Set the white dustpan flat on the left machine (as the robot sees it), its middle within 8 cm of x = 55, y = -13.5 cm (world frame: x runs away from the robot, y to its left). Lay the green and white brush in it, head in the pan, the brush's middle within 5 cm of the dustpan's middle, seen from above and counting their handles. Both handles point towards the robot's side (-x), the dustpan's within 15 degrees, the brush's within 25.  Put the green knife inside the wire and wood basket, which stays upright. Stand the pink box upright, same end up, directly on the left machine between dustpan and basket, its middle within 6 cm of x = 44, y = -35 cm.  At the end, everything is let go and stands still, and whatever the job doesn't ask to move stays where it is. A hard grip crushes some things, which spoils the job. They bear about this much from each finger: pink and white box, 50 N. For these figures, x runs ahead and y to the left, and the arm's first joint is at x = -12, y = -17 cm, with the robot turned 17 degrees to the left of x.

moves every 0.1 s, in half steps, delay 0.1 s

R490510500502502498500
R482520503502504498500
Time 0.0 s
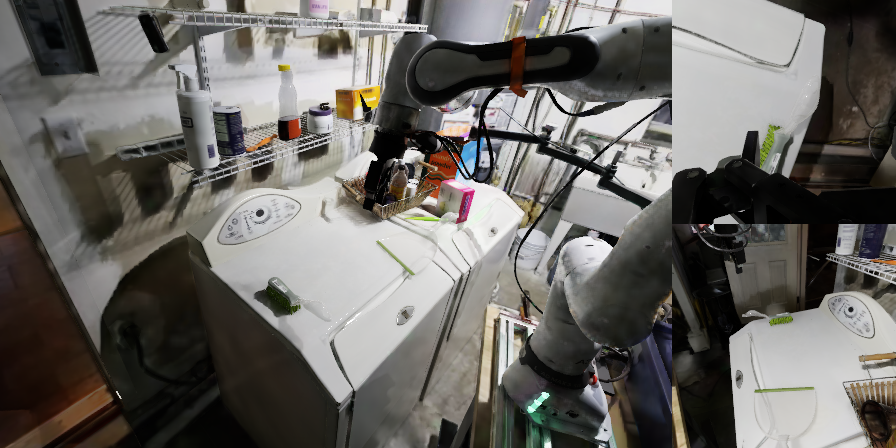C532 R527590410484596476464472411088e641519367

R454546506506512494500
R430570511510518492500
R399602516513526487500
R379626521517530483500
R365638528519532481500
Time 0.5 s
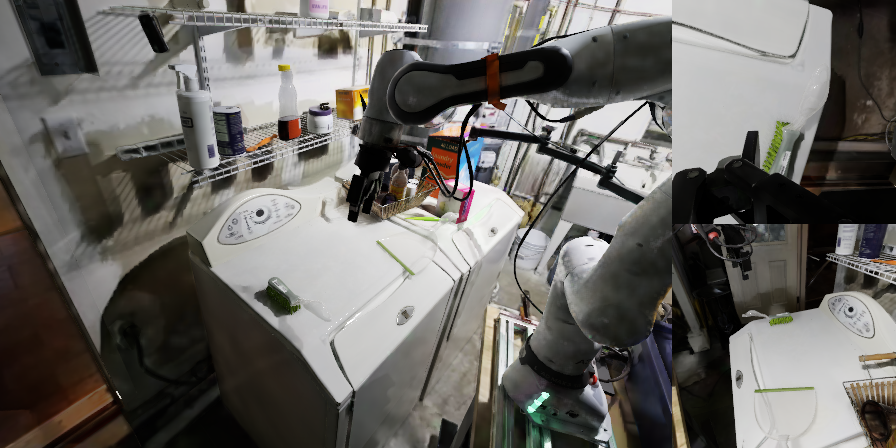C532 R516603411486597481454477414088e630519370

R355642530519534481500
R349638532519534481500
R347636534519536481500
R357620534517532483500
R367608532517530487500
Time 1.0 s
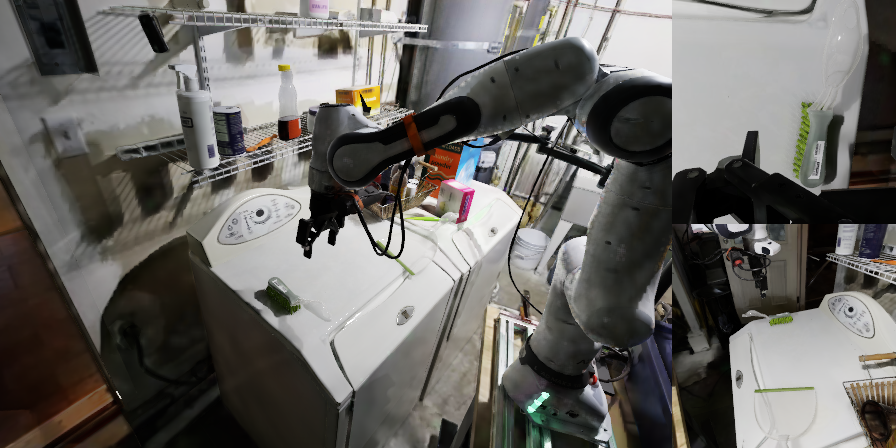C532 R494629413496600493435492424088e605524377

R393578528514522491500
R417552525512516494500
R445524520508510498500
R465504517508506500500
R481492515506504500500
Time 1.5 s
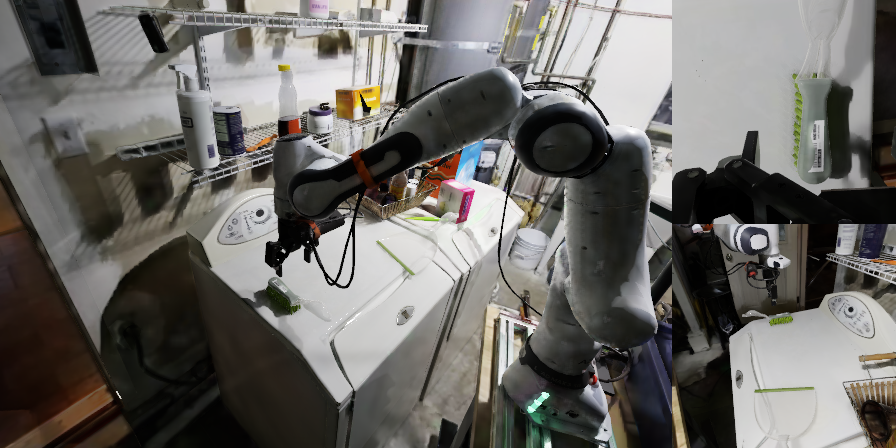C532 R481642415500600497428498430088e588533382

R489490512506504500500
R490490510
R494492510
R494496506
R498498504
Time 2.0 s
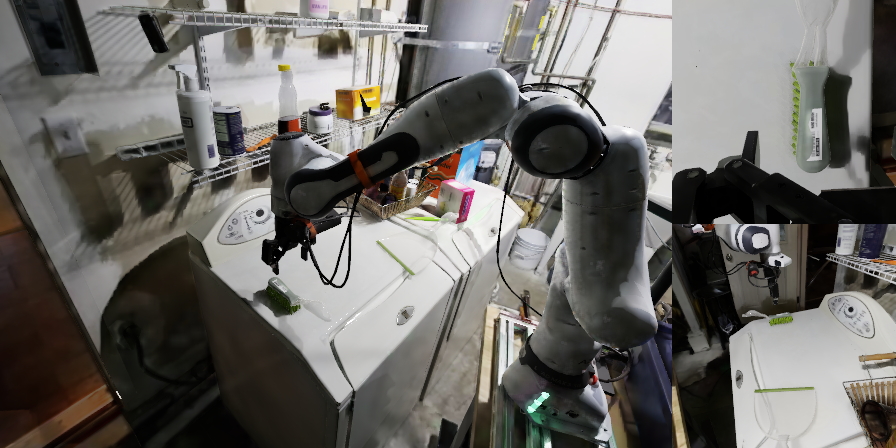C532 R480640417499600500427499431088e587533382

hold
hold
hold
hold
hold
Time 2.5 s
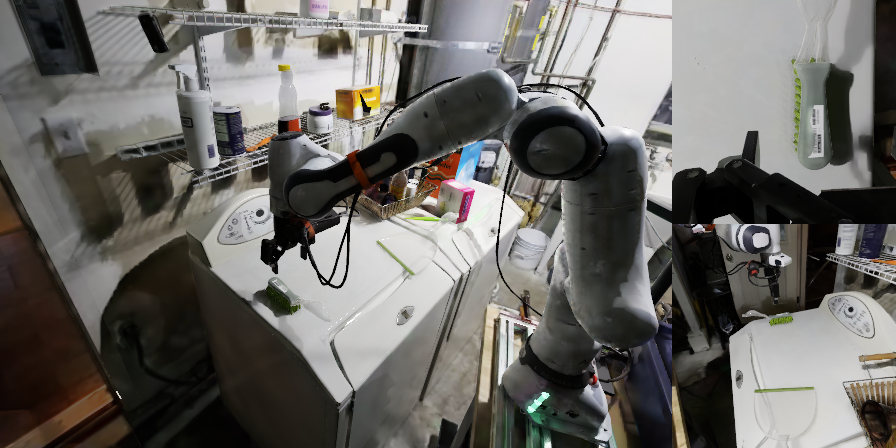C532 R479640417500600500427500432088e587534382

hold
hold
R500510498500498500472
R500522496500498500472
R498550494500496500475
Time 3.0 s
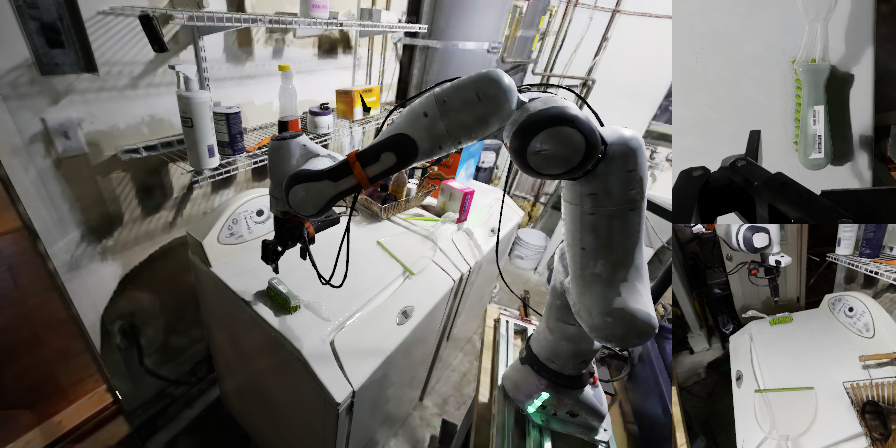C532 R480641417500600500427500431076e586534382

R496576494500496500484
R492592494500494502493
R490602496500494504500
R492592498500496506500
R496578500500496506500
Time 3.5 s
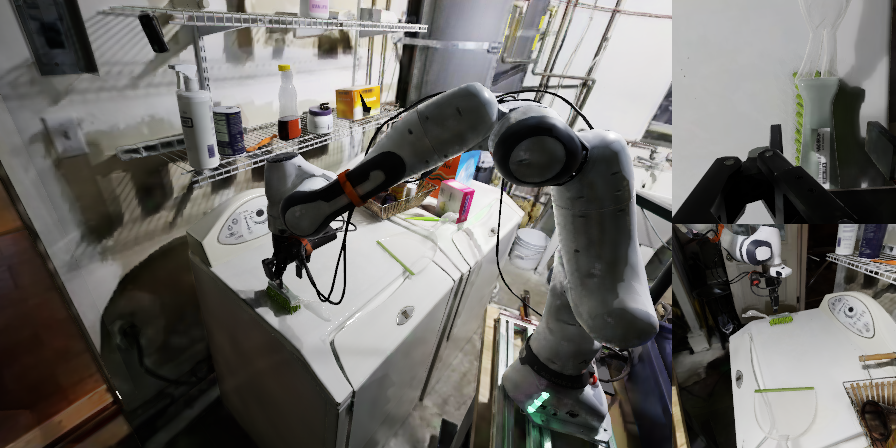C532 R479656416503600499428502431060e581538383

R498554500500496506500
R498536500500496506500
R498518500500496506460
R498508500500496506460
R498504500500496508460
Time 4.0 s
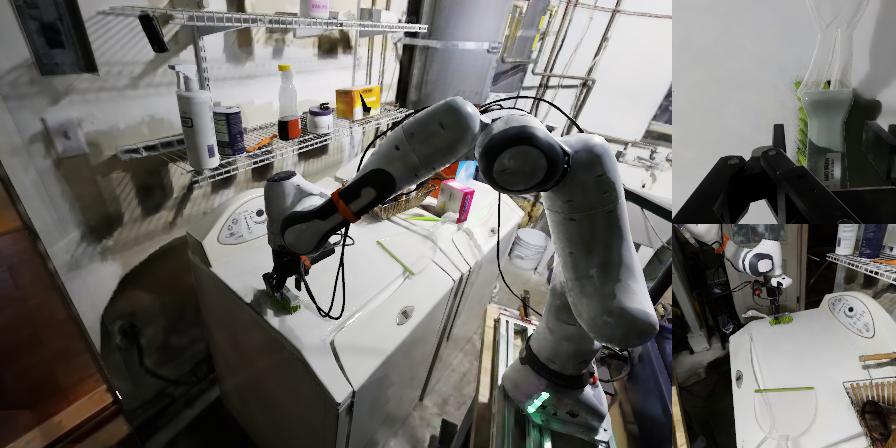C532 R479663416504600499428502431047e578541384

R498502500500496508460
R498504500500496506462
R500504500500496506471
R502492500500496506474
R502480500500498504474
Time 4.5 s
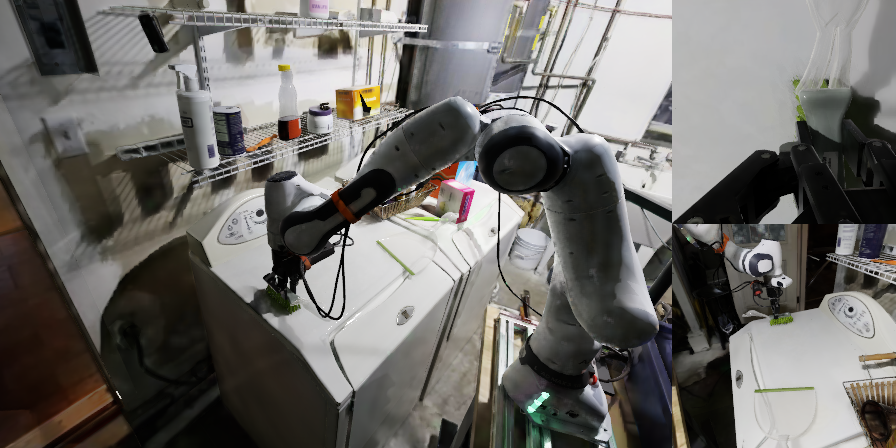C532 R478663416502600500429501430026e579541384

R516458507500496502474
R529436515500494502490
R562432537500486502490
R594436556498480500490
R625450573498474498490
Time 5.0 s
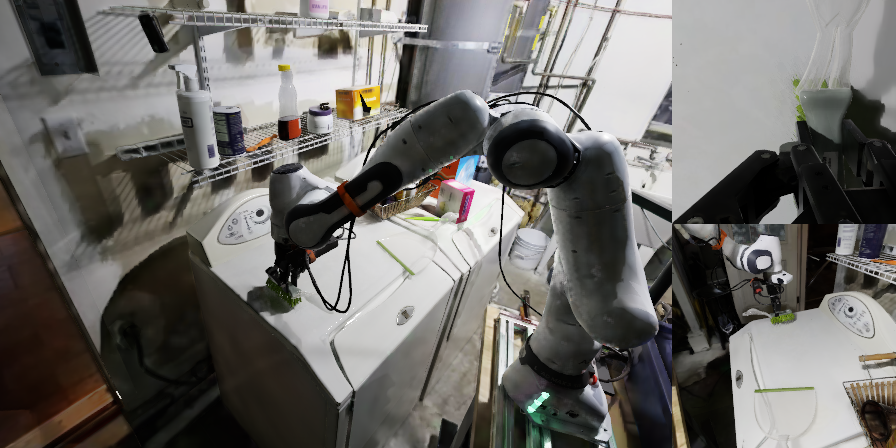C532 R482656420499600501433500426026e583537384

R644464582498470498490
R650472582498468498490
R647476580498466500490
R643476578498466502490
R639476578498466502490
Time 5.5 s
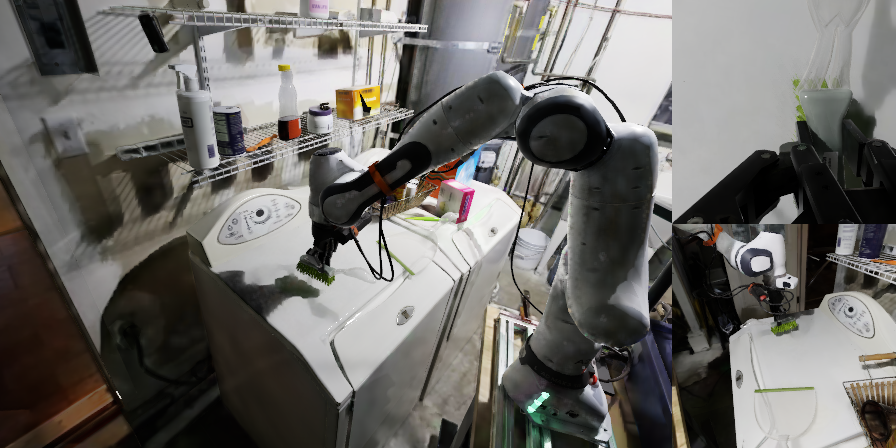C532 R507653438502600500449501414026e596530386

R637476578498466504490
R635476576498466504490
R635476576498464504490
R633476577498466504490
R623476573498468504490
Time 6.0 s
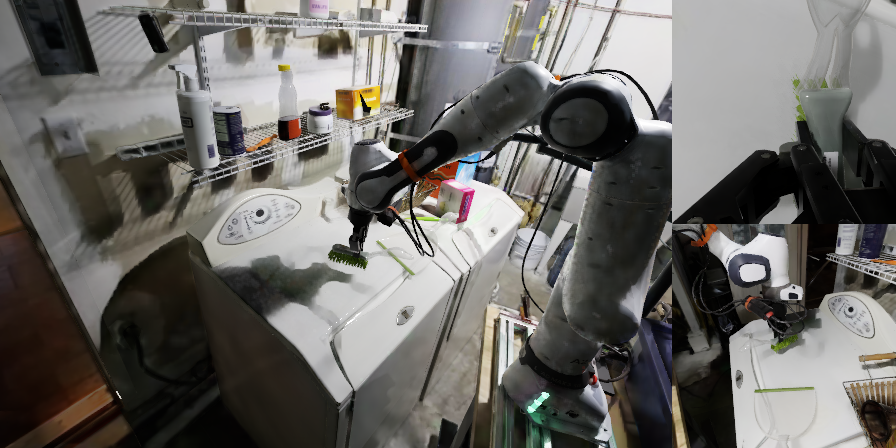C532 R532652456502600500469501405026e607525387

R615478569498470504490
R586480552500476504490
R562482535500482504490
R531484515500488504490
R510486504500492504490
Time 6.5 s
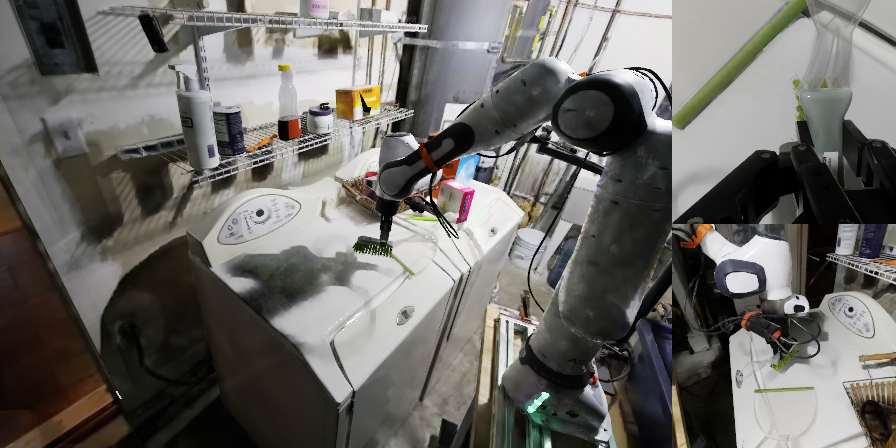C532 R549650466502600500483500402026e613523388

R502486498
R500488498
R500488498
R498486498
R498488498
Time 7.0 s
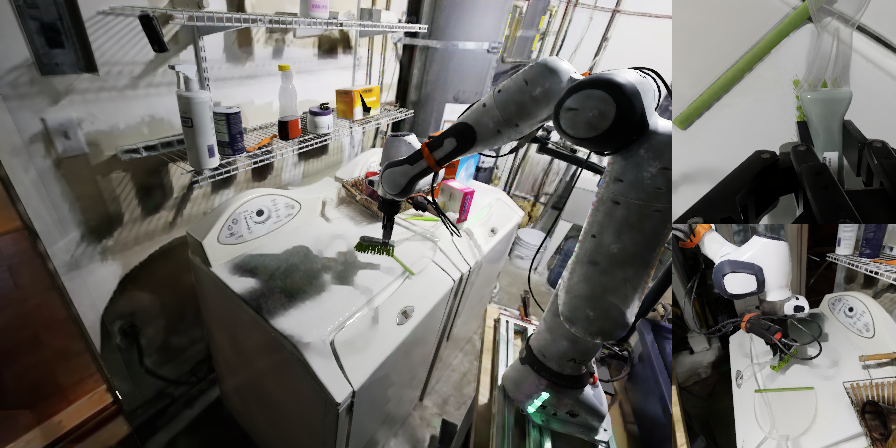C532 R550650467502600500485500401026e614523388

R500490498
R500496498
hold
hold
R496502498
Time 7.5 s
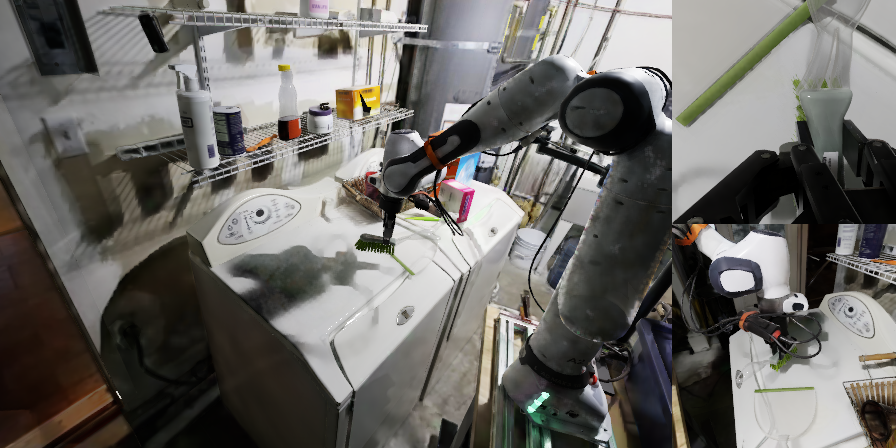C532 R550648466501600500485500401026e615523387

R496502500
hold
hold
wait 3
R508502508500498500490
R517504513500494500490
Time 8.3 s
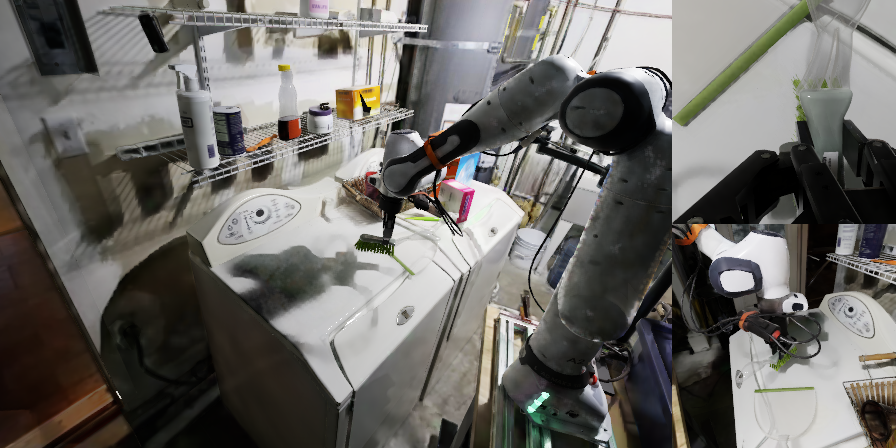C532 R550648466500600500485500401026e615523387

R541506530500486500490
R560508542500480500490
R589512560500472500490
R609514572500464500490
R617520577500462500490
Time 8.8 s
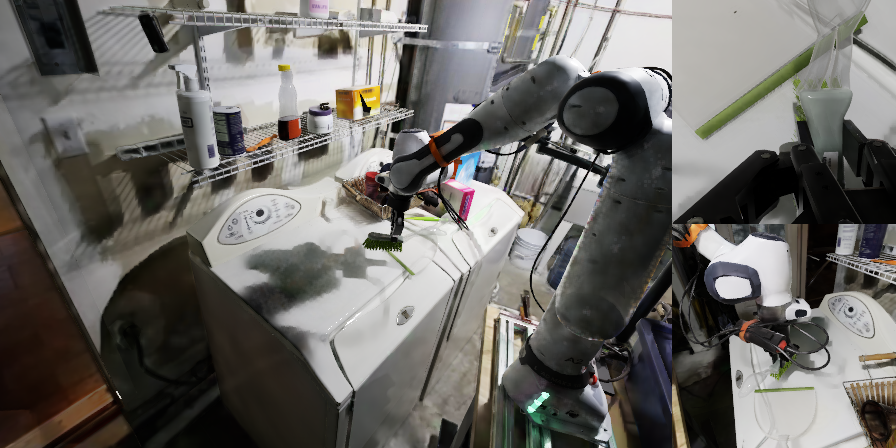C532 R561649474500600500499500400026e617523389

R615526575500460500490
R595536564500466500490
R574546553500470500490
R546554536500480500490
R523558523500486498490
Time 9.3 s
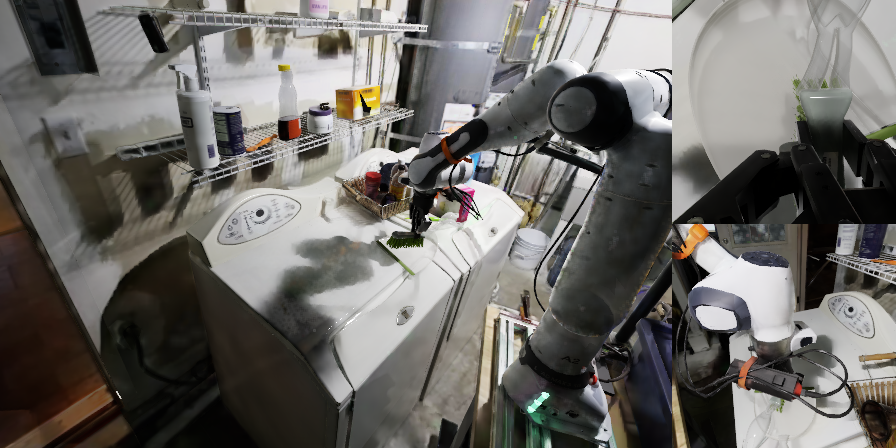C532 R579654485500600500518500402026e618524393

R509552514500492498490
R500542510
R498528508
R498518508
R496510506
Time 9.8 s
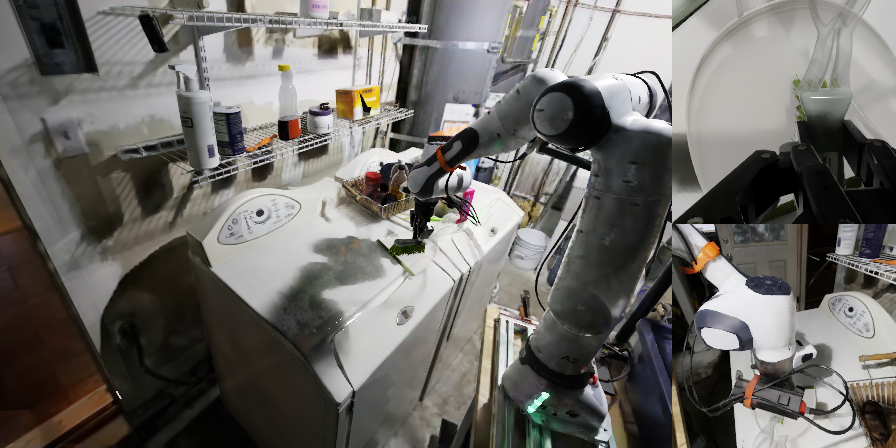C532 R581661486500600499523499403026e615526397

R498510506
R498510506
R498510506
R498510506
R498510506
R498510506
R498510506
R498510506
R498510506
R498510506
R498510506
R498510506
R498510506500500498529
R500510506500500498529
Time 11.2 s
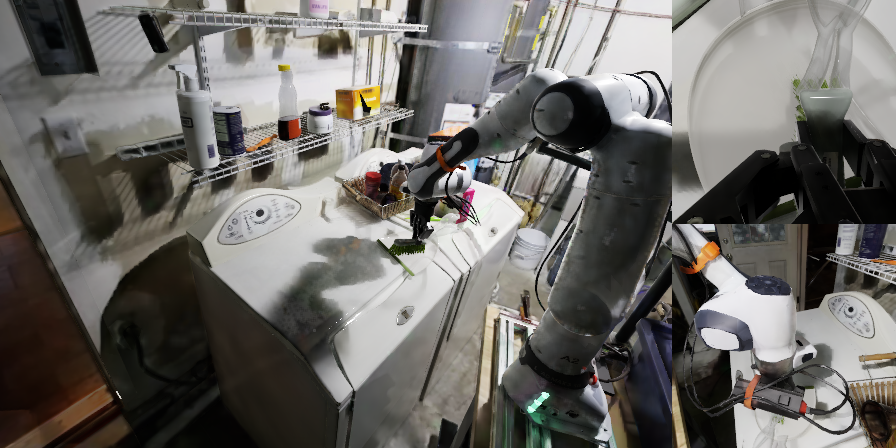C532 R581661486500600499523499403026e615526397

R498510506500500498529
R498506504500500500520
R496486502500500500512
R498472500
R500448502500504500500
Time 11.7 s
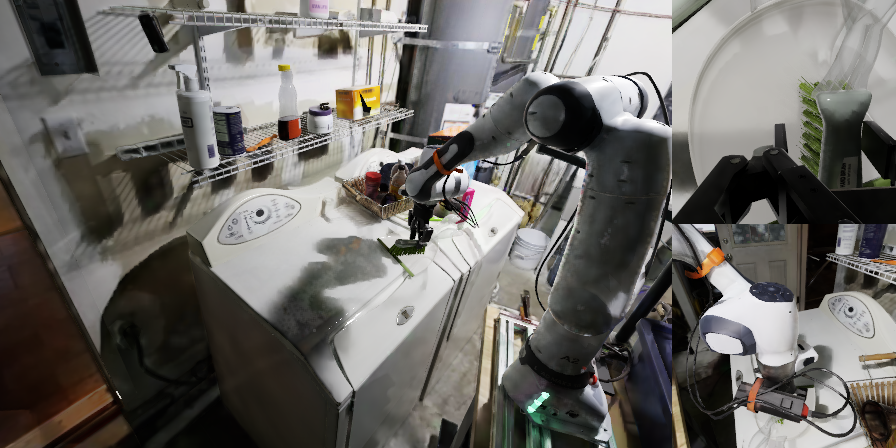C532 R581663488500600500523500403055e614527399

R504430502498506500500
R513412515492520500486
R519402529488534498486
R528408557482554499489
R531422579478568499500
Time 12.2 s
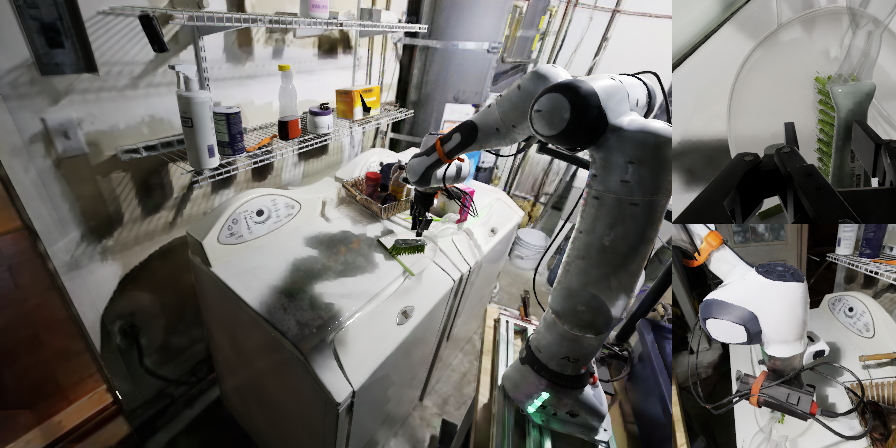C532 R582652494499600498512498401041e615527399

R534444589478570499500
R532466593478570499500
R525484573480556497500
R516492555482542497500
R509494530486528495500
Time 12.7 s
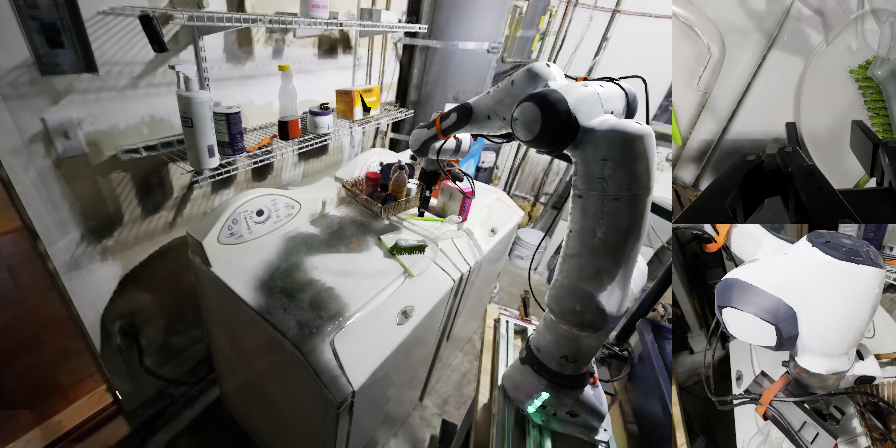C532 R587645510495599490476489404041e613531407

R504490512490518496500
R504486500492512496500
R506484492492508498500
R507482488494508498500
R509484488494508498500
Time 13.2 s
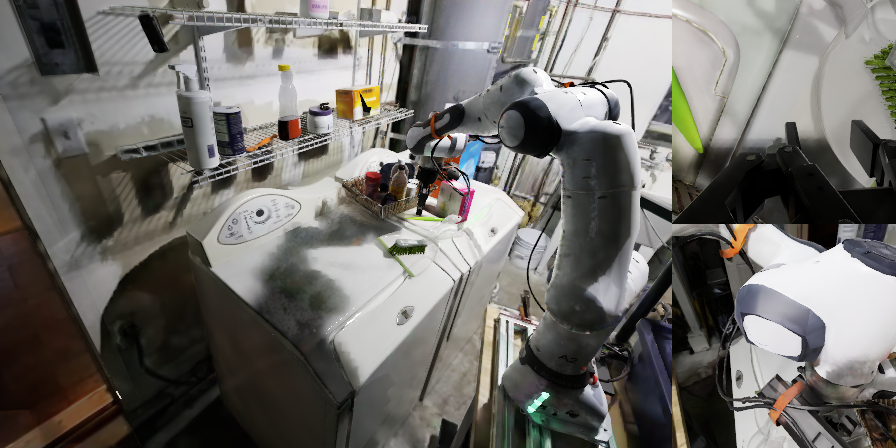C532 R586646512495599488471487405041e611535411

R510486490494506498500
R508488492
R506492494
R502494496
R500498496
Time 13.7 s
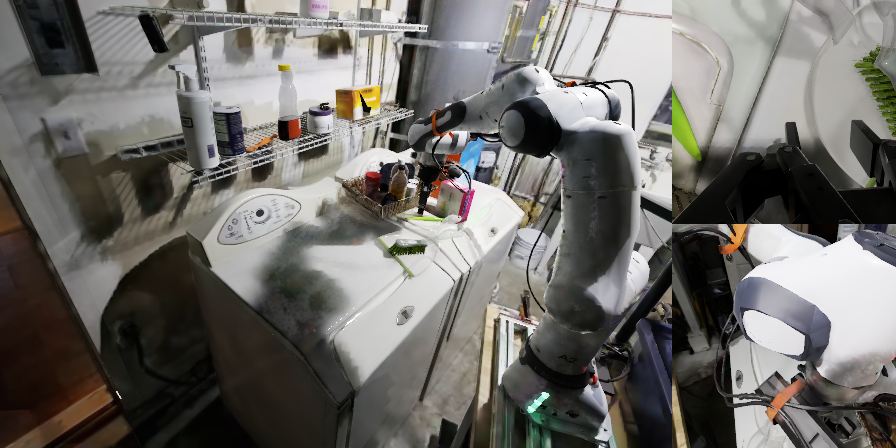C532 R587644511495599485468484407041e611535411

R500498496
hold
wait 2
R504500498
R504502498
R504502498
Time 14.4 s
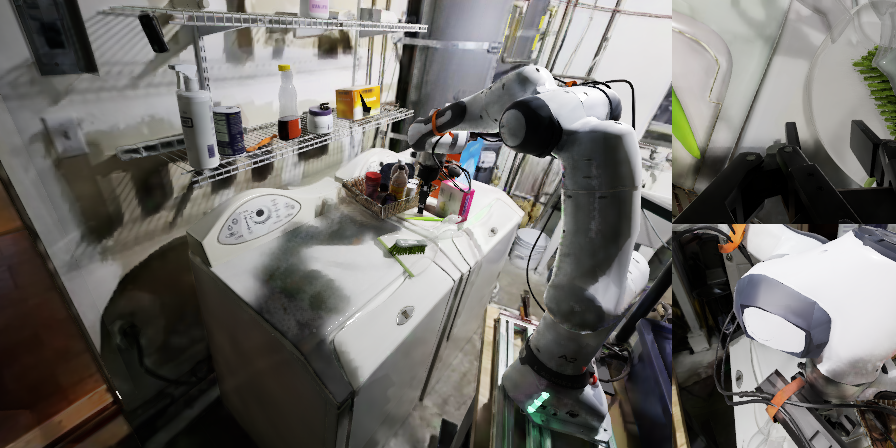C532 R587644511496599485468484407041e611534411

R502502498
hold
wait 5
R500510496504500504500
R502522494506498506500
R502548490513496513500
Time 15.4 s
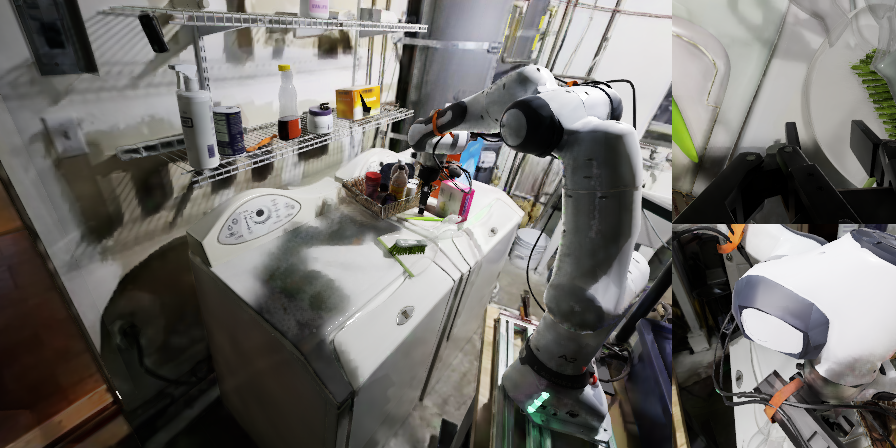C532 R587645510495599485468484407041e612534411

R499570486519494519500
R495586484519494521500
R493590482517496519500
R492578488511496516500
R490568496508498510500
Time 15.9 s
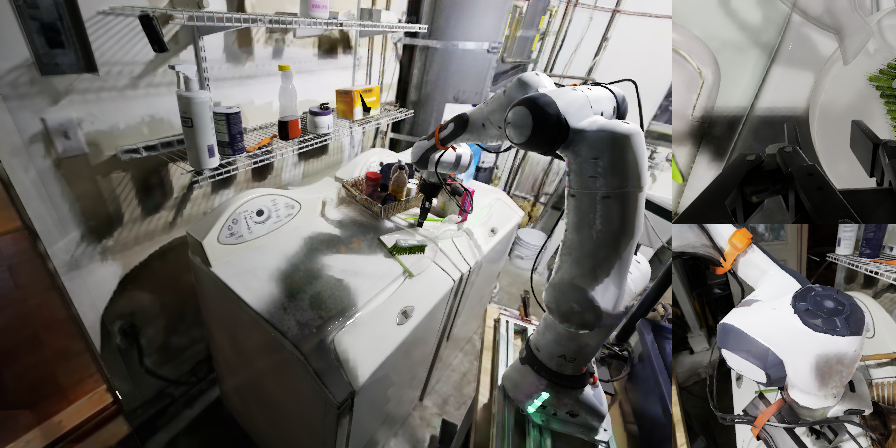C532 R587659506488599492471489405041e612533410

R490552508506498508500
R491542516506498506500
R495532518506498506490
R497522520506498504490
R499516520506500504461
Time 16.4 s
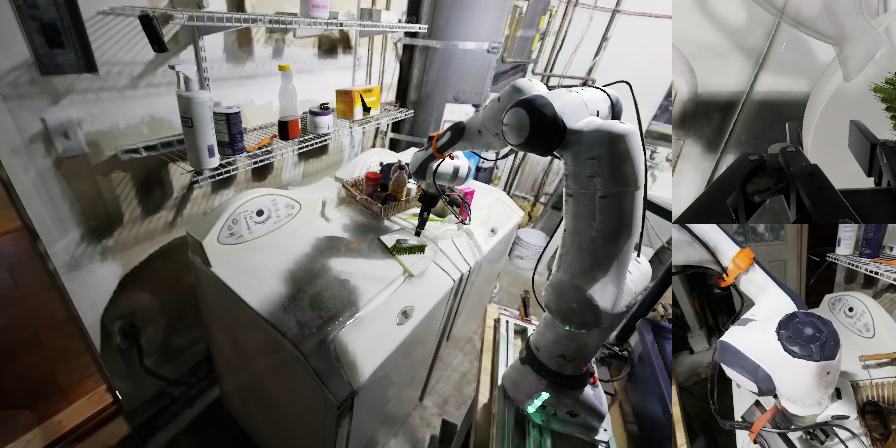C532 R586664505487599493471489405031e612534411

R499512520504500504469
R499512520504500504471
R499512518504500504481
R499512518504498504490
R501510514
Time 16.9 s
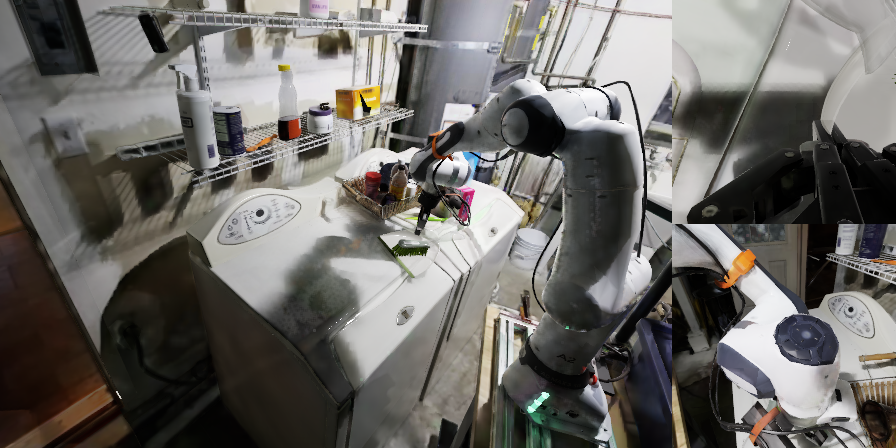C532 R586665506485599494472490405003e611535411

R498498512500500498500
R498492512496500494500
R496474512491500486497
R496456510485500481497
R498450504483502479497
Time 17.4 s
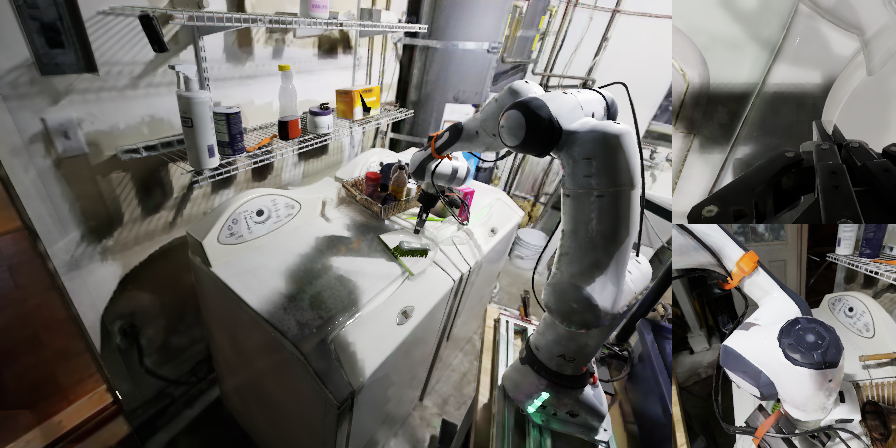C532 R586664507487599493473489404003e611536412

R498448502483502479497
R504462500487502483497
R508474498489502486497
R512484496494504488497
R514488493494504488497
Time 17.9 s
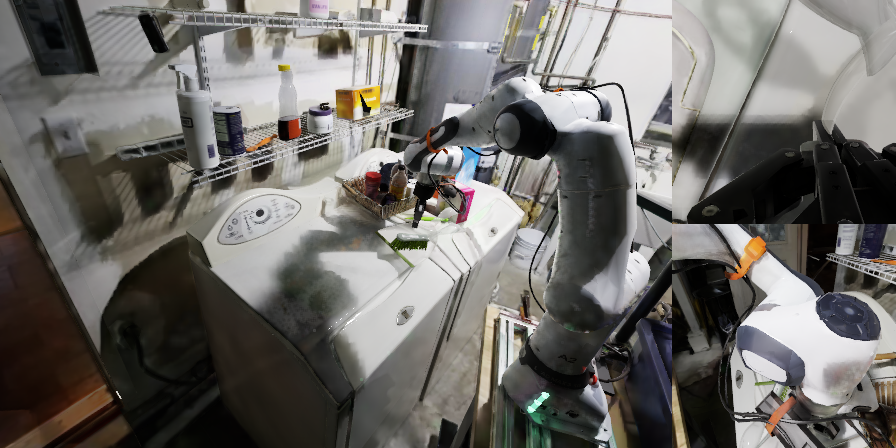C532 R584659509491599488473486405003e609537413

R512486492494504488497
R512484492494502490497
R506484494496502492497
R504488496
R504494496
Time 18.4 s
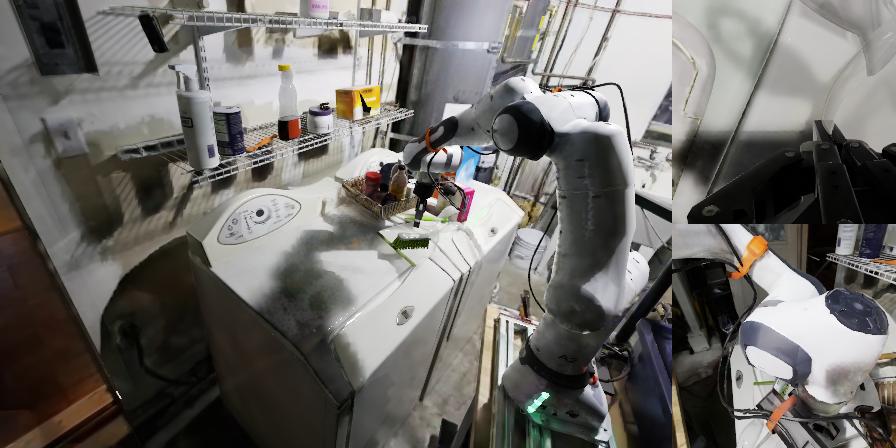C532 R585658508495599486471485405003e609537413

R502498496
hold
hold
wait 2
R490500494500504500497
R482500491500508500497
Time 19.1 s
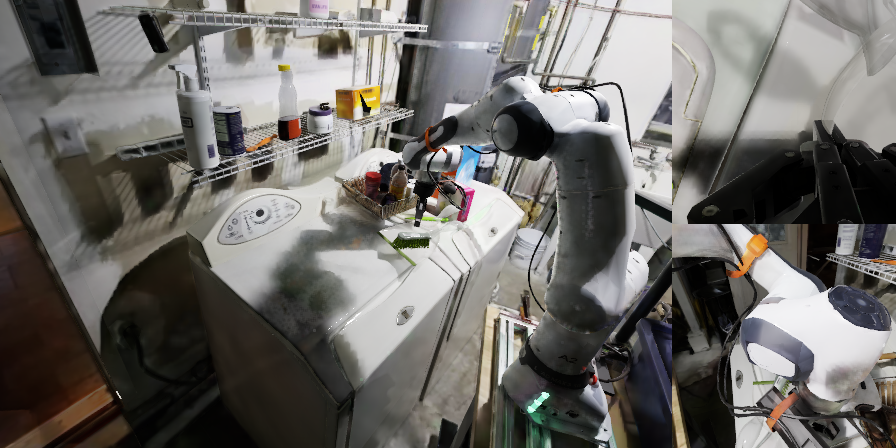C532 R585658508496599485470485406003e608537413

R455500482500520500497
R433502475500530502497
R400502462500544502497
R376502453502554504497
R354504446502564506497
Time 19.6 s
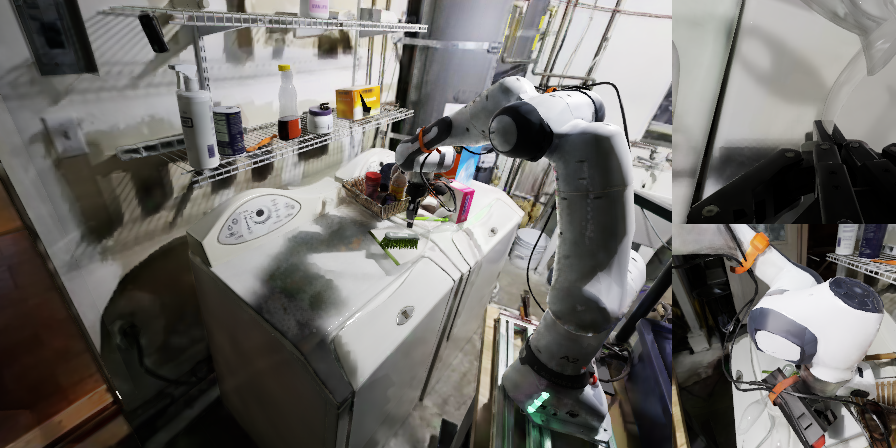C532 R574658504496599485453485413003e605537411

R344504444504570506497
R341504443504574506497
R341504443504576508497
R344504444504578508497
R346506446504578508497
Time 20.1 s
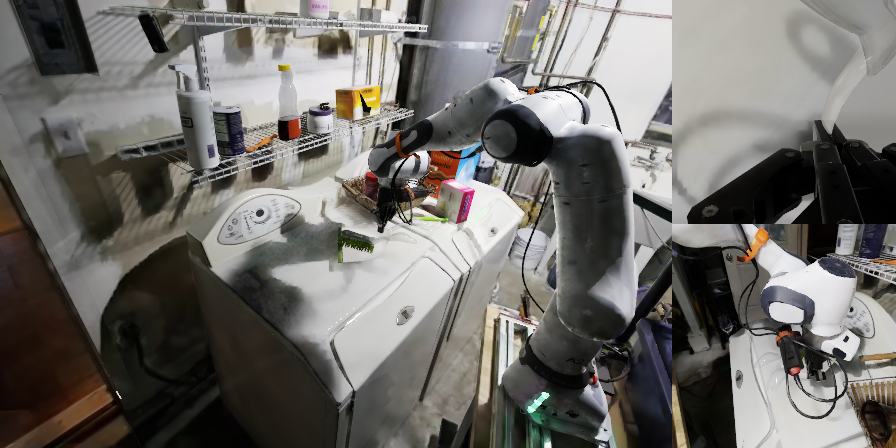C532 R544658493491599489420487441003e597537405

R350508450504576506497
R354514454504574506497
R370524465504566506497
R385530477504558506497
R414538494504544506497
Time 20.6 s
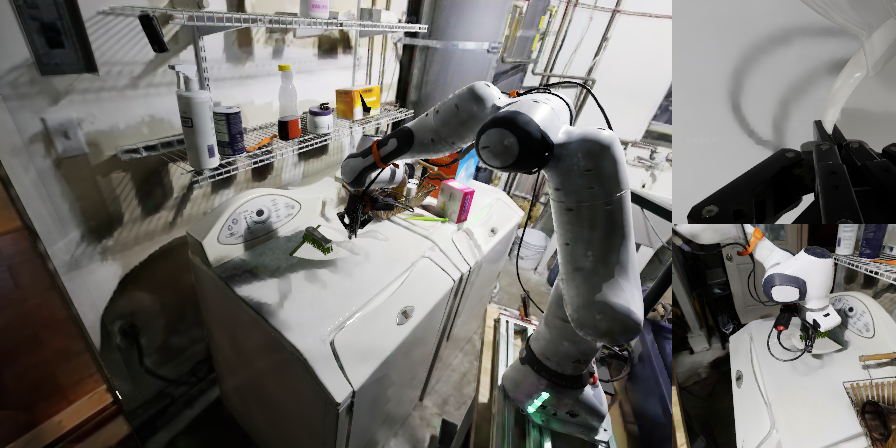C532 R521658482488599495404487476003e590538399

R436544505504534506497
R463542514502522506497
R477538519502514506497
R485528519502508506497
R487518519504506506497
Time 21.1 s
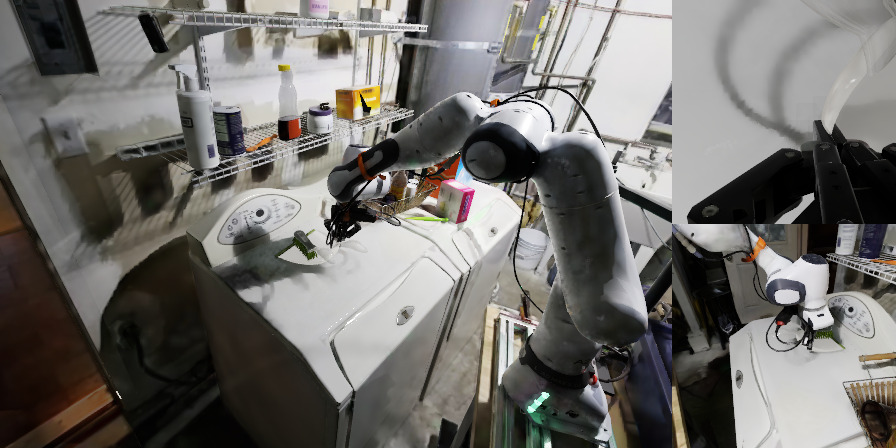C532 R512665479488599497401488491003e584542399

R487512517502506508497
R489510514502504506497
R489510514502504506497
R489510514502504506497
R489510514502504506497
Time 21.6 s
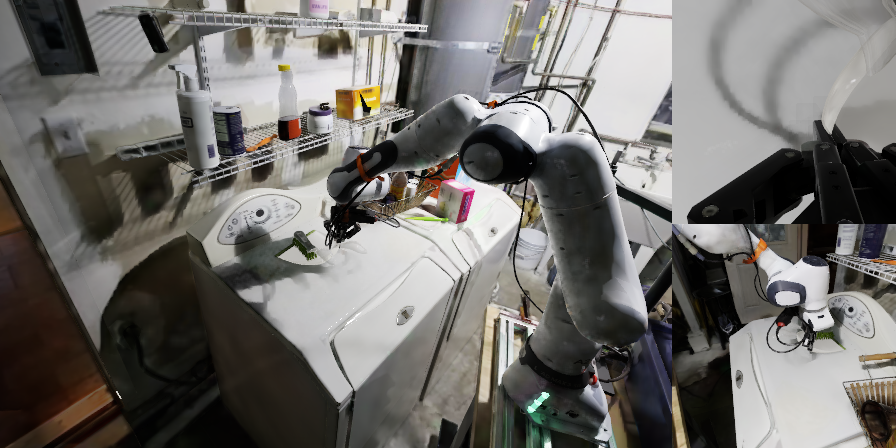C532 R512665480487599497401487492003e584543399

R491508512502504506497
R494506508
R496502506
hold
hold
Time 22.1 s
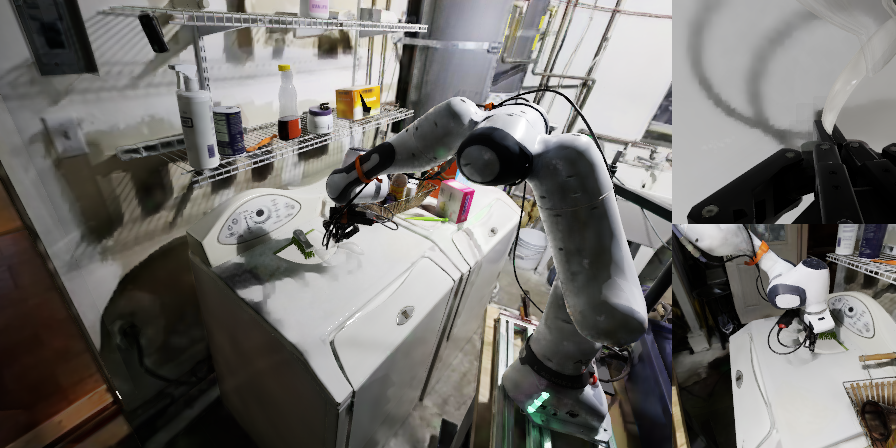C532 R511667482485599499401485495003e583544400

hold
hold
hold
hold
hold
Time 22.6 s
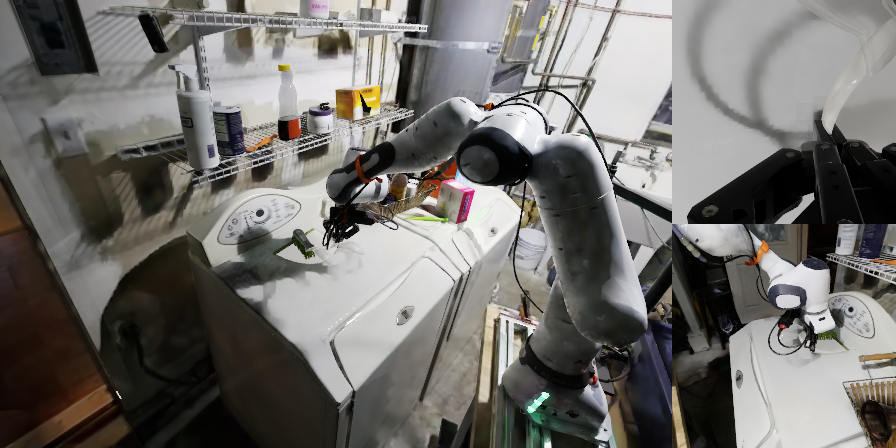C532 R511667482485599499401485494003e583544400

R500500496500500500533
R500500496500500500533
R500500496500500500531
R502500496500500500522
R504490498500500500513
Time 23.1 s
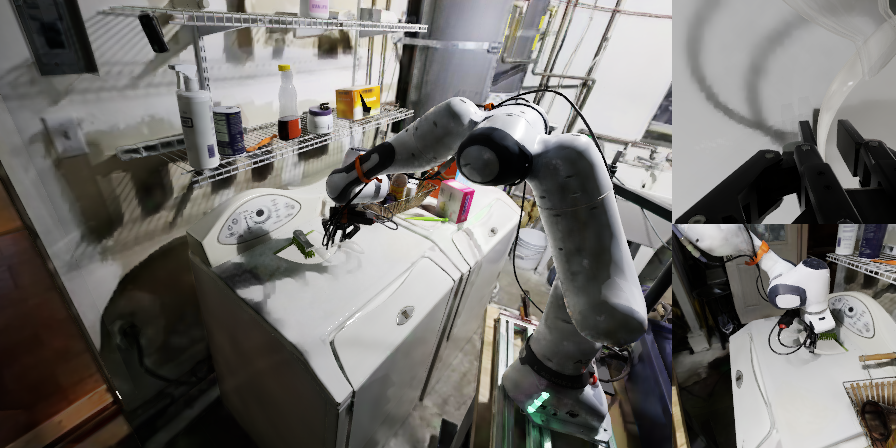C532 R510666482485599499401485493032e583544400

R508480498
R510450498
R514424497500498498500
R500400490500488494524
R487384483500476488524
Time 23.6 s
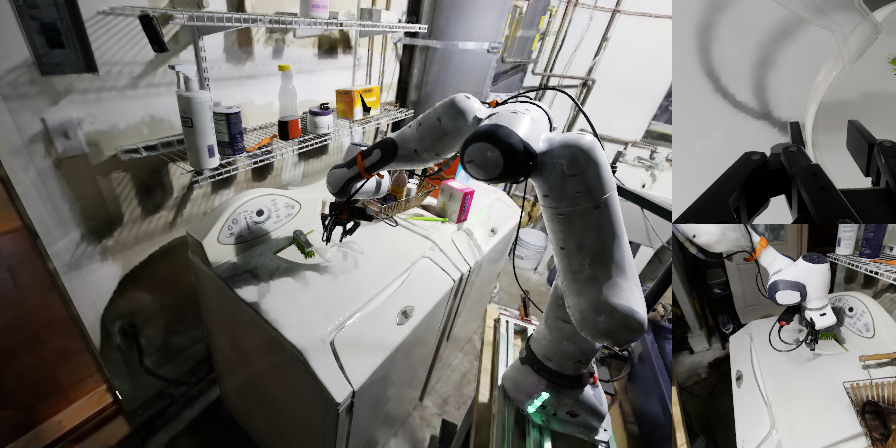C532 R509659483483598500402483492039e584542399

R447390472501456482521
R415404468505442476512
R395430466507434474500
R385454473509434472500
R409482490509446474500
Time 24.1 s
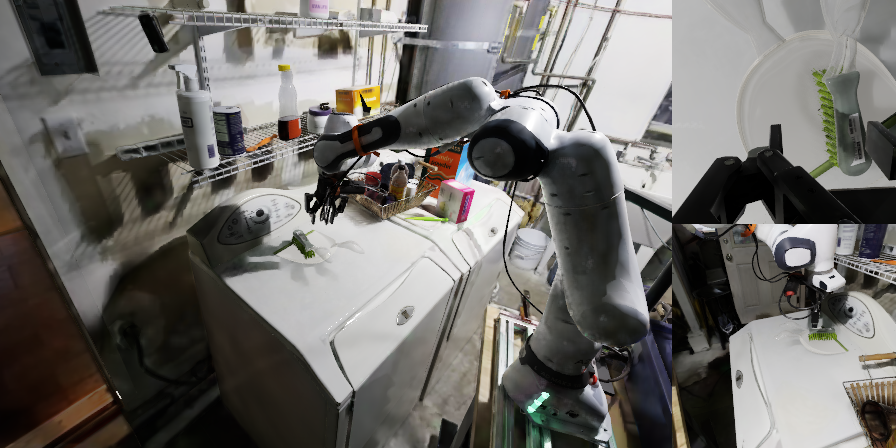C532 R493639475490599497409489460060e584542397

R432498503509460478500
R467508513507476482500
R491508516505486484500
R505504516503494486500
R511502514504496488500
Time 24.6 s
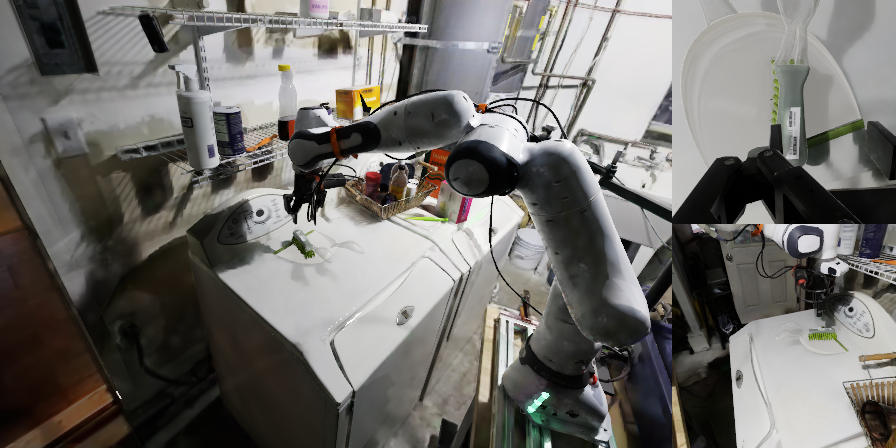C532 R483639474495600498416495445060e577549399

R514500511504498490500
R516500509504498490500
R512502507504500492500
R508502506502500494500
R504502502
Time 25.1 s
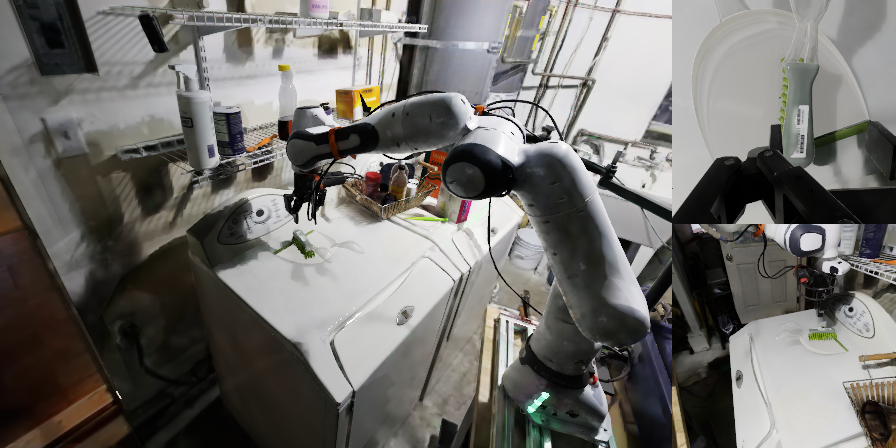C532 R485639476499600499417499444060e576551399

hold
hold
hold
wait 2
R500510498500504500492
R502522498500504500492
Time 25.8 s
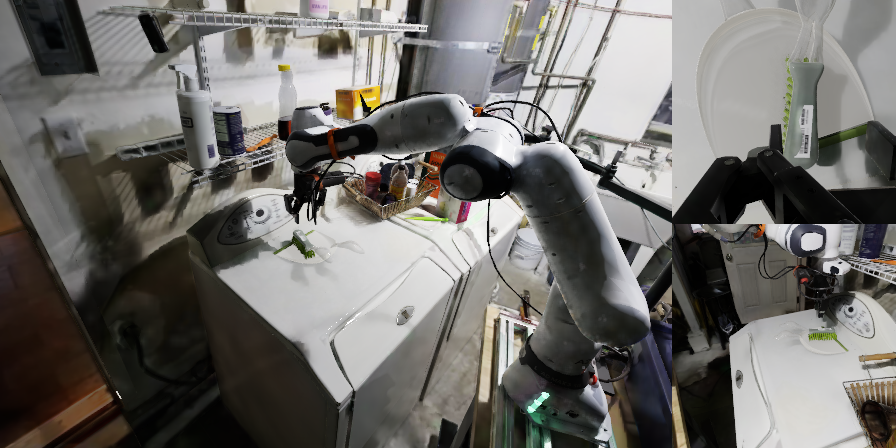C532 R485639476500600500417500444058e575552400

R504552498500506500494
R504578500500508500500
R504594500502510502500
R500602502502508504500
R498592500502506506500
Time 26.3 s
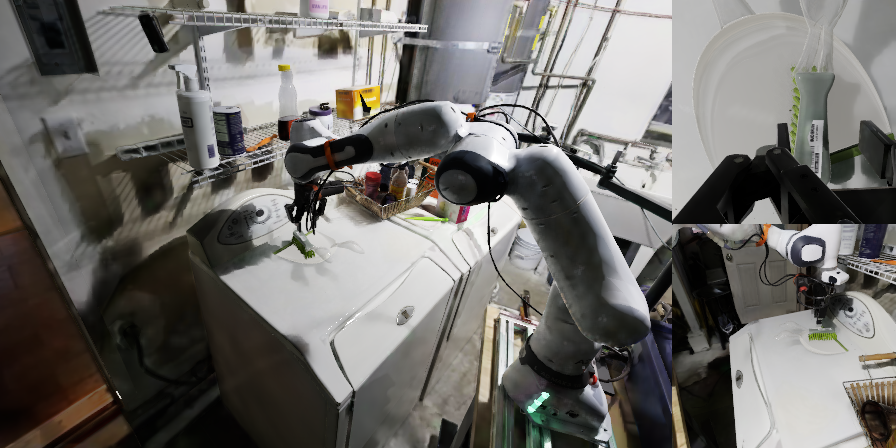C532 R486649476503600500415502447052e573554400

R496578498500504506500
R494554496500504508500
R492538494498504508500
R492520492498504510460
R492510490498504510460
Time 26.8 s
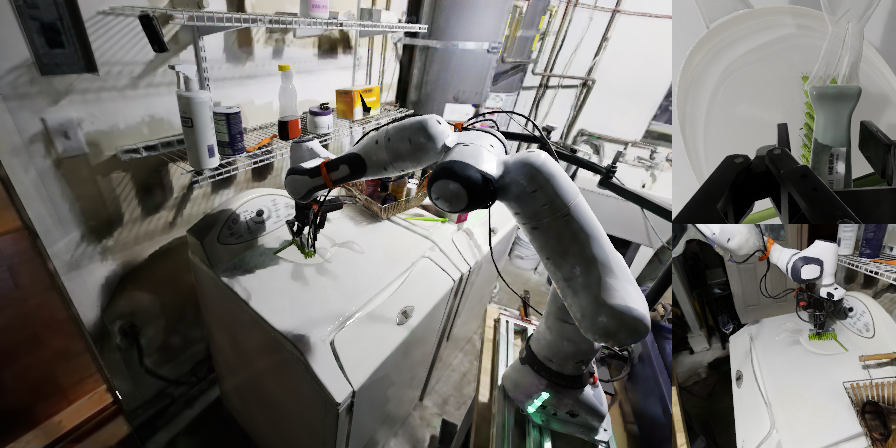C532 R487661477504600501415504448049e571558401

R490506490498504510460
R492504490496502510461
R492504490496502508470
R494504490496502508473
R496500492496502508473
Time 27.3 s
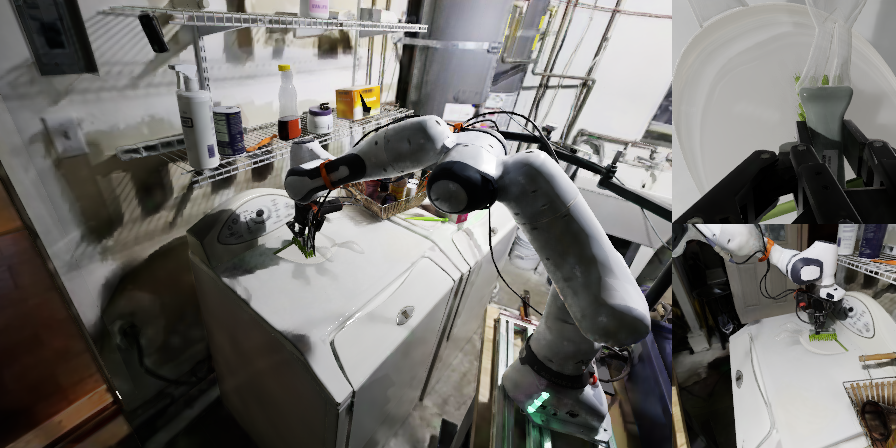C532 R486661477503600501414503449027e571558401

R500494492498500506473
R508486500498496504490
R514478507498492502490
R519478513498488502490
R523480519498486502490
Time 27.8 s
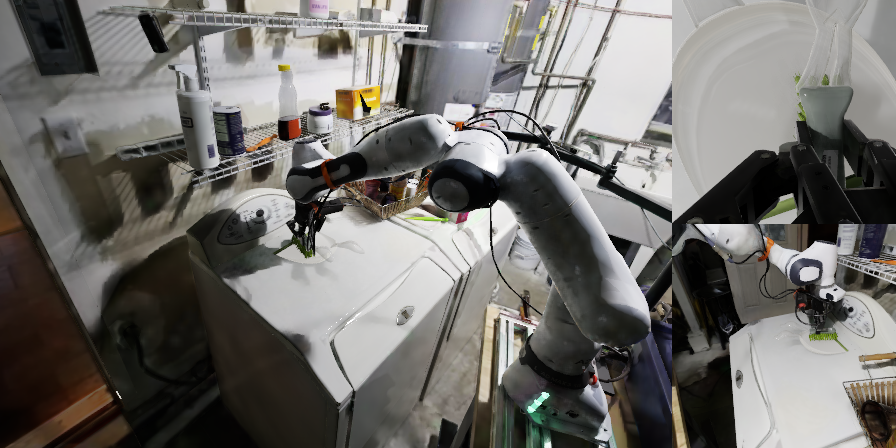C532 R486661477501600501414501448027e571558401

R521490515498488500490
R516500509498490500490
R510504504498492500490
R506504500498494502490
R502500500498494502490
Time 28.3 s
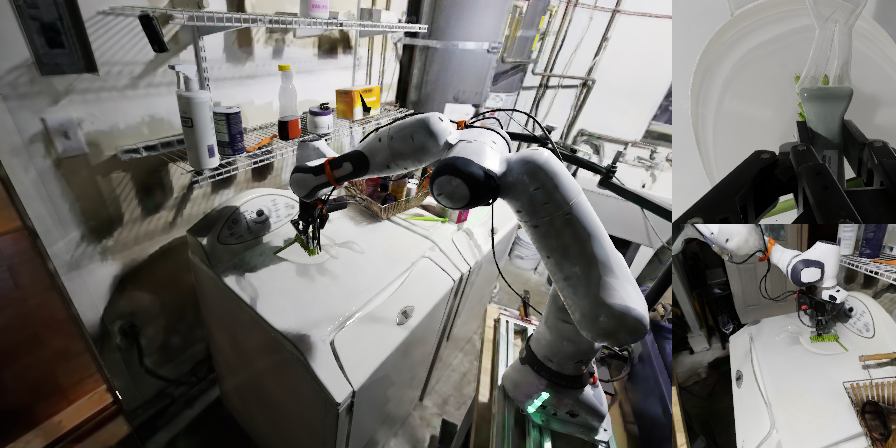C532 R489661479501600501416501446027e572557402

R500498502498494502490
R502498502498494502490
R502498502498494502490
R502498502
R502498502
R502498500
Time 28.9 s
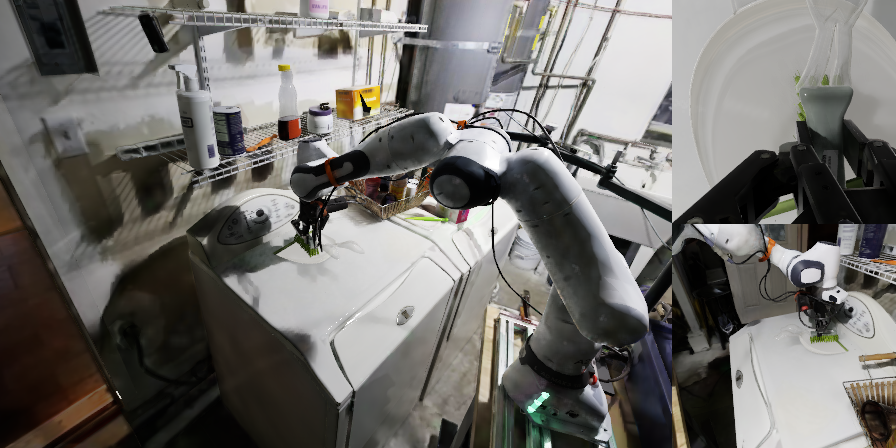C532 R489661480500600500417500444027e572557402

hold
hold
hold
hold
R500498498500500500514
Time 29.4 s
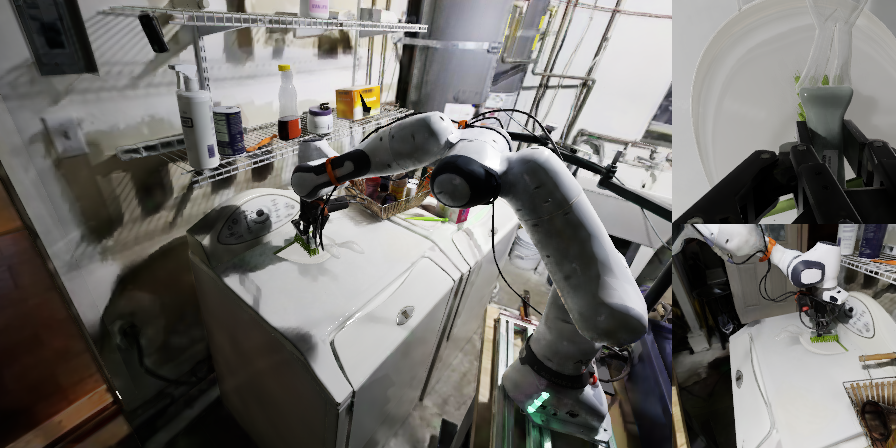C532 R489661480500600500418500443027e573557403

R500498498500500500509
R500498498500500500509
hold
R500488502
R500478502
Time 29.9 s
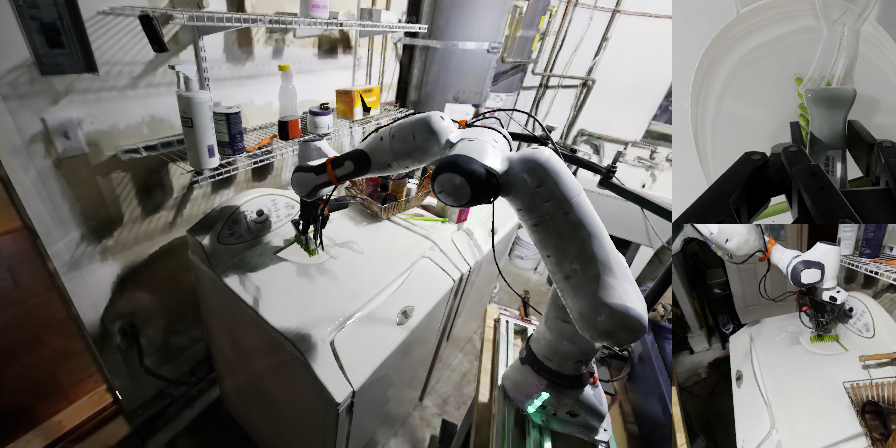C532 R489661479500600500418499443036e573556402

R502452502
R504430502
R526412505502498500540
R548402508504494500540
R593414518508488502540
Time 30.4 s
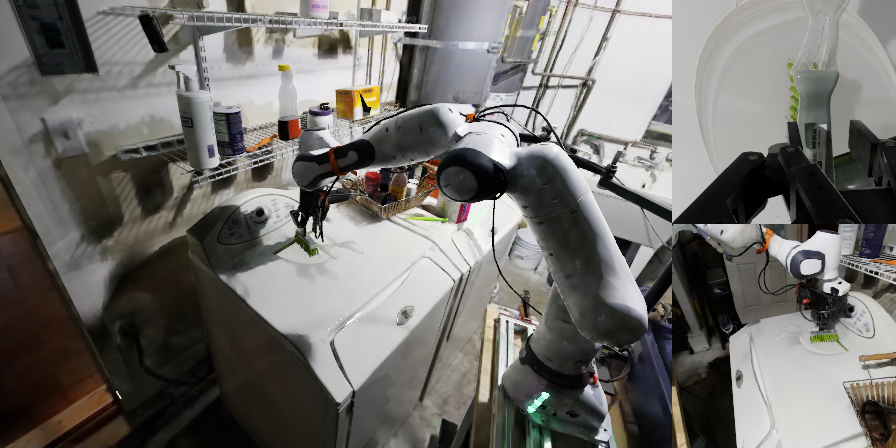C532 R488650480495600501418497443048e577550401

R629428523510484506540
R663452531516478511532
R687470532519474515523
R703480530521470517515
R707484525521470517506
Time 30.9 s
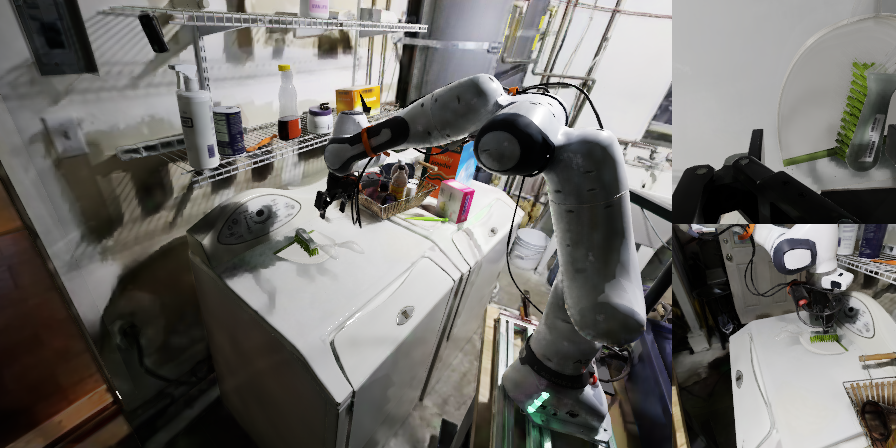C532 R513640489486599509426496432089e593536396

R703480522521470519500
R695478520521470521500
R689476524521470523500
R685474528521470525500
R682478535523474525500
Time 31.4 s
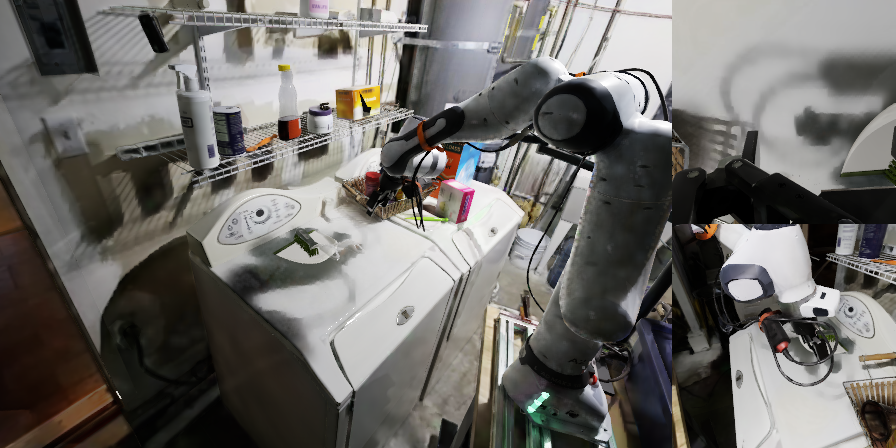C532 R550638496471594517441497419088e614524391

R678480541525478527500
R666488547531490529500
R656494552533502531500
R642504556537514530500
R631510559537522532500
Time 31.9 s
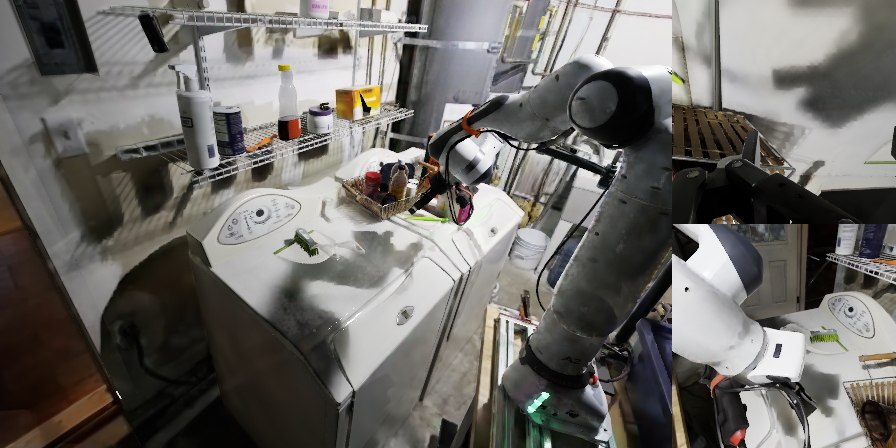C532 R582638503452582531445500417088e625521388

R629514567539528534500
R631516575542532536500
R640520586546536542500
R650522598550538546500
R656522604548536542500
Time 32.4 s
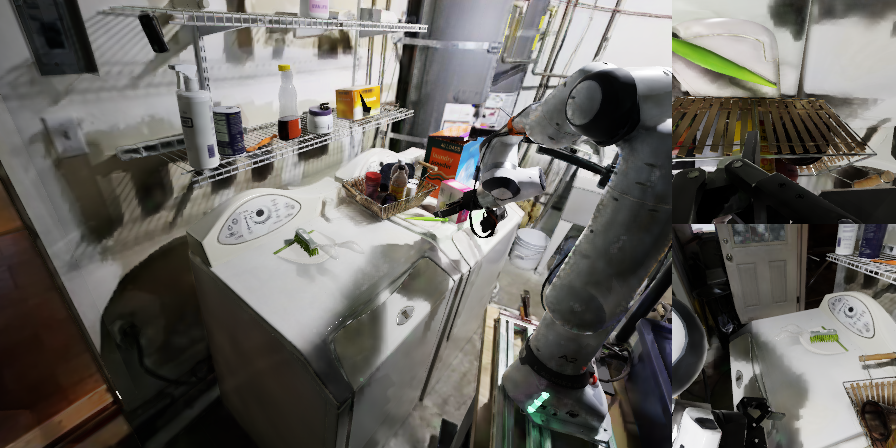C532 R607642511444557561427501432088e628523394

R661524607544532536500
R649522606535522525500
R637520608527514515500
R612514603518506505500
R592510600512500502500
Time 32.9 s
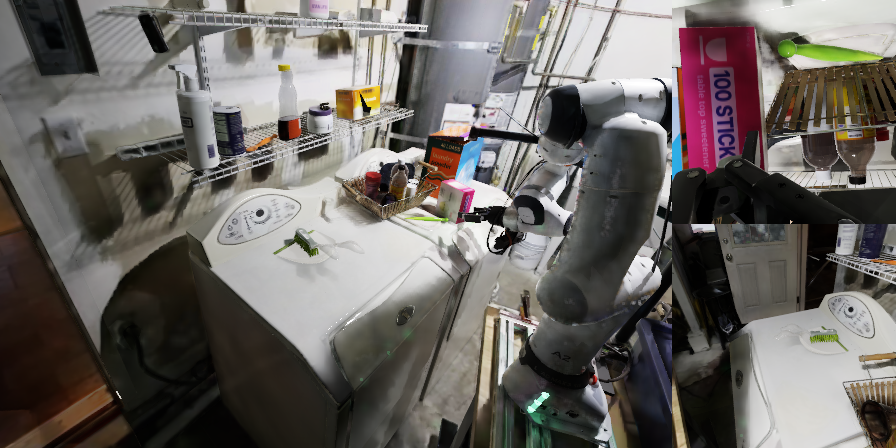C532 R634647522449533579416498446088e629530409

R566504583508498500500
R547500570
R526498555
R516494543
R509492536502494502500
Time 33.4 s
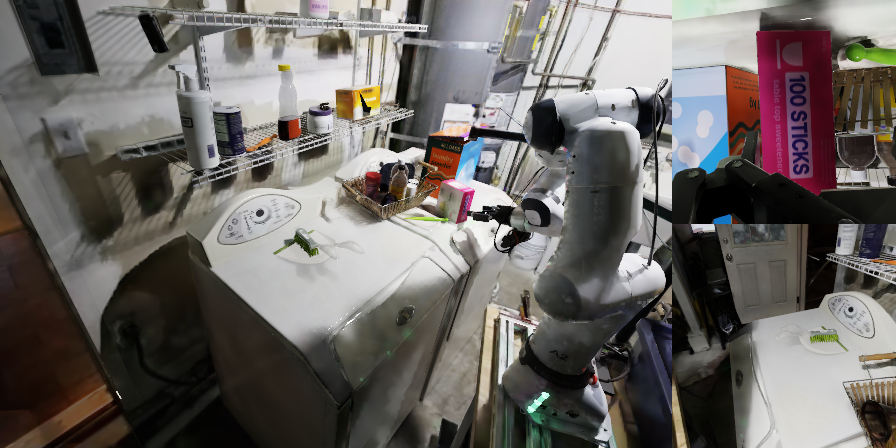C532 R642649529450532580415500447088e629535417

R507490532502494502500
R507490530502496502500
R507490530502496502500
R505494526
R503498518
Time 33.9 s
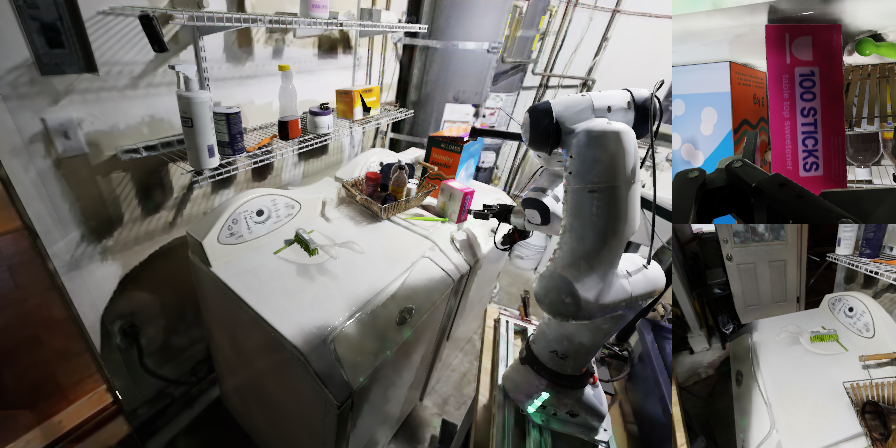C532 R644647532449531580415500447088e628537418

R498502508
hold
hold
R498498496
R498496496
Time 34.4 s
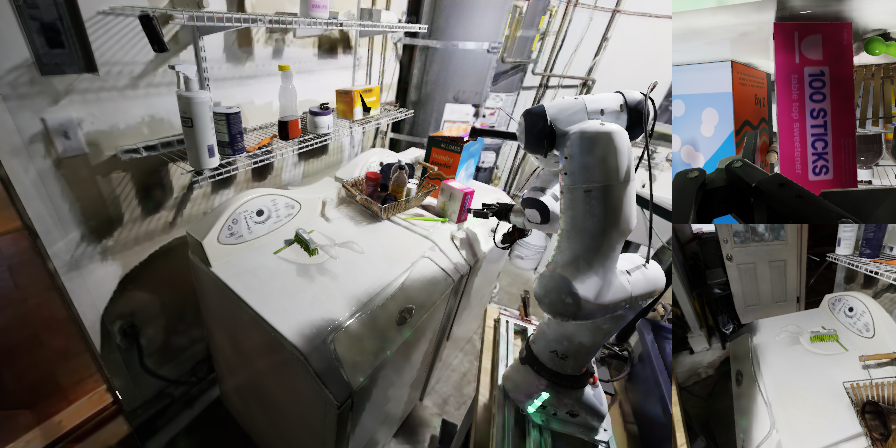C532 R643648534448531579416500445088e628538420

R498496496
R498496496
R498496496
R498496496
R498496496
R498496496
R494498504
R490500510
R479506529
R472512545
R465520564
R463532576
R469540577
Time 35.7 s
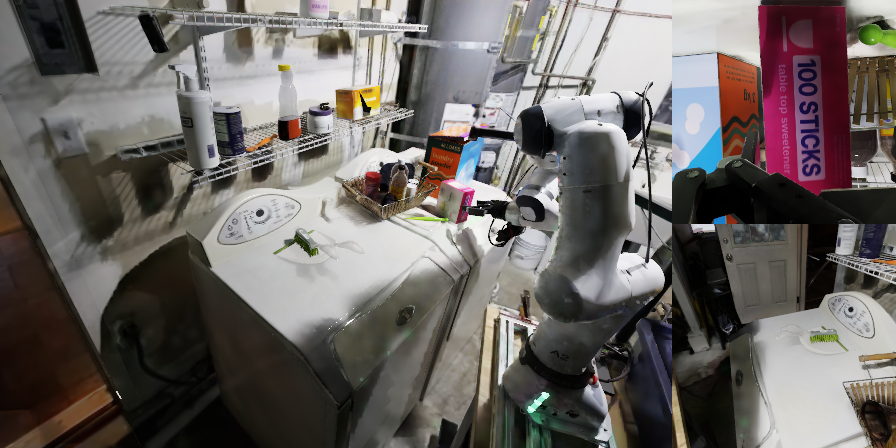C532 R637647538446530578418499443088e626540421

R475544573
R484540561498506498500
R494534550500506498500
R504528538500506498500
R507522530500508498500
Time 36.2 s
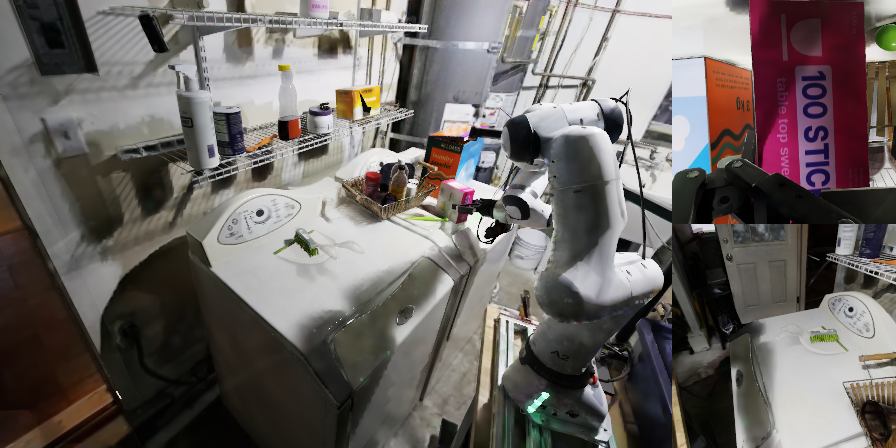C532 R632651546445530578418500442088e623544426

R509520524500508498460
R509518522500508498460
R509516520498508498460
R507516520498508498460
R505516516498506500460
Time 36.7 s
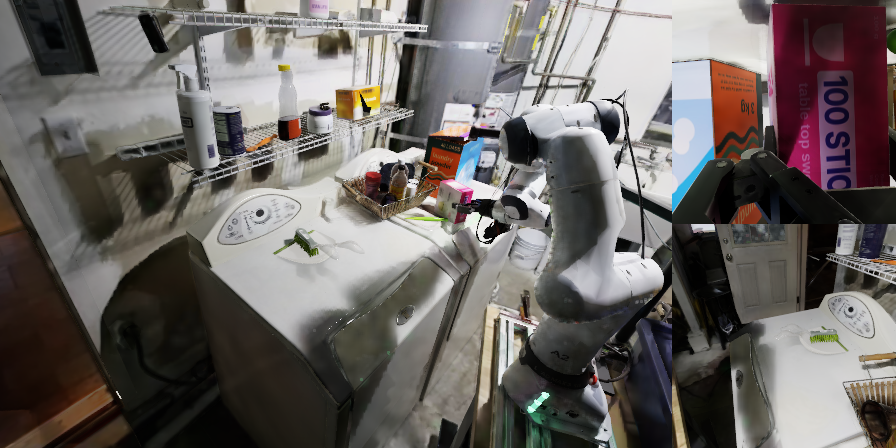C532 R633651547446530579417500444058e623545427

R502516512498504500460
R504510506498502500460
R504502502498500498460
R506486500
R506470498
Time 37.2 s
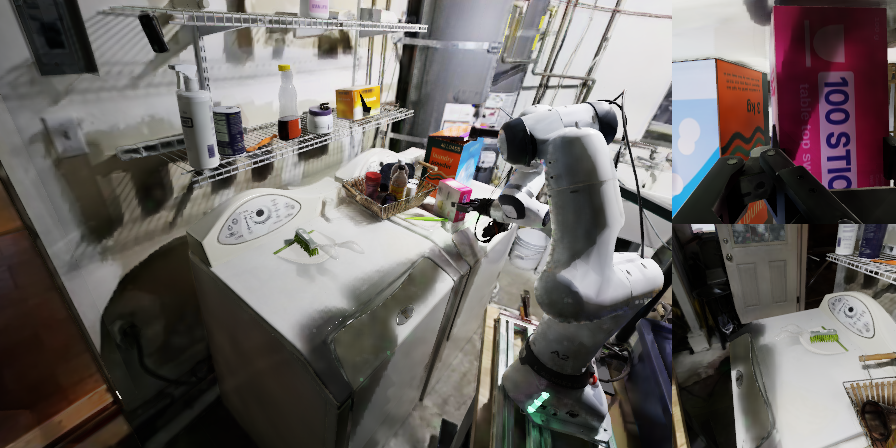C532 R633651549448530580416500445058e623545427

R508452494
R506436490
R503434486
R503438482
R501454480
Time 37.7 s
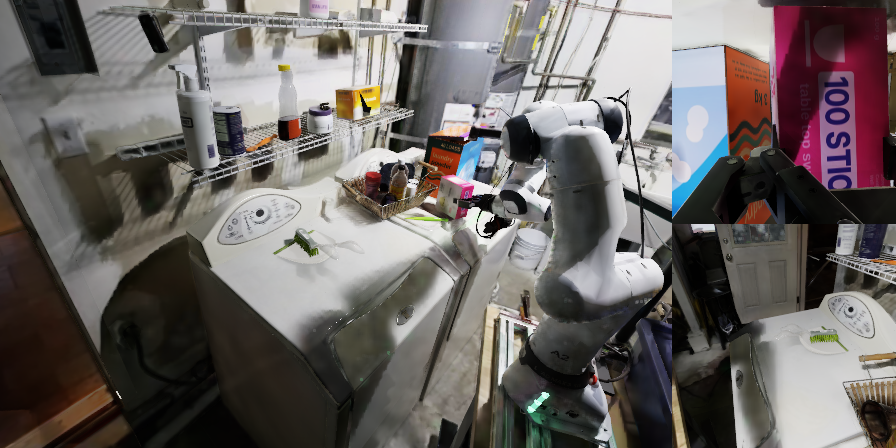C532 R635646550449531580416500446058e623544425

R497468478
R495478476
R493480476
R493480476
R495480480
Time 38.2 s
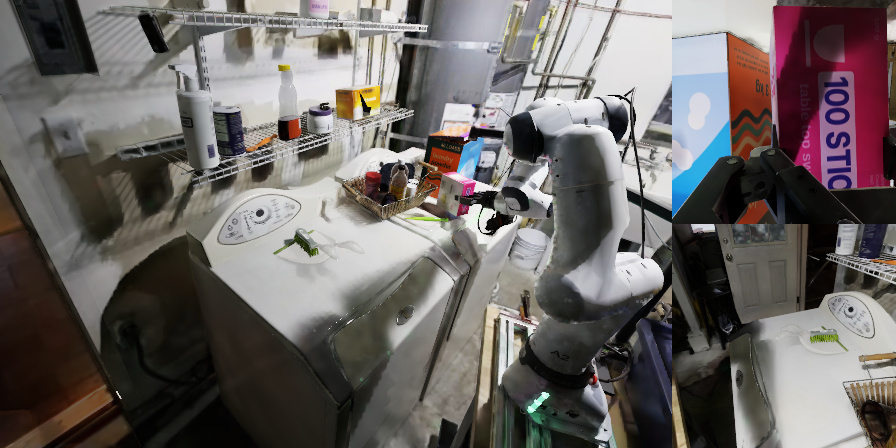C532 R635644550448532580416500445058e624542423

R497482484
R500488490
R500496496
hold
R498506502
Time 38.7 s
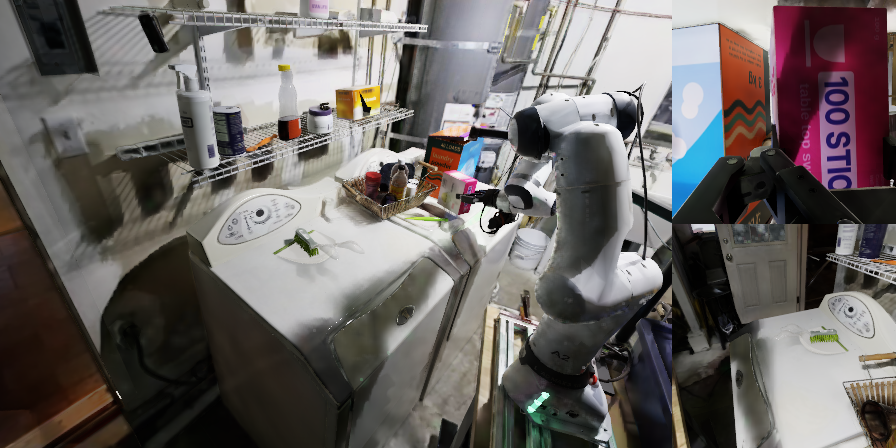C532 R635641547448531579416500445058e624539421

R498506504
R500504504
R500504504
R502504504
R502504504
R502504504
R502504504
R494504500
R488502495502496500490
R467502479502492500490
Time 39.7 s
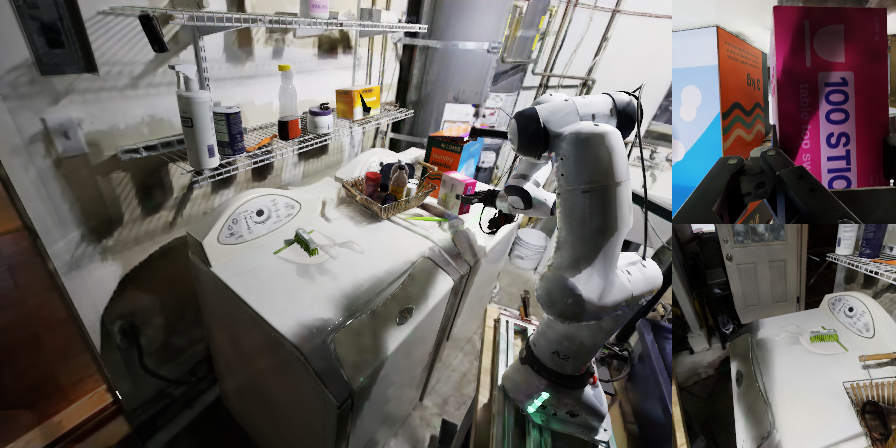C532 R634642547447532579417500445057e624539421

R448500464502488500490
R420500441502480500490
R401494424504474502490
R382486405504470502490
R371480393506468504490
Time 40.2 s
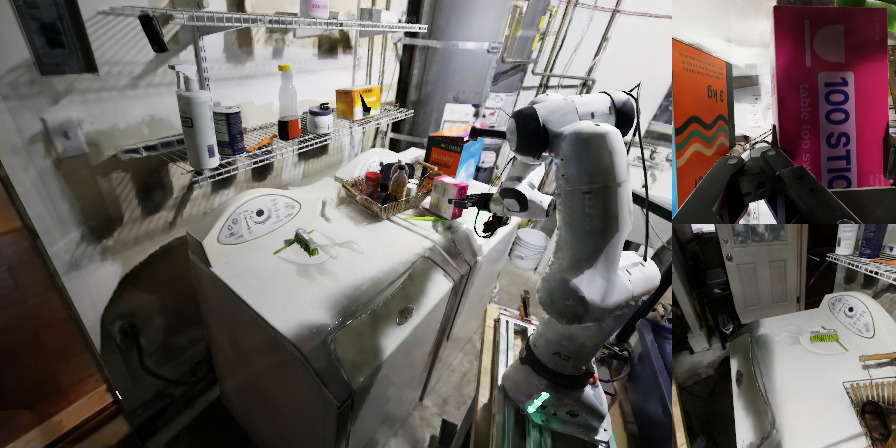C532 R622645540440533572423499436057e622538419

R365476385506466504490
R361476382506464504490
R363476380506464504490
R363476382506464504490
R365476381506466504490
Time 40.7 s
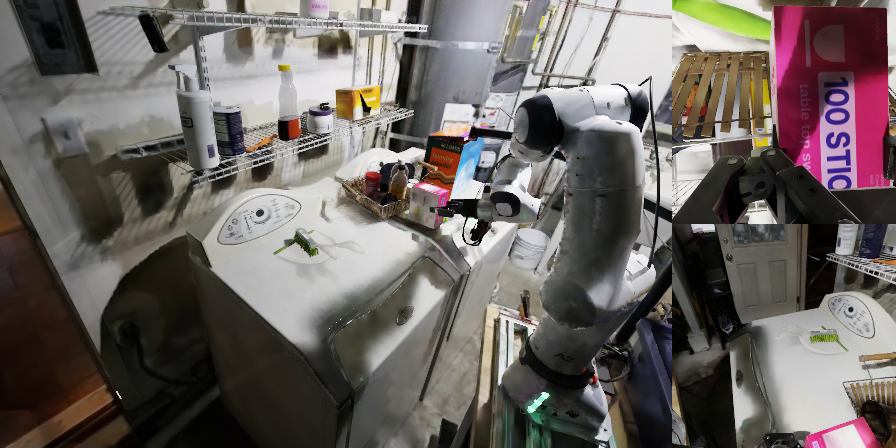C532 R599645523427534559437499422057e620533412

R365476381506466504490
R367476383506466504490
R369478383506464504490
R379484391506466504490
R388488399504470504490
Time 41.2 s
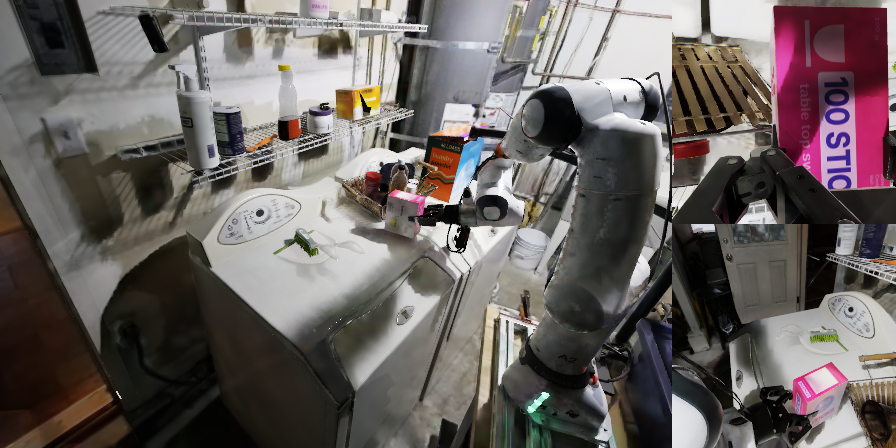C532 R572645503415533540457499410057e618529405

R406500414504474504490
R423510425504478504490
R446520444506484504490
R464530461506488504490
R481538479504494504490
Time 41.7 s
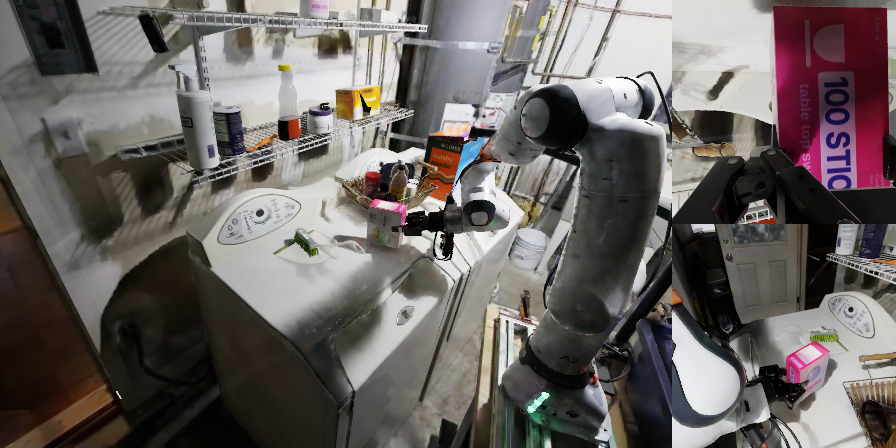C532 R558649490410533529469499405057e615529404

R490540490504498504490
R494534498504500504490
R492524504506500506490
R494516508504502504490e475518517
R494514508e477516515
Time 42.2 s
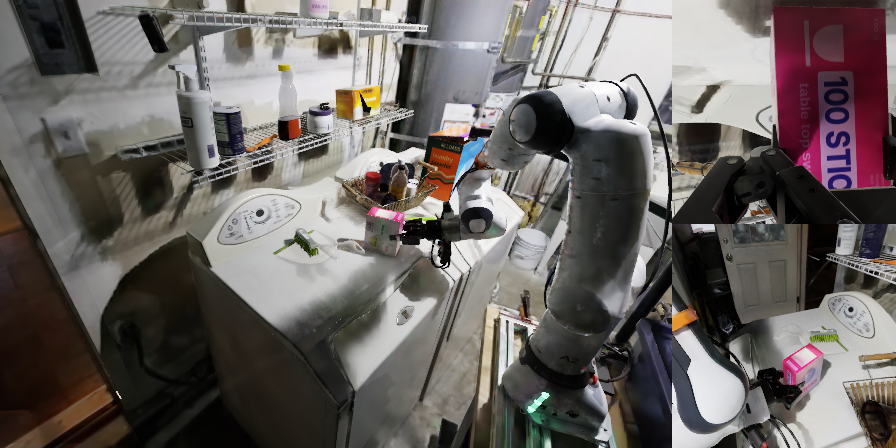C532 R557654488409533527471499404057e613531407

R496512508
R494512508
R496512508
R496512508
R496512508
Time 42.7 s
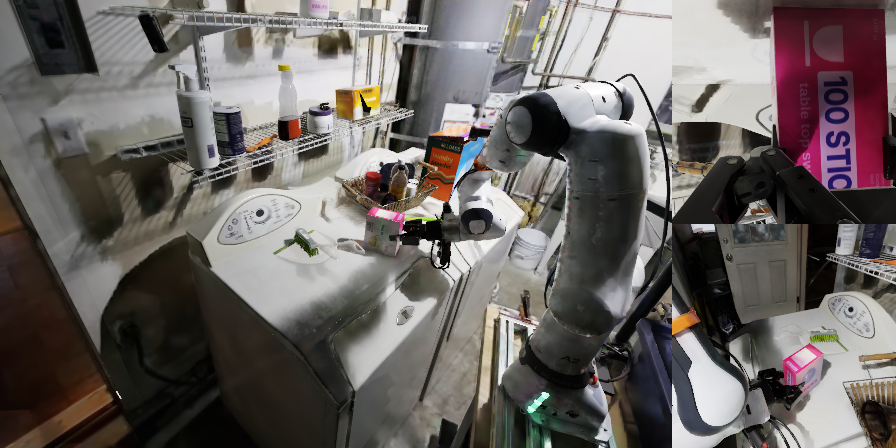C532 R557654488409532527471499404057e611532407

R496512506
R498512504
R500512504
R500512502
R502512502
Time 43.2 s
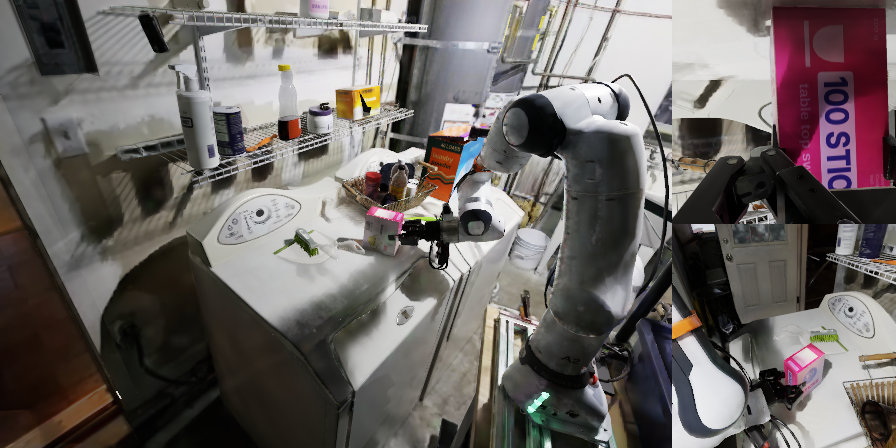C532 R556654489409530528470500405057e611532408

R502512500
R502512500
R502512500
R502512500
R502512500
R502512500
R502512500500500498531
R502512500500500498531
R502512500500500498531
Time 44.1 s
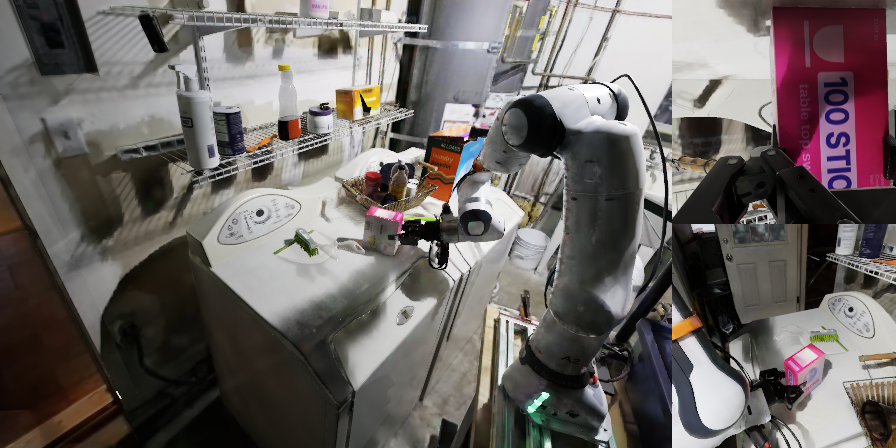C532 R556655489409530528470500405065e610533408

R502506500500500498523
R508490500500500500515
R514478497502500502506
R538470488
R557462480
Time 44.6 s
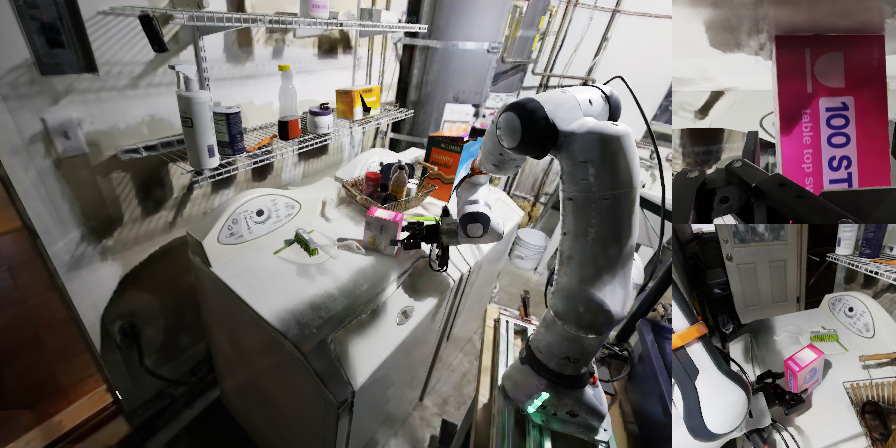C532 R558658490410532529470500405088e610534409

R585452472500498500500
R603438468e568454451
R618426487498502496500
R620418505496504492500
R618422539493508484500
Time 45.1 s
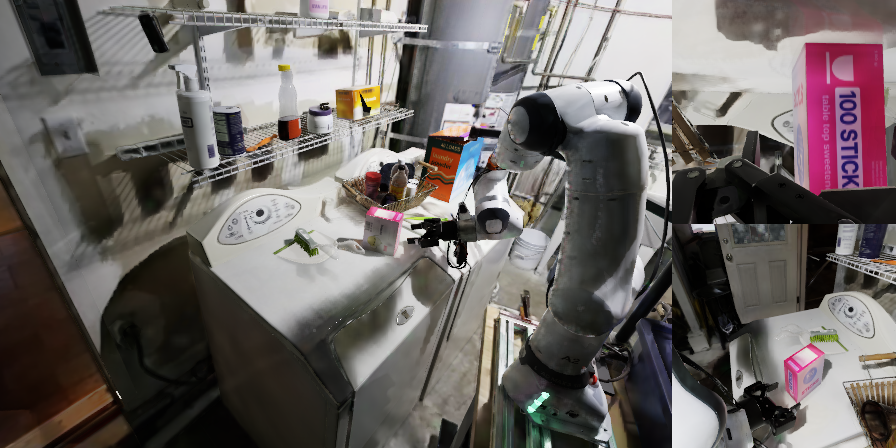C532 R576653491412536530469503405088e615531406

R615430567491510474500
R614448597489512468500
R615464617488514462500
R615490627488514460460
R616512633486516459460
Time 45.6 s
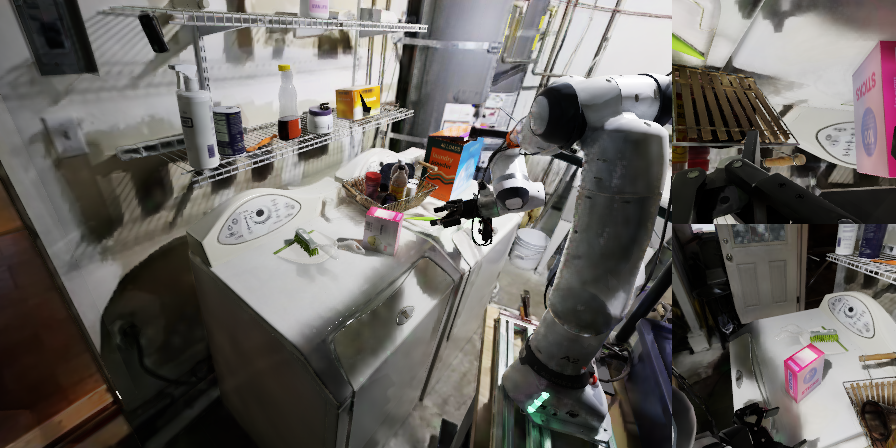C532 R597644509423553536462507408085e620529404

R607530622486514461460
R597540612486512463469
R576538585487510471478
R561530564489508478488
R544518536491506486500
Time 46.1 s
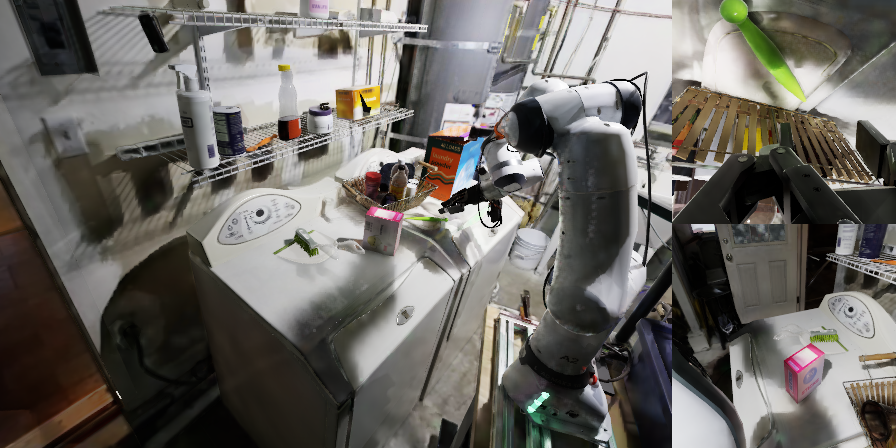C532 R611649528437568538458511410044e616534413

R533508519494504492500
R526500507494504494500
R522494501494504496500
R520492499494504498500
R520492499494504498500
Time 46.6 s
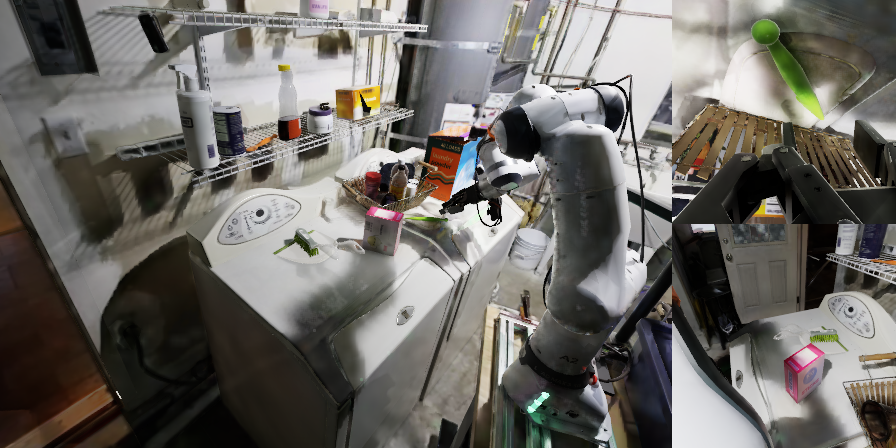C532 R613651530439570537458511410045e614537416

R518492497
R510492498
R502494496
R496494496
R494494496
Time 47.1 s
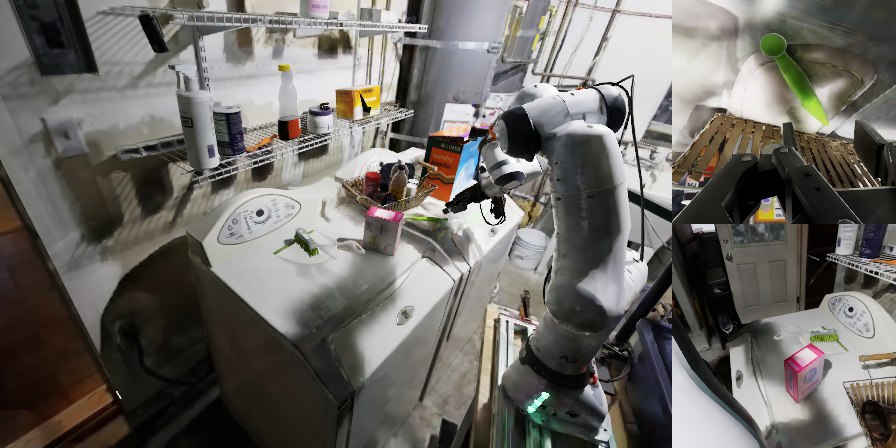C532 R616650531441572536457510410045e614537416

R494496496
R496498496
R498500496
R500502494
R502502494
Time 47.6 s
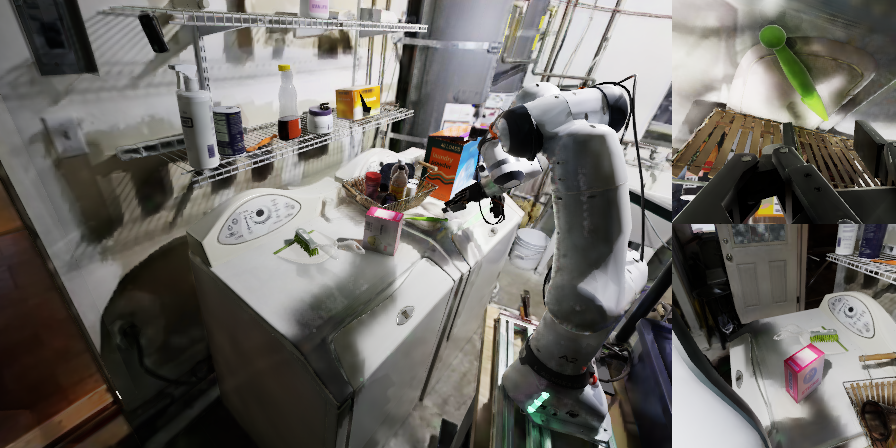C532 R615649531440571537457510410045e615537416

R500502496
hold
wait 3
R498506504
R494514506
R485532519
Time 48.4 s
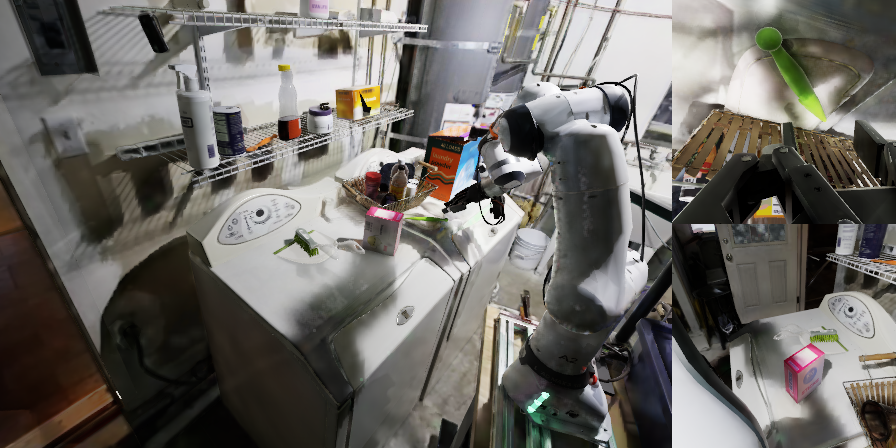C532 R615650530440571536457509410045e615537416

R477550529
R472568541
R468580555
R470582559504498498500
R474578559
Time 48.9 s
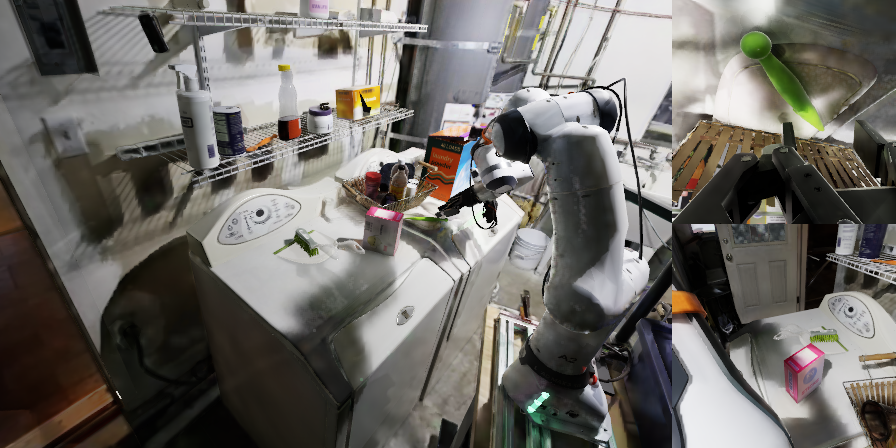C532 R609658532439571535457508410045e613541420

R482564553
R488552549
R494538542506500500500
R495528536506500500500
R497522530
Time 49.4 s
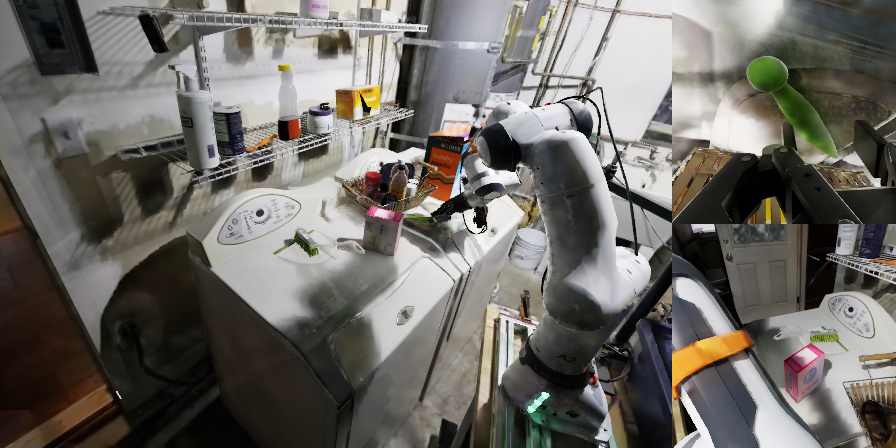C532 R606665536440572534458508410045e610547425

R499518526
R499516526
R499516524
R501518524506500500460
R501518522506500500460
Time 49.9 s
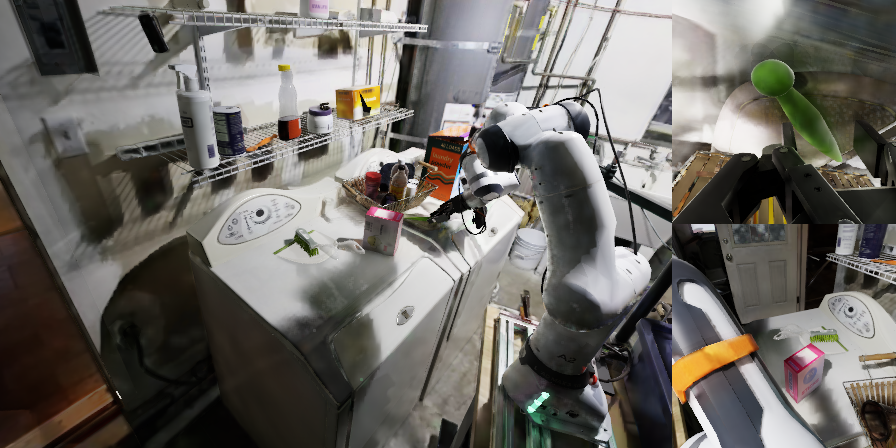C532 R606666537440572535458508410042e609548426

R501518518504500500460
R499512516504500500467
R501512514502500500477
R501510514502500500484
R500512512502500500484
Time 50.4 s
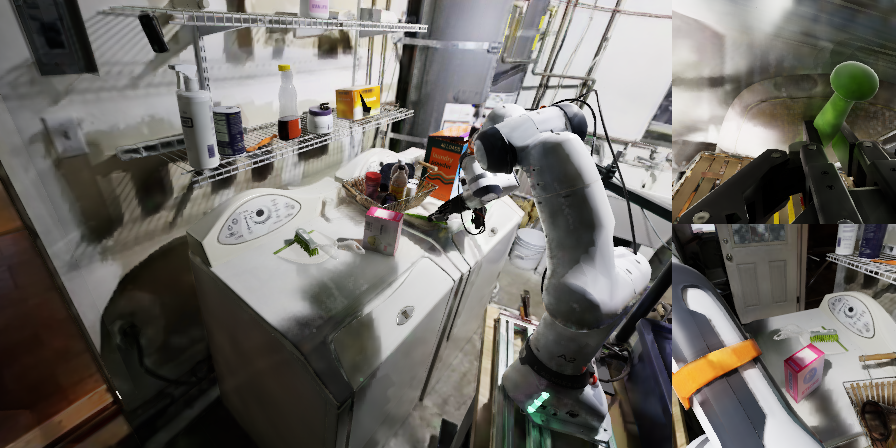C532 R606666539440571536457510410016e609549426

R500512508502498500484
R504502498
R510494490
R521472477
R535450467
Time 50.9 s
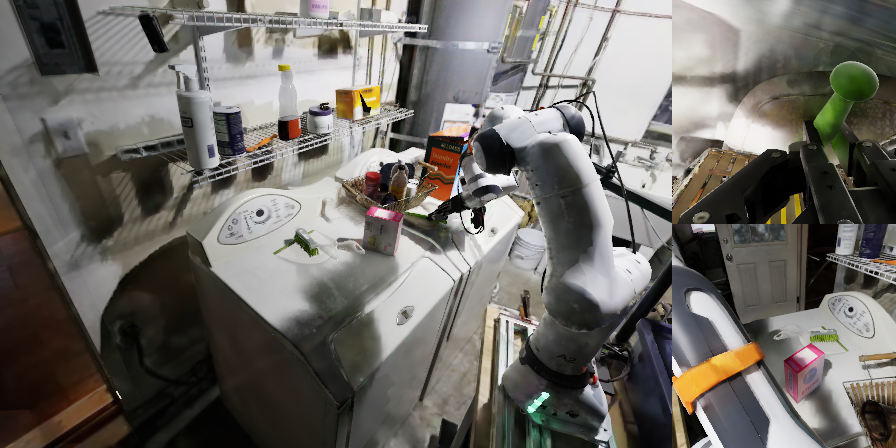C532 R606666540440571537457511410016e609549426

R550420450
R555392432
R548368414496498504490
R540358400494498506490
R505364390494498508490
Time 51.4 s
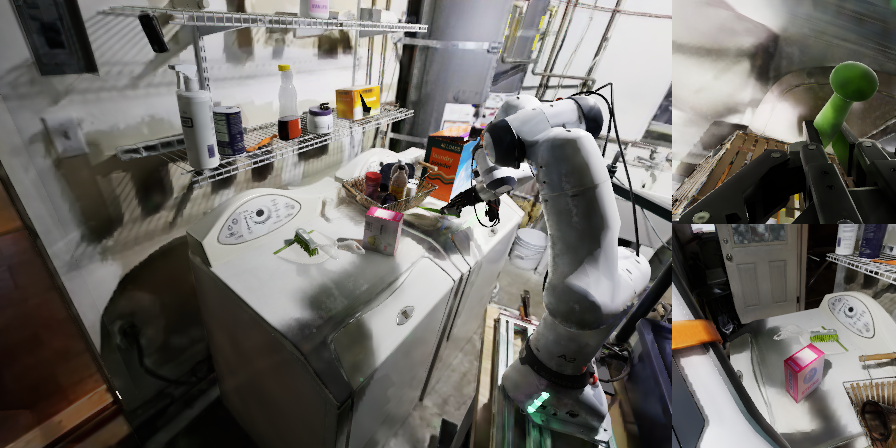C532 R618655538443573539458515411016e613543421

R475376381492498510490
R455404390492500510490
R452432402492500508490
R463460423492502506490
R478480441492502504490
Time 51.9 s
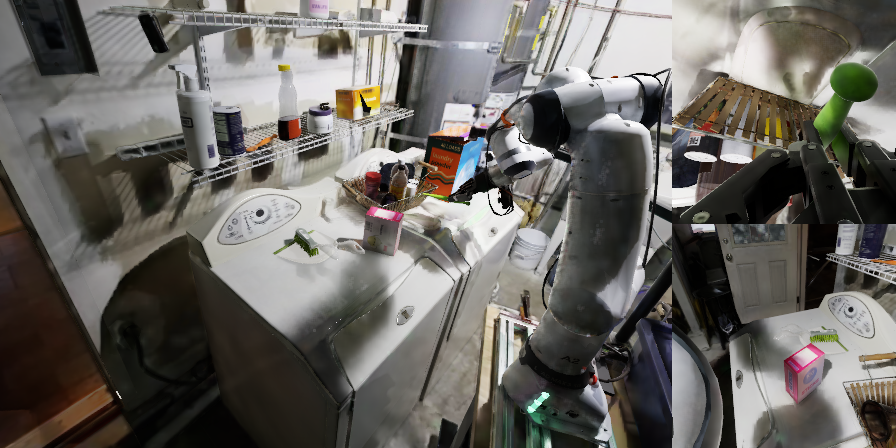C532 R615636525441571538458514410016e620529406

R488490454492502504490
R494496462492500502490
R497496466494500502490
R495494468494500502490
R495492472
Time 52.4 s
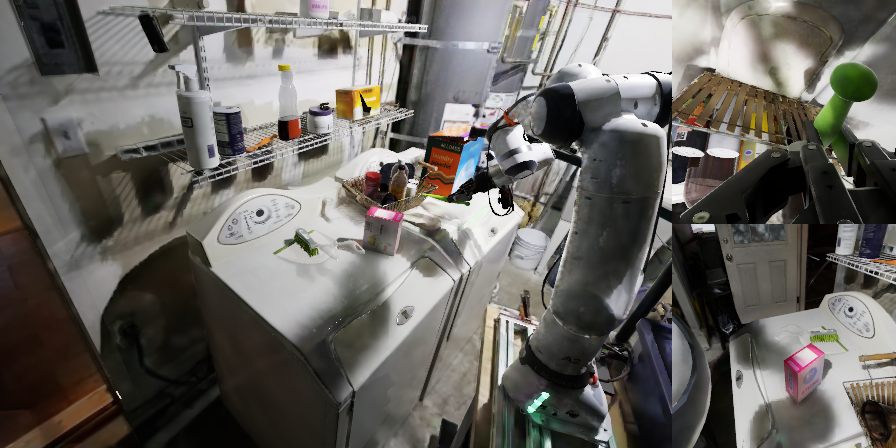C532 R614636522440571537458512410016e622527402

R495492480
R498492488
R500496496
hold
R500502504
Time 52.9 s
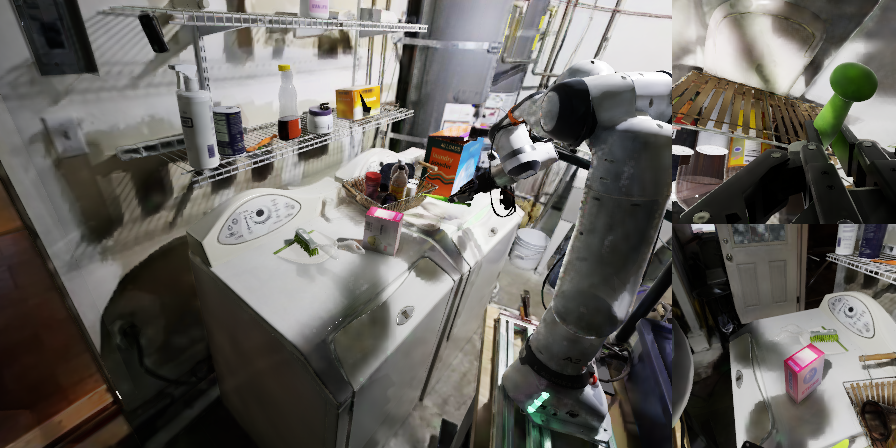C532 R614634519439571536458510410016e624525399

R500504506
R500504506
R502504506
R502504506
R502504504
R502504504
R502504504
R502504504
R500502506
R500500506
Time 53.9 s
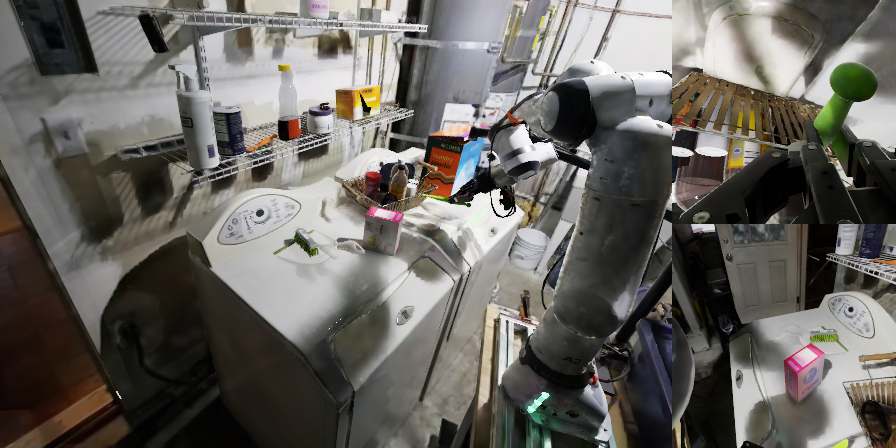C532 R614635519440571536458510410016e624525399

R500498506
hold
hold
hold
hold
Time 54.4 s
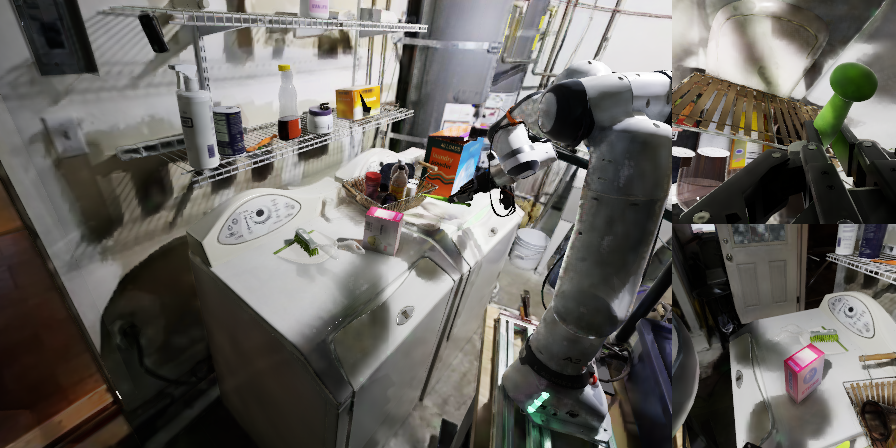C532 R614635520440571536458511410016e623526399

hold
R488498498498506500490
R476496499498510498490
R442490498496520492490
R410484496496528490490
R375478487493538486490
R359474478493544484490
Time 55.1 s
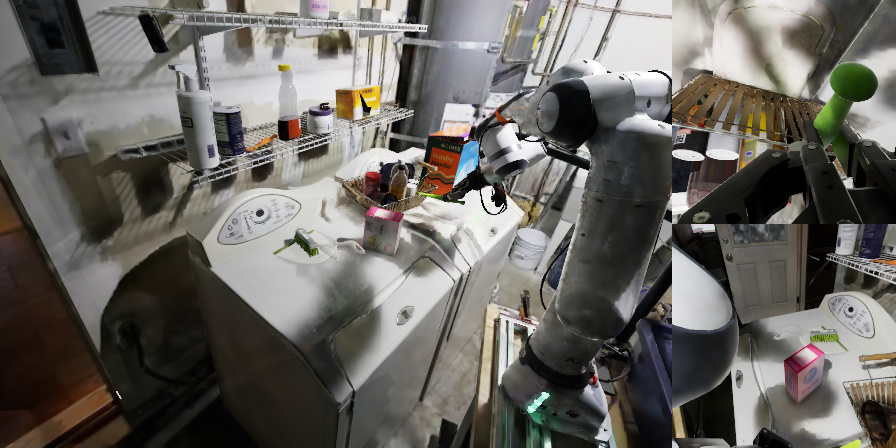C532 R605634523450576542447511416016e621525397

R365474474493544484490
R377474473493542486490
R401478474494538488490
R419482479494534490490
R427486481494534490490
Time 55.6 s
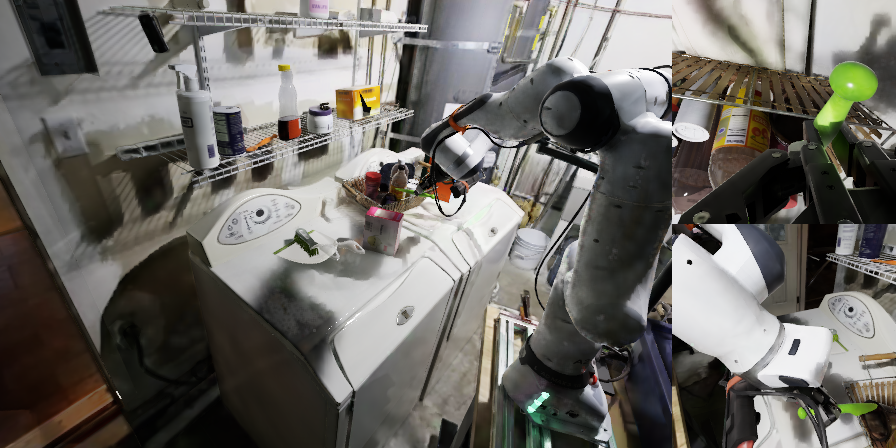C532 R579629521470582549428515432016e615524391

R431490485496534490490
R426494497496534488490
R414496510496534488490
R410496540498528488490
R411496568495524486490
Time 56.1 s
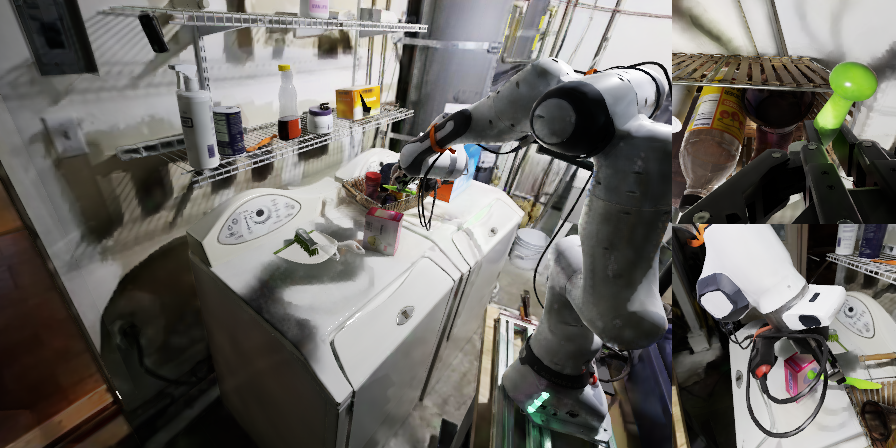C532 R564626520481584550418515444016e608526389

R418500599497516486490
R423504617498510490490e393586570
R427514625496506492490e412594588
R433522625494506494490
R446534608490504492490
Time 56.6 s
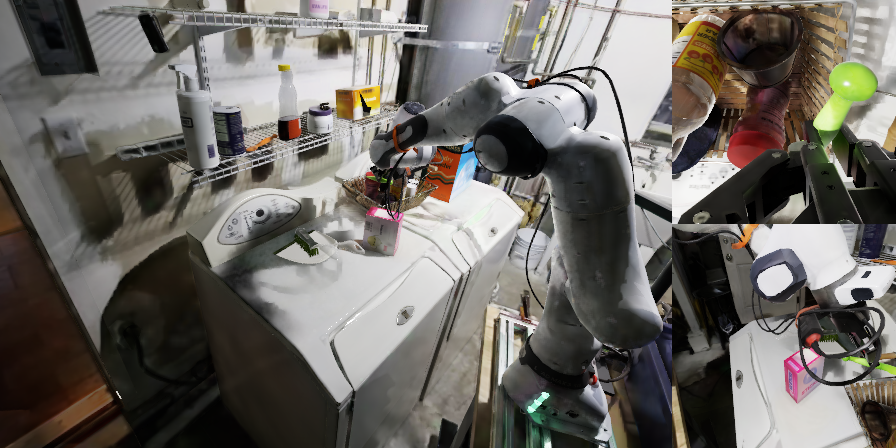C532 R548624535489585551415519450016e590537395

R454542592486502491490
R469558565479502487490
R482568547475502485490
R493574532473502483490
R499576526471500483490
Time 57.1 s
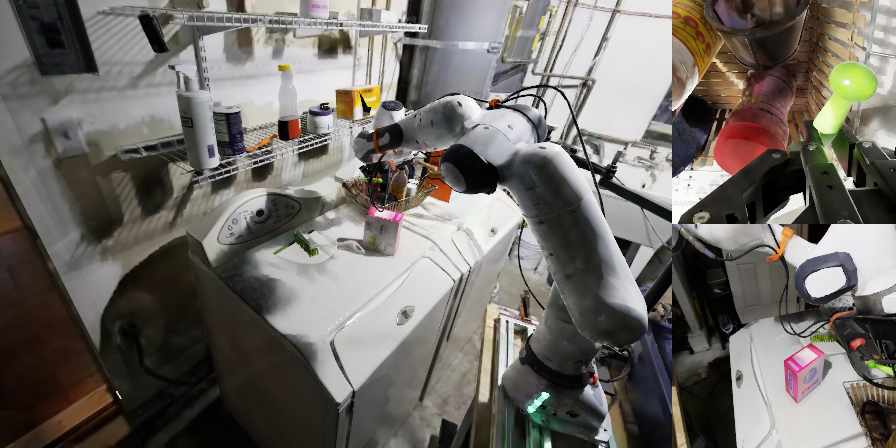C532 R543633548498591542416521449016e582553410

R501570524473500485490
R503566522475500485490
R503556520482502489490
R503548516486502491490
R502538512492500494490
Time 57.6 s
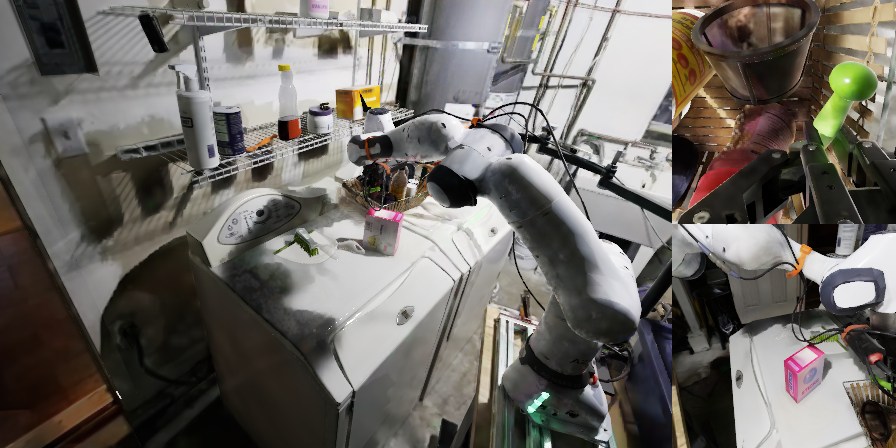C532 R543645550506595529418522447016e580564419

R502528508494500498490
R502518506
R504510504
R502504502
hold
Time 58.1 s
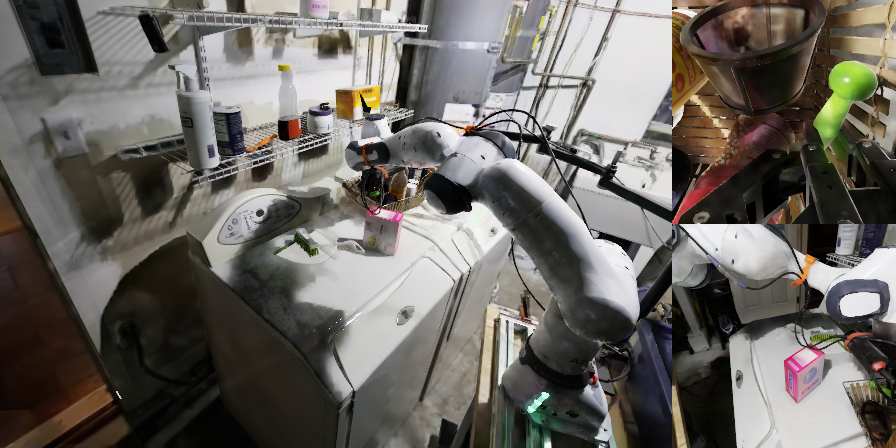C532 R543649551507596529419522446016e580569421

hold
hold
hold
hold
hold
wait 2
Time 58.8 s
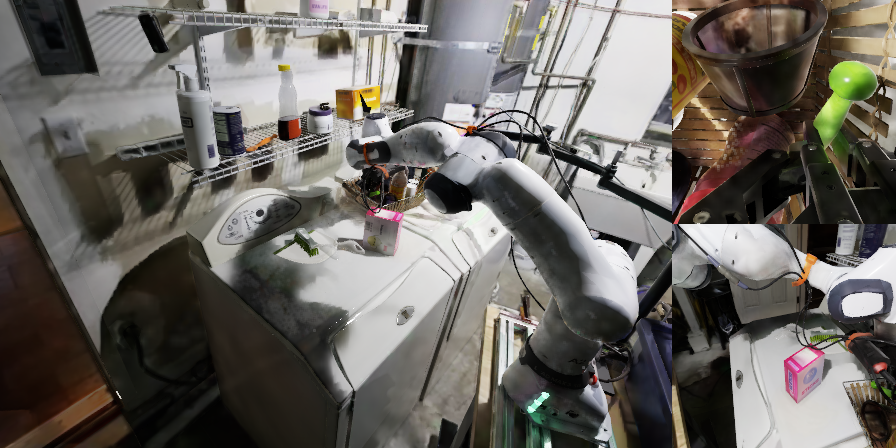C532 R544649551507596527418521446016e581569422

hold
hold
hold
hold
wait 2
R500500500500500500514
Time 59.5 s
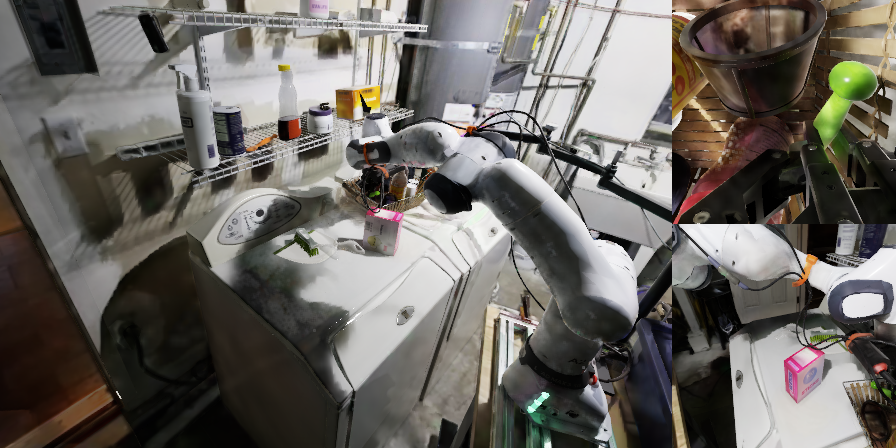C532 R544650551507596527418521446016e581569422

R502500500500500500507
R502500500500500500507
hold
R500494498
R500488496
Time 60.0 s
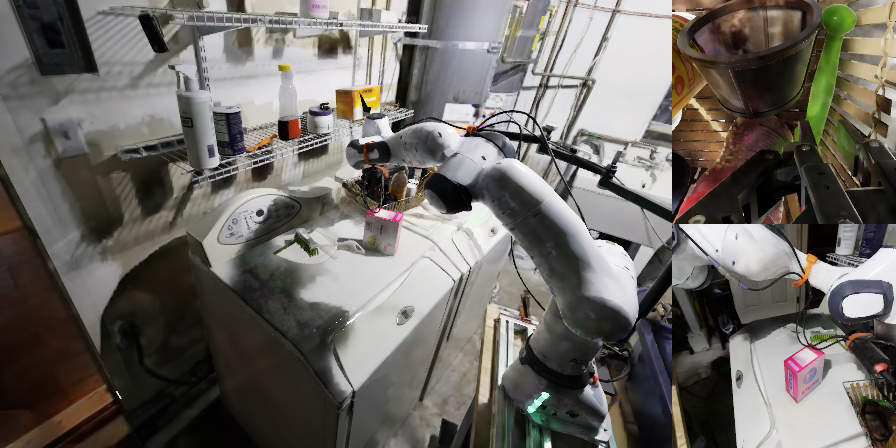C532 R544650551507596527418520446023e581569422

R500472492
R499456486
R503436474
R504418462
R514412443
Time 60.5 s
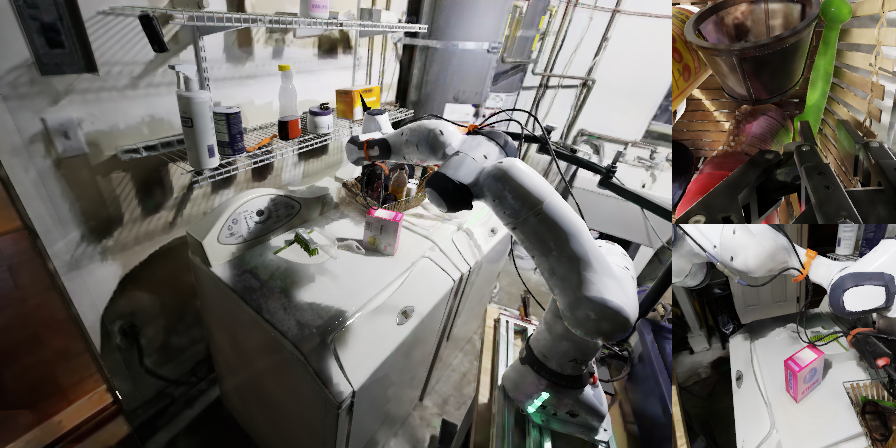C532 R542643551506596528418520446023e581566420

R525414427
R539428416
R546442410496500496500
R545462416496500496500
R541478428
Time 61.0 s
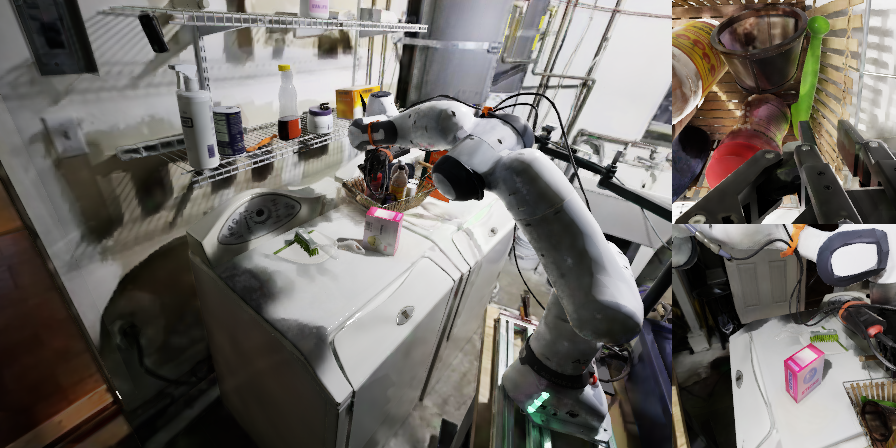C532 R545629543506596528418520447023e582555413

R532492447
R524500463
R519502477
R517502485
R515504485
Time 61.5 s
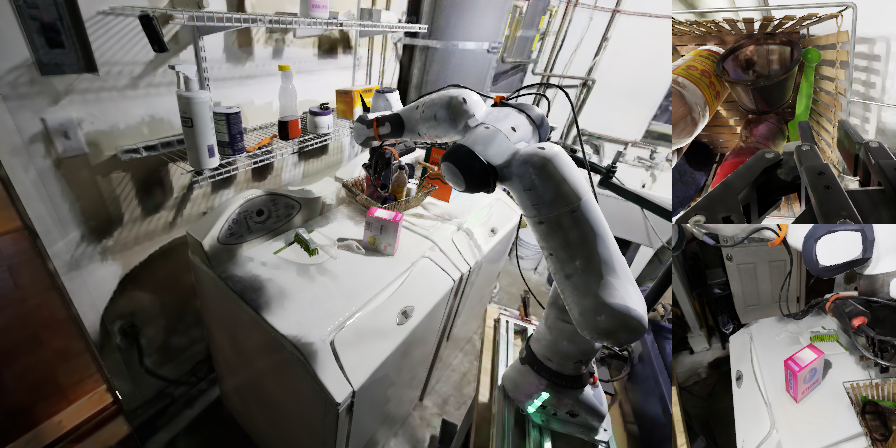C532 R547627538506596527418520447023e583549408

R515508487
R514510491
R510508496
R504506500
R500502502
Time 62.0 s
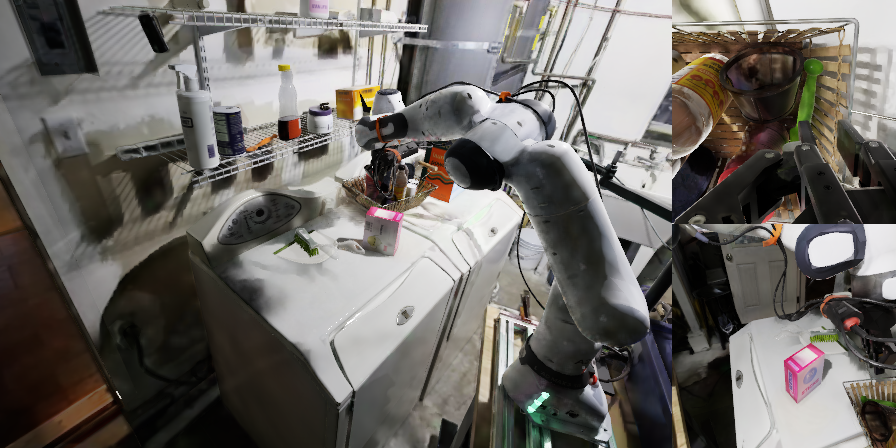C532 R549628536507596527418521446023e584547406

R498500504
R498498504
R498498504
R498498504
R498498504
R498498504
R498498504
R498498504
R498500504
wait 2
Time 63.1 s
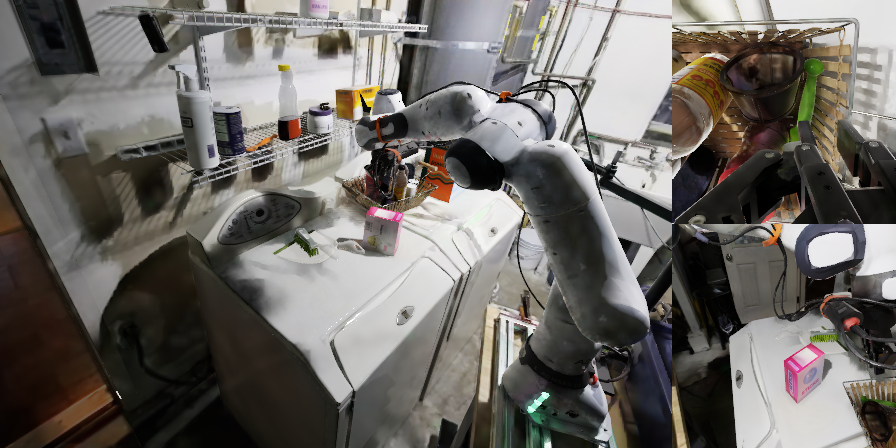C532 R549628536507596527418521446023e584547406

hold
hold
hold
hold
hold
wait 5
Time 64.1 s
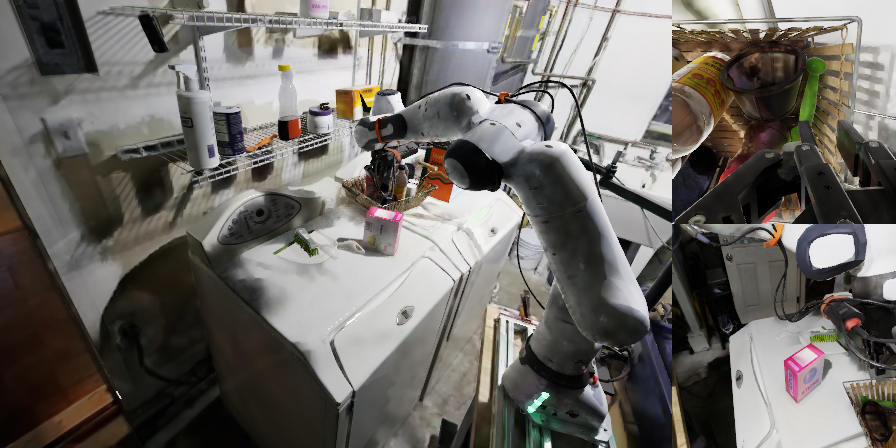C532 R549628536507596527418521446023e583547406

hold
hold
hold
hold
hold
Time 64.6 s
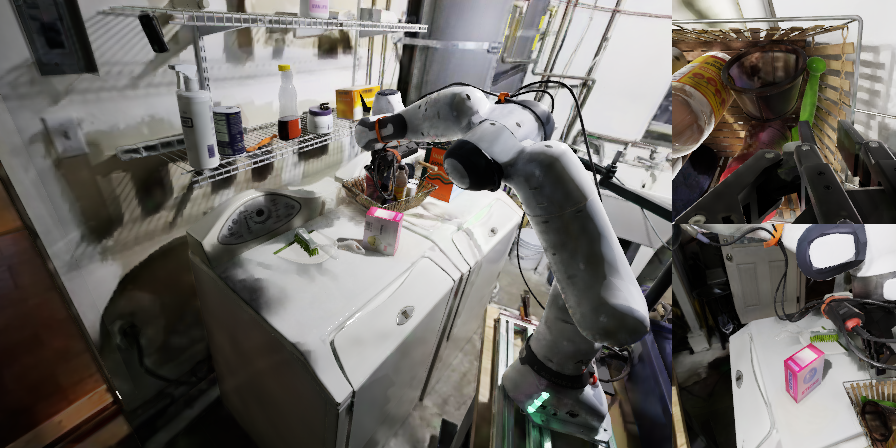C532 R549628536507596527418521446023e583547406

done
